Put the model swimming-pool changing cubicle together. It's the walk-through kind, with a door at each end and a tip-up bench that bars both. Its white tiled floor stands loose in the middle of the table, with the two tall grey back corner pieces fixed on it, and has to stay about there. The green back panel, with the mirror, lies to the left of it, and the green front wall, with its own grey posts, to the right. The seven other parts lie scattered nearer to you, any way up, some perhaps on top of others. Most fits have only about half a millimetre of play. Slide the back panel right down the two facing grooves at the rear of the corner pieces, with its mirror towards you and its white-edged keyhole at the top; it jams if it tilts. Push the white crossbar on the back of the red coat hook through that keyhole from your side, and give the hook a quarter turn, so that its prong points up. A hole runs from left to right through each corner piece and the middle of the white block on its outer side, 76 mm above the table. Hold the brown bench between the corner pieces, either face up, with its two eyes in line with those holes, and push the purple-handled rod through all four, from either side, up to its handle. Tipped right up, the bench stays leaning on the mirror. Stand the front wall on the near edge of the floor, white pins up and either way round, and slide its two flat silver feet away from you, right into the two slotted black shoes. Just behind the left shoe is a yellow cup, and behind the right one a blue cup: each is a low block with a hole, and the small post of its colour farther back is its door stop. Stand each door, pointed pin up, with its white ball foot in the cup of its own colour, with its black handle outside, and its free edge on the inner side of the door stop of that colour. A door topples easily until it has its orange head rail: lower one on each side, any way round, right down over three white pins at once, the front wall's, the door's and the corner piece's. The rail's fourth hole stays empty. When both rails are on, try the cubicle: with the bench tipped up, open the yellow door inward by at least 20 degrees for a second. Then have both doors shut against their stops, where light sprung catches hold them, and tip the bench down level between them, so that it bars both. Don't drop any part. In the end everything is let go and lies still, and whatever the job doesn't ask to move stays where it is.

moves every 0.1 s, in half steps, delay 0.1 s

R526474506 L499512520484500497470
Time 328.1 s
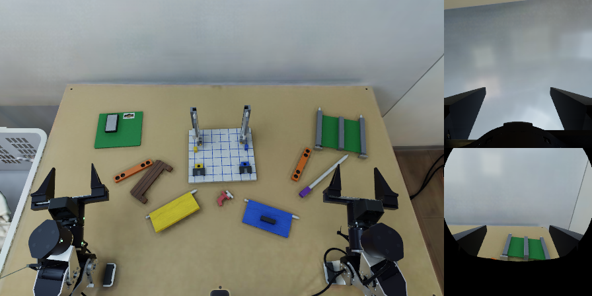C563 R588651317514494599401509514088 L406653318481497598403486481088

R554448514503500500500 L497522540471500494470
R595432505503512500500 L496544570445500490483
R608430497500514500500 L494564590428498489500
R601438489499514502500 L493574604415498485500
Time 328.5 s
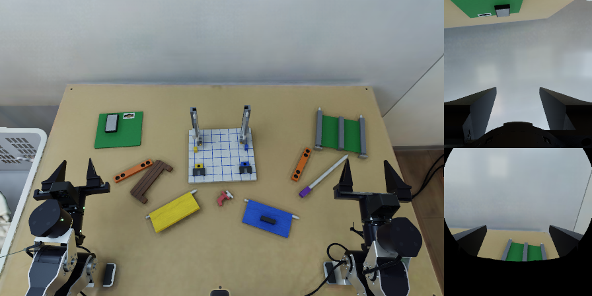C563 R593644319508493599401509509088 L406656325482516597402487484059

R590448484497514500500 L492586617405498482500
R567468486497514500500 L490594628396498480500
R545484491499514502500 L491600637392498479500
R517496496 L490606644386498476500
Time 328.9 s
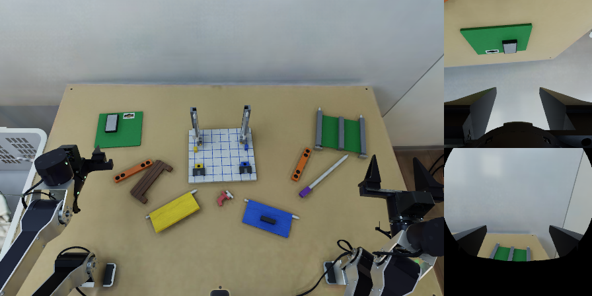C563 R605637317513494599401509513088 L406664338484554583401489488059

R506498500 L489610648382498475500
L489612648382496475500
L487614647382496475500
L489608633392496479500
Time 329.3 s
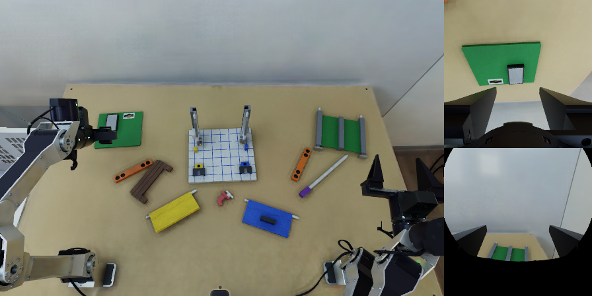C563 R605637317514495599401509514088 L405673354490585552401493492059

L490604620402498479500
L492594596418498482500
L492582577434498485500
L494568553451498490500
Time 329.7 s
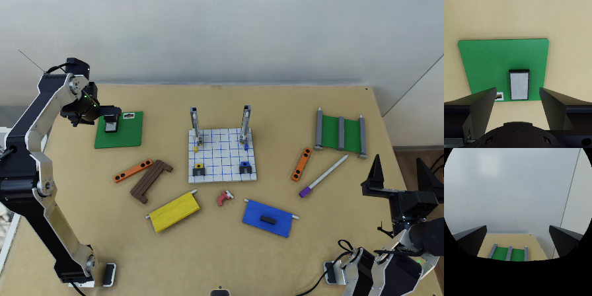C563 R606637317514494599401509514088 L405679366495598522400496494059

L495552533470498492500
L496538517485500495500
L496520505494500498500
L497502503
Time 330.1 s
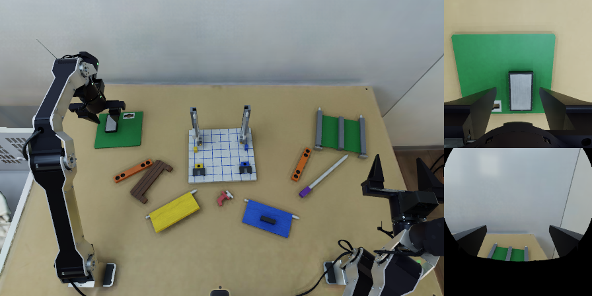C563 R606636317514494599401509514088 L404688372499600500400499493059

hold
hold
hold
hold
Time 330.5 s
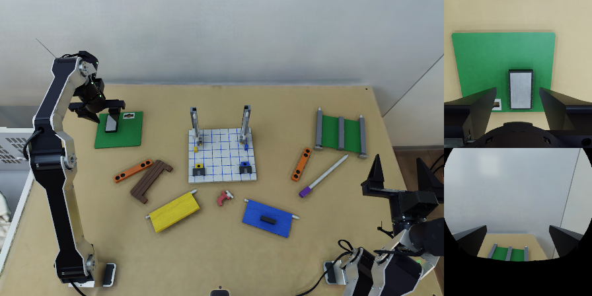C563 R606636317514494599401509514088 L404688373500600501400500493059

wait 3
L498522499
L496544499
L496552499
L498548499
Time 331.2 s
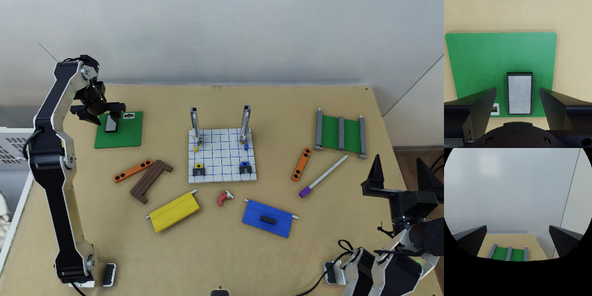C563 R606636317514494599401509514088 L403692373500600501400500493059

L500538500
L501532498
L500518500
L500508500
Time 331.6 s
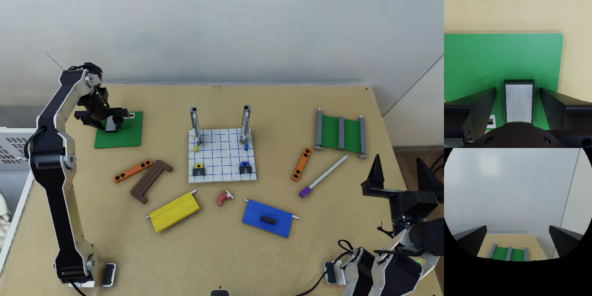C563 R606636317514494599401509514088 L403698372500600500400500493059

L500508500
L502508501
L500508500
L500508500
L500508500
L500508500
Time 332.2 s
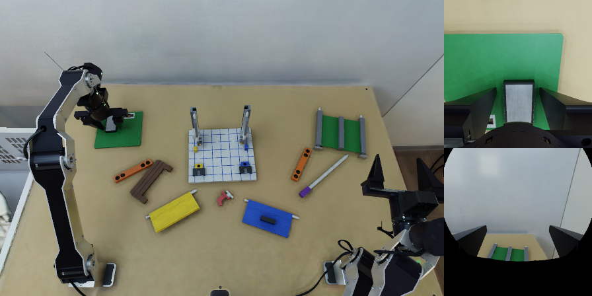C563 R606636317514494599401509514088 L403698372500600501400500493058

L500508500
L500508500
L500508500
L502508501
L500508500
L500502500499498502460
L500496500499498502460
L501496498497500500460
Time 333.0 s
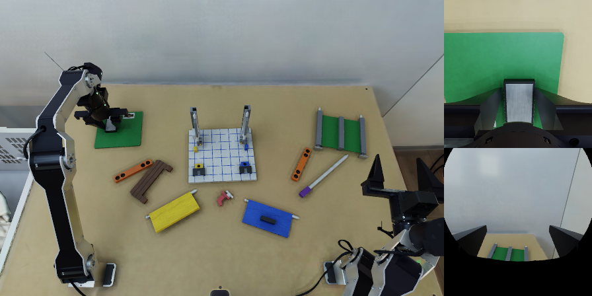C563 R606636317514494599401509514088 L403698373500600501400500493044

L500498500498500499461
L498498499500500500461
L500496497499500502461
L501496496
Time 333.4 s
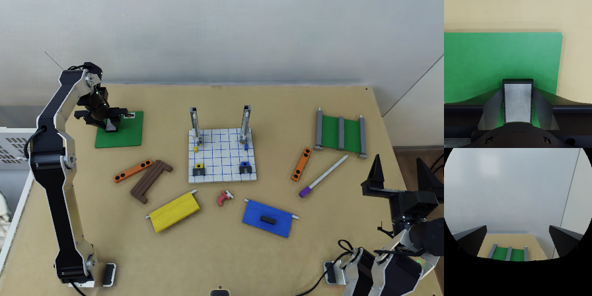C563 R606636317514494599401509514088 L403698373500600501400500493040

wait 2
L501468498
L504438498500500500490
L523412504514500502490
L541392511530500502490
L567374505540502503490
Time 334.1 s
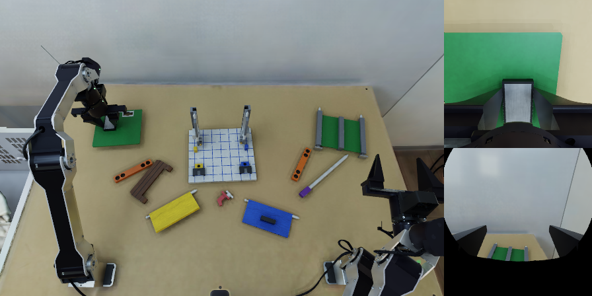C563 R606636317514494599401509514088 L405691371500600500400500492040

L581364501547502503490
L588360496551504504490
L592358494551504504490
L590358493550502503490
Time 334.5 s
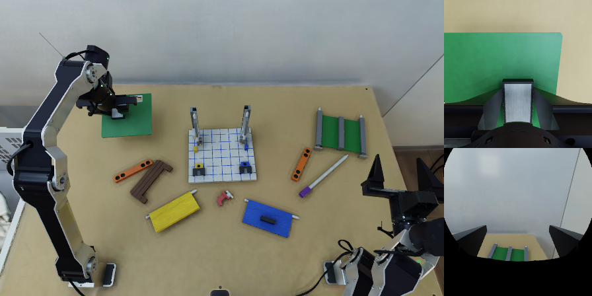C563 R606636317514494599401509514088 L420671371497597526400500492040

L590360493551504502490
L593364493554504501490
L597366491554504501490
L613382488560504501490
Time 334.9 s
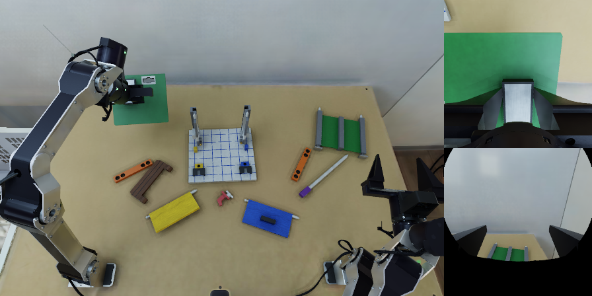C563 R606636317514494599401509514088 L436649370494585553400498492040

L622394486564504499490
L634424478565508501490
L639442476568506500490
L641468473567506499490
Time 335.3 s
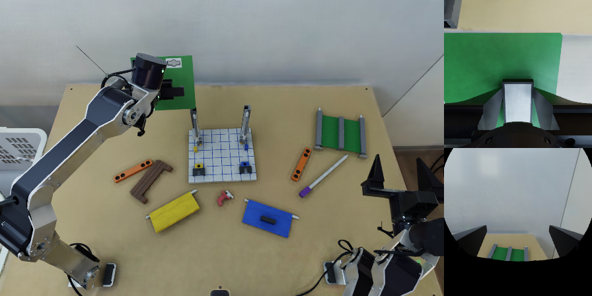C563 R606636317514494599401509514088 L459634369492555583400498492040

L641486473565506501490
L623496476557504501490
L609502480550504500490
L584508485535504499490
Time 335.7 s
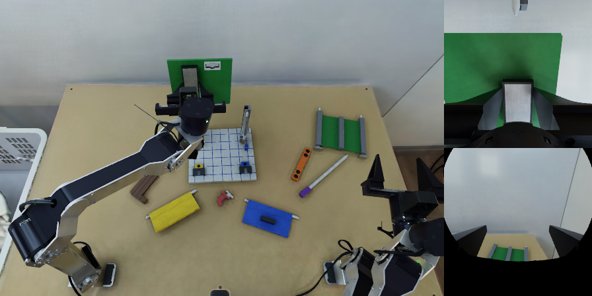C563 R606636317514494599401509514088 L483630366493516599400498494040

L560512488527502496490
L529514493517500496490
L511518496508498494490
L500504497
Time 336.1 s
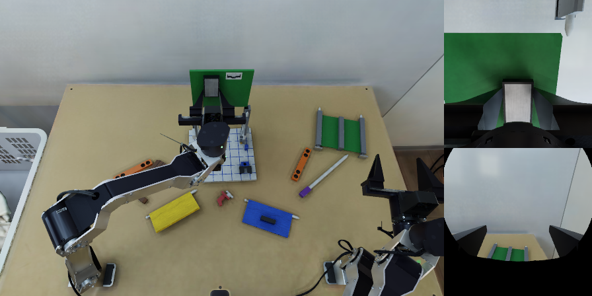C563 R606636317514494599401509514088 L494635364495501600400497495040

L500490497
L500478497505500494490
L498478496505500494490
L498478496505500494490
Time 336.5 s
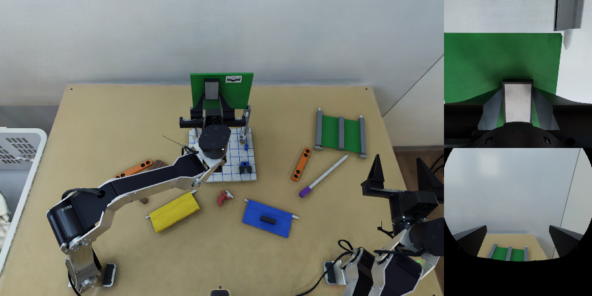C563 R606636317514494599401509514088 L494637365494502600400497494040

L498478496502500494490
L500482497
L498484499
L498492499
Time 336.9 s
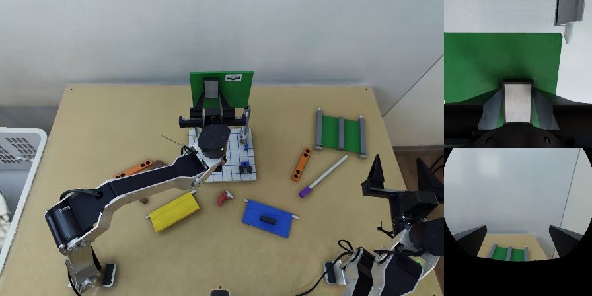C563 R606636317514494599401509514088 L494636364495501600400498495040

hold
hold
hold
hold
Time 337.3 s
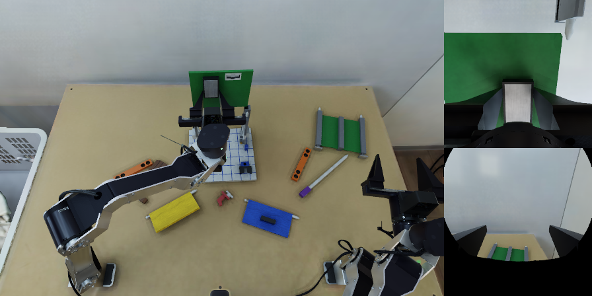C563 R606636317514494599401509514088 L494635364494500600400499495040

hold
hold
L498506499503500500490
L500514497504500498490
L500524497
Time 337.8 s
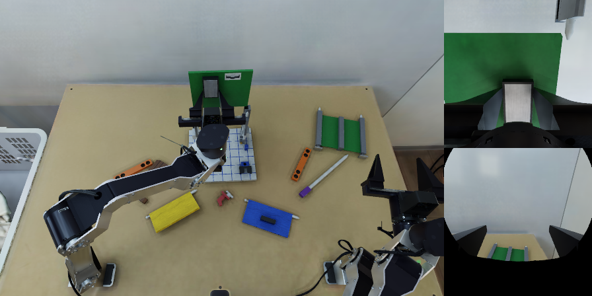C563 R606636317514494599401509514088 L493635364494499600400500494040

L500532500
L500526503
L499516504
L499510507
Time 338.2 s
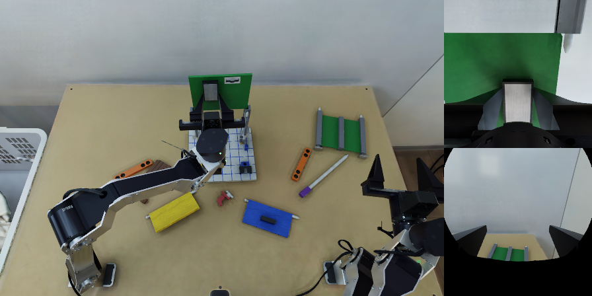C563 R606636317514494599401509514088 L493638364494499600400501494040

L501510508
L501510508
L501508508
L499508507
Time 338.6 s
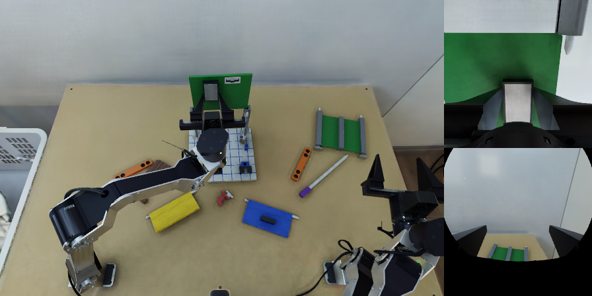C563 R606636317514494599401509514088 L494638364494499600400501494040

L499506507
L502508504
L506508500
L503510497
L498510499
L497510500
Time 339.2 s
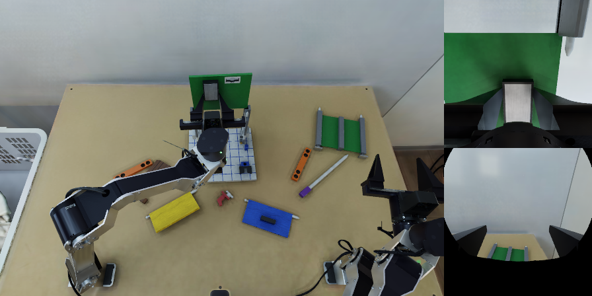C563 R606636317514494599401509514088 L494638365494498600400501494040

L493508502
L493508502
L492506501
L497508500
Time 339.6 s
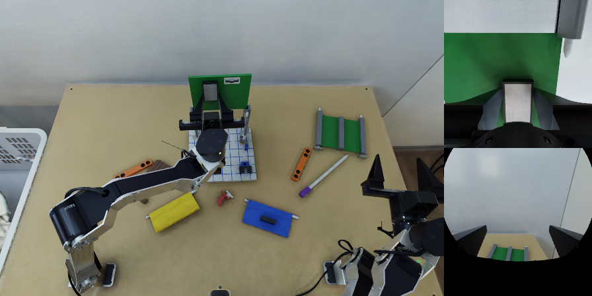C563 R606636317514494599401509514088 L493639364495498600400501495040

L500510500
L503512500
L504518501
L502516501
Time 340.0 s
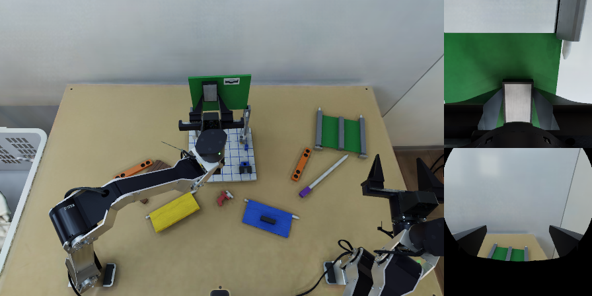C563 R606636317514494599401509514088 L493639364495498600400501495040

L502514501
L499508502
L499506502
L499506502
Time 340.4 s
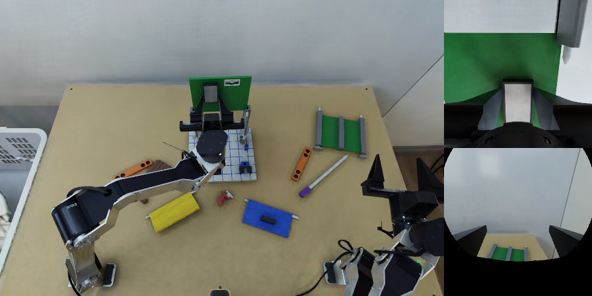C563 R606636317514494599401509514088 L493641364495499600400501495040

L499506502
L500506500
L500504500
hold
hold
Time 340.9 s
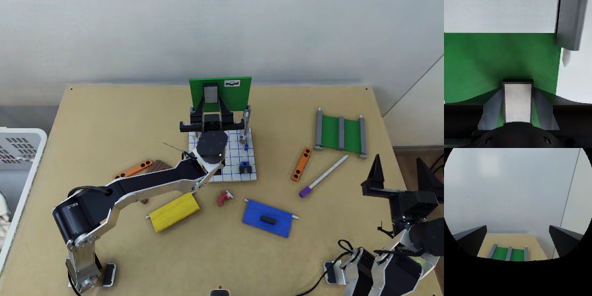C563 R606636317514494599401509514088 L493641364495499600400500495040

hold
L500518500500500500504
L500536500
L501556498
L503566500
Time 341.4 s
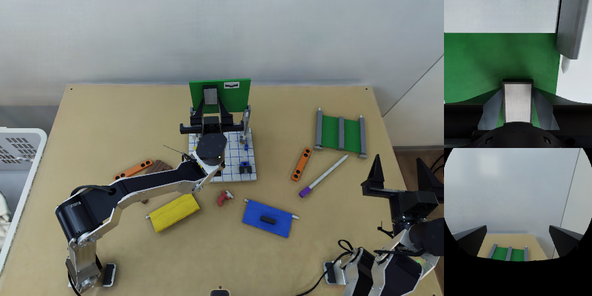C563 R606636317514494599401509514088 L493644364495498600400502495040

L502576501
L502582501
L500582500
L501574498
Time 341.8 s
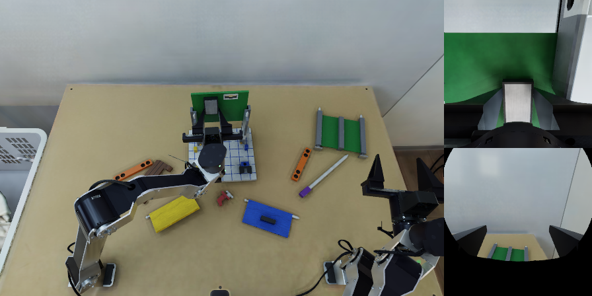C563 R606636317514494599401509514088 L493657364494498600400502494040

L501562498
L500538500
L500530500
L500526500
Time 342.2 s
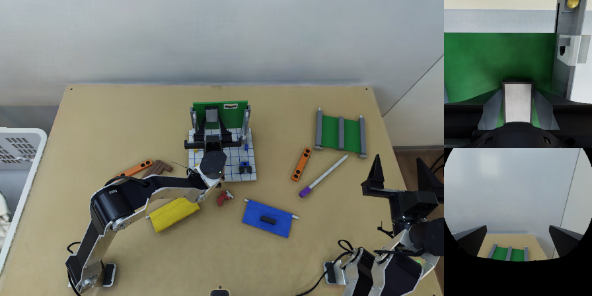C563 R606636317514494599401509514088 L493666364494499600400500494040

L500528500
L500526500
L500520500
L500518500
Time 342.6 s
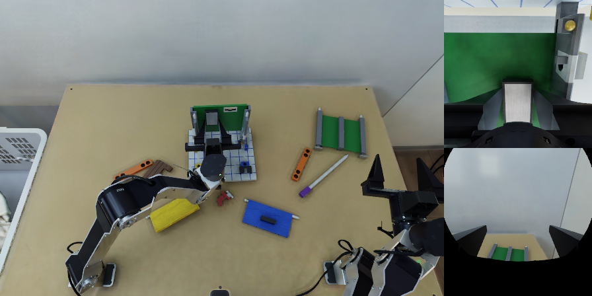C563 R606636317514494599401509514088 L493670364494499600400500494040

L500518500
L500520500
L501514498
L501506498
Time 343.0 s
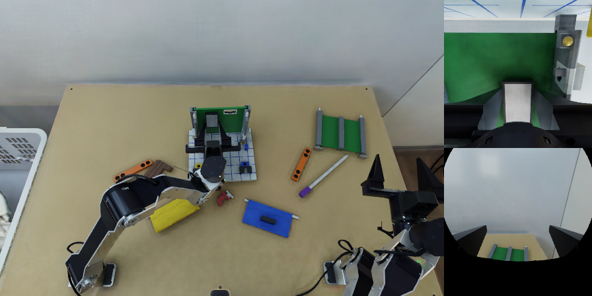C563 R606636317514494599401509514088 L493673364494499600400500494040

hold
hold
hold
L501502498500500500514
L501502498500500500510
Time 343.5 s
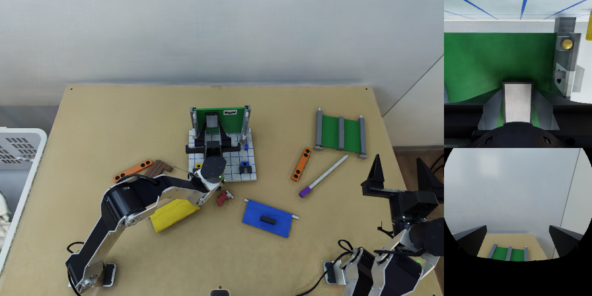C563 R606636317514494599401509514088 L493673364494499600400500494042

L501502498500502500505
hold
hold
hold
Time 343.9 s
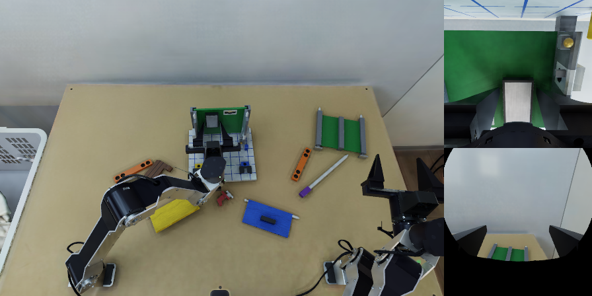C563 R606636317514494599401509514088 L493673364494498600400501494050

R476514498490504505460 L501502472
R450526497480508512460 L501502443
R405534500472502518474 L499496431
R410522497477498515493 L497494458
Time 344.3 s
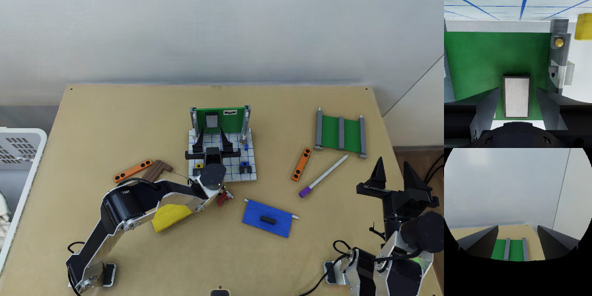C563 R604640317523504597403505523052 L493674358494498600400501495050

R382544496462502523500 L489490464
R348566493447508528500 L461476453498498499500
R316580490433512532500 L437464444
R288586487424514527500 L422464459498502496500
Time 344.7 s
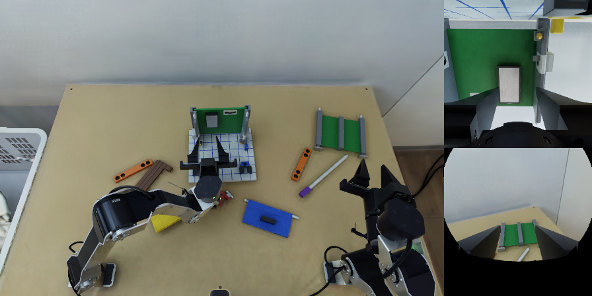C563 R593647317525525594405489529049 L489672349495499600400500495050

R267584483422514520500 L413472476499502492500
R259584481420516516500 L403496506497500492500
R256592478418522519500 L393514527497498492500
R253604475412526522500 L398526539497496495500
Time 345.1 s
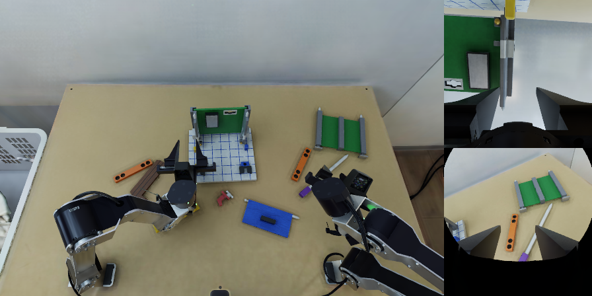C563 R571657316520559578410480538049 L473669346497501600400506496050

R254616474408530527500 L409530538497496495500
R260624473407532529500 L437524528495498496500
R270626474407534531500 L455522519
R293618478414532529500 L478512510
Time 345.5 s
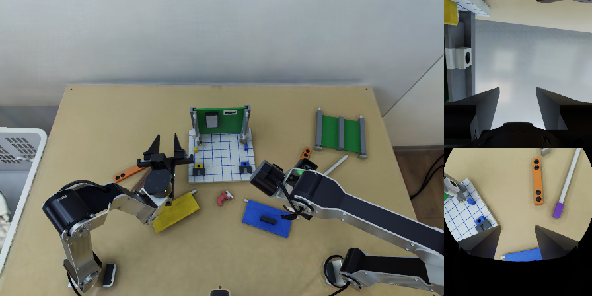C563 R545667314514584553417482552049 L459672353495503600401510495050

R319608484424528527500 L492508503
R366586493443518520500 L497504500
R418562504465512510500 L497504500
R455536504479510506500
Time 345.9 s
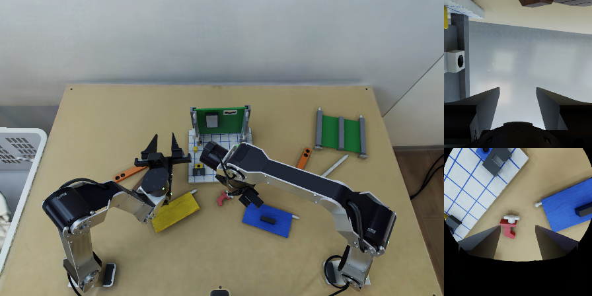C563 R510685310499600504430496571049 L457673353495503600401510495050

R467520501485506505500
R484510500492502501500
R496504502
hold
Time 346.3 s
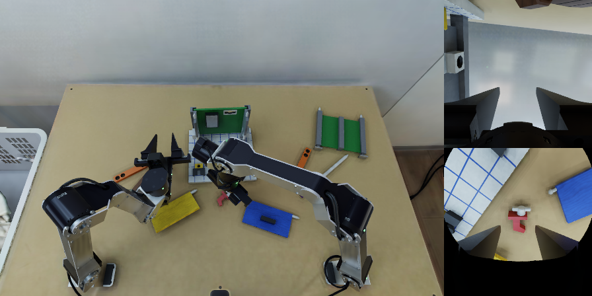C563 R504688310496600496432500573049 L457674354495504600401510495050

hold
hold
hold
hold
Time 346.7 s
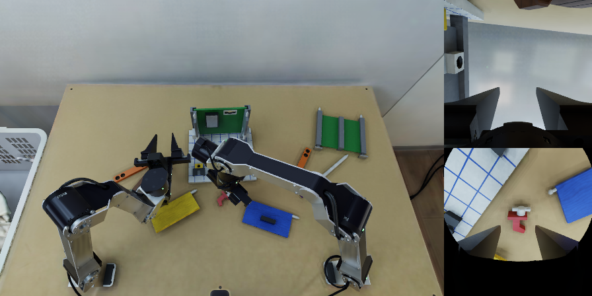C563 R504689310496600496432500573049 L457674354495504600401510495050

R502526501
R502552501500502503500
R503560500
R505552494
R501528496
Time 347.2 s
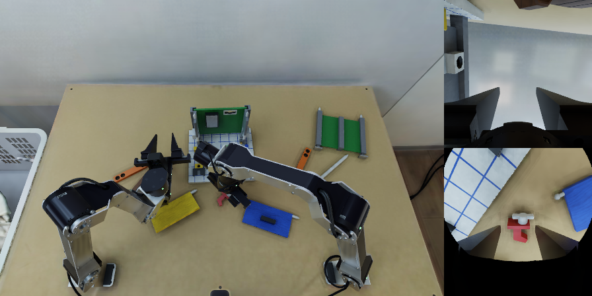C563 R504696311495600496433500574049 L457674354495504600401510495050

R500512497
R498504499
hold
hold
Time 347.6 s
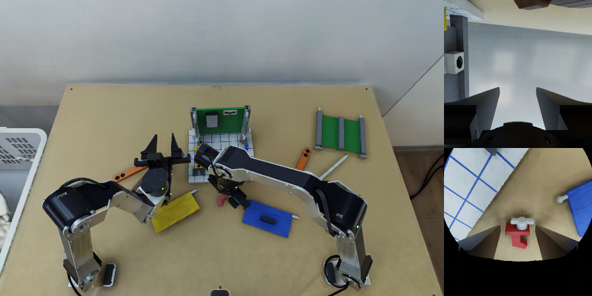C563 R505698311496600496433500574049 L457674354495504600401510495050

hold
R498500499500500500460
R500502500500500500460
R500502500500500500466
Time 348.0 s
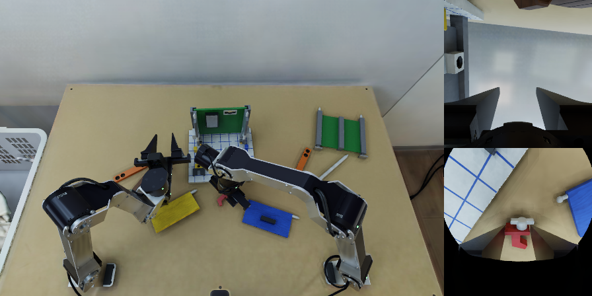C563 R505699311495600496433500574033 L457674354495504600401510495050

R500500500500500500470
R500500500500500500470
R500500500500500500470
R500468500 L511496481498506514479
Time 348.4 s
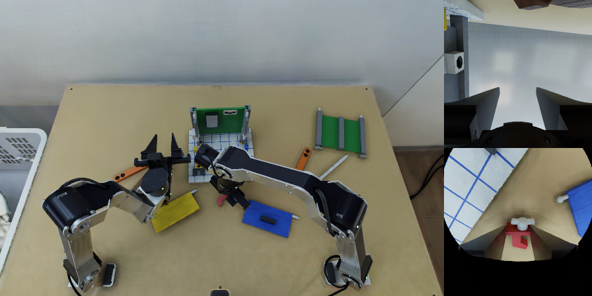C563 R504699311495600496433500574031 L457674354495504600401510495050

R498436499500498500490 L521492463495512530479
R490406487499490517490 L535484438495520546488
R481390476498484533490 L543478421496524557500
R482386466497480540490 L547474414498528561500
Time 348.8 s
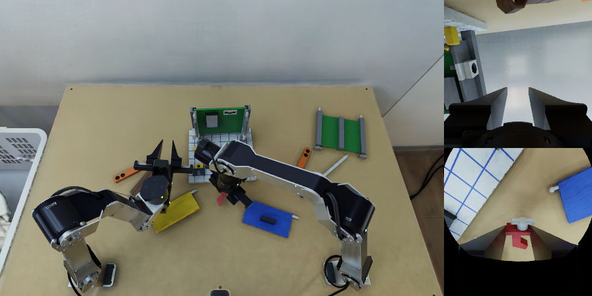C563 R503688308490599493430498571031 L461673346503507600402483505029

R484388460496476544490 L546472413501530561500
R489408467497480537490 L546470413505530559500
R492426475498486530490 L546470413507530559500
R496450483499490520490 L546470413509532560500
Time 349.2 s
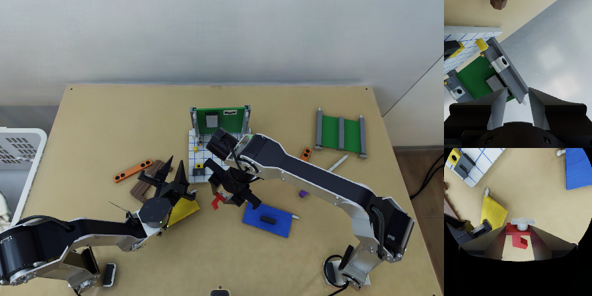C563 R499669301465593486423481561031 L470670329519512597423440522028

R498466490500494513490 L544470414510532559500
R500482494500498506490 L544468414516532556500
R501492498 L546468416519534555500
R502496501 L546472416519534555500
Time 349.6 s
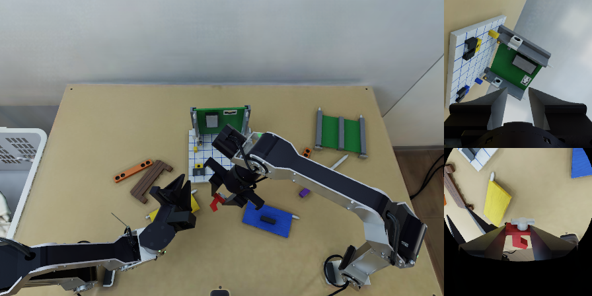C563 R499664299459590484423475558031 L478666313533516593464411528028

L546470416521534555500
L546470418524534549500
L543472421523532546500
L533478436520524538500
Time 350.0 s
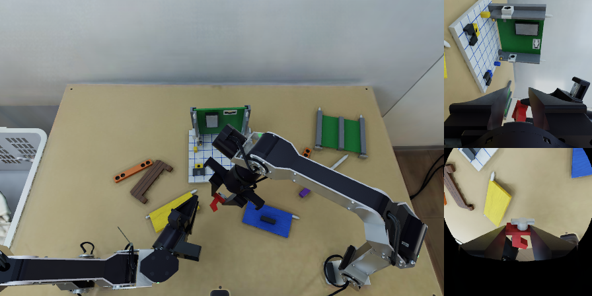C563 R499664299459590484423475558031 L486663298547519586509402516028

L527480450516520527500
L520486464513514519500
L512488474510510513500
L507494485506504508500
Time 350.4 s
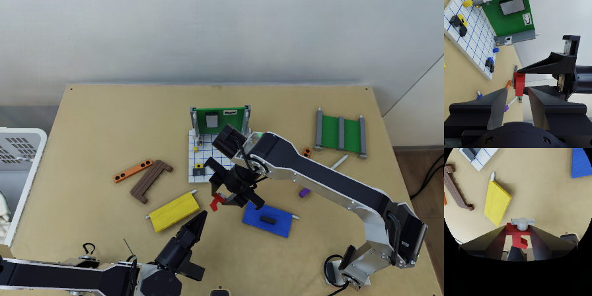C563 R499664299459590484423475558031 L490660290553519582528404505028

L502494494
L501496498
hold
hold
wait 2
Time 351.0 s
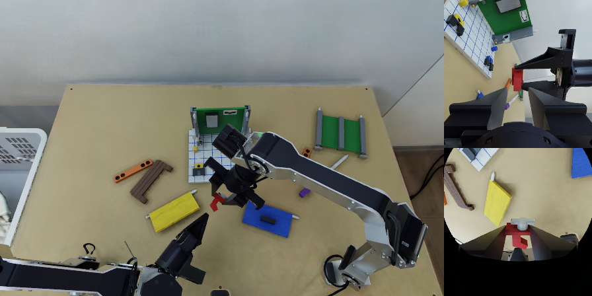C563 R499664299459590484423475558031 L491659288554519582531405502028

hold
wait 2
L510504516499502502500
L521508531
L523508541
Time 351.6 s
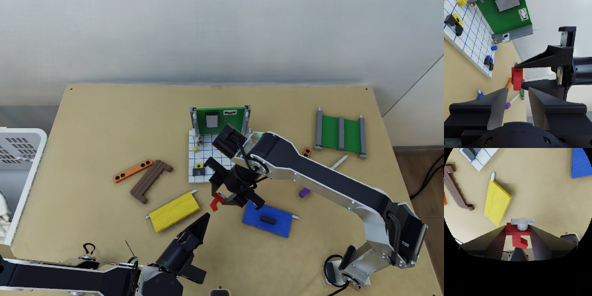C563 R499664299459590484423475558031 L493660289555520581532405501028

L522510539
L518510531
L515508526
L508504515
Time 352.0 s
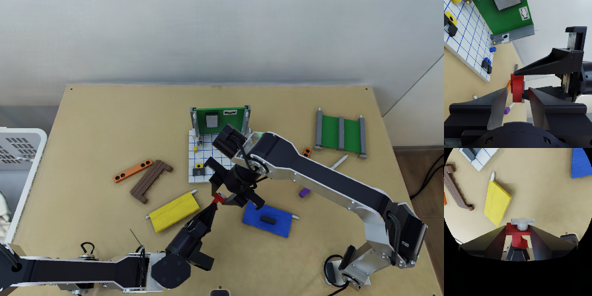C563 R499664299459590484423475558031 L496661295555520581532405501028

L505500507
hold
hold
hold
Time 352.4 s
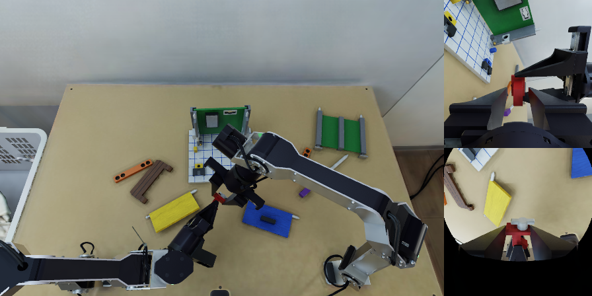C563 R499664299459590484423475558031 L497662296554520582533405501028

L502498501500502497472
L500500503500502497472
L500500503500500497486
L502498501500500497489
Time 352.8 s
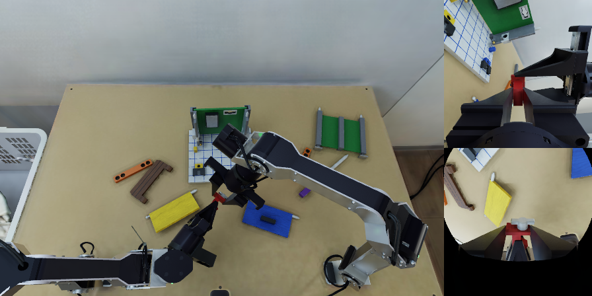C563 R499664299459590484423475558031 L497662297555520581532405501012

L500498500500500500489
L499500502500500500489
hold
R500500500500498500514
R500498500500500500514
R501498498500500500512
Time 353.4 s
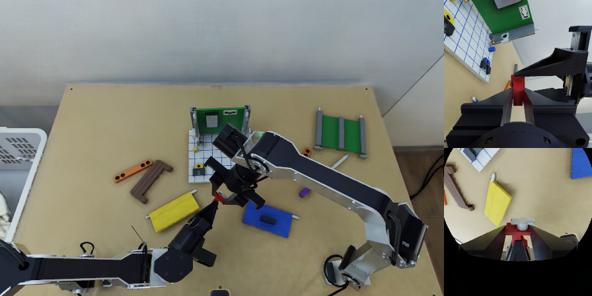C563 R499664299459590484423475558037 L498662297555519581532405501012

hold
hold
hold
R510478503
R520458507
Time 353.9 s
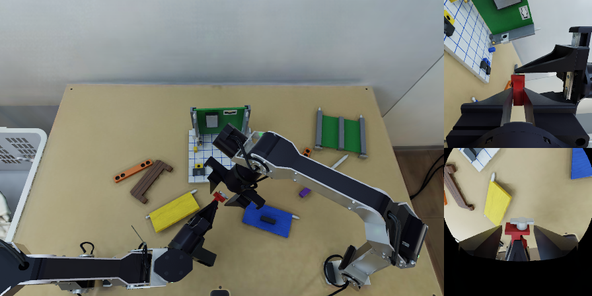C563 R499664299459590484422475558044 L497662297555519581532405501012

R517454511
R512460510
R506480505
R500492503
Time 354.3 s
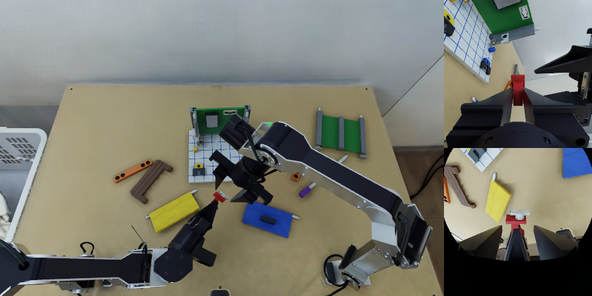C563 R502657300459590484422475558044 L497662297555519581532405501012

hold
hold
R520508501510496503500 L505498528502490494490
R541518501520494504500 L509498557503478490490
R577530500535494506500 L515502600506464487490
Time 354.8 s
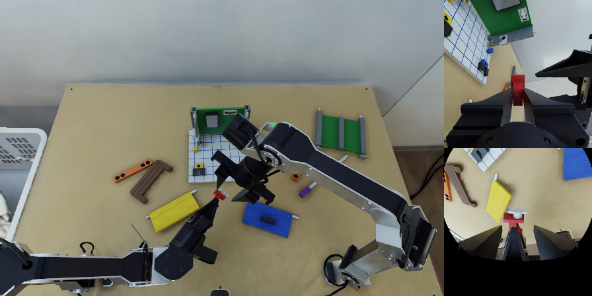C563 R503656300458590485422473556044 L498661298554518582530404501012

R598536497546490508500 L518504626507454482490
R616540491550490509500 L523508643508448481490
R621542491553490511500 L526512646507448482490
R613540491549492510500 L525514640506450481490
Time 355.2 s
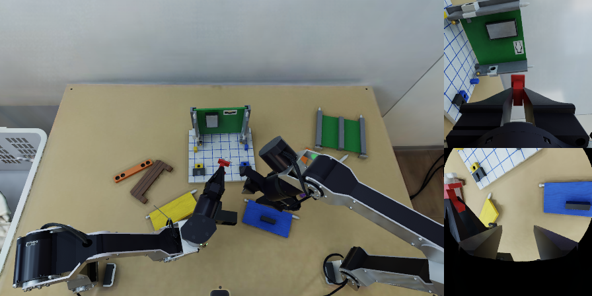C563 R522665300454588510419454536044 L502659323528507596513401503012

R600534491545494509500 L523512636506452481490
R576526494535494509500 L519510616505462485490
R561520497528496508500 L515512600503470490490
R541512501520500507500 L508512570501484496490
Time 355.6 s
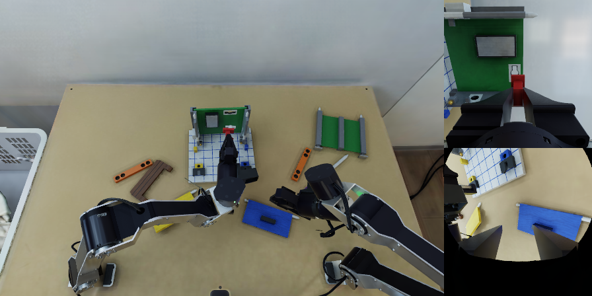C563 R539672299449581530419443516044 L506659346501501600500400501012

R528508501513500506500 L502512549500494500490
R514502502509500505500 L499508526
R506502502 L499502510
hold
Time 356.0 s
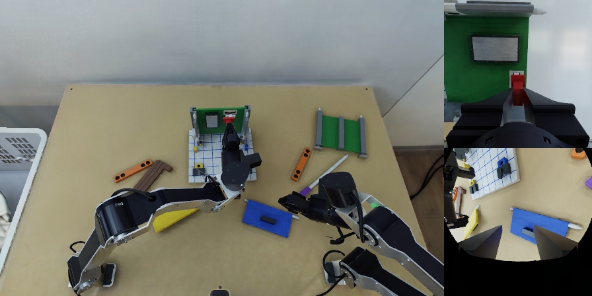C563 R544673299447577535421440512044 L506660355495500600499400500012

hold
hold
hold
hold
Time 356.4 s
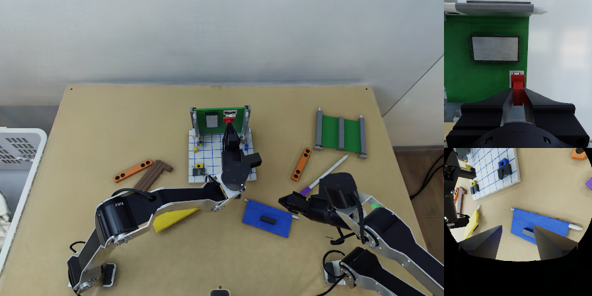C563 R544673299446576536421439511044 L506660355495500600499400500012

hold
hold
L499502507
L501502514500498500490
L501502511
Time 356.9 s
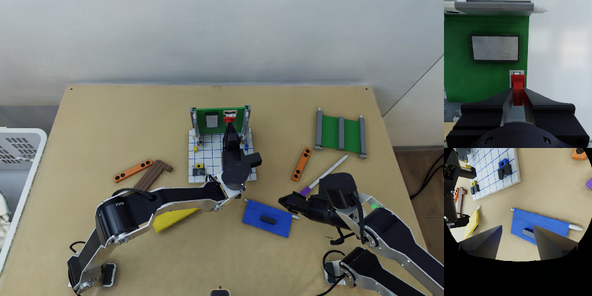C563 R544673299446576536421439511044 L507660355495500600499400500012

L499502510
L498502512
L497502516
L499502517
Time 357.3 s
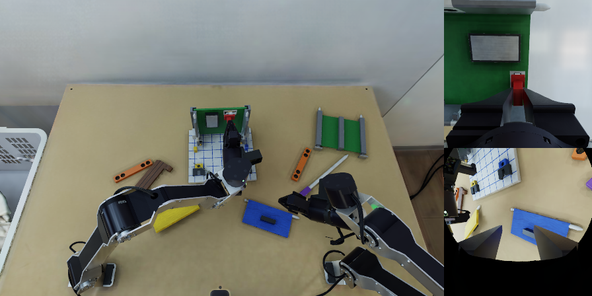C563 R544673299446576536421439511044 L507661357495500600499400500012

L498502512
L499500507
L498500506
L498500506
L498500506
L498500506
L498500506
L498500506
L499500504
L500500506
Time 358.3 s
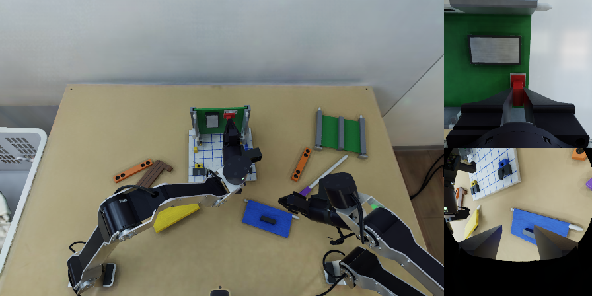C563 R544673299446576536421439511044 L507661359494500600499400500012

hold
hold
L501500496
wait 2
L500500503
L499500507
L499500510
L499500510
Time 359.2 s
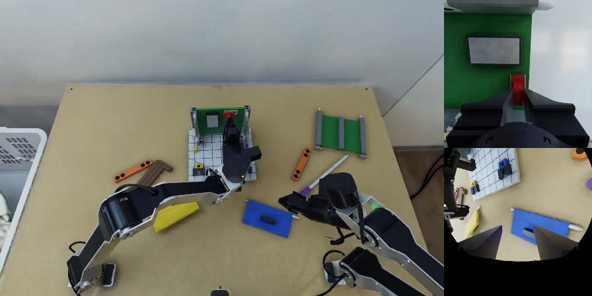C563 R544673299446576536421439511044 L507661360494500600499400500012

L501500508
L500500506
hold
hold
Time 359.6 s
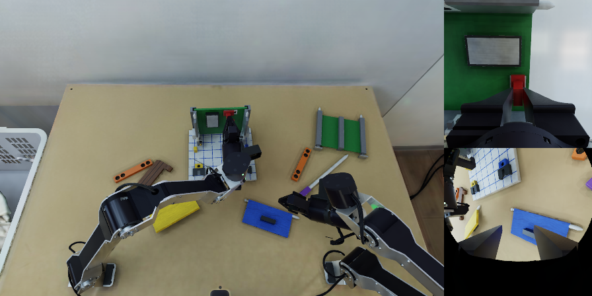C563 R544673299446576536421439511044 L506661361494500600499400500012

L500500503500500484490
L500502503502500470490
L500502503501500464490
L500502503501500464490
L500502503503500466490
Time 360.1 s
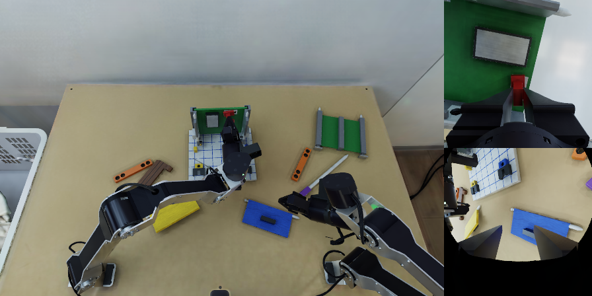C563 R544673299446576536421439511044 L507661361494501600481402500012

L500502503501500464490
L502502501501500464490
L502500501503500466490
L503500500501500464490
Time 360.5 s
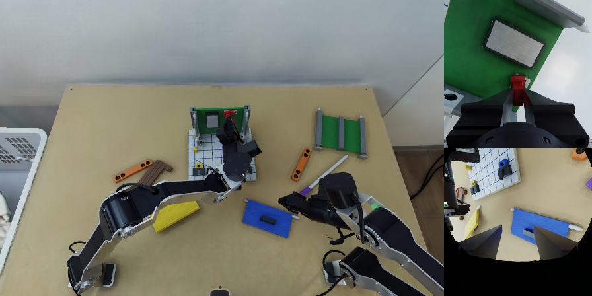C563 R544673299446576536421439511044 L507661361494501600454411498012

L503502500501500464490
L503500500503500466490
L504500498501500464490
L504502498501502464490
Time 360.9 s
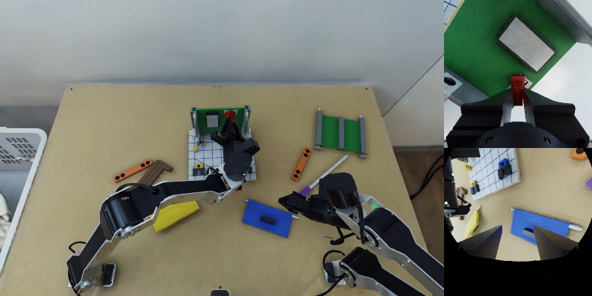C563 R544673299446576536421439511044 L507662361494501600433426497012

L504500498501502464490
L504500498501502464490
L504500498503502466490
L504502498503500466490
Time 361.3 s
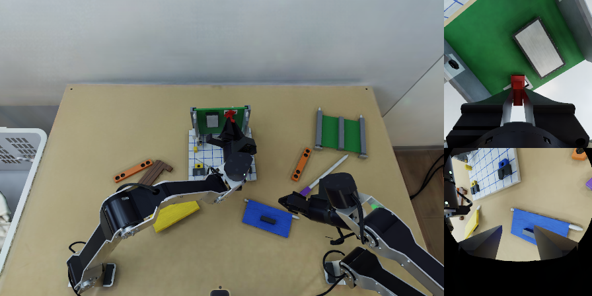C563 R544673299446576536421439511044 L507662361494501600416446496012

L504502498501500464490
L504502498501500464490
L504500498501502464490
L504500498501502464490
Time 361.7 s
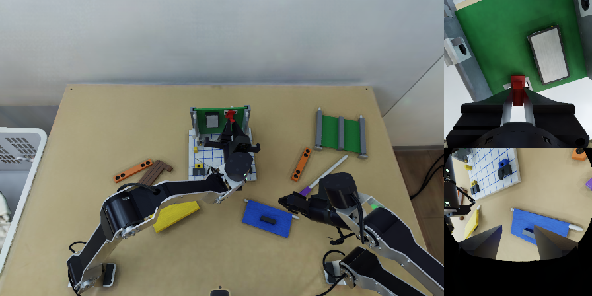C563 R544673299446576536421439511044 L508662361494501600405470495012

L504500498503502466490
L505500497503502466490
L505500497501500464490
L504500498501500480490
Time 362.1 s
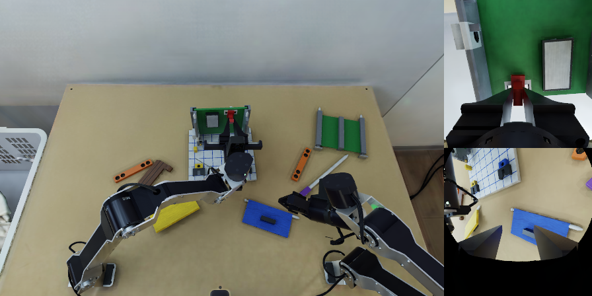C563 R544673299446576536421439511044 L508662361495501600400495495012

hold
hold
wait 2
L500500497500500500514
L500500497500500500514
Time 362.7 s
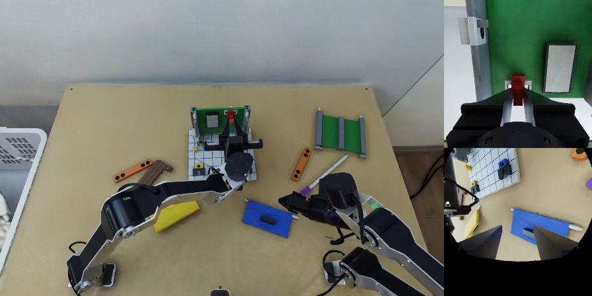C563 R544673299446576536421439511044 L508662361495501600400501494013

L500500497500500500511
hold
hold
hold
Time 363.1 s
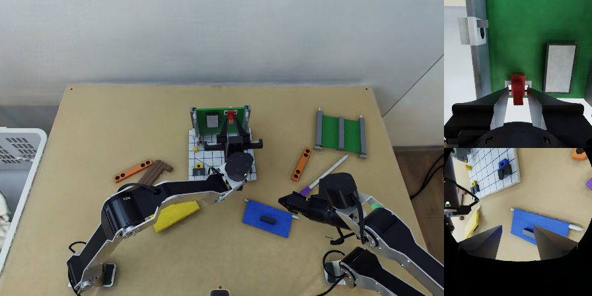C563 R544673299446576536421439511044 L508662361495501600400501494024

R513508509492510491492 L501498472500500497535
R525518516487522481492 L500496448500500497535
R540528527479536472495 L495500441497502500521
R549536532475544465500 L487500447493504502500
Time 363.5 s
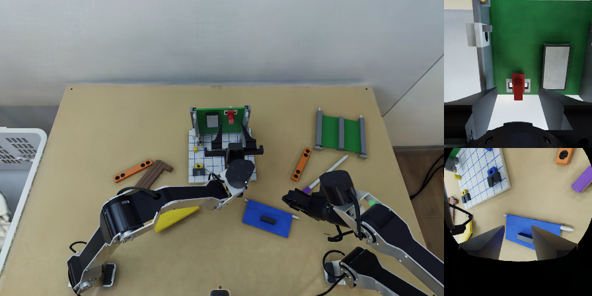C563 R548675302457582538419447524037 L508663355495502600400500495057

R554540533472546463500 L459510462479510503500
R554542533470546461500 L437518472468514507500
R552542531470546461500 L408520469456520512500
R549540532470542464500 L385524465447522510500
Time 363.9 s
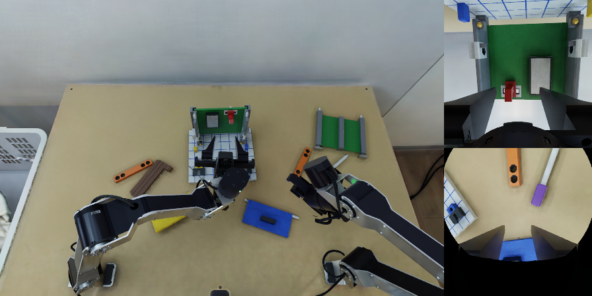C563 R559682308491594532423473558037 L502668347505519598400497505059

R540534524475534471500 L372522462444524510500
R533528520480528477500 L371522460444524510500
R524520512486518483500 L368522461444522510500
R518514510489514488500 L368524461444522510500
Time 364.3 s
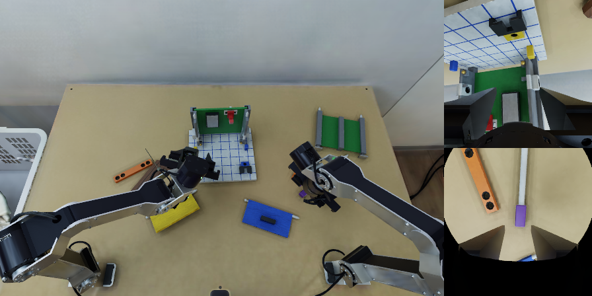C563 R566688313514597519435495576037 L481677339520559579404494528059

R507508504492508494500 L370524465444520510500
R504502501 L371526466444518510500
L386526471450516510500
L399524477457512508500
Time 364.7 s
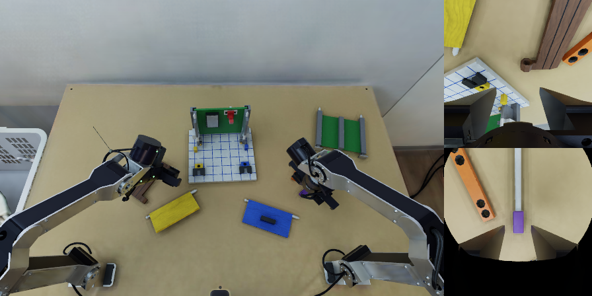C563 R568689314518597515439500579037 L458684330525586544412501548059

L423520482465508507500
L438520484471504507500
L458514488478504505500
L468512491485502503500
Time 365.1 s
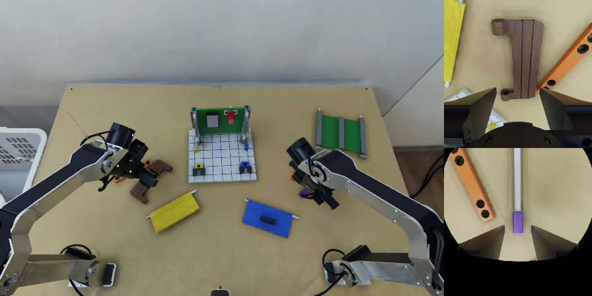C563 R568689314518597514439500579037 L445687326524594523417508555059

L483506496492500501500
L491502498
hold
hold
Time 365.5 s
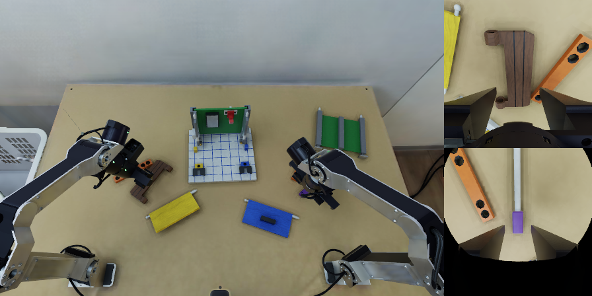C563 R568689314519597514439500579037 L441689325523596517417510555059

hold
hold
hold
hold
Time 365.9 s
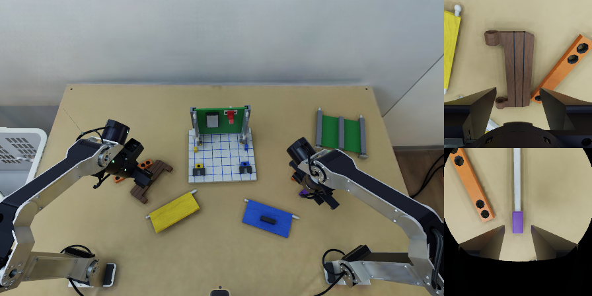C563 R568689314519597514439500579037 L441689325523596517417511555059

hold
R502528501 L503520500
R505556504 L506538502
R507562501 L507548501
R508552497 L506548500
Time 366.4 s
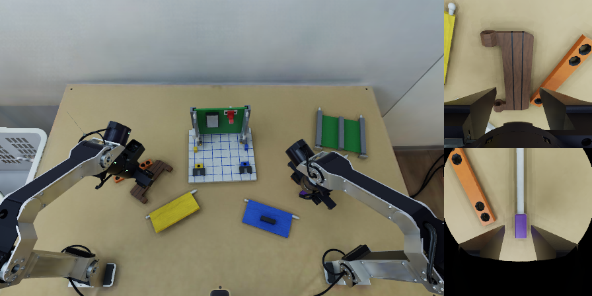C563 R568694315518597515439499579037 L441692326523596517417511554059

R504528498 L507538498
R503512497 L505530497
R498504499 L503518497
L501508498
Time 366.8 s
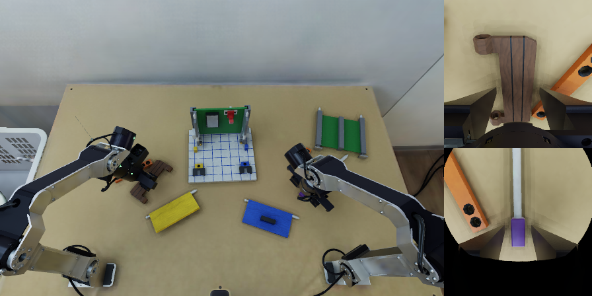C563 R569699315519597514439501580037 L442698326523596516417511554059

L500504500
L501504498
L500504500
L500504500
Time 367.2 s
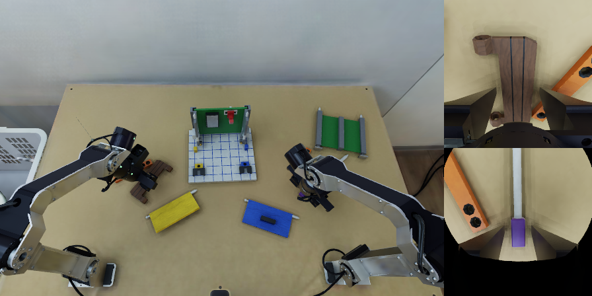C563 R569699315519597514439500580037 L442699326523596516417511554059

L501504498
L501504498
L501504498
L500504497
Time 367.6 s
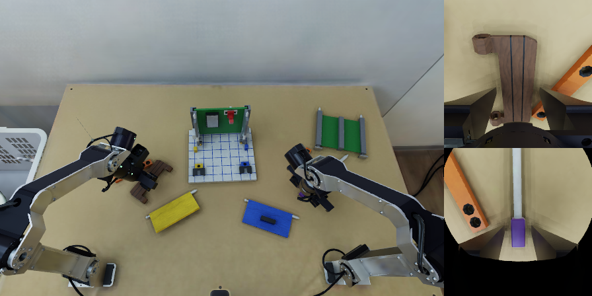C563 R569699315519597514439500580037 L442699326523596517417511554059

L500504497
L500504497
L500504497
R500500500500498500464 L500502497499500502460
R500502500500498500464 L500502497499500502460
R500502500500500500478 L501500496497500500460
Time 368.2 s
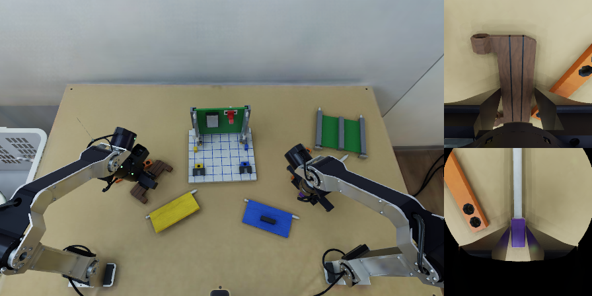C563 R569699315519597514439500579022 L442699326523596517417510554045

R500500500500500500483 L500500497499500502460
R500502500500500500483 L500500497500500500460
R500502500500500500483 L500500497500500500460
R502472501 L501474498
R500444503501498498490 L501448498
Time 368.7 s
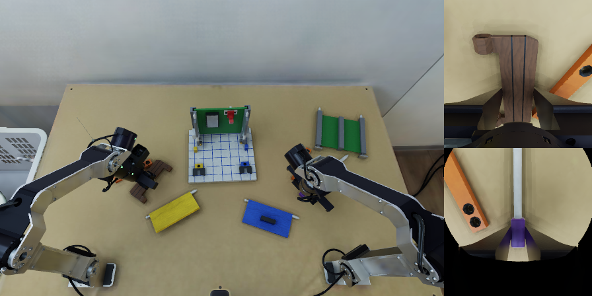C563 R569699314519597514439501579018 L442699326523596516417510554040

R503424515506486490490 L513436509512504508490
R502420531513472482490 L529434525528508511490
R507424541515460473490 L553446527541516519490
R511426546517450465490 L570454529552520529490
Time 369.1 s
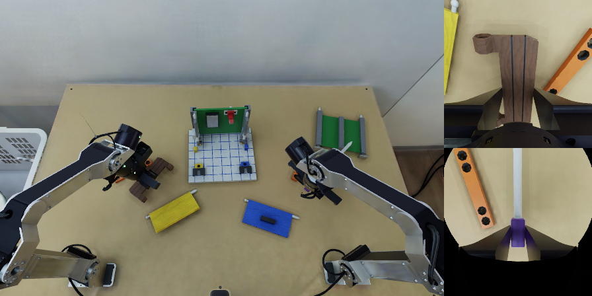C563 R571687317527594520429506570018 L445691326515596522418500557040

R512426547518448463490 L587456530559524532490
R511426546518448463490 L593456527559526532490
R512428547518448463490 L595460524556526532490
R512430550520450464490 L595464521555526534490
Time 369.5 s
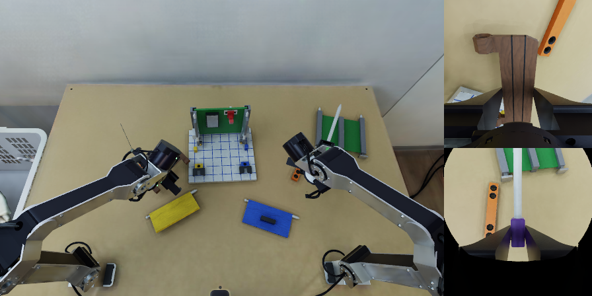C563 R574676325539584538412521544018 L457685331500585552430463561040

R515440547521450466490 L595466521555526534490
R516452543520450464490 L594468520555524534490
R520466541520452464490 L592468521555524534490
R520474541520452464490 L592470521555522534490
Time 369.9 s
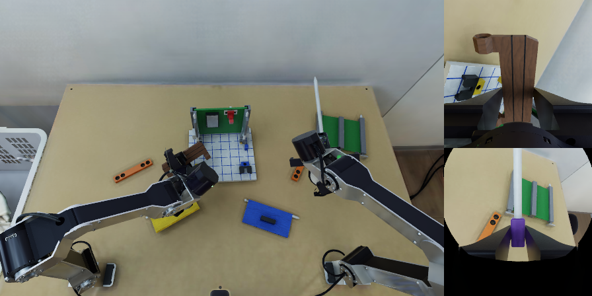C563 R575665336539567564410543510018 L473678335492558581455425548040

R523488541520452464490 L588472520554520533490
R522500539519452466490 L584476519552520531490
R526518538519454466490 L574482518546516526490
R527530539517454465490 L565484519545516525490
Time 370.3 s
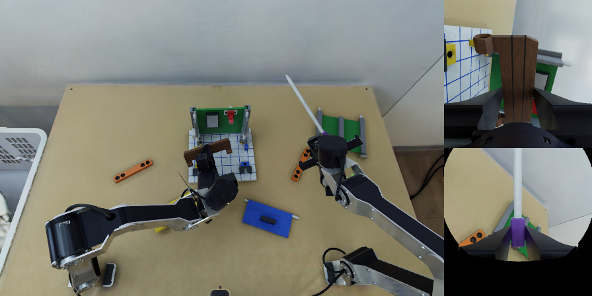C563 R578663347522545586430569482018 L492670340498519598487403519040

R528544537516454463490 L549490523537512518490
R530556539514454462490 L535496530529508512490
R530564539510456461490 L517506533513502503490
R530570542508456460490 L500508537
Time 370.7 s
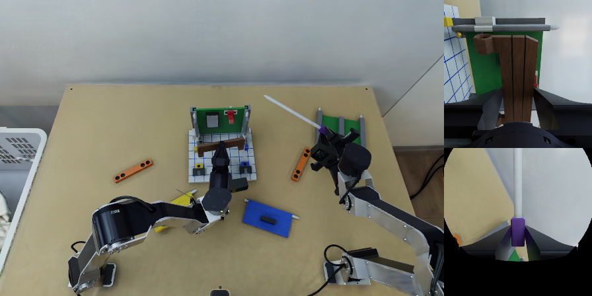C563 R580668355497529596462588473018 L501669343506498600502400498040

R529566540509460465490 L496496526
R530562539508464470490 L497488516502498494490
R520548533504472477490 L499486507502498494490
R511534528503480484490 L499486507
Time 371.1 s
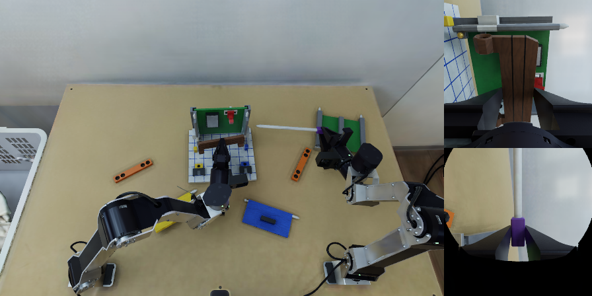C563 R583679361474525593494596473018 L501671346505498600502400498040

R491516516502490491490 L498488506
R481506510 L498486506
R483498504 L498490506
R490496502 L499492504
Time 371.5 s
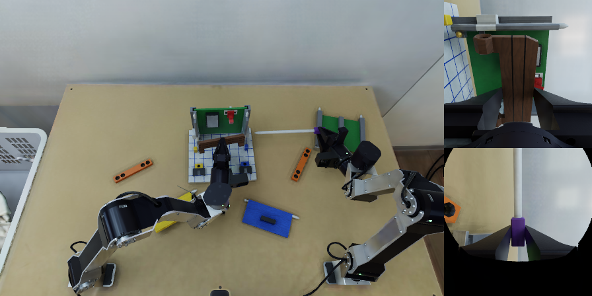C563 R582682364470526592501596473018 L501670346505498600501400498040

R499494504 L499496502
R499494504
R499496504
hold
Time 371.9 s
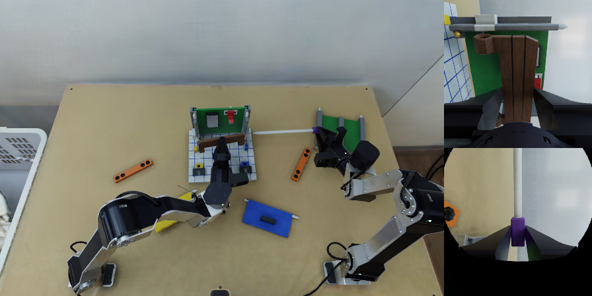C563 R581682364470526592501596474018 L501670347505497600501400497040

R500496503
R500496503
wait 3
L498500514
L498502527
L496502536
L497506534
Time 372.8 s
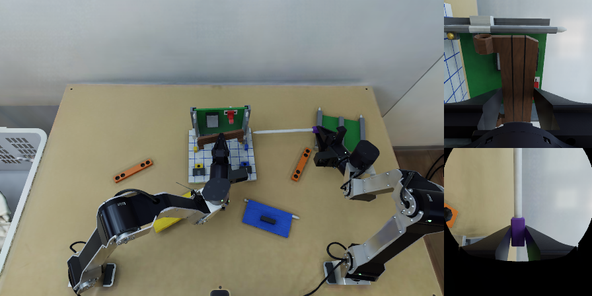C563 R581682364470525592501597474018 L501669350504496600499400496040

L503508524499502502490
L510508516499506502490
L508504515500520503490
L502502520502530501490
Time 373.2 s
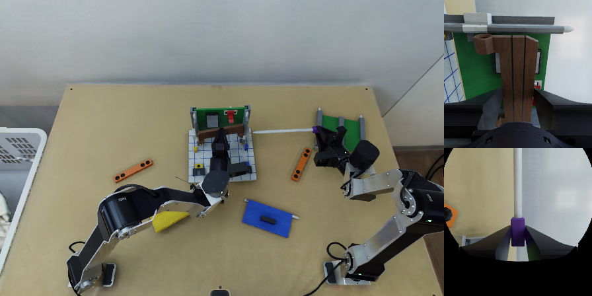C563 R581682364470525592501597474018 L501669354507496600499400496040

L500504516500524500490
L497504516499514502490
L496508517496506499490
L495510522493502499490
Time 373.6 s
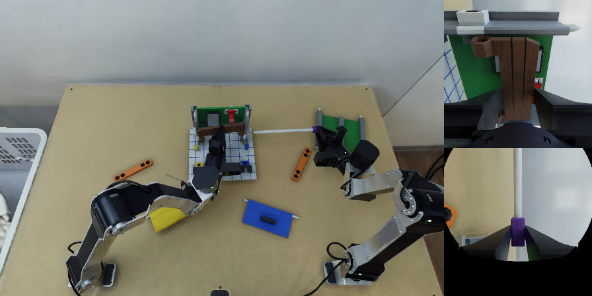C563 R581682364470525592501597474018 L502669356521496598499400496040

L493510523493500499490
L494514526484498500490
L492516528476498500490
L490516523479498500490
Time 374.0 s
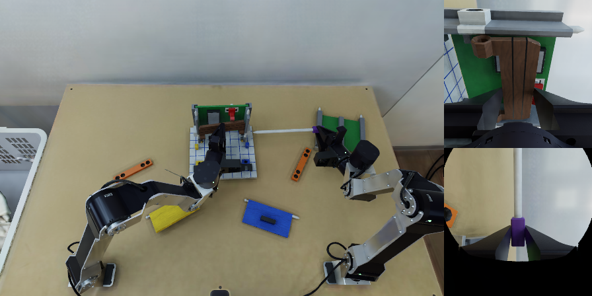C563 R581682364470525592501597474018 L502669358522502598497400503041

L489516517487498502490
L490514512496498505490
L489514509
L489514509
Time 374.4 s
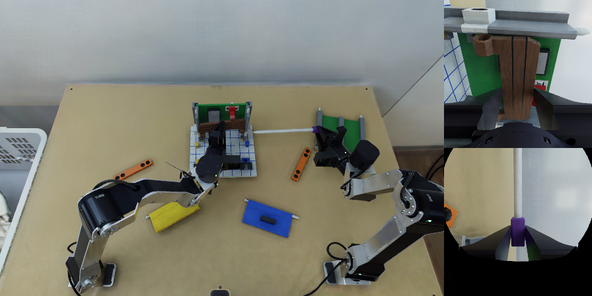C563 R581682364470525592501597474018 L502670359523508597497400509040

L489514509
L489514509
L489514509
L489514509497496503490
L489514509
L489514509
L491512508
L491512508
L491512511
R493498499 L492512509
R486496501 L489512509
R476496500 L489512509
R472498499502500501490 L489512509
R467500498 L489512509
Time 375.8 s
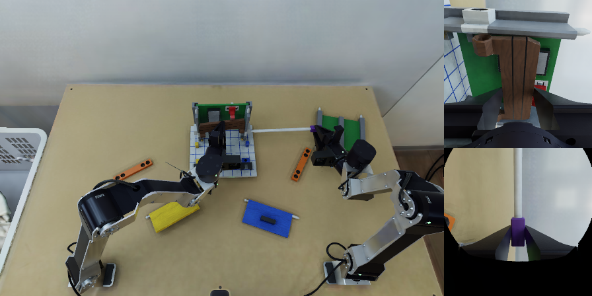C563 R579681365471525592501597474018 L502670359523508597497400509040

R461500496 L489512509
R470502495 L489512509
R475502495 L489512509
R475502495 L489512509
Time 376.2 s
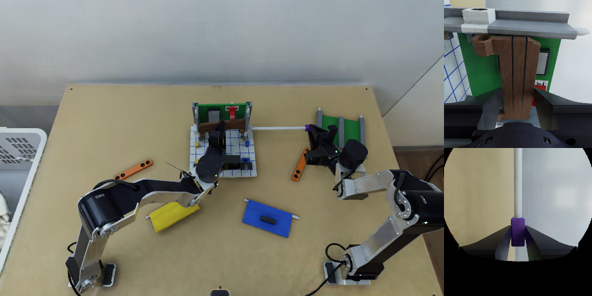C563 R574681365472524593501597475018 L502670359523508597497400509040

R475500495 L489514509
R485502495 L489512509
R485500495 L491512508
R483502496 L489512509
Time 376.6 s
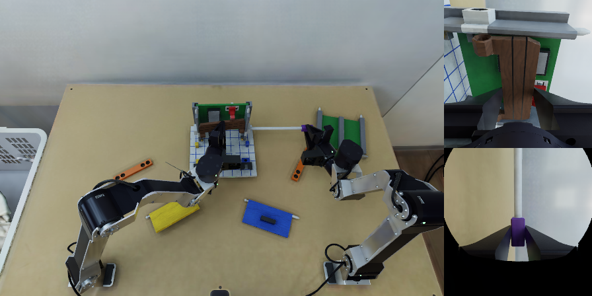C563 R571681365471524593501597475018 L502670359523508597497400509040

R480500496 L491512508
R481502494 L491512508
R488502495 L492512509
R493502496 L492512509
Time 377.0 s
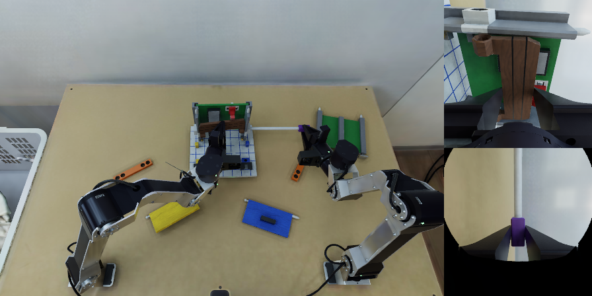C563 R569681365471524593501597475018 L502670359523508597497400509040

R495502496 L491512508
R495502496 L491512508
R495502496 L492512509
R495502496 L492512509
R495502496 L491512508
R495502496 L491512508
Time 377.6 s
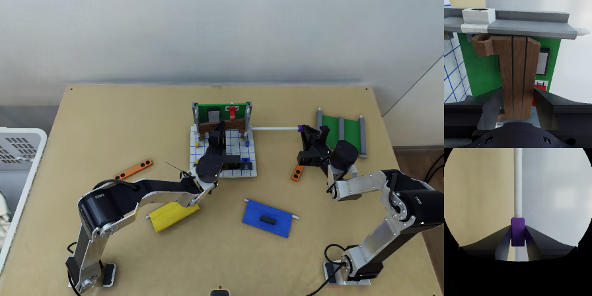C563 R569681364471524593501597475018 L502670359523508597497400509040

R497500497 L492512509
L492512509
L491512508
L492512509
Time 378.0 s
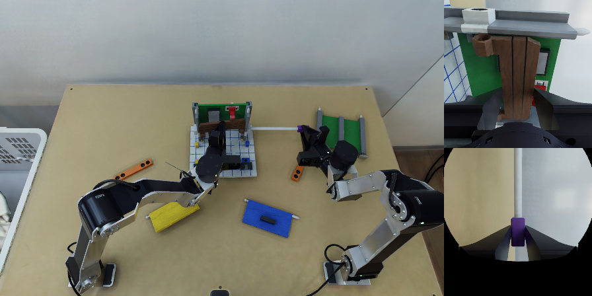C563 R568681364471524593501597475018 L502670359523508597497400509040

L492512509
L497506503499500502490
L501500498501500498490
R517500501
R534500500
R547500501
R551500502
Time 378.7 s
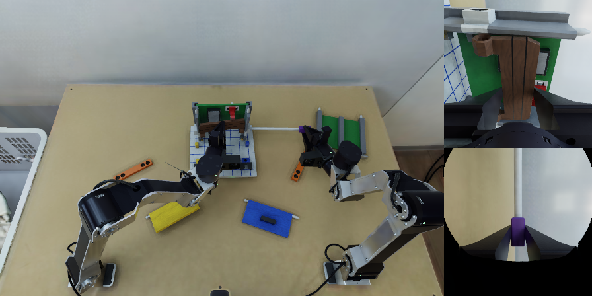C563 R570681364468524592501597475018 L502670359523508597497400509040

R538500501
R533502505
R530502505498502499490
R533502507
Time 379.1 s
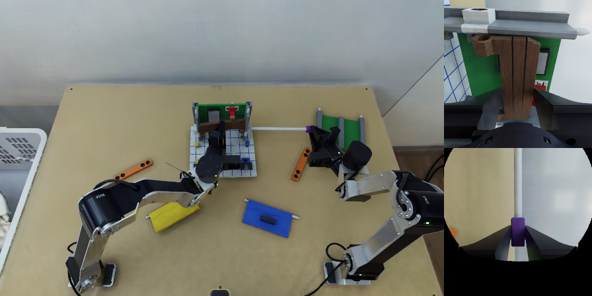C563 R575681363468523592500597475018 L502670359523507597497400508040

R528500508
R522498511501500498490
R520500514
R524500518500500500490
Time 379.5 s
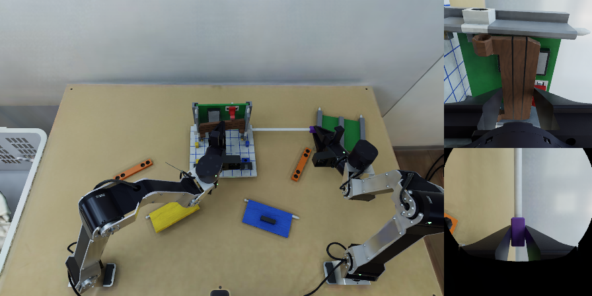C563 R578681364466524591501597475018 L502670359523507597496400508040

R523504517
R521502513501502498490
R515502507
R510500506
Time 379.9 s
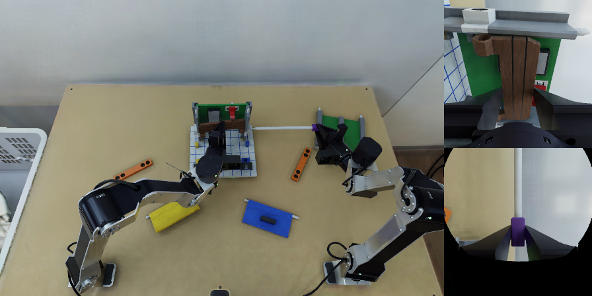C563 R580681365464524590501597474018 L502670359523507597496400508040

R510500506
R509500505
R507500504
R506500502
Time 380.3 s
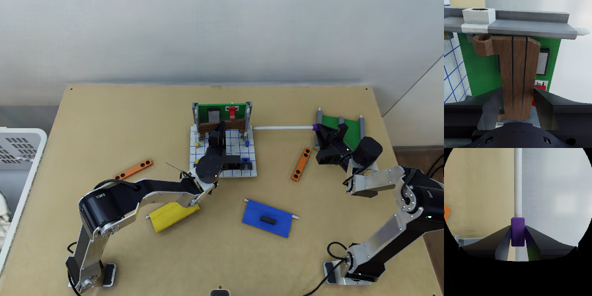C563 R581681366465524590501597475018 L502670359523507597496400508040

R503500503
hold
hold
hold
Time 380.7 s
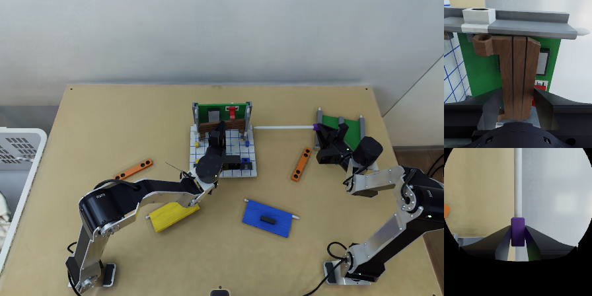C563 R582681366465524591501597475018 L502670359523507597496400508040

hold
L501500496
L499500492
L499500489509498502490
L499500486519496503490
L499500483527496505490
L500500482530496505490
L500502484517496504490
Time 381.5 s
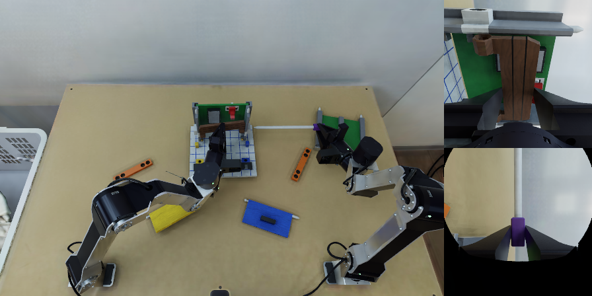C563 R582681366466524591501597475018 L502670358521494598497400495040

L501504490505496504490
L501494496
L500490497
L500490497
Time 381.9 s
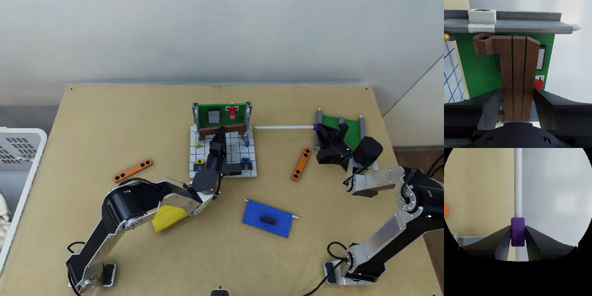C563 R582681366466524591501597475018 L502671357520490598497400491040

L500490497
L501490498
L501494498
L500494500
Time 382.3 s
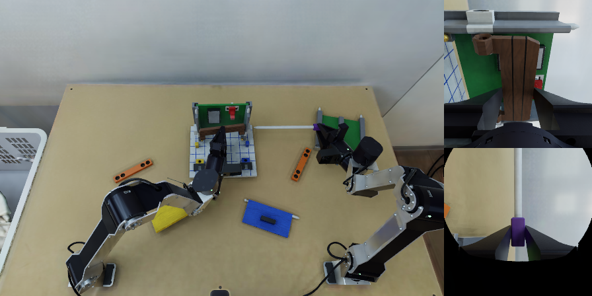C563 R582681366466524591501597475018 L502671356520490598499400490040

L500496500
L500496500
hold
hold
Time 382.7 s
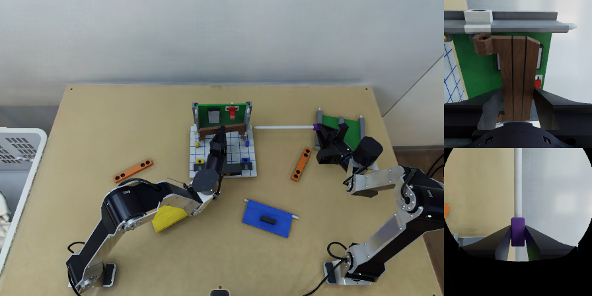C563 R582681366466524591501597475018 L502670356519490598499401490040

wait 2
L502502504499506502490
L502502507499512502490
L501500508499516502490
L501500511499518502490
L499500507499512502490
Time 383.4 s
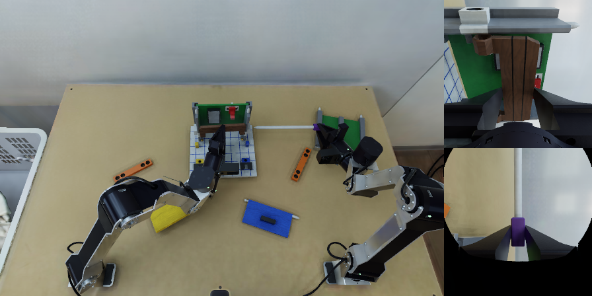C563 R582681366466524591501597475018 L502670357527490596499401490040

L499502504
hold
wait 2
L502502504
L501500508
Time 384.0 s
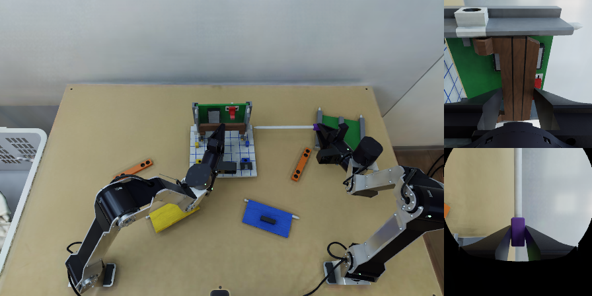C563 R582681366466524591501597475018 L502670358530490595499400490040

L499500510497500500490
L500500513
L499496510
L500498506
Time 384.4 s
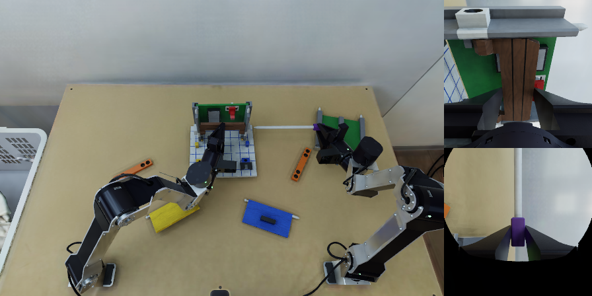C563 R582681366466524591501597475018 L502670359531492595500400492040

hold
hold
L499502507494500498490
L500504513488500498490
L500504516487500500490
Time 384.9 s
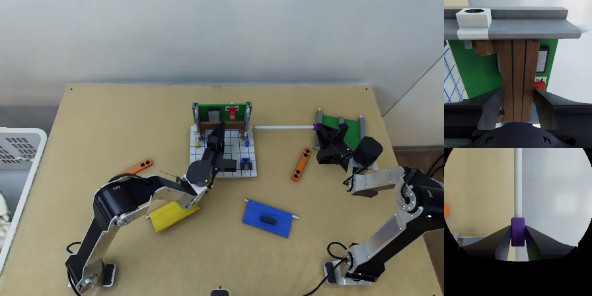C563 R582681366466524591501597475018 L502671360531494595499400494040

L500504516486500501490
L499502510492500501490
L499500510487500500490
L501502511477500499490
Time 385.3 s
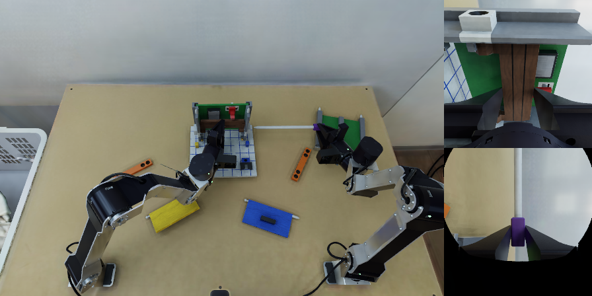C563 R582681366466524591501597475018 L502672363530503595499400503040

L501498508486500501490
L499486504
L499492502
L499494502
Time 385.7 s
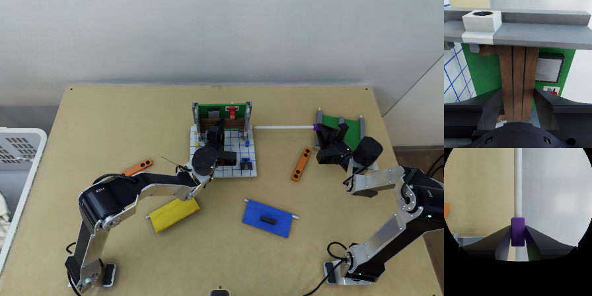C563 R582681366466524591501597475018 L502673364530511595499401512040

L499494502
L499496502
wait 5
R492500501
R484498500499498502490 L502498501
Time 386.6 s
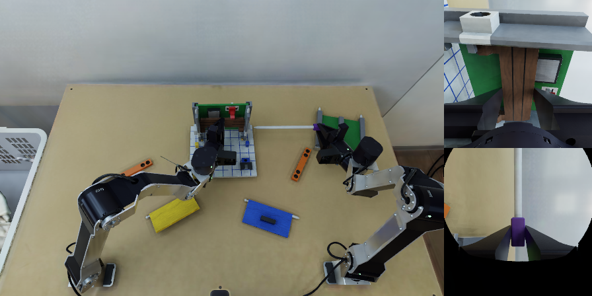C563 R582681366466524591501597475018 L502672364530511595499401511040

R473498498
R470498498
R467498498
R467500495
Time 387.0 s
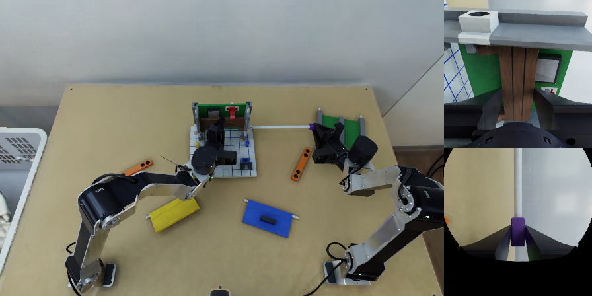C563 R578681367466525591501597474018 L502672364530510595499401511040

R464498496
R471498497
R477498496
R487498497
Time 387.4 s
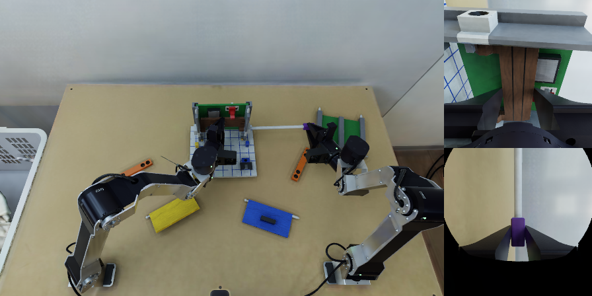C563 R573681367465525590501597474018 L502672364530510595498401511040

R487498497
R484498497
R481500497
R483500496
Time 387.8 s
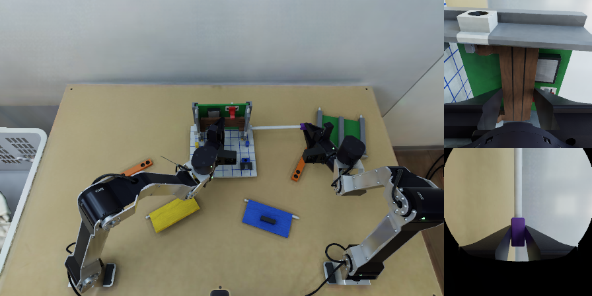C563 R570681367465525590501597474018 L502672364530510595498401511040

R490500497
R495500496
R497500497
R497500497
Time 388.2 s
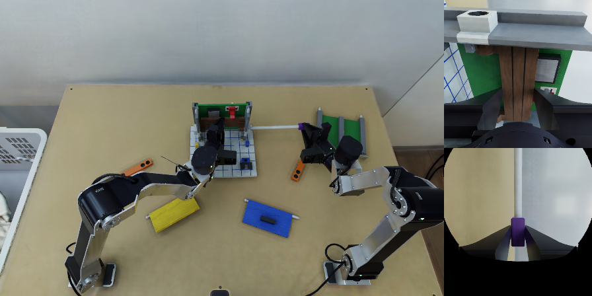C563 R569681366465525590501597474018 L502672364530510595498401511040

R497500497
R497500497
R497500497
hold
R473500498
R449500498
R433498498
R430500498
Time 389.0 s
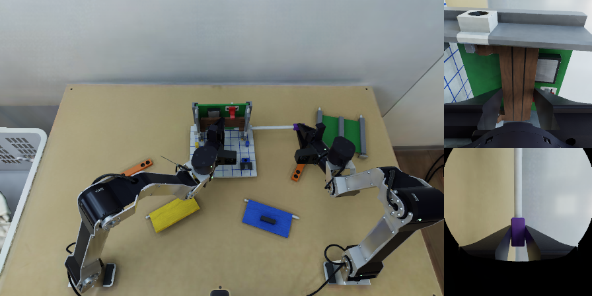C563 R564681366466525591501596474018 L502672364530510595499401511040

R429500497
R430500498
R430500498
R430502498
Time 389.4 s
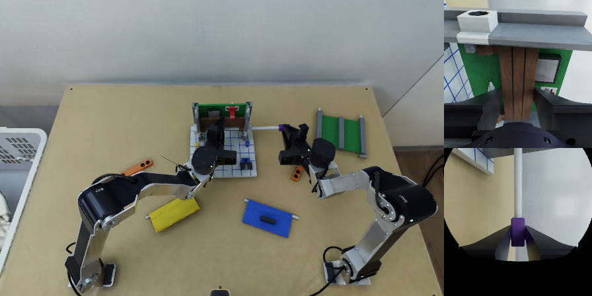C563 R551681365466525591501597474018 L502672364530510595499401511040

R440502499
R452500501
R460502500
R463502500
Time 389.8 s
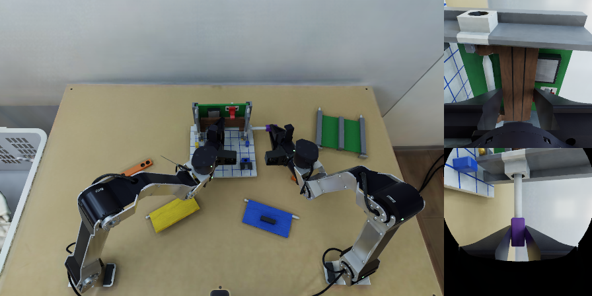C563 R542681365465524591501597475018 L502672364530510595499401511040

R465502501
R465502501
R475500502
R476500500
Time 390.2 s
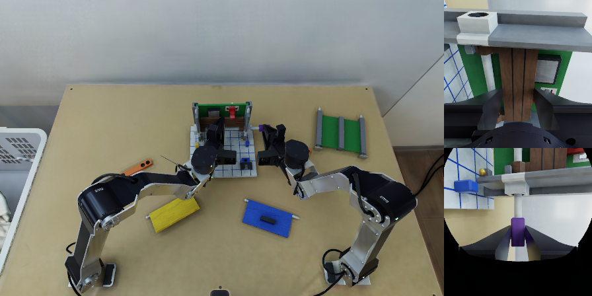C563 R536681365466524591501597475018 L502672364530510595499401511040

R477502502
R475500502
R479498500
R479500500
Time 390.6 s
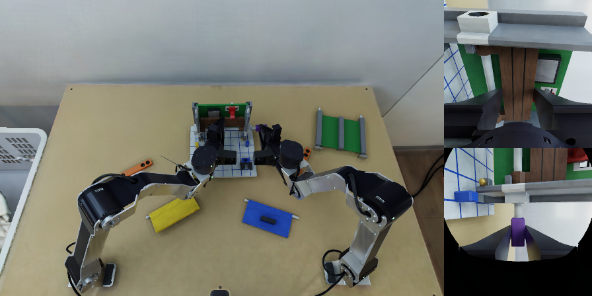C563 R533681365466524591501597475018 L502672364530511595499401511040

R479502500
R479502500
R479502500
R484502500
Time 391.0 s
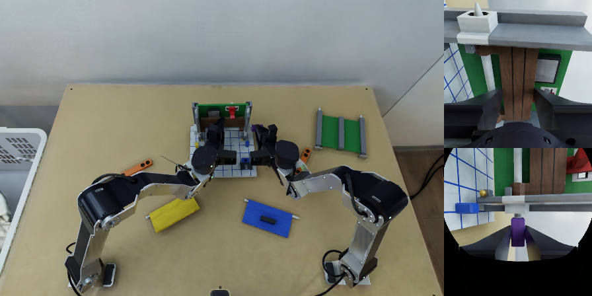C563 R530681365466524591501597475018 L502672364530510595499401511040

R492500501
R494500500
R496502502
R496502502
R496502502
R496500502
R496500502
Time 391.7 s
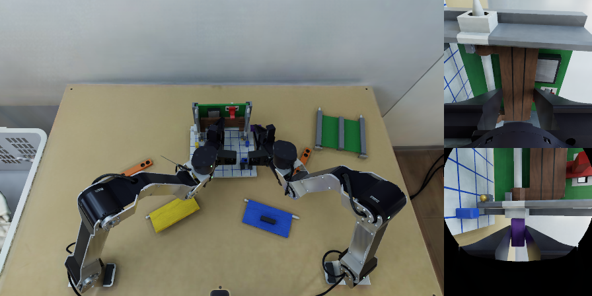C563 R529681365466524591501597475018 L502672364530510595499401511040

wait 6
R494498495 L498500493
R493498489502498501490 L498500487
R492500485 L496500483
R490502481500496500490 L494498479500498500490
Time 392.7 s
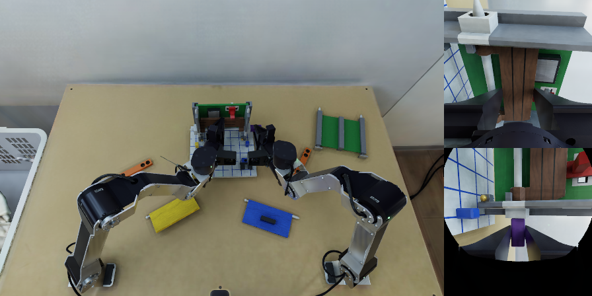C563 R529681365466524591501597474018 L502672364530510595499401511040

R490500484 L497500482
R493500484 L498500480
R493500481500496500490 L500500479
R493500484 L500498482
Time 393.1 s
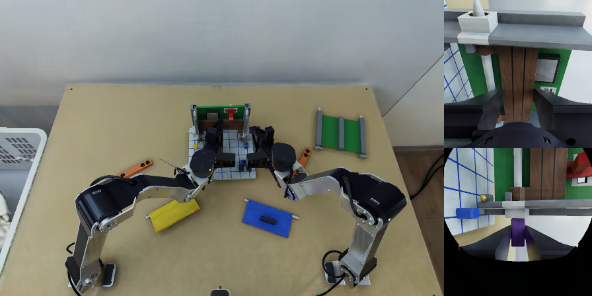C563 R528681363465524591501597475018 L501672362529510595499401511040

R497500495 L501500493
R500500503 L503502503
L504502501
hold
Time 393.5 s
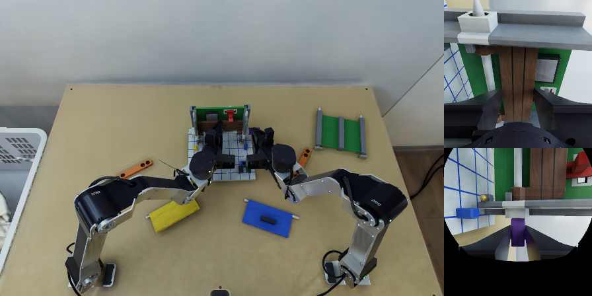C563 R527681362464524590501597474018 L501672361529510595499401511040

hold
hold
R501500498500498500514 L501500498500498500514
R501500496500498500513 L500500497500498500513
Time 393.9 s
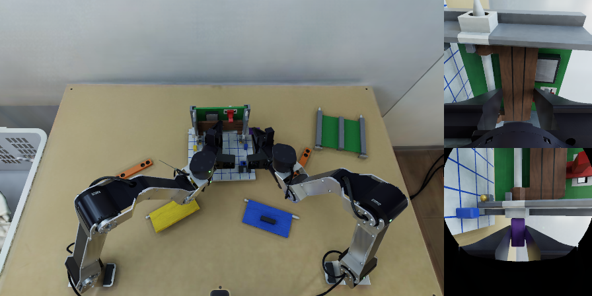C563 R527681362464525590501597474019 L501672361529510595499401511041

R503500497501500498511 L503498497500500500511
R506500500
R506502500
R504504498
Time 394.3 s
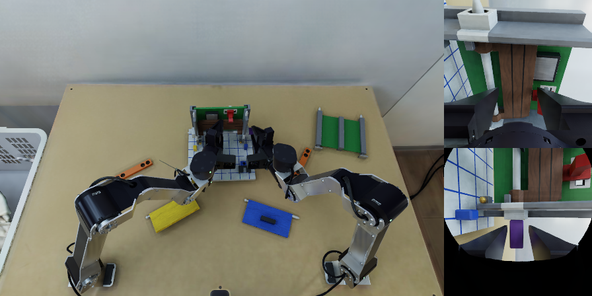C563 R527681362462524590501597475030 L501672361529510595499401511052

R506504500
R504502498
hold
hold
hold
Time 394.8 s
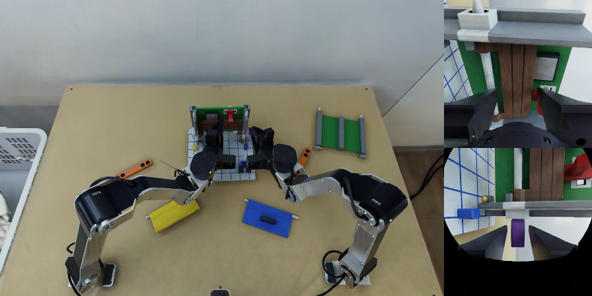C563 R527681362463524590502597475030 L501672361529510595499401511052

hold
R510494479499500502508 L492498472
R519486456499500502508 L483494446
R528486458495508503500 L480486441
R530488471491514508500 L473476451
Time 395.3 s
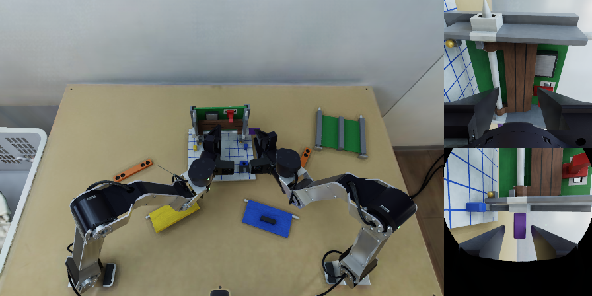C563 R530680357464525590502596474037 L499672355528511595500401511052

R547496491479528516500 L451456474
R563500504469540521500 L431440491
R572496511466548521500 L425430502
R575488517466552524500 L424432503
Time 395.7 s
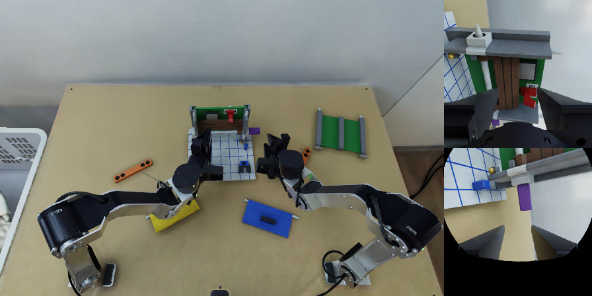C563 R540683354481540590484589457038 L490665350529511595499401512052

R575486517466552524500 L445446500
R578486517466550524500 L460460500
R579490518465550525500 L482480500
R579494518464552524500 L492494501
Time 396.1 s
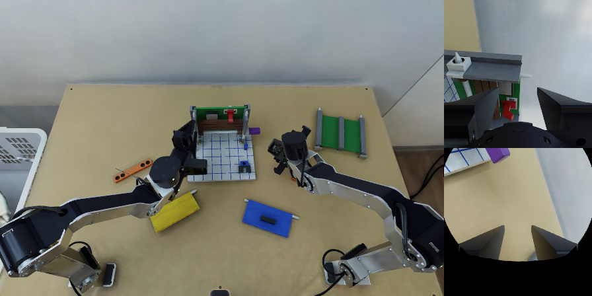C563 R554683356502559581457574448038 L482656350529509595498401511052

R578496517462552523500
R577498518461552524500 L497504500
R579502518461552524500
R582504518462554523500
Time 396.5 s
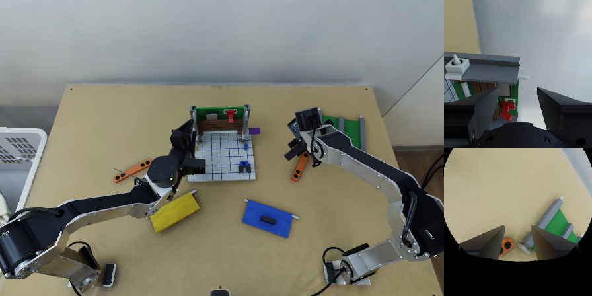C563 R571683357517582555425547454038 L481656350529509595498401511052

R582506515461554524500
R582508515459554523500
R584508516459554523500
R582510518459554526500
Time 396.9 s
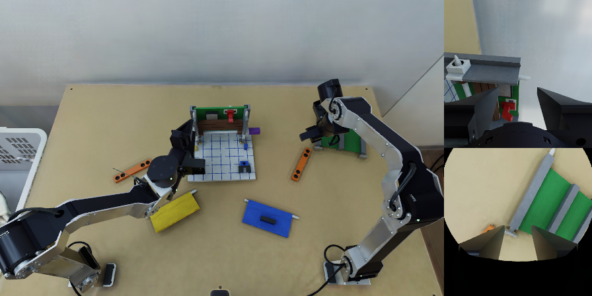C563 R586684359517596524406523476038 L480656350529510595498401511052

R579512515461552524500
R576514515463550521500
R561514512470540517500
R549514513476532513500
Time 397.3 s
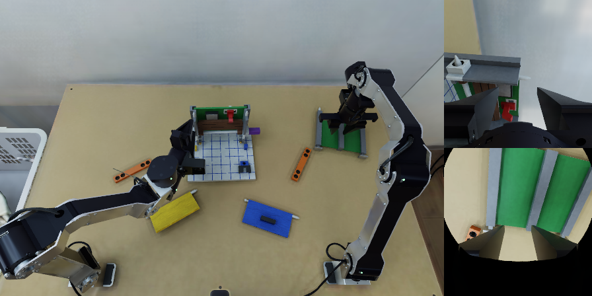C563 R600684360505600495400505505038 L480656350529510595498401511052

R535512509482524511500
R525510508488518508500
R513506503493510505500
R504504501497504503500
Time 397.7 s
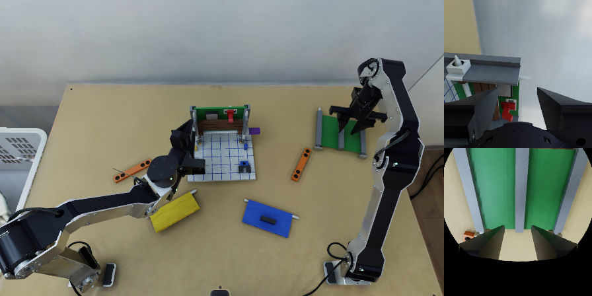C563 R605685361498599484402501518038 L480656350529510595498401511052

hold
hold
hold
R500520497
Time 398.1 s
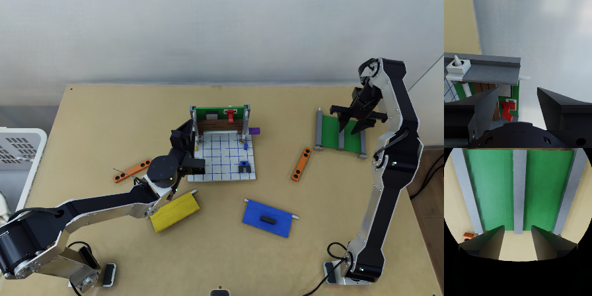C563 R606686362497599484402500519038 L480656350529510595498401511052

R500540497
R498550496
R498546493
R498536496
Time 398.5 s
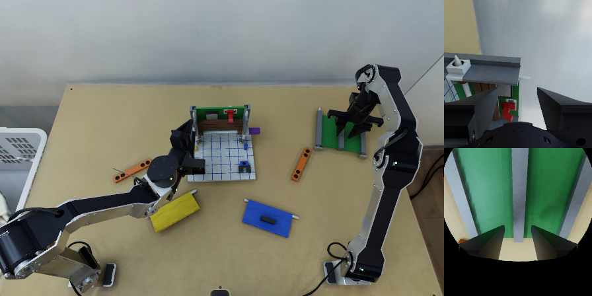C563 R606693361497598483402500520038 L480656350529510595498401511052

R498528496
R498516499
R498508499
R498506499
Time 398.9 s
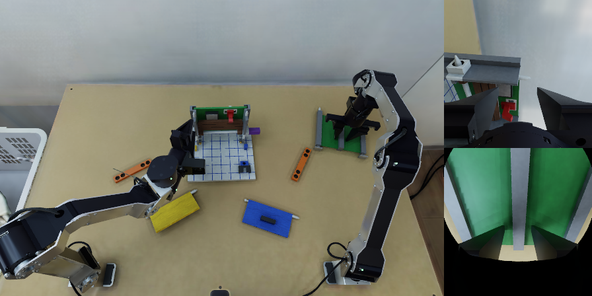C563 R606696361497599483402500520038 L480656350529510595498401511052

R498506499
R498506499
R498506499
R498506499
R498506499
R498506499
R498506499
R498506499
R500506500
R498506499
R498500499499500502462
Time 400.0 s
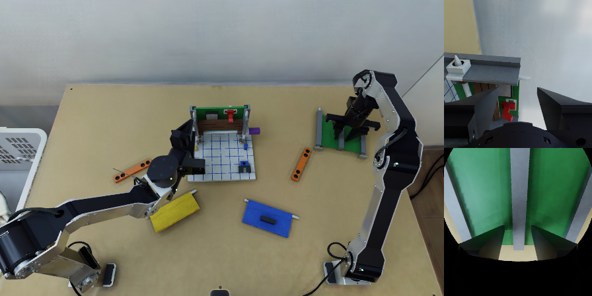C563 R606696361497599484402500520038 L480656350529510595498401511052

R500496500499500502462
R497496500499500502477
R499498502498500499485
R499498502500500500485
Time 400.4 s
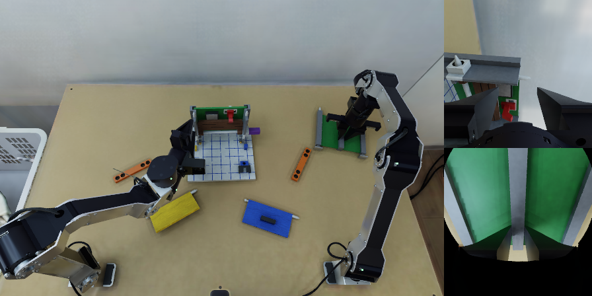C563 R606696361496599483402499521016 L480656350529510595498401511052

R500498500500498500485
hold
R498472499 L472498499
R496446499 L442498500
R480438496510498498490 L421496501
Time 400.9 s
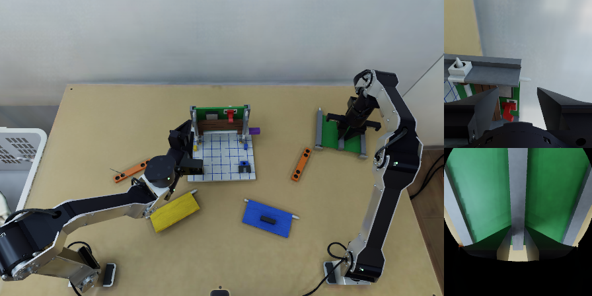C563 R606695360495598481402499521016 L478656350530510595499401511052

R467434498522498495490 L418494501
R431438483538494496490 L436494501
R404446471549492495490 L455494501
R379444454555490494490 L479494500
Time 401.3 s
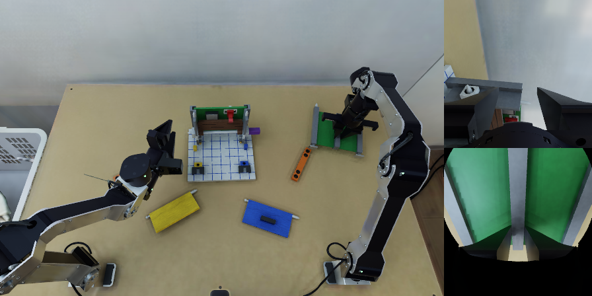C563 R597689358497600494402498520016 L465657350529511595499401512052

R368440448562490492490 L492494501
R361438444566488493490 L497494500
R357438443569488493490 L499494502
R355440442568486495490 L500496500
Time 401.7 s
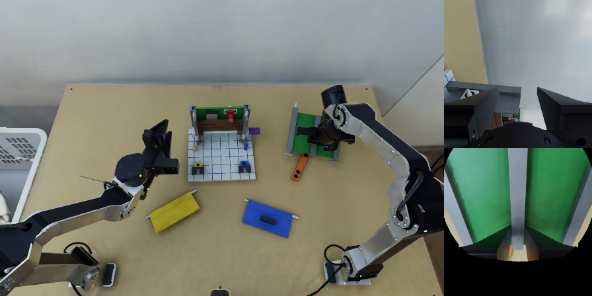C563 R574684350501596528401497516016 L463656350529511595499401512052

R358442444565486498490
R363446448564486496490
R361446450562486498490
R357452449559484498490
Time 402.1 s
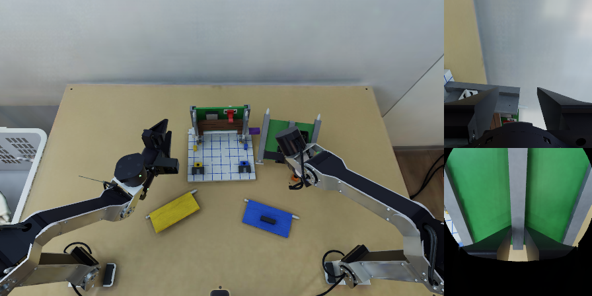C563 R549678340505576564401497510016 L463656350529510595498401511052

R355458447559486498490
R355472445557486498490
R357484443555486497490
R374506450548490496490
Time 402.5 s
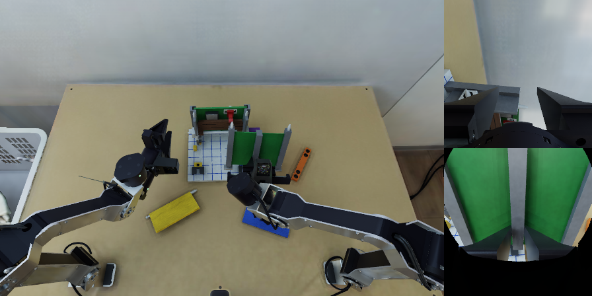C563 R523671331501544590400498502016 L463656350529510595498401511052

R389522458539492497490
R421532472530494499490
R445534484521498500490
R473530501512500502490
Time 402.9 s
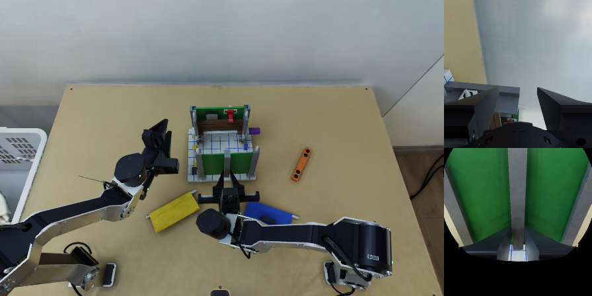C563 R504677324496521598400501496016 L463656350529510595498401511052

R488524511
R497506510
R502492507
R499484504
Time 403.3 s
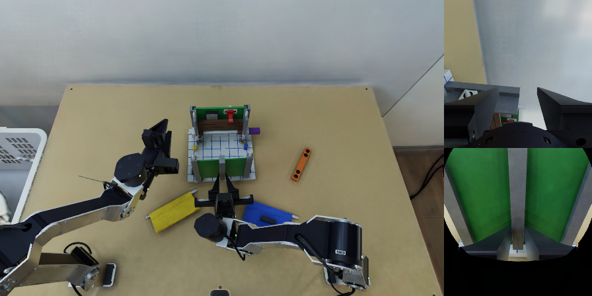C563 R502683324495519598400502495016 L463656350529510595498401511052

R499482504
R499482504
R499482504
R499484502
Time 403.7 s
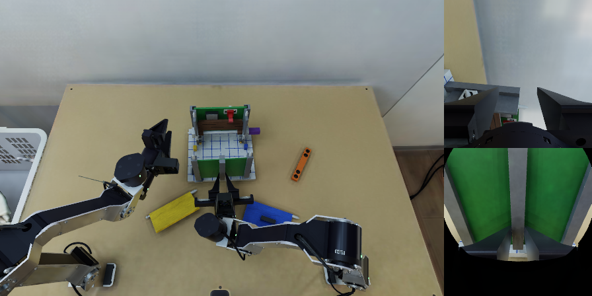C563 R502683324495519598400502495016 L463656350529510595498401511052

R499486502
R499490502
R499494502
hold
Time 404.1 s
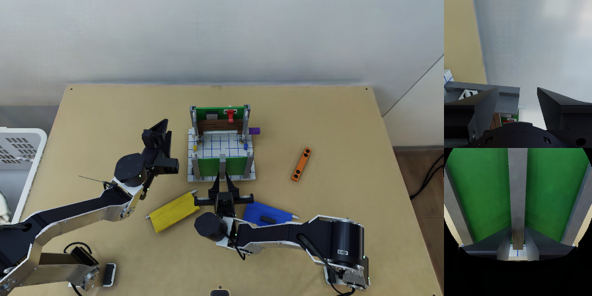C563 R502681325496518598400500495016 L463656350529510595498401511052

hold
hold
R500506500501502498490
R501512498503502500490
R500518500
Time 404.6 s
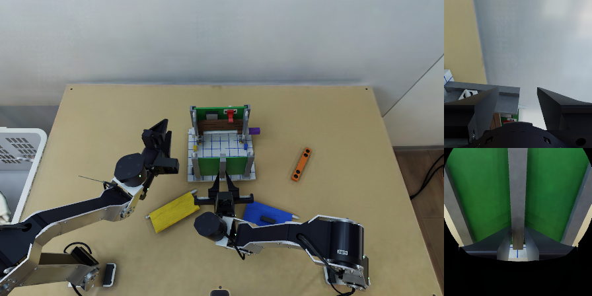C563 R502681325497517599400499497016 L463656350529510595498401511052

R500520503
R500516506
R499510507
R499506507
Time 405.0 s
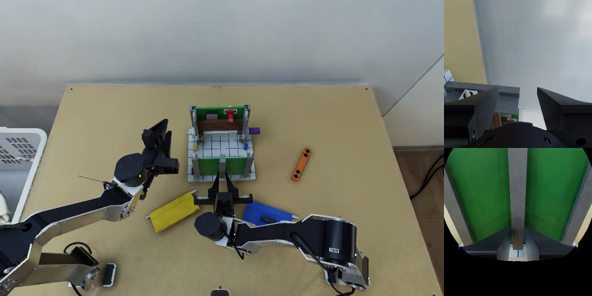C563 R502683326497516599400500497016 L463656350529510595498401511052

R499504510
R498504512
R500502513
R501502508
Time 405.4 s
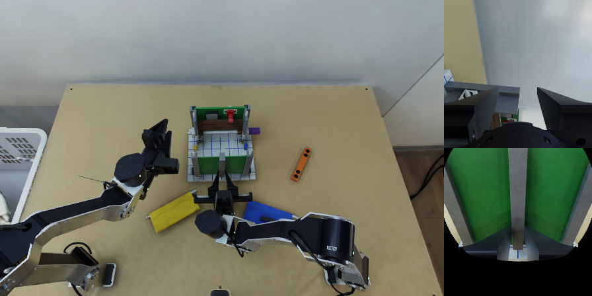C563 R502683327497516599400500496016 L463656350529510595498401511052

hold
hold
hold
R498500509
R497500513
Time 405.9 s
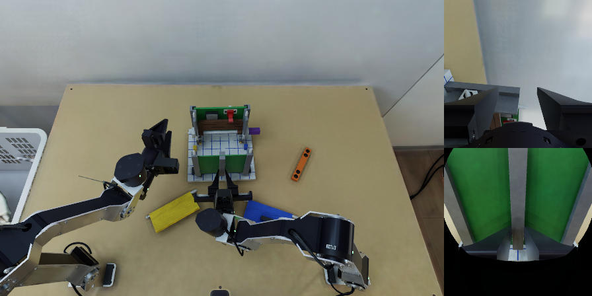C563 R502683328497516599400500496016 L463656350529510595498401511052

R498500512
R498500512
R497500513
R497500513
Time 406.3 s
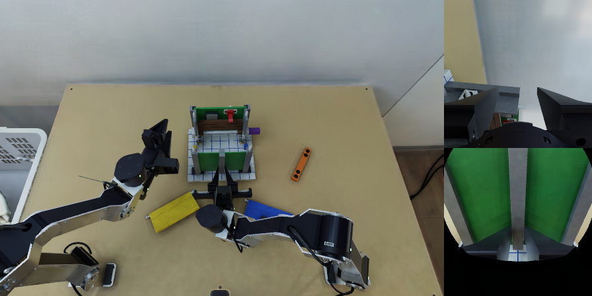C563 R502683330497516599400500497016 L463656350529510595498401511052

R498500512
R498500506
hold
hold
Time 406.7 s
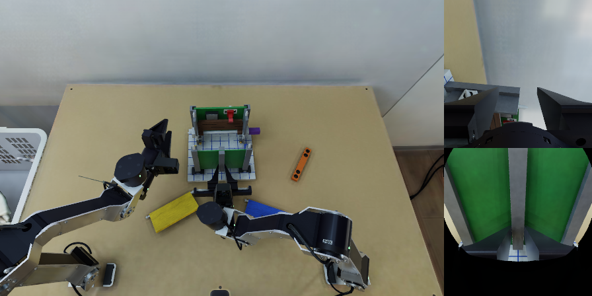C563 R502683332497516599400501497016 L463656350529510595498401511052

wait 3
R500500500499500502516
R500500500499500502516
R500500497500500500513
R501504496
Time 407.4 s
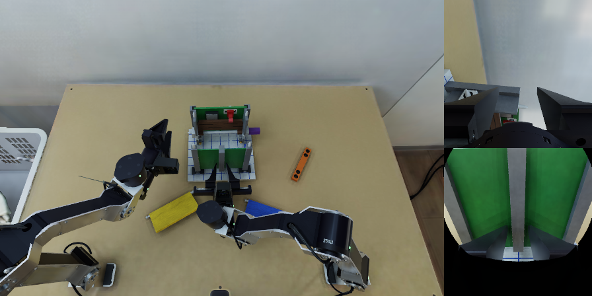C563 R501682332497516599400499497030 L463656350529510595498401511052

R501506496
R501506496
R501506496
R501506496
R501506496
R500504497
R500504497
hold
R502498473 L485514493488502490486
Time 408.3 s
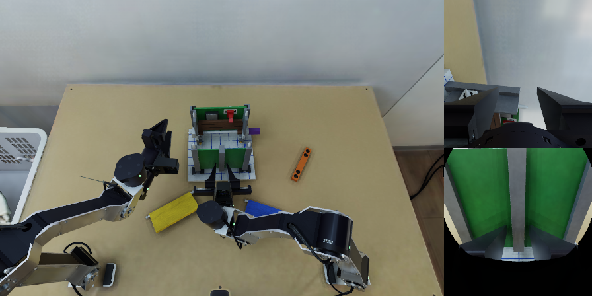C563 R501682332497516599400499497031 L463656350529510595498401511052

R504494449497498497500 L469526484476504479486
R516496438491482489500 L446540474464506469492
R530496444485468487500 L431544470457506461500
R554498443476452482500 L419548465453506460500
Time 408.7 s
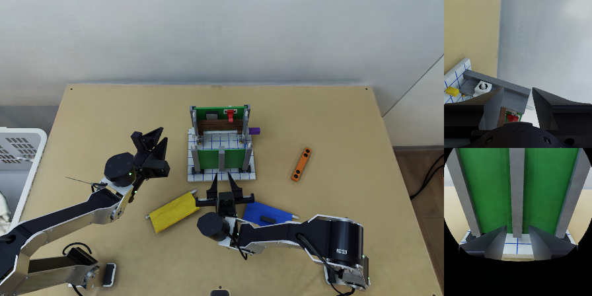C563 R502683325493519598400501493031 L459661347536520591485405527039

R572498440471444478500 L415548464453504457500
R585494438471442478500 L414550466451502456500
R586492439472442481500 L412554467448502456500
R585490438470442482500 L412556467447502457500
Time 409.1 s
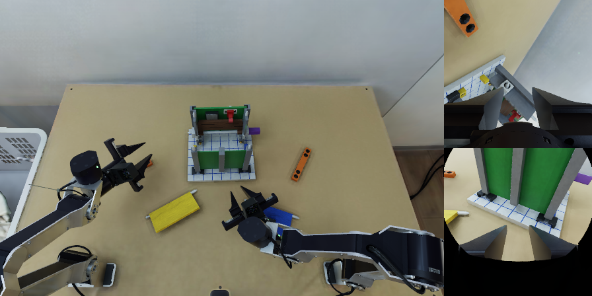C563 R514686311459545580415512449031 L444673339554538575460433563039

R586488437469440481500 L413558470445502456500
R586486437467440483500 L417556474449502459500
R586484437469440484500 L422554478450500460500
R573480455477456490500 L439546482459498465500
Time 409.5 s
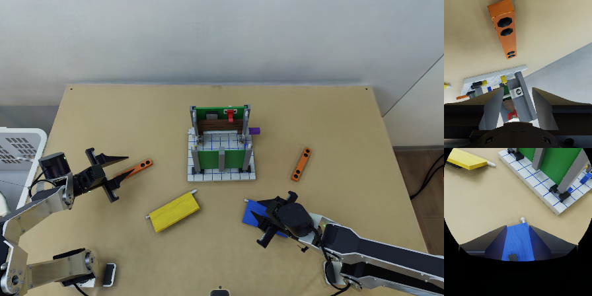C563 R528688297442568544447508416031 L430683331570543557451471582039

R554478477485474495500 L451538487465498470500
R532484488493482496500 L467526490473500479500
R526494491491490495500 L474520496477498483500
R514496496494496498500 L486510498489500491500
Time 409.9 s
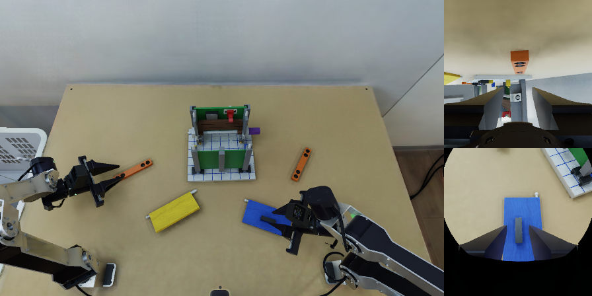C563 R537686291438576522467501406031 L423689328578542547449496586039

R504496501 L493504502497498495500
hold
hold
hold
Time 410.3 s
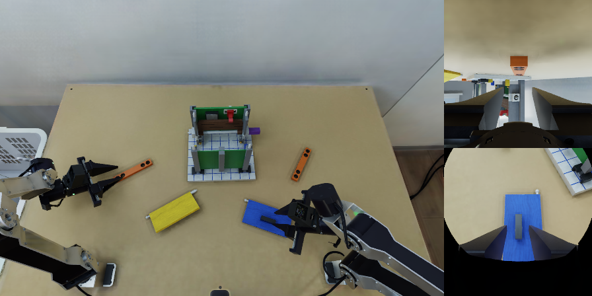C563 R539686291439576521467500406031 L421690328579541546449500586039

hold
R492524503 L509516505
R484552507 L518532510499502502500
R486562501 L526540506
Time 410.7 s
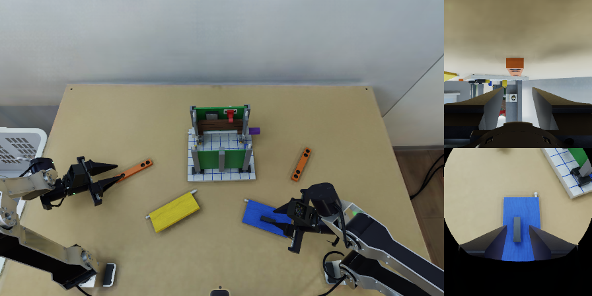C563 R537687292437575522467501406031 L421691329578540548448500585039

R493558496495500493500 L525540505
R497534497 L519534503
R501518496 L516528500
R501508498 L511518499
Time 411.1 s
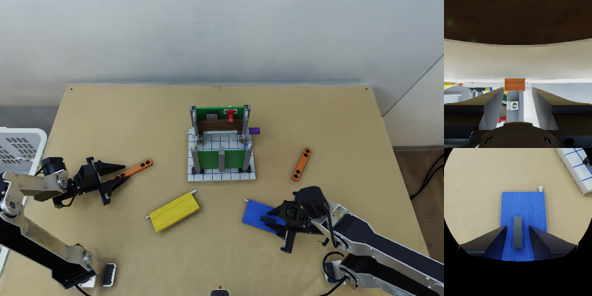C563 R535695292439576521468500405031 L425697331579540547449500586039

L507510498
L503504497
hold
hold
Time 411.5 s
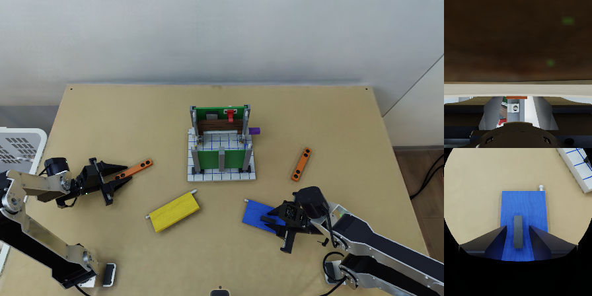C563 R535695292439576521467500405031 L426698331579540547449500586039

hold
hold
R500500500500500500469 L501500498500500500462
R500502500500500500469 L500498500500500500462
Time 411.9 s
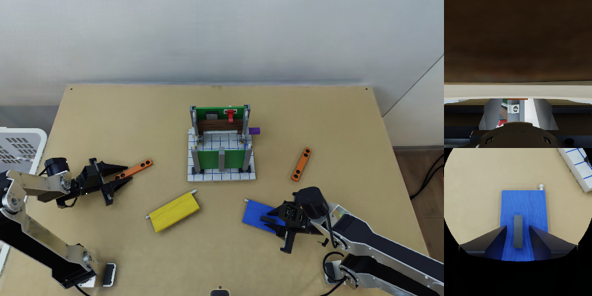C563 R535695292439576521467500405024 L426698331579540546449500586031

R500502500500500500483 L500498500500500500477
R501502498500500500489 L500498500500500500481
R501500498500500500489 L500500500500500500481
R501500498500500500489 L500500500500500500481
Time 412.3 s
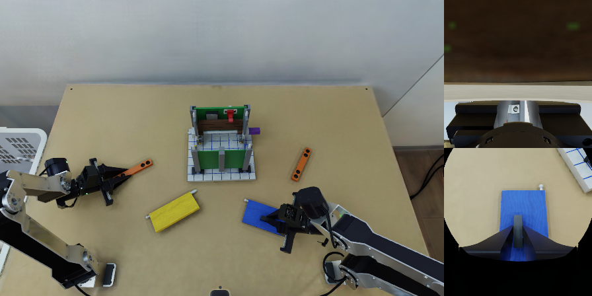C563 R535695292439576521467500406012 L426699331579540546449500586020

R501472498 L502472501
R502442501497502500490 L502444501
R502426513486516504490 L519422508503492500490
R499420526478528510490 L535416514506486502490
R507428532465540510490 L566408512512482505490
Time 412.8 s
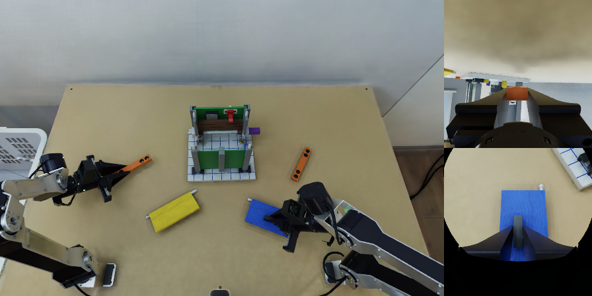C563 R537690291441579518463494407012 L427691331578541547446506584020

R511436536455548509490 L586400510512476505490
R513440540451552508490 L601390508516476506490
R515444541451552508490 L605386506516478503490
R515446541451552508490 L611386505514478502490
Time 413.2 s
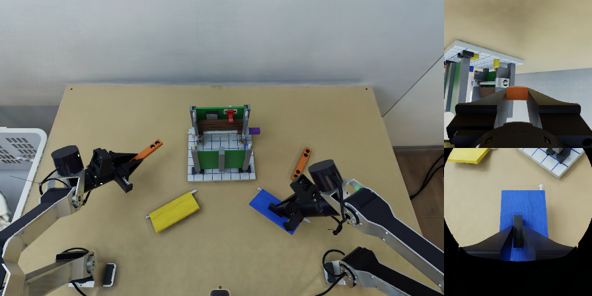C563 R539677297442581511435462434012 L443674335563544564427505568020

R516446540449552507490 L611386505511478499490
R512452544449550507490 L620394505508478499490
R508458549450550510490 L624406506506476500490
R506468555448552508490 L635424508504474498490
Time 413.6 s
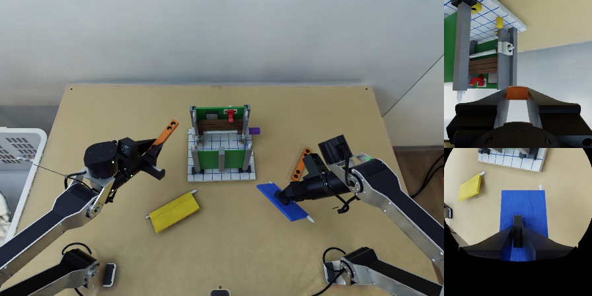C563 R542669303442581504421445473012 L458657337547542578414501552020

R504476556447552507490 L640442509500472500490
R499484562448550508490 L647462510497470503490
R495490567448550508490 L650474512497466503490
R491500572448550508490 L644486513497468503490
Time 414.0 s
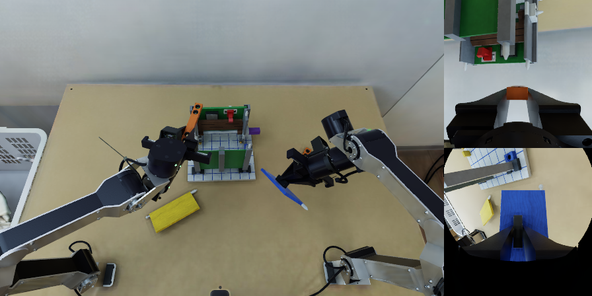C563 R542664314437577496426441532012 L484641340523539589403502524020

R489506575448550508490 L639494513498470506490
R485512579448550508490 L615500514498474506490
R484516584449550507490 L597502512499478504490
R484518584449548507490 L567506510499486504490
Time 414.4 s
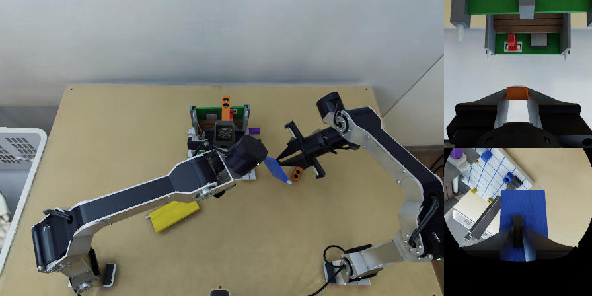C563 R539665327431572492449459576012 L505638342502540592400502502020

R483518585451548508490 L548508509499492504490
R482516579455546509490 L523508507
R483516572461540509490 L512502505
R474514552474528506490 L504502501
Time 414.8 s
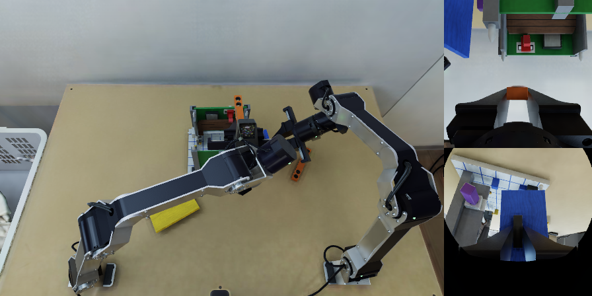C563 R536669340426567492477486596012 L513639343496541591400500496020

R465512538483518504490
R460506519495506503490
R458504506
R475500502
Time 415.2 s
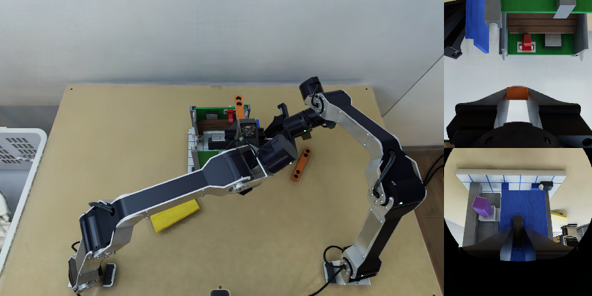C563 R530672347424565493493501600012 L513638343496540591400500496020

R490496499
R499496502
R500496503
R500494503
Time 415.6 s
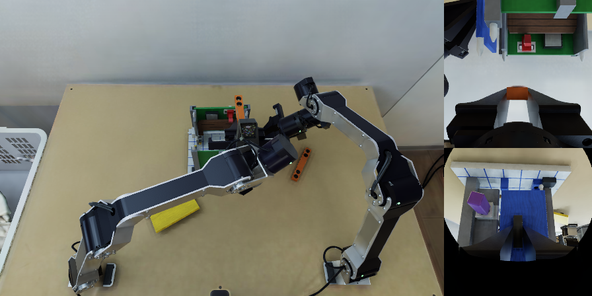C563 R528673347424564493491500600012 L513638343496540591400500496020

R500494503
R500494503
R500496503
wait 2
R483498499500502500490
R467502498
R473502495
R487504494
R497504497
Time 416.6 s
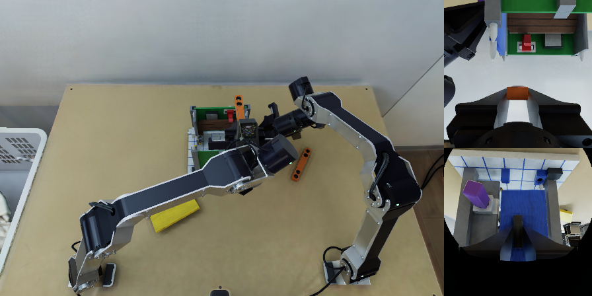C563 R524672347423563494492500600012 L513638343496540591400500496020

R500504500
hold
R500504500
hold
hold
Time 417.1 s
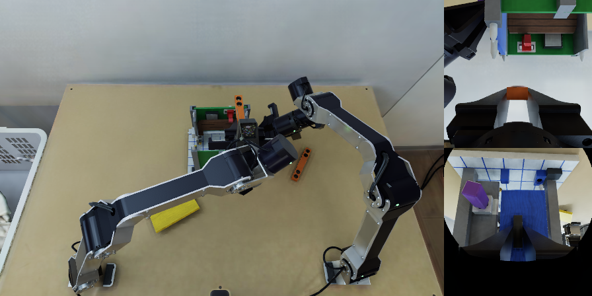C563 R523672347423564494492500600012 L513638343496540591400500496020

R500508500
R500514500
R501512498
R501512498
R500512500500502500490
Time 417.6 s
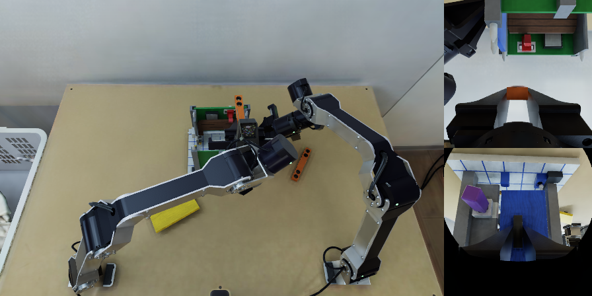C563 R523673347423564494492500600012 L513638343496540591400500496020

R500512500500506500490
R502510501500508500490
R501504498
hold
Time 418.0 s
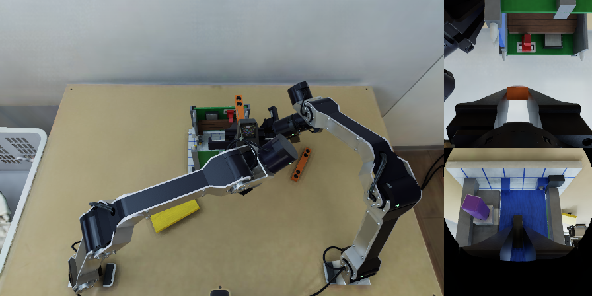C563 R524676348423564497496500600012 L513638343496540591400500496020

hold
hold
hold
L517508501
L536514501
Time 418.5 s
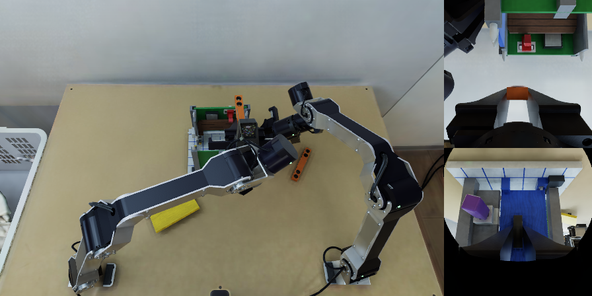C563 R524676348423564497497500600012 L513638344496540591400500496020

L538532501
L530544502
L514540502
L504530501
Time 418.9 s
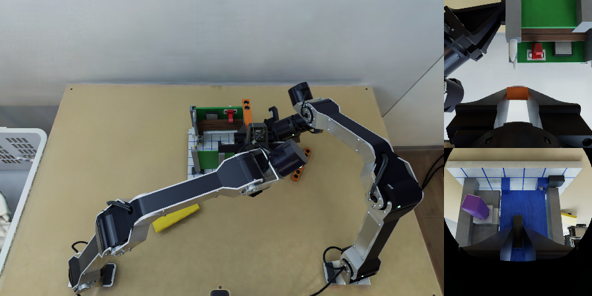C563 R524676348423564498497500600012 L519644344496541591400499496020

L500516500
L500504500
hold
hold
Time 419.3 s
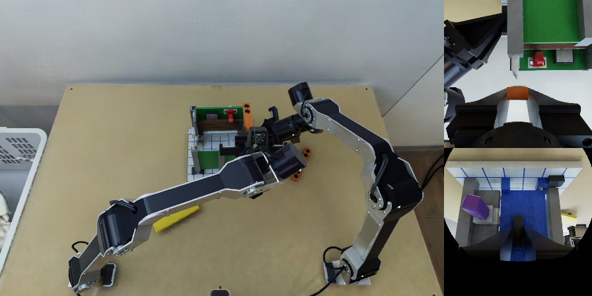C563 R524676348423564498497500600012 L519647344496541591400498496020

L503510500501502496490
L505522497
L501528496
L501526496
L500520497
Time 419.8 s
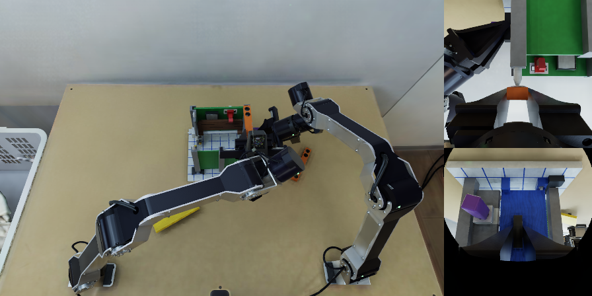C563 R524676348423564498497500600012 L520651343497540591400500496020

L500514497
L502512501
L502514504
L499514504
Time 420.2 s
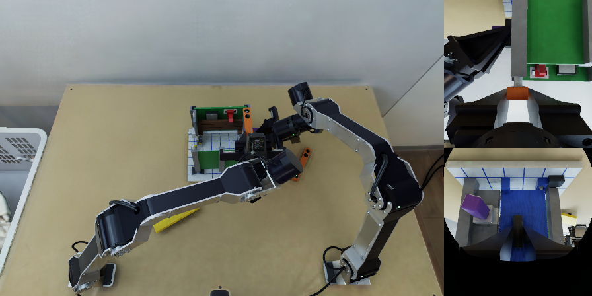C563 R524676348423564498497500600012 L520652343497540592400501496020

L496514507
L496516502
L498520496
L498516496
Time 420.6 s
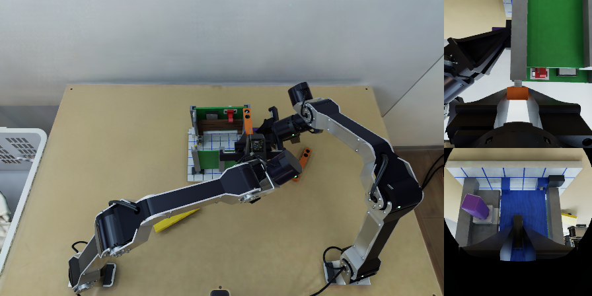C563 R524676347423564498497500600012 L520653343498539592400502497020

L498510499
L497508500
L497508500
L497508500
L497508500
L497506500
L497506500
L497506500
L498506499
L498504499
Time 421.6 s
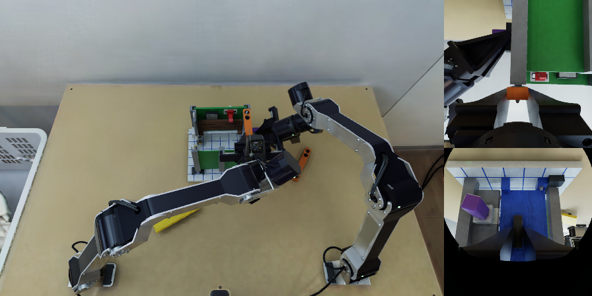C563 R524676347423564498497500600012 L520654343498539592400502497020

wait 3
R500500500498500499514 L498502499499500502514
R503498500498500499512 L498502499499500502512
R502498501500500500509 L501500498500500500509
L507490501
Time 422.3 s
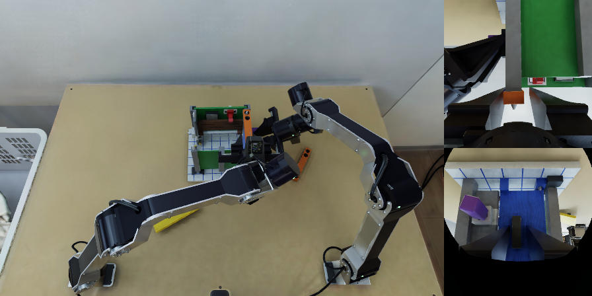C563 R524676347423564497497500600023 L519656343496541591400499497030

L506490502
L503492503
L502494501
L503494500
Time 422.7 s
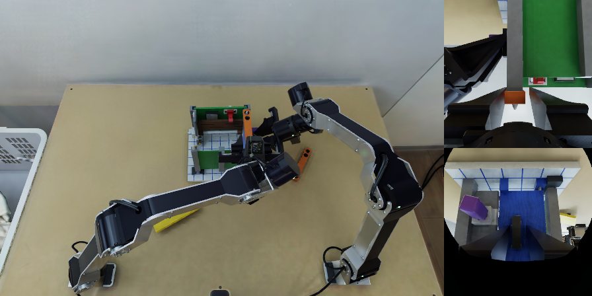C563 R524676347423564497497501600023 L519656343497541591400500497031

hold
hold
hold
hold
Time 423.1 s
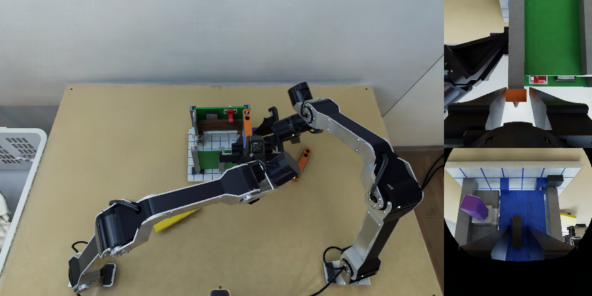C563 R524676347423564497497500600023 L519656343497540591400500497031

R518484500 L500488476500500500540
R536470501 L500476450500500500540
R539468504 L493472431490514502538
R529468506 L484474429482526503519
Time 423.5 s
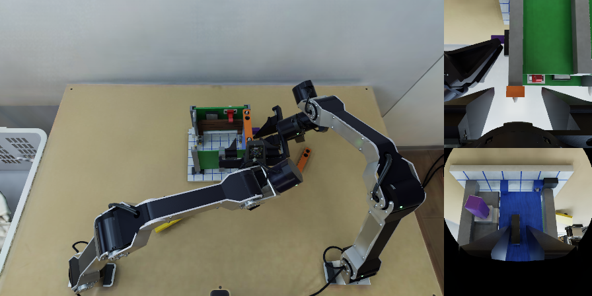C563 R527673347424565496496501600023 L519654338498542591400501498070

R514482502 L464472419468538504507
R506492500 L452472409459548505500
R501496498 L436468409457550500500
R501496498 L429472411456550499500
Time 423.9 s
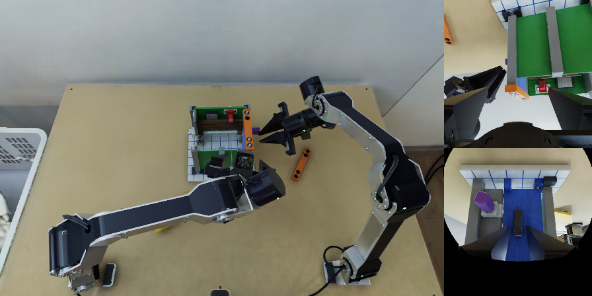C563 R530671348424564497496500600023 L515652321520563575404500526083

L415496424457550500500
L403516438457550500500
L389548458461544503500
L383568474463540503500
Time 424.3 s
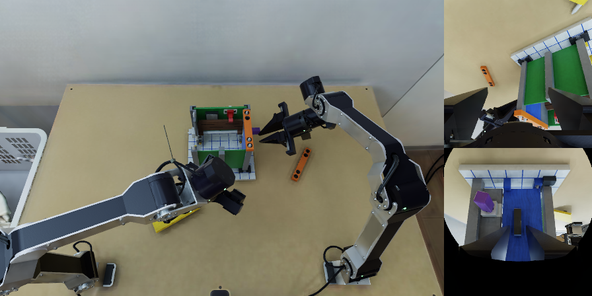C563 R530670348423564497496500600023 L501654305542582538421513560083

L383586486465534504500
L385594496466530505500
L391594499468526507500
L395592497468524507500
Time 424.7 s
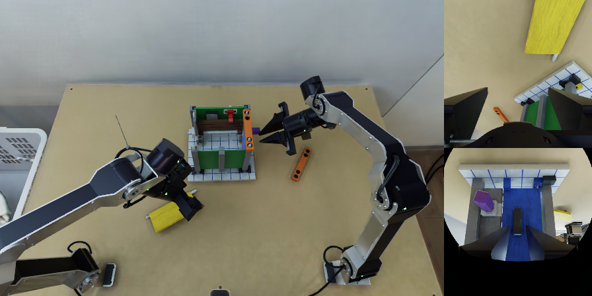C563 R530670348423564497496500600023 L480670302547588505441527577083

L415578495472518505500
L430568496474512506500
L453546497482510506500
L469532497486506504500
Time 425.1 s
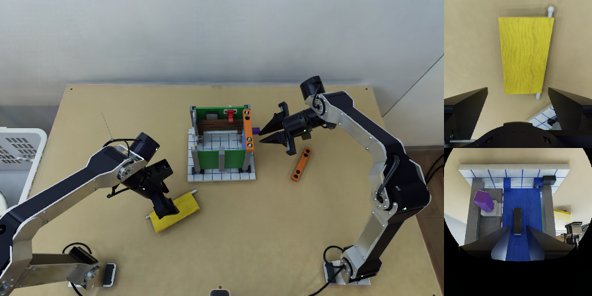C563 R530670348423564497496500600023 L465683302544589485453537580083

L485516495492502501500
L492510494494498500500
L497504495
L498502496
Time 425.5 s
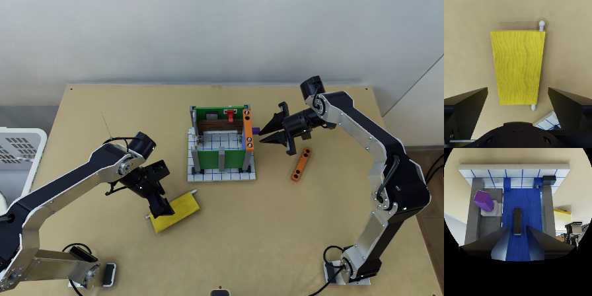C563 R530670348423564497497500600023 L463685301543588481454539579083

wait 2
L505520494
L512536489
L515542486
L514542483
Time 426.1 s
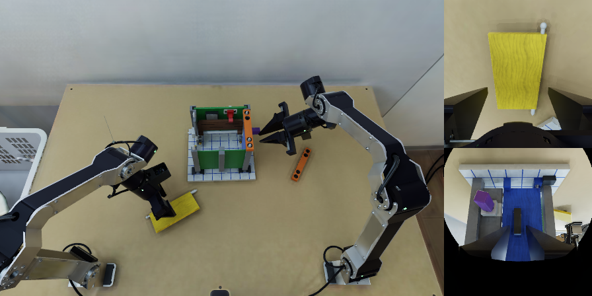C563 R530670348423564497497500600023 L464689300543588481453540578083

L510534488
L508526488
L505514494
L503506497
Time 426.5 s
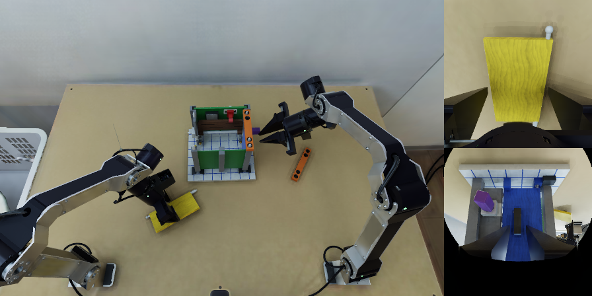C563 R530670348423564497497500600023 L465695298543588480453540578083

hold
hold
hold
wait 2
L501502498500502503460
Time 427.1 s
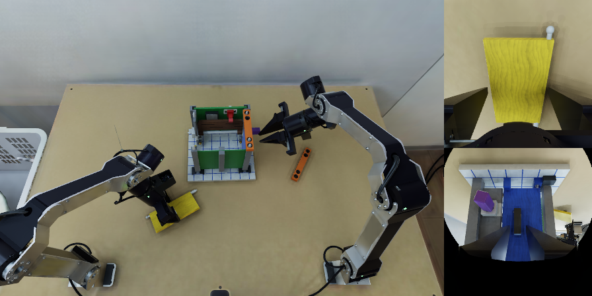C563 R530670348423564497497500600023 L466695298543588480453540579083

L501500498499502502460
L498498499500500500460
L497498500500500500460
L499498502500500500460
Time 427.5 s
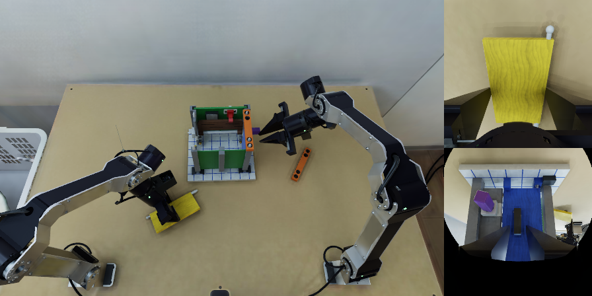C563 R530670348423564497497500600023 L466695298543588480454540579072

hold
L500474500
L500452500
L514446499503498500490
L527454499504494498490
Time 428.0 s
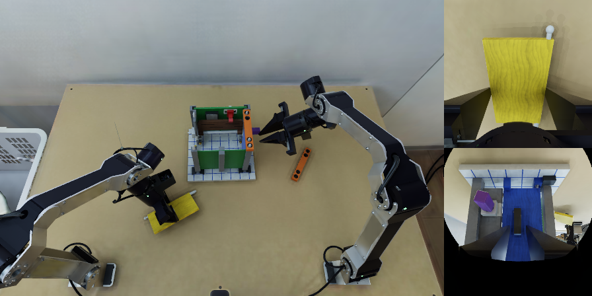C563 R530670348423564497497500600023 L465692297541588478453542578072

L554474483504490498490
L579490473504486498490
L606498459505484497490
L618504451504482498490
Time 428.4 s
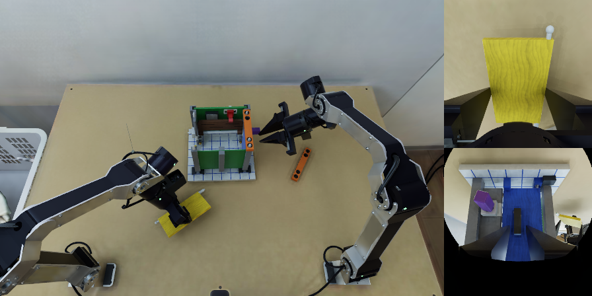C563 R530670348423564497497500600023 L477687294544589485443541571072

L618506445503484497490
L615508448503484497490
L596508458503488497490
L580508465503492497490
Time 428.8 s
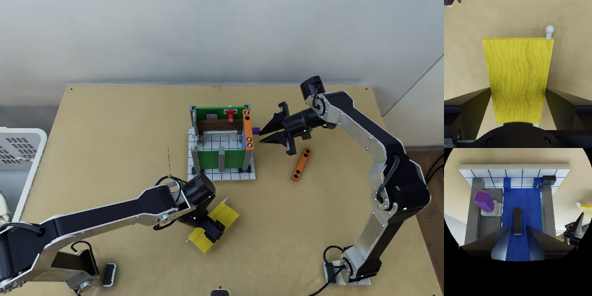C563 R530670348423564497497500600023 L496688286546589492432540562072

L549518479501494498490
L532528488
L512530495
L504528498
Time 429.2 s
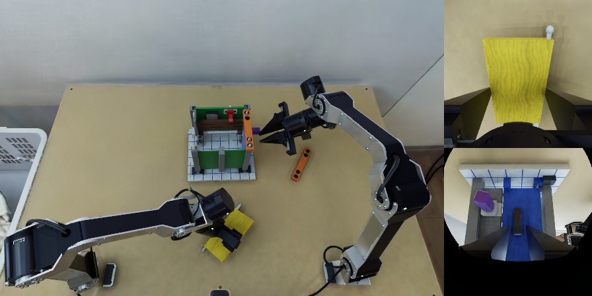C563 R530670348423564497497500600023 L507692282547588495430541559072

L500518500
L502508501
hold
L503498503
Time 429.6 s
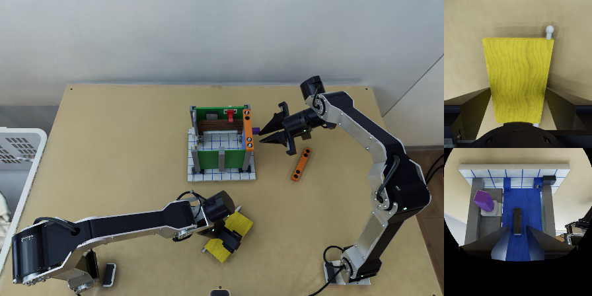C563 R530670348423564497497500600023 L507695281547588495430540559072

L503498503
L503498503
hold
hold
L500498500500498500514
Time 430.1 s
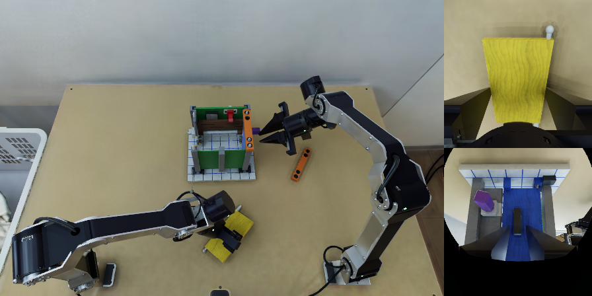C563 R530670348423564497497500600023 L507695281547588495430541559072

L497496500502498501514
L498498499500500500512
hold
hold
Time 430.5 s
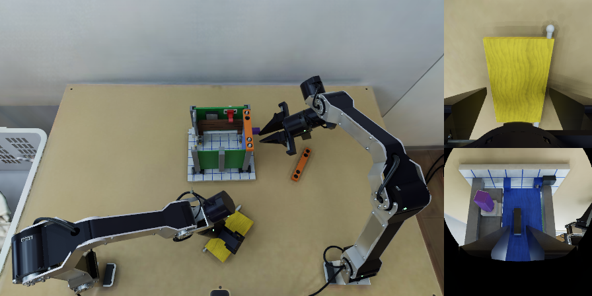C563 R530670348423564497497500600023 L507695282547588496430540559085

hold
R506502471500492494540 L486474504
R512502439499486489540 L475448508
R522500400496478480540 L469440500
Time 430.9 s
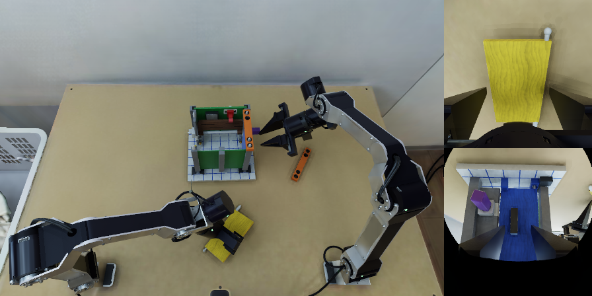C563 R531670345425565495493500600046 L505693281545589495429539559085

R526498375497472476527 L468444488
R528494363495470475515 L451466456
R529492359496468473505 L434484430
R519498361496466473500 L429494420
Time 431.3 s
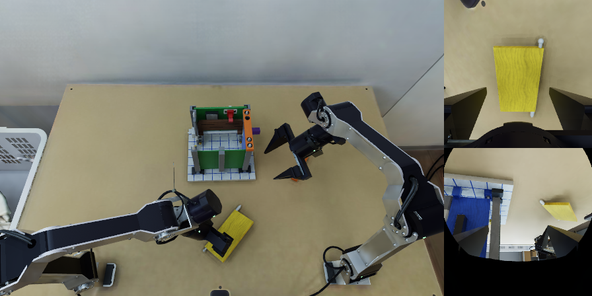C563 R537671322439576480475506597083 L498685277547588496429541558085

R508502365498464472500 L430496425
R481512384496460471500 L450496444
R458518401496458471500 L464496462
R427534425496456468500 L483496483
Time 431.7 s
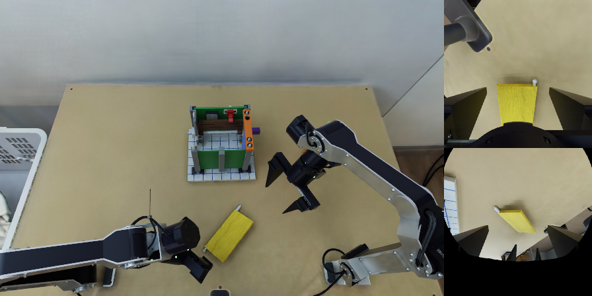C563 R536672298462586466454515588083 L487685265547588495429541558085

R404544439495454466500 L491498492
R390550459495456466500
R388554470495460466500
R406550480495466472500
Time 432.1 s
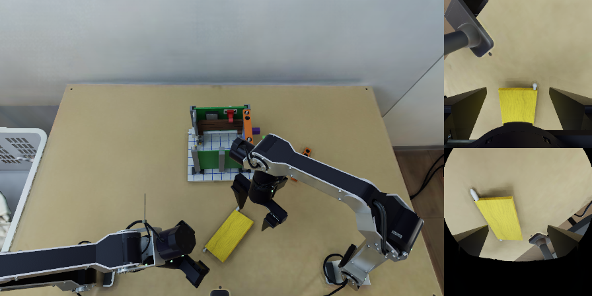C563 R519678288492590457436528572083 L486684263548588495430541559085

R422544483495474478500
R448532490496482483500
R464524496499488489500
R483514499500494494500
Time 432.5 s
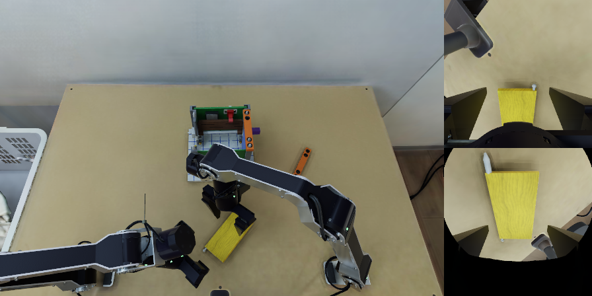C563 R506684285510589455430539560083 L485685263547588495430541559085

R493508499
R500504500
hold
hold
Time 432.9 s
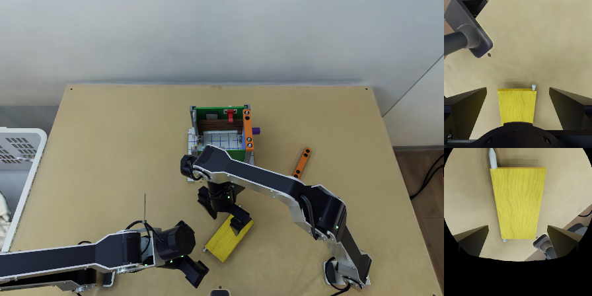C563 R504685285512588455430540559083 L485685263547588495430541559085

hold
R505520491
R509540484
R511548481
R510542482
R507532485
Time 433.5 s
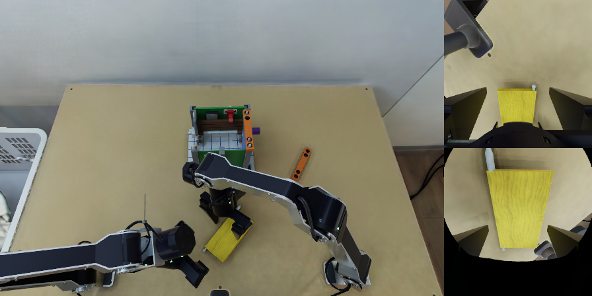C563 R506691283512588455429540558083 L485685263547588495430541559085

R506526490
R502514494
R500506497
R500504497
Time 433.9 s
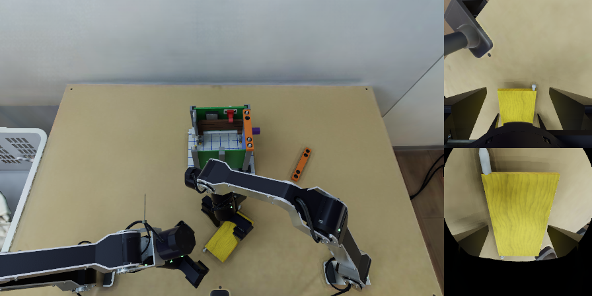C563 R507695282513589455429540558083 L485685263547588495430541559085

R500504497
R500504497
R500504497
R500504497
hold
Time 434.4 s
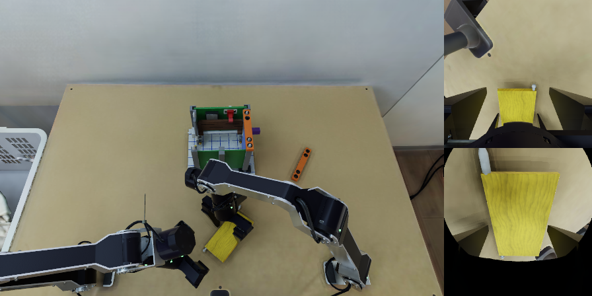C563 R507695281512589455429539559083 L485685263547588495430541559085

hold
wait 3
R501498498498500499460
R501494498498500499460
R502492501500500500460
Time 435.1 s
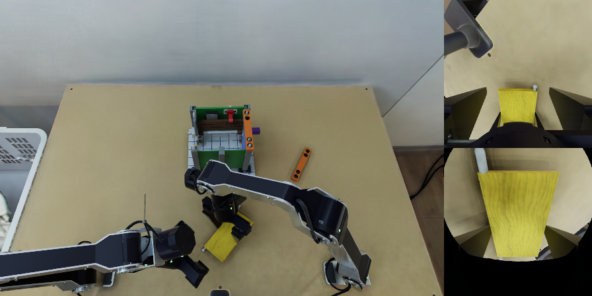C563 R507696281512588455429540559073 L485685263547588495430541559085

R500492503500502500460
R500492503500502500460
R500492503
R500492503
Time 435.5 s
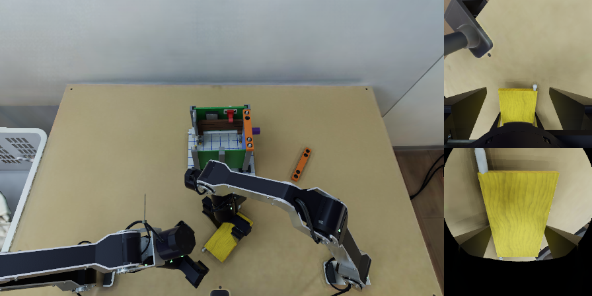C563 R507696281512588455430540559073 L485685263547588495430541559085

R502492504
R499494504
R500494503
R500496503
R500496503
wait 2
R499472502502498501490 L500500500502500501460
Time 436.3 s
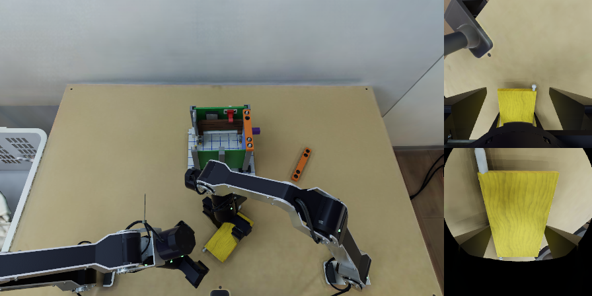C563 R507695281513588454430541559073 L485685263547588495430541559085

R500444503 L500500500502500501460
R496440507512492513490 L504488520496506489460
R492452512520486525490 L507476541494512476478
R491462513530476539490 L509458576493516459491
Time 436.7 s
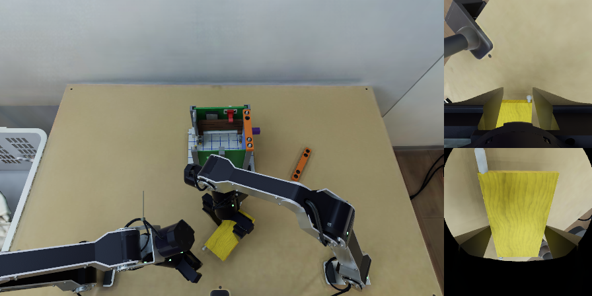C563 R507687282510590458427535558073 L485684265550586492434544561036

R494472513536470547490 L509446597492520448500
R495472512541468551490 L506442616490518444500
R495470512541468551490 L505444623489520446500
R497468510541468551490 L505452617489516451500
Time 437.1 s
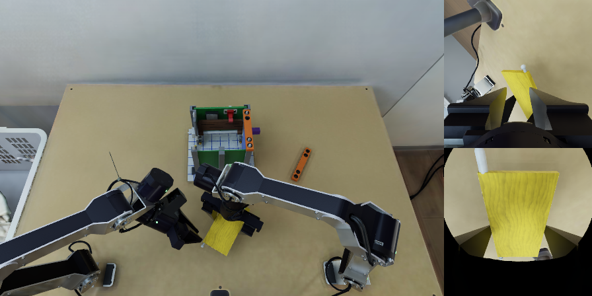C563 R505682285487597481411497545073 L487672280574561473470566569031

R498470514541470551490 L504462606485514459500
R500470513540470552490 L502472584485512469500
R498470512540470552490 L506482570488510477500
R500472513538470551490 L505488549490508484500
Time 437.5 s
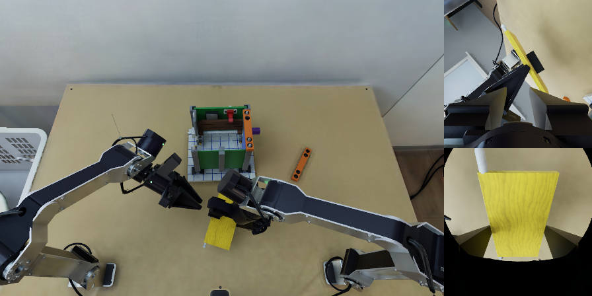C563 R503677288456590501412456518073 L488663296584536460500574567031

R500472513538470551490 L504492538491504489500
R501474514538472551490 L502498523494502495500
R501474514538472551490 L501502511
R503476515539472549490 L500500506
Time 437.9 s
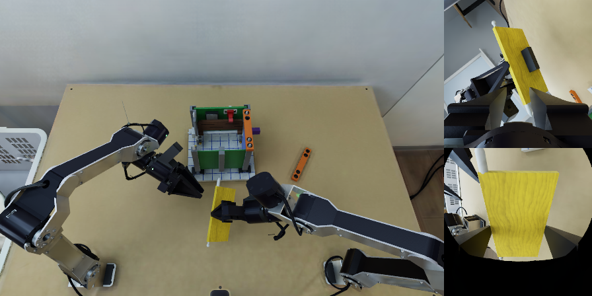C563 R501671291426567508433427484073 L489661301585529455508576564031

R504480517539474549490 L502498504
R504482517536474547490 L502498504
R504486514536474544490 L500498503
R503494515528480535490
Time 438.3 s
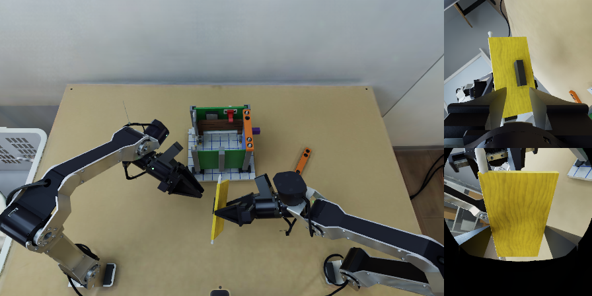C563 R500664293406533503469418451073 L489661302585529455508577564031

R504504514522484527490
R502506510516488519490
R502508507511492512490
R502508504506496505490
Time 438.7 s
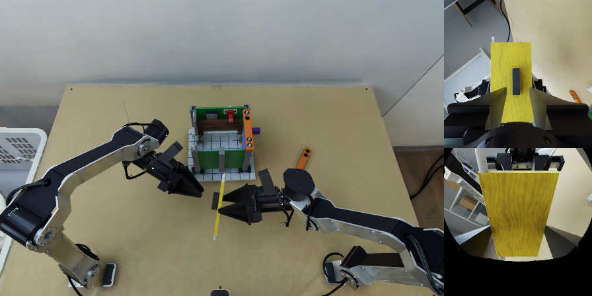C563 R500662295401515496491423437073 L489661302585528455508577564031

R500506503
R500504500
hold
hold
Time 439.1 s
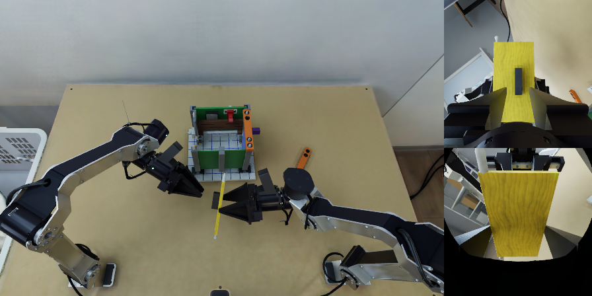C563 R500663296401514495492424436073 L489661302585528455508577564031

hold
L523508488
L546516477499498502500
L548516465
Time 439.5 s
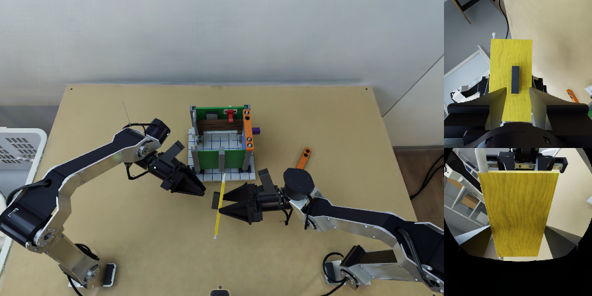C563 R500663295401514495493424435073 L492662302586528457506578562031

L539512467505504497500
L520508480
L506506490
L501504496
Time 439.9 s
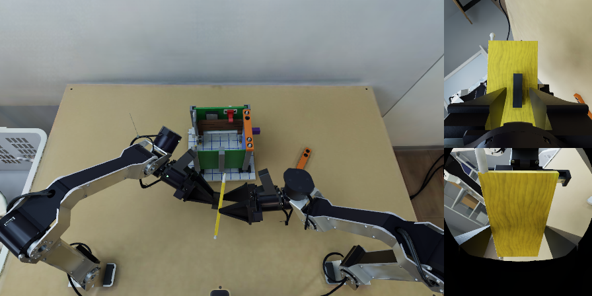C563 R500663295401514495493424435073 L498664298586527456508578563031

L500502497
hold
L500502497
hold
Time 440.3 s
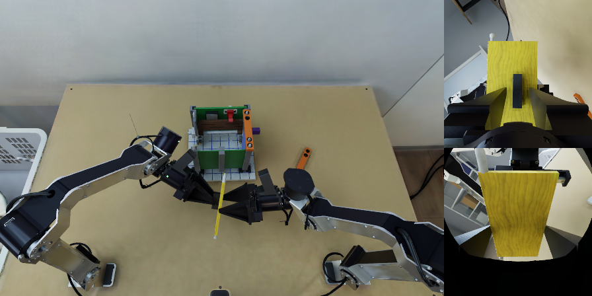C563 R500663295401514495493424435073 L498664298586527456508577563031

hold
L501502498500500503469
L501502498500500500469
L501500498500500500484
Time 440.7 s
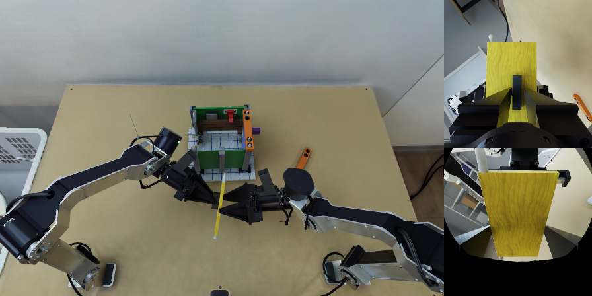C563 R500663296401514495493424435073 L498664298585528456507577563014

L500500500500500500489
L500500500500500500489
L500498500500500500489
R503500500500500500514
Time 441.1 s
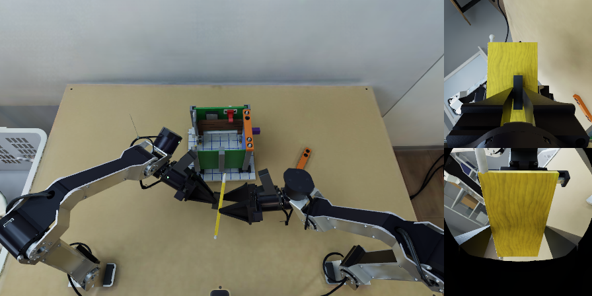C563 R500663296401514495493424435073 L498665298585528456507577563012

R503500500500500500514
R501500498500500500512
hold
hold
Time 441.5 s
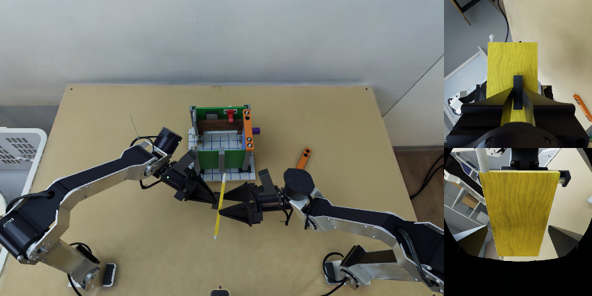C563 R500663295401514495493424435085 L498665298585528456507577563012

hold
R524498502
R546494502
R546494505
R537494506
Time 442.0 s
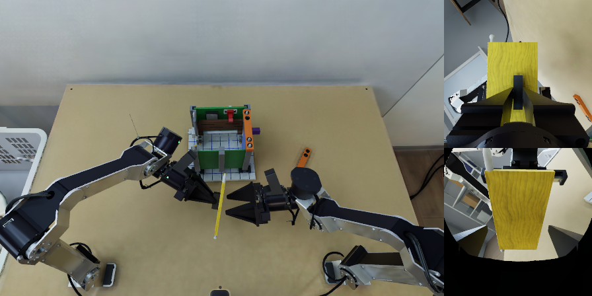C563 R505663295401514494493424435086 L498664297585528456507577563012

R521496503
R509500502
hold
hold
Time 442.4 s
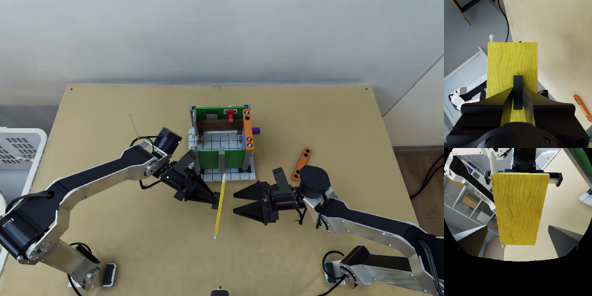C563 R509662296401513495493425435086 L498664297585528456507577563012

hold
R515510510499516489460 L478496513511498499490
R530518523498532480460 L456492523521496497490
R546516532501548472466 L427480545532492496490
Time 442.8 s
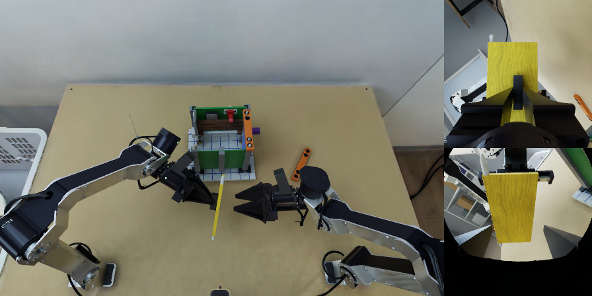C563 R510664297402519502484424436062 L495665298585530457508574567012

R556516540504556464486 L407474557544490495490
R558512537507558464495 L405478577548488496490
R557508535509558465500 L412486591549488495490
R555508534506558465500 L432506610549488495490
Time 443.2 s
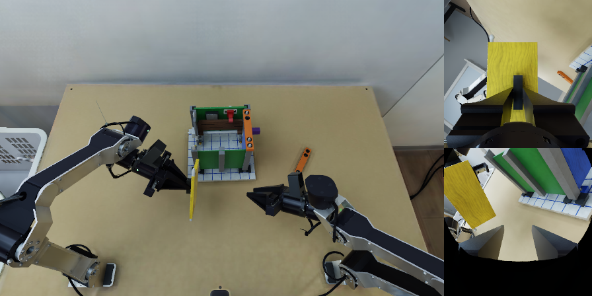C563 R523671307420544541440436452039 L479661309588538471508548587012

R554510533504558464500 L447524623546488495490
R551514533504556464500 L467534622541490495490
R550520534503556463500 L477540620538490496490
R551528536500558460500 L485536598531494498490
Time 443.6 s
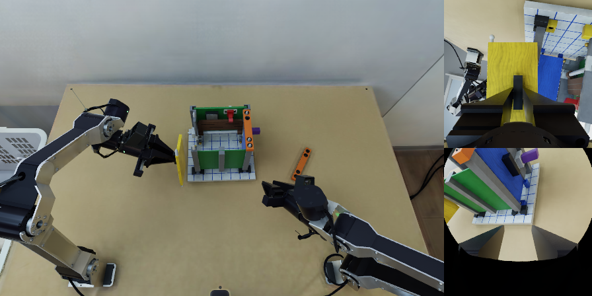C563 R536675315460558571411457485039 L470664330591541490504517598012

R551532536498558459500 L486532578525496498490
R551532536498556459500 L491524553517498499490
R551534536500556457500 L493516539511498499490
R542530531497546463500 L497508521506498500490
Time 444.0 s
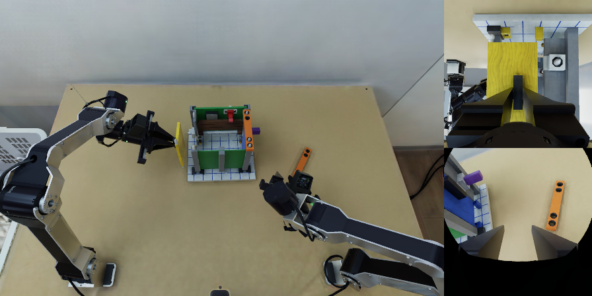C563 R547679322502562578405478520039 L468669343591540497502503600012

R530528526496536468500 L498504512
R524518521498528477500 L498502506
R515514516497518485500 L499502504
R508508509499510492500 L499502504
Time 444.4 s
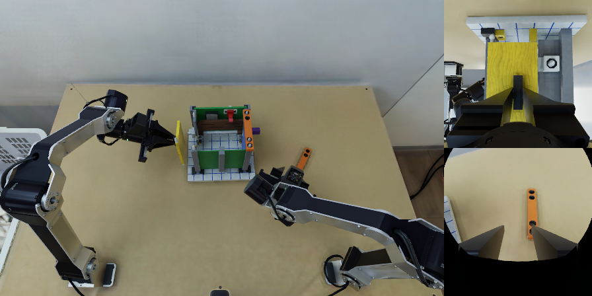C563 R555684327537558572412498547038 L468670345592540499501501600012

R500502506 L499502504
L497502503
R499496502
R499496502
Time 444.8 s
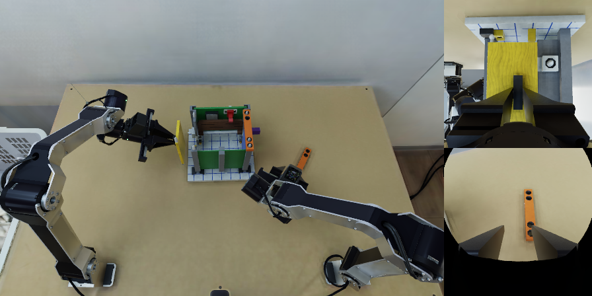C563 R555685327541558571413500550038 L468670345592540499501500600012

R499496502
hold
hold
hold
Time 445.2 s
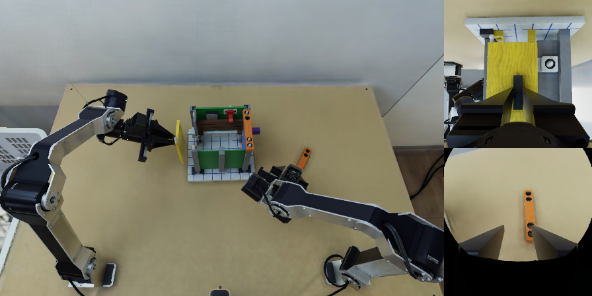C563 R555684328541557571413500550038 L468670345592540499501501600012

hold
R518516510
R536532520
R554546526
R562554526
R550552522
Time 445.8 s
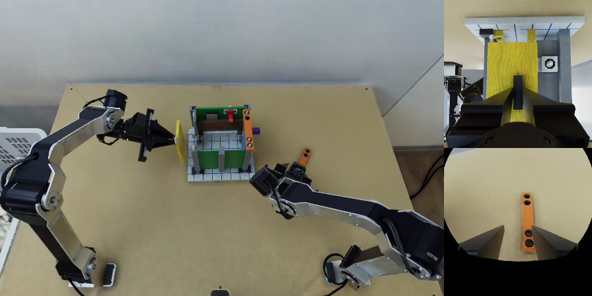C563 R561689333540556572413499549038 L468670345592540499501500600012

R537550516
R519540511
R515534507
R507522504
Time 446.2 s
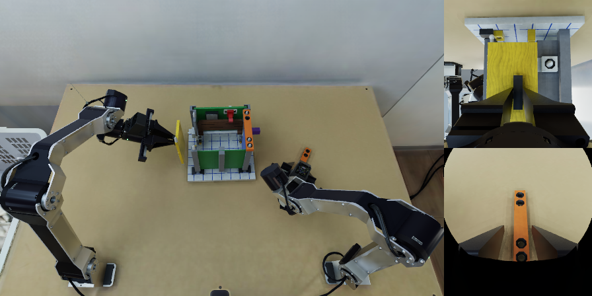C563 R567697336541556572414499550038 L468670345592540499501500600012

R504512498
R501506498
R500504497
R500504497
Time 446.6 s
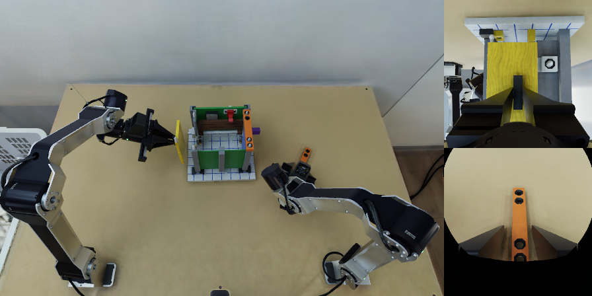C563 R567698337542557571414500551038 L468670345592540499501500600012

R500504497
hold
hold
R500500500499498502462
R500498500499498502462
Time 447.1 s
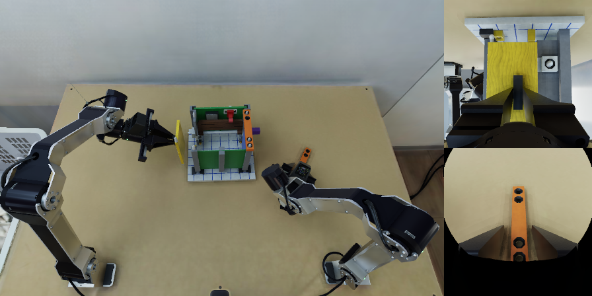C563 R567699336541557571413500550031 L468670345592540499501500600012

R500498500499500502477
R500500500500500500481
R500498500500500500481
R500498500500500500481
R500474500 L521504500
R500448500 L541508498498502499490
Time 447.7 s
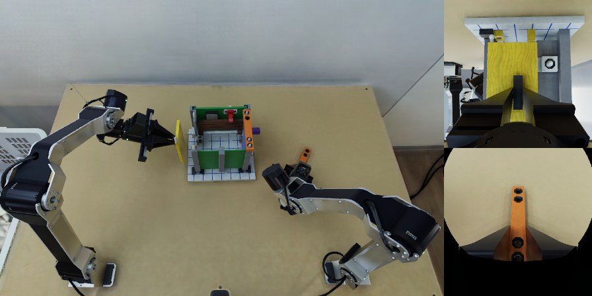C563 R568698336541558571413501550020 L468670346592540500500500600012

R498440506 L543510492
R495446509505500504490 L533510492
R498470506 L517508496
R497486503 L508506497
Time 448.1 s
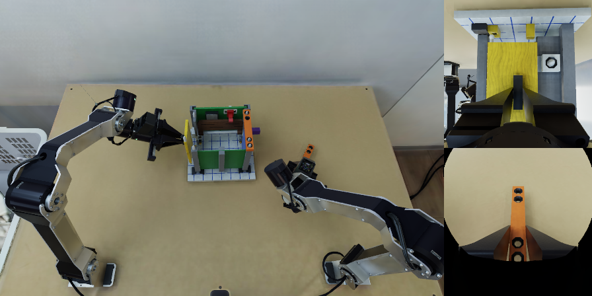C563 R568690336541558571413500550020 L474671346592539499501500600012

R499494502 L504504495
R499496502 L504502495
R499496502 L502502494
R499496502 L501502496
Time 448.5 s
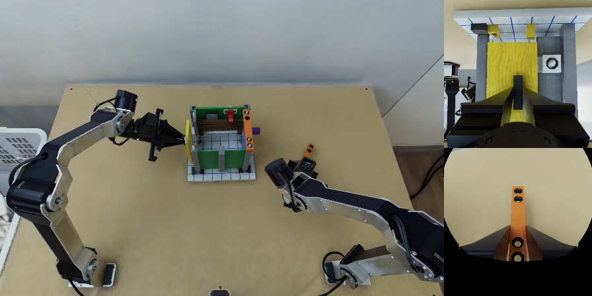C563 R568690336541558571413500550020 L475671346592540499501500600012

R499496502
hold
hold
hold
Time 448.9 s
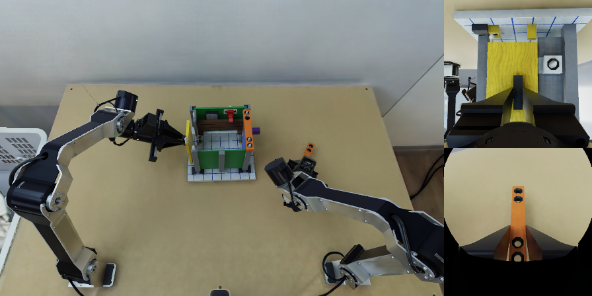C563 R568689336540558571413500550020 L475671346592540499501500600012

hold
L514502499
L525502498
L527502496
L520502498
L510500501
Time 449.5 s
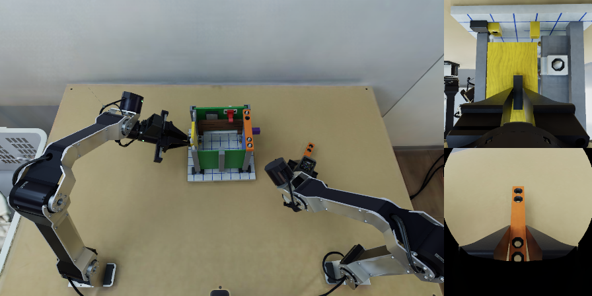C563 R568689336540558571413500550020 L479672345592540498501501600012

hold
hold
hold
L502506501
L500512500
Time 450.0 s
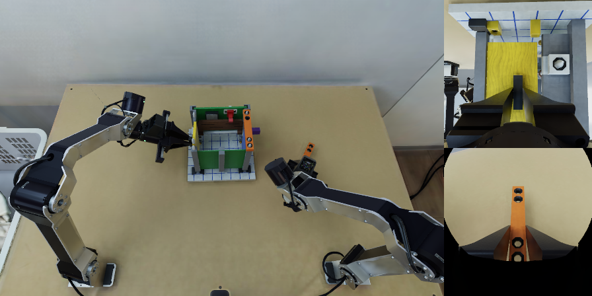C563 R568689336540558571413500550020 L479672345592540499501501600012

L500510500
L500510500
L500510500
L499512502502496501490
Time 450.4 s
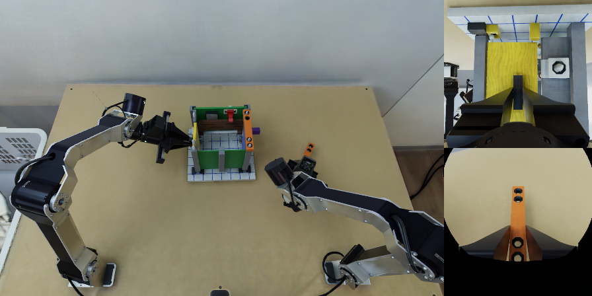C563 R568689336540558571413500550020 L479673345592540499501500600012

L499512502499492502490
L498510499
L500504494
L500504497
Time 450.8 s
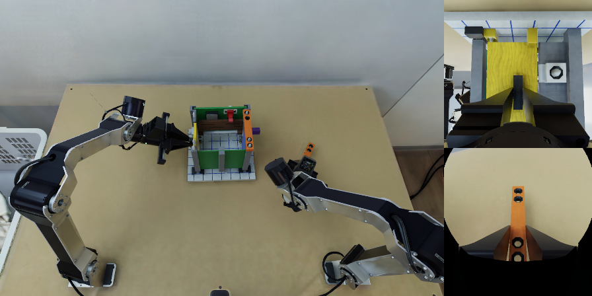C563 R568689336540558571413500550020 L479675346592540502498500600012

L500504497
L500504497
hold
R478476492501494498490
R455452482501488498490
R423418473503478503490
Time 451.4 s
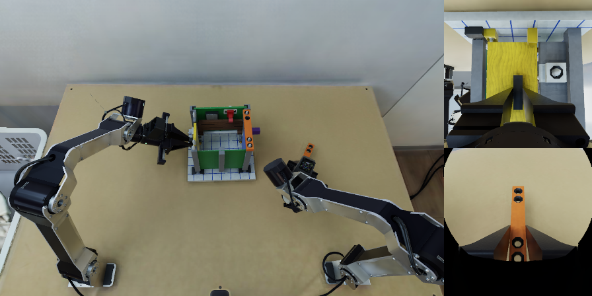C563 R567689335541558570413502549020 L479675346592540502498500600012

R404396468505472504490
R395386466506470505490
R394386464506470505490
R395388463505472504490
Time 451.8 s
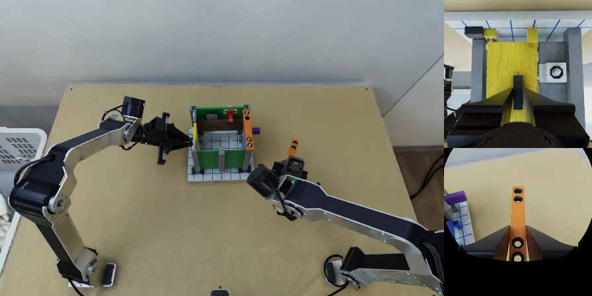C563 R549670328527558577405502532020 L479675346592540502498500600012

R393388462503472503490
R383398474502470501490
R375410486500472503490
R367434510500476503490
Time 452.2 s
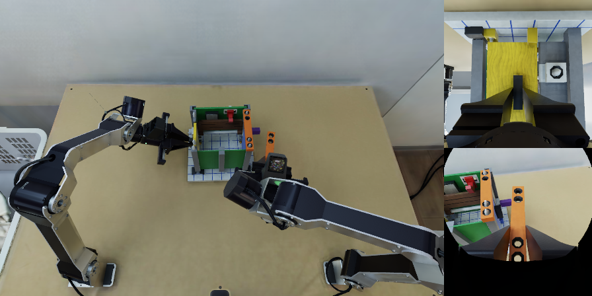C563 R529649322512557581401500514020 L479675346592540502498500600012

R361454531500480500490
R361482555498486499490
R362502569498490499490
R375516575498492499490
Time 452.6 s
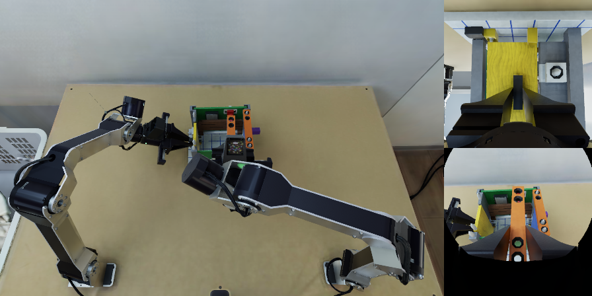C563 R504638328500557582400499501020 L479675346592540502498500600012

R387522574500494497490
R417530558
R438540542
R468546522
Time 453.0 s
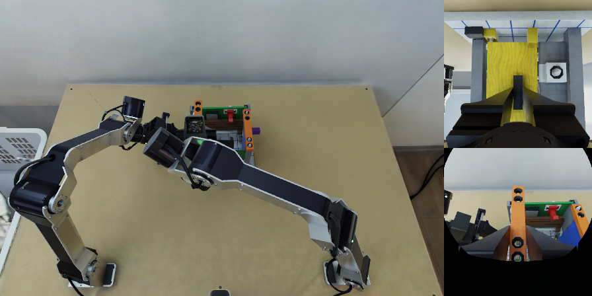C563 R485640340497556583400498497020 L479675346592540502498500600012

R487546510
R497528503
R502514501
hold
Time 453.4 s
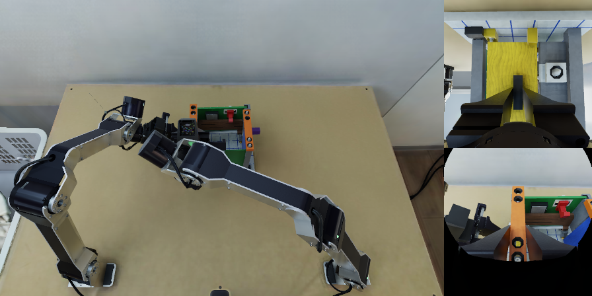C563 R482647342498557582400500497020 L479675346592540502498500600012

hold
hold
hold
hold
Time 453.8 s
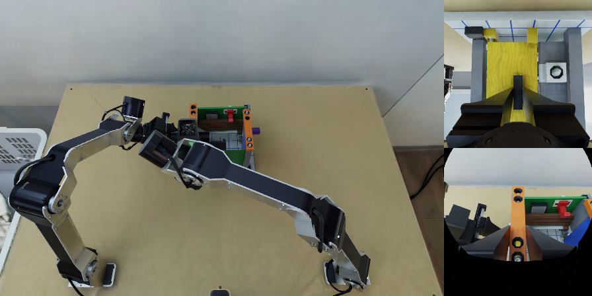C563 R482646342498557582400500497020 L479675346592540502498500600012

hold
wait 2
R500512497
R500522497
R501528496
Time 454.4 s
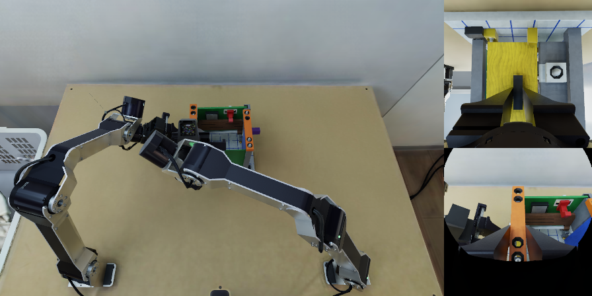C563 R482648342498557582400500497020 L479675346592540502498500600012

R500526497
R500518494
R500514494
R498512499
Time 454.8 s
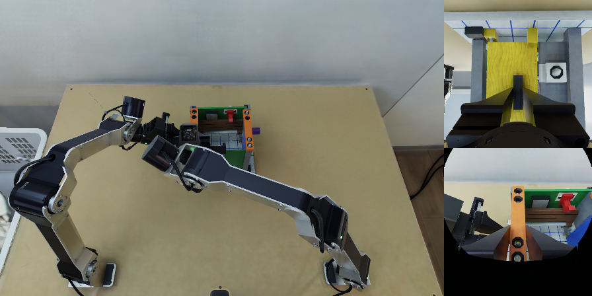C563 R482652342498557582400500497020 L479675346592540502498500600012

R499514502
R500516503
R503514503
R501518498
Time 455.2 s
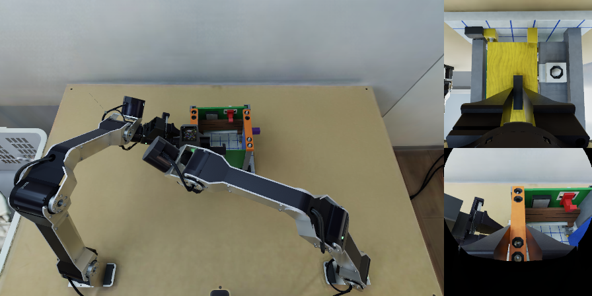C563 R482653342497556583400499497020 L479675346592540502498500600012

R501520496
R501520496
R501518496
R501518496
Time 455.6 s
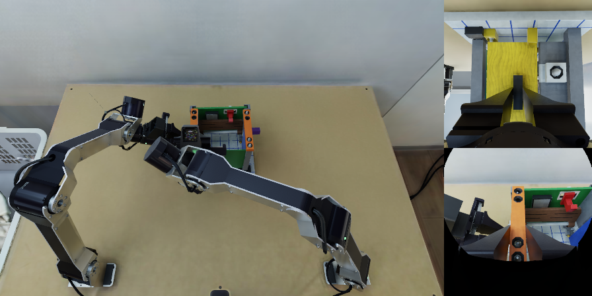C563 R482653342496556583400498497020 L479675346592540502498500600012

R500518497
R501518498
R501518498
R500518497
R500516497
R501514498
R503508500
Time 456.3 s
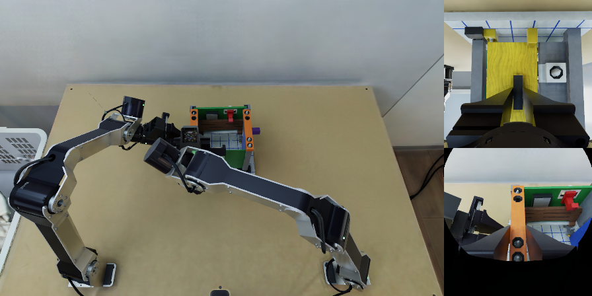C563 R482655342497556583400499497020 L479675346592540502498500600012

R501498498
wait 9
R504498498500500500514
R503498497501500498512
R501496498501500498509
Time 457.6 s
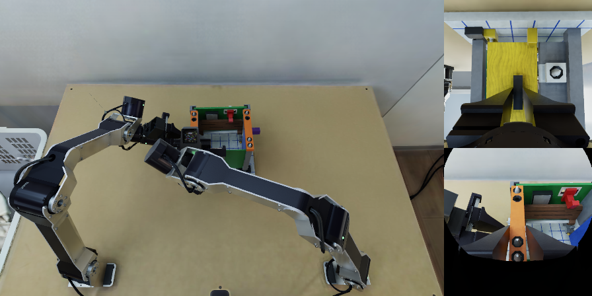C563 R482656342497557582400499497021 L479675346592540502498500600012

R492488503503498505500
R493488502503498505500
R495488503
R499492502
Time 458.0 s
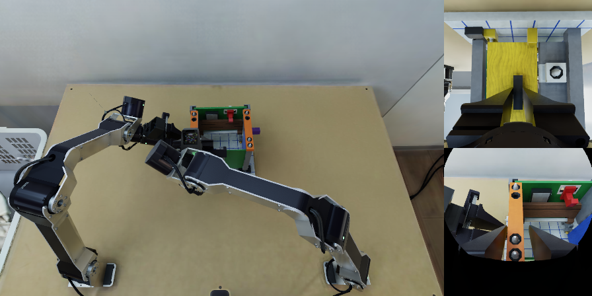C563 R483657341498558582400501497031 L479675346592540502498500600012

R499496502
R499496502
hold
hold
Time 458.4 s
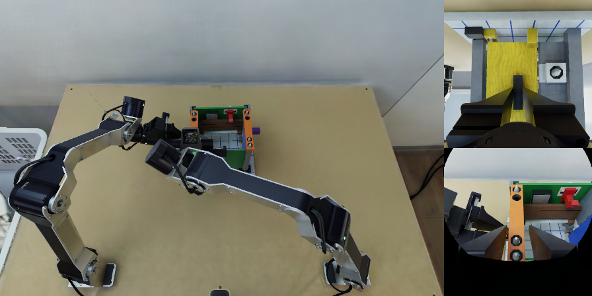C563 R483656341497557582400500497031 L479675346592540502498500600012

hold
R501484480
R502468457
R515456452
R525448458502494501500
R553458469503492503500
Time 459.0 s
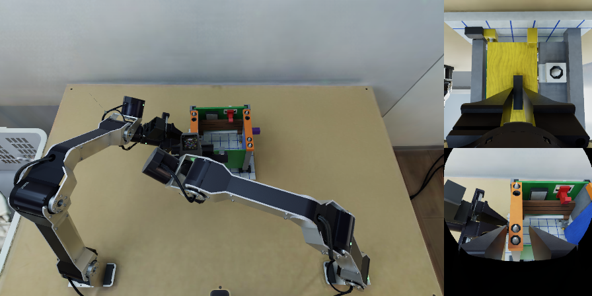C563 R484651335496557582400500495031 L479675346592540502498500600012

R573472473502490504500
R602492464502488504500
R624502459502486504500
R637514454502486504500
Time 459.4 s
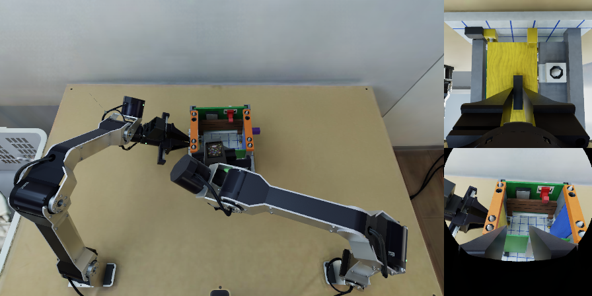C563 R495648330490556582401500488031 L479675346592540502498500600012

R640518454502486507500
R638522452502484507500
R638522452502484507500
R637524454503486508500
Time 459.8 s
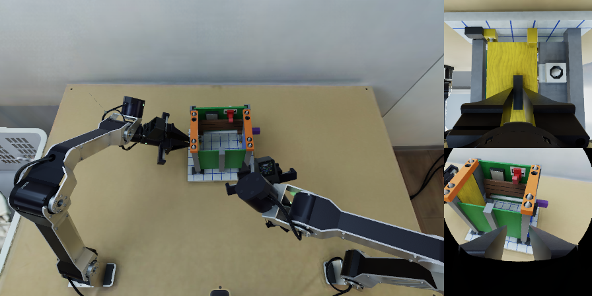C563 R522653320478556580403499474031 L479675346592540502498500600012

R636526455503486508500
R629532457503488508500
R623534461505490510500
R598544468503494508500
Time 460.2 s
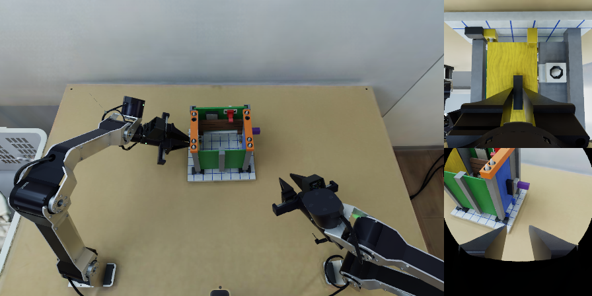C563 R545660312467555577408498462031 L479675346592540502498500600012

R578546480503498508500
R551540486
R538530493503506503500
R517516496
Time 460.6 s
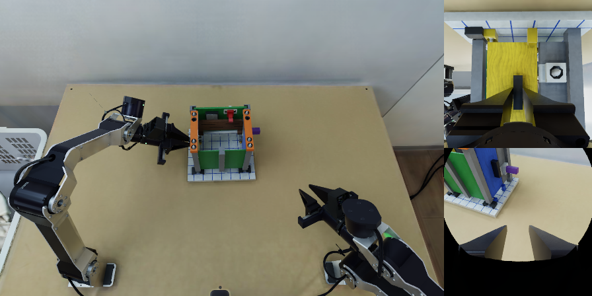C563 R558668308463553576409495459031 L479675346592540502498500600012

R510508498
R501504498
R501504498
R501504498
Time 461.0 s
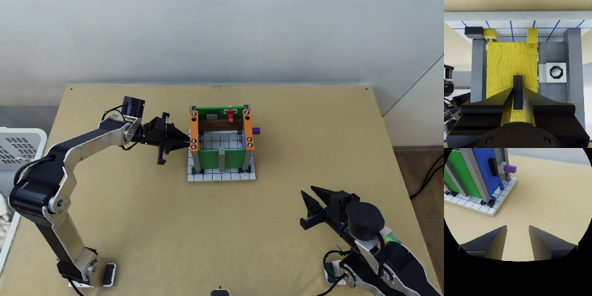C563 R560669308463552577409495459031 L479675346592540502498500600012

hold
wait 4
L506500500500514500507
L510500501500526500500
L512500502496530499500
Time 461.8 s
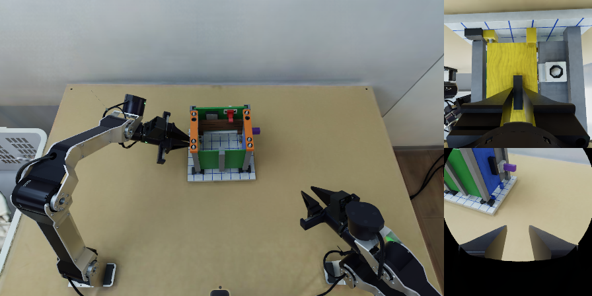C563 R560670307463552577409495459031 L479675346591541500501498600012

L514502502494530498500
L514502502493530499500
L514502502493530499500
L514502499492530501500
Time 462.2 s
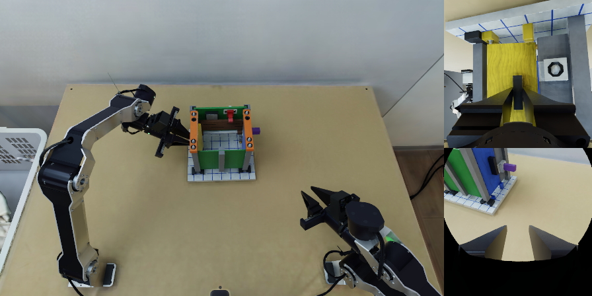C563 R560670307463552577409495459031 L481675346589541481523496597012

L514502502492530501500
L510502501493518502500
L506502502496504502500
hold
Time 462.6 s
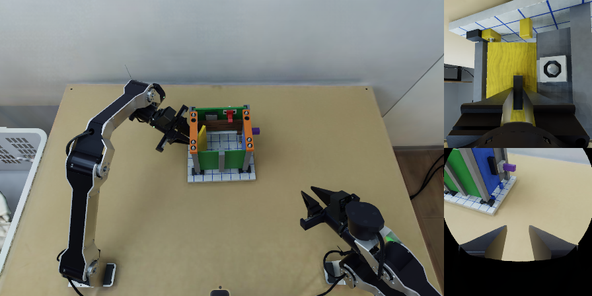C563 R560670307463552577409495459031 L483675346584540463540500592012

hold
hold
hold
hold
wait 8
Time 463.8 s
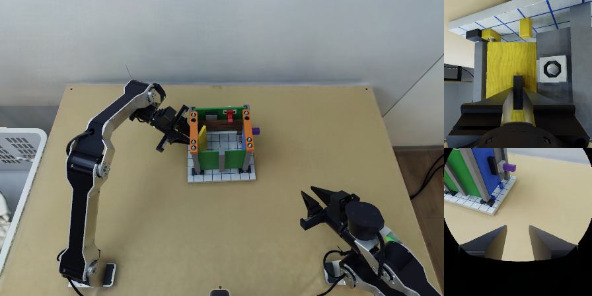C563 R560670307463552577409495459031 L484675346584540463540500592012

hold
hold
hold
hold
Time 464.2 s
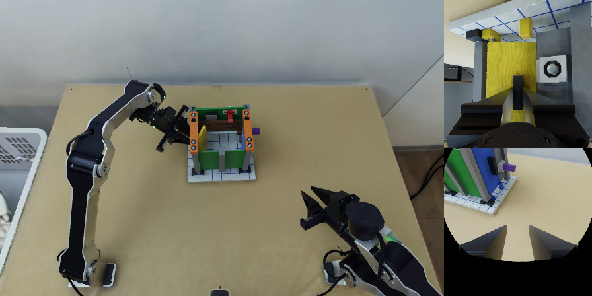C563 R560670307463552577409495459031 L484675346584540463540500592012

hold
hold
L493500505502486501500
L489500507502472501500
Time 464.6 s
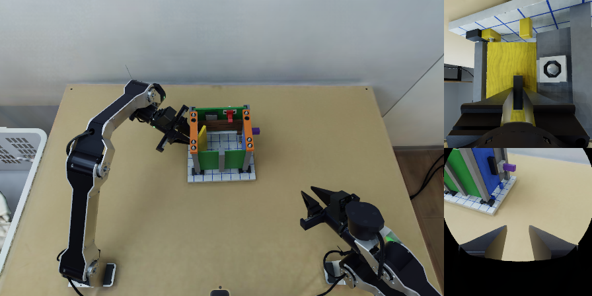C563 R560670307463552577409495459031 L484675346585540464538501592012

L483498504506466500500
L482498503508466499500
L480498502510466501500
L480498502510466501500
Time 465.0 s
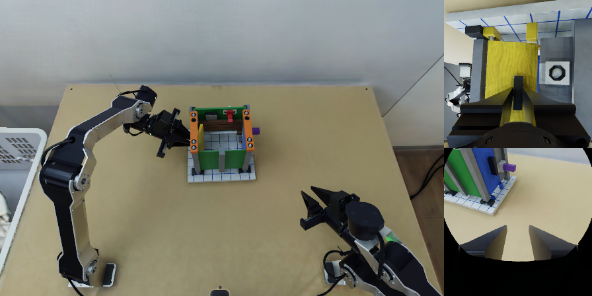C563 R560670307463552577409495459031 L482675346591539483517504598013

L480500499509466502500
L480500499509466502500
L486498501509480502500
L492498501506492502500
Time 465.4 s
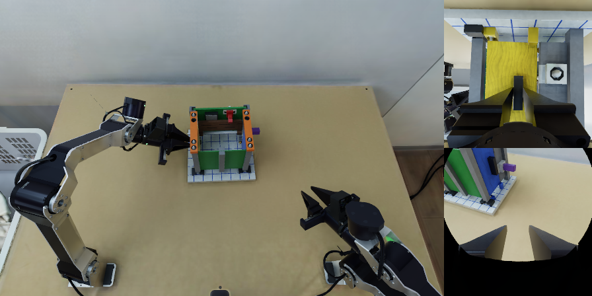C563 R560670307463552577409495459031 L480675346592539504495502600013

L495498503
L496498505
L497498503
L497498503
L497498503
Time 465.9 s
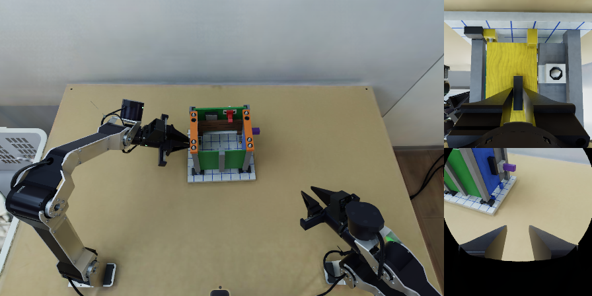C563 R560670307463552577409495459031 L479675345591540506494500600012

L497498503
L497498503
L497498503
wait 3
L497498503503500500514
L496498502502500501512
L497494503501500498507
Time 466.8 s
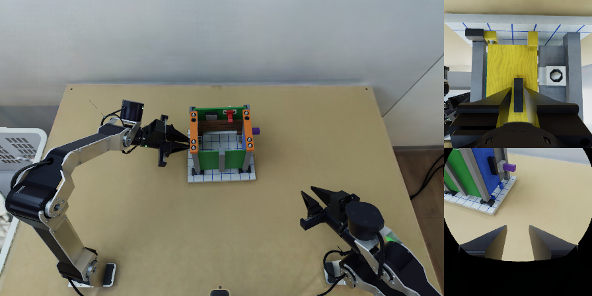C563 R560670307463552577409495459031 L479676345591541506493501600020

L500490506
L500490506
L500490506
L500488506
L500490506
L500492503
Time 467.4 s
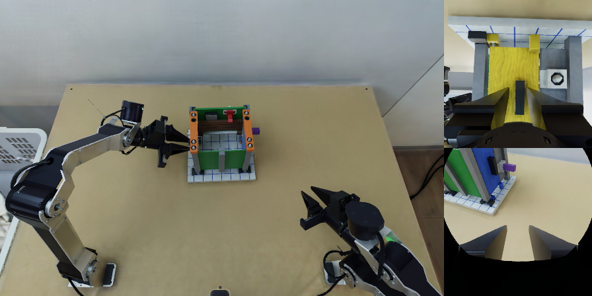C563 R560670307463552577409495459031 L478677345591541506493502600024

L500494503
L502496501
hold
hold
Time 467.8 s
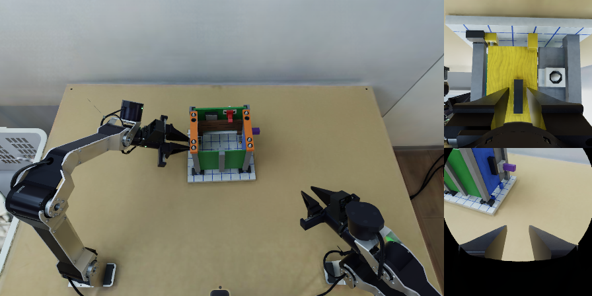C563 R560670307463552577409495459031 L478676345591541506493501600024

hold
L480488499
L459478496
L456478499
L465482501
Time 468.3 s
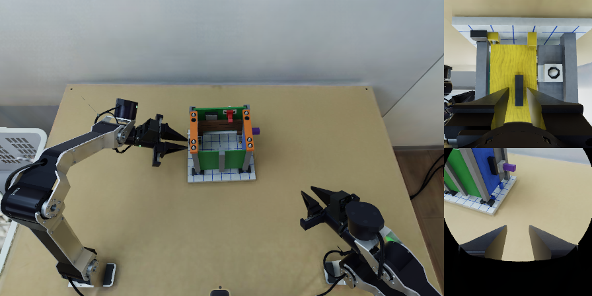C563 R560670307463552577409495459031 L474674345591540506494500600024

L482492500
L493496499
hold
hold
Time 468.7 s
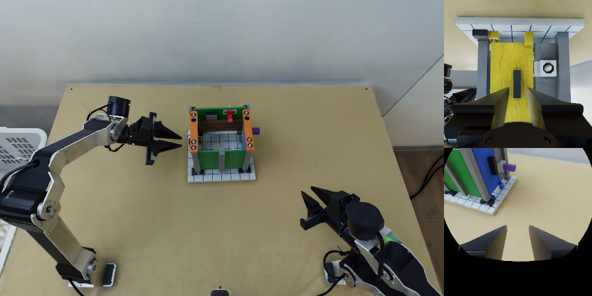C563 R560670307463552577409495459031 L471672345591540506493500600024

hold
hold
hold
hold
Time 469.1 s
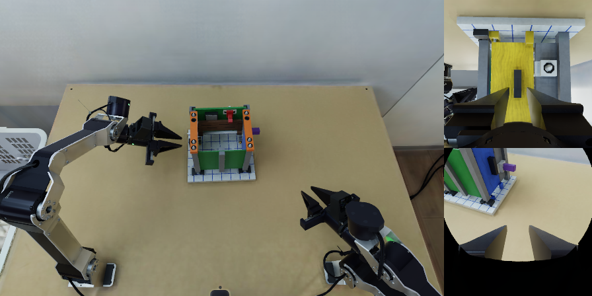C563 R560670307463552577409495459031 L471672345591540506493501600024

hold
L504472501500498503476
L509444502500496506476
L516402509505492510490
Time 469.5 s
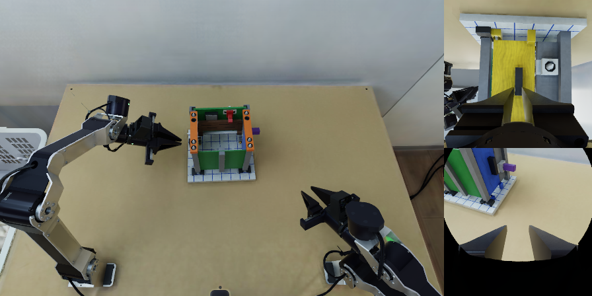C563 R560670307463552577409495459031 L471671345591541506492503600011

L521378510507490511500
L529384512510486513500
L534406516508480518500
L548444518506474526500
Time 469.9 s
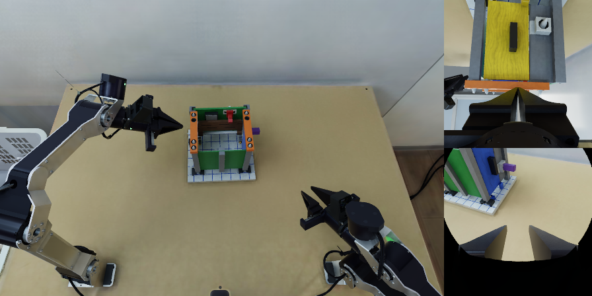C563 R560670307463552577409495459031 L475651347585550516481501598000

L557470520507470532500
L572500520507466538500
L583522523506460542500
L584538519503462542500
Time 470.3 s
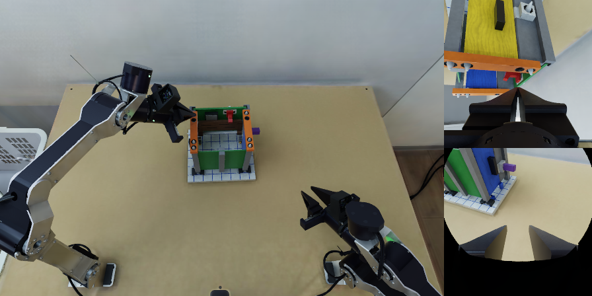C563 R560670307463552577409495459031 L484647353563567539456489589000

L579544518500466540500
L565544516500474531500
L555544516500480524500
L532544509501490514500
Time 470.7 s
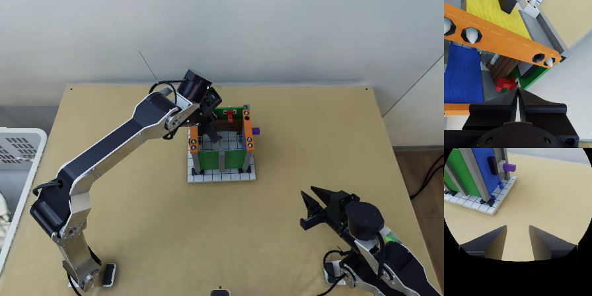C563 R560670307463552577409495459031 L495652356536578551441476577000

L517542504500498506500
L506526502
L502512504
L502504504
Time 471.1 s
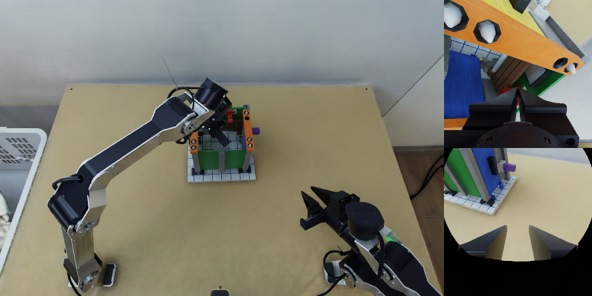C563 R560670307463552577409495459031 L499658357529580552439473575000

L500502506
L499502504
L500504503
L500504503
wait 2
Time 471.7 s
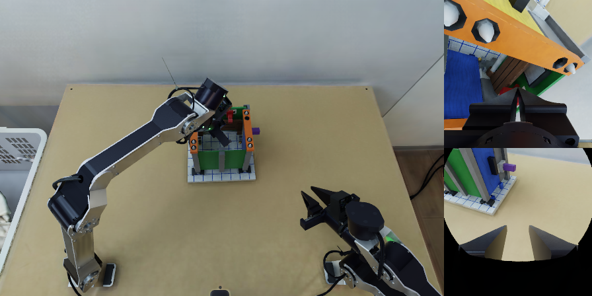C563 R560670307463552577409495459031 L499658357529580553439473574000

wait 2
L508514515
L515526529
L517538533
L515540531
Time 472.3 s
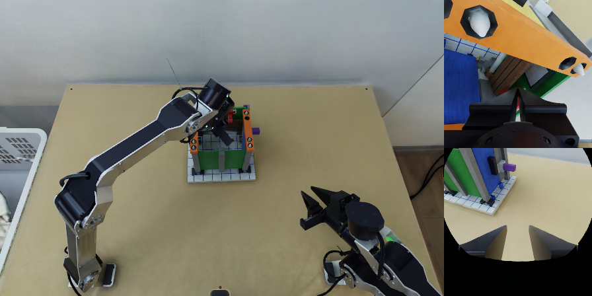C563 R560670307463552577409495459031 L501662360529580553439472574000

L509534521
L504528511
L502516501
L502512491
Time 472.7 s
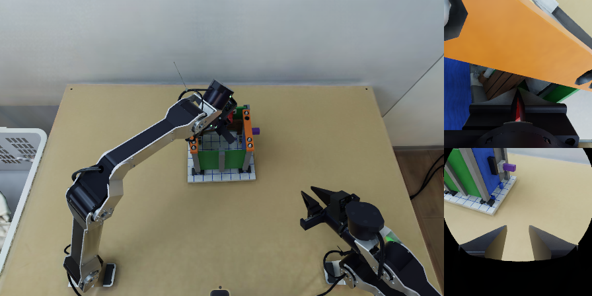C563 R560670307463552577409495459031 L503667364529579554438472574000

L500510482
L500506476
L499502465495502503500
L495498459495502503500
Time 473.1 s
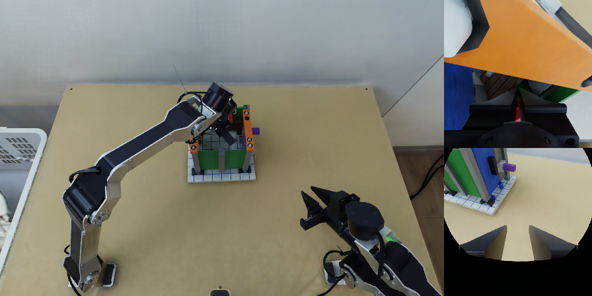C563 R560670307463552577409495459031 L503666362529578555438472573000

L488476453
L481452455
L485442466
L490452475
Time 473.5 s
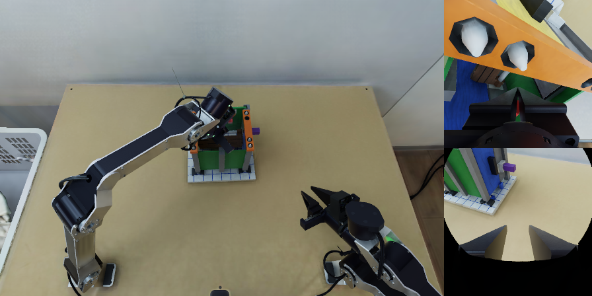C563 R560670307463552577409495459031 L501663355528581552439473575000

L495476485
L497490492
L497498495
L498498496
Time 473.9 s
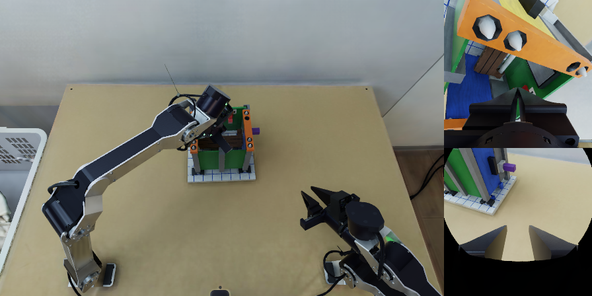C563 R560670307463552577409495459031 L500659353529580553439473574000

L498500496
L498500496
hold
hold
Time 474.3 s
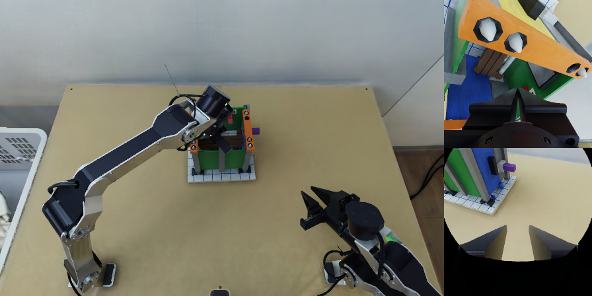C563 R560670307463552577409495459031 L500659353529580553439473574000

hold
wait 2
L478478486
L454458474
L429432463
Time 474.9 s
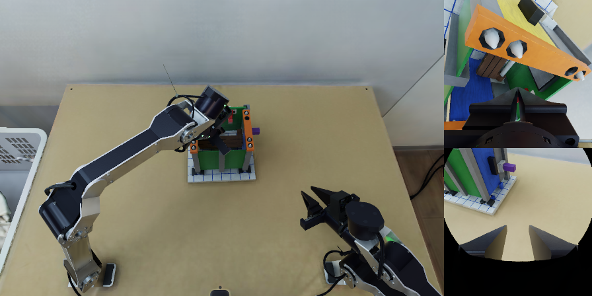C563 R560670307463552577409495459031 L497658350528581552439473575000

L413422460
L397440473
L388462486
L370498507
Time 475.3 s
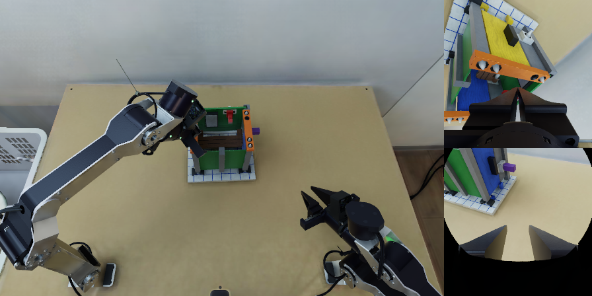C563 R560670307463552577409495459031 L481647344529580552440472575000

L361520518
L358536531501494498500
L362544535501494498500
L382542533501494498500
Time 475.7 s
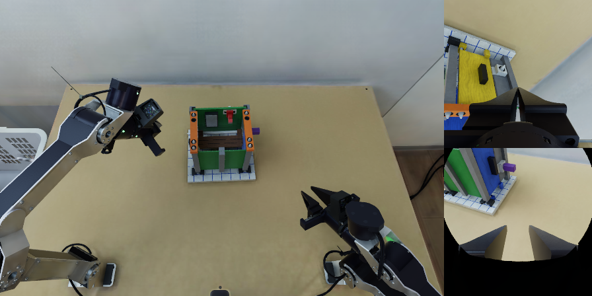C563 R560670307463552577409495459031 L456652348529581551441473576000

L399538529501494498500
L429524521
L450516515
L478508510
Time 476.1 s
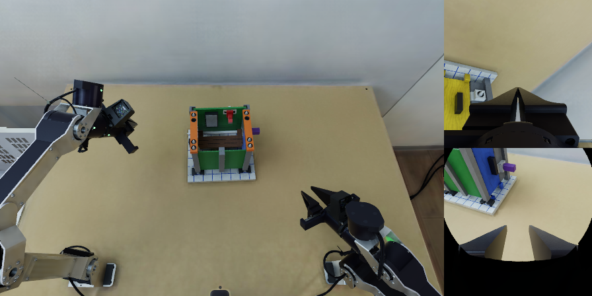C563 R560670307463552577409495459031 L439658352528581552439473575000

L492502506
L498500506
L499500504
L500498506
L500498506
L499500504
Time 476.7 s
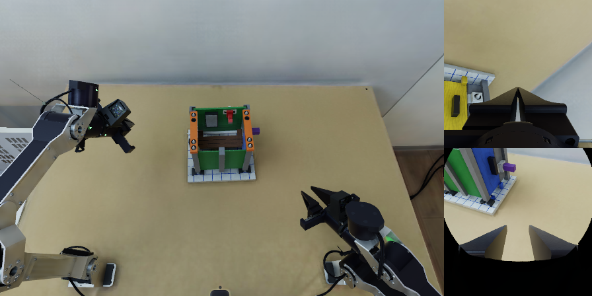C563 R560670307463552577409495459031 L437659352528581552439473574000

hold
hold
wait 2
L500500500500500500540
L500500500500500500540
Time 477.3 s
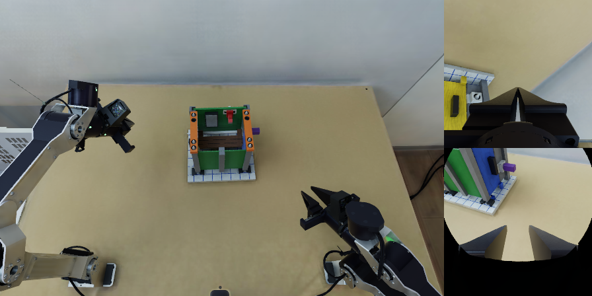C563 R560670307463552577409495459031 L437659353528580552439473574005

L500500500500500500537
L500500500500500500517
L500500500500500500505
hold
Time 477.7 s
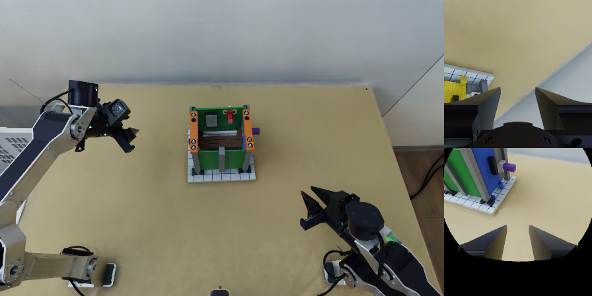C563 R560670307463552577409495459031 L437659353528580552439473574047

hold
hold
hold
hold
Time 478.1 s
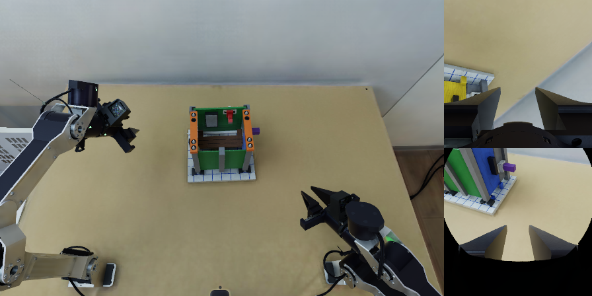C563 R560670307463552577409495459031 L437659353528580552439473574047

hold
hold
hold
hold
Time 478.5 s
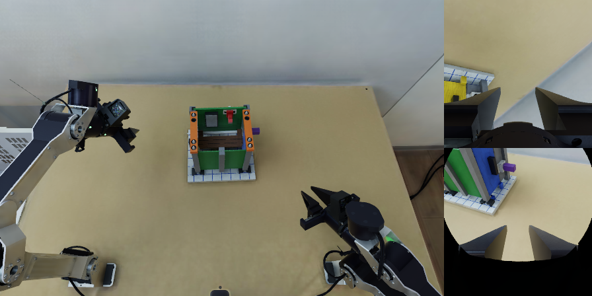C563 R560670307463552577409495459031 L437659353528580552439473574047

hold
hold
hold
hold
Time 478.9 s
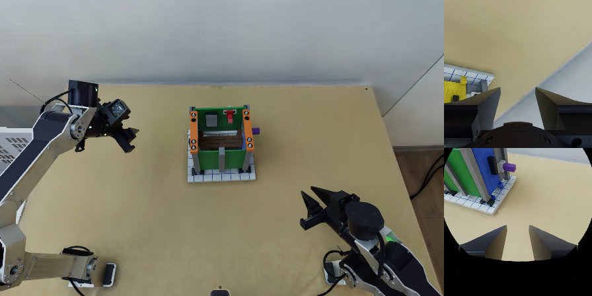C563 R560670307463552577409495459031 L437659353528580553439473574047

done
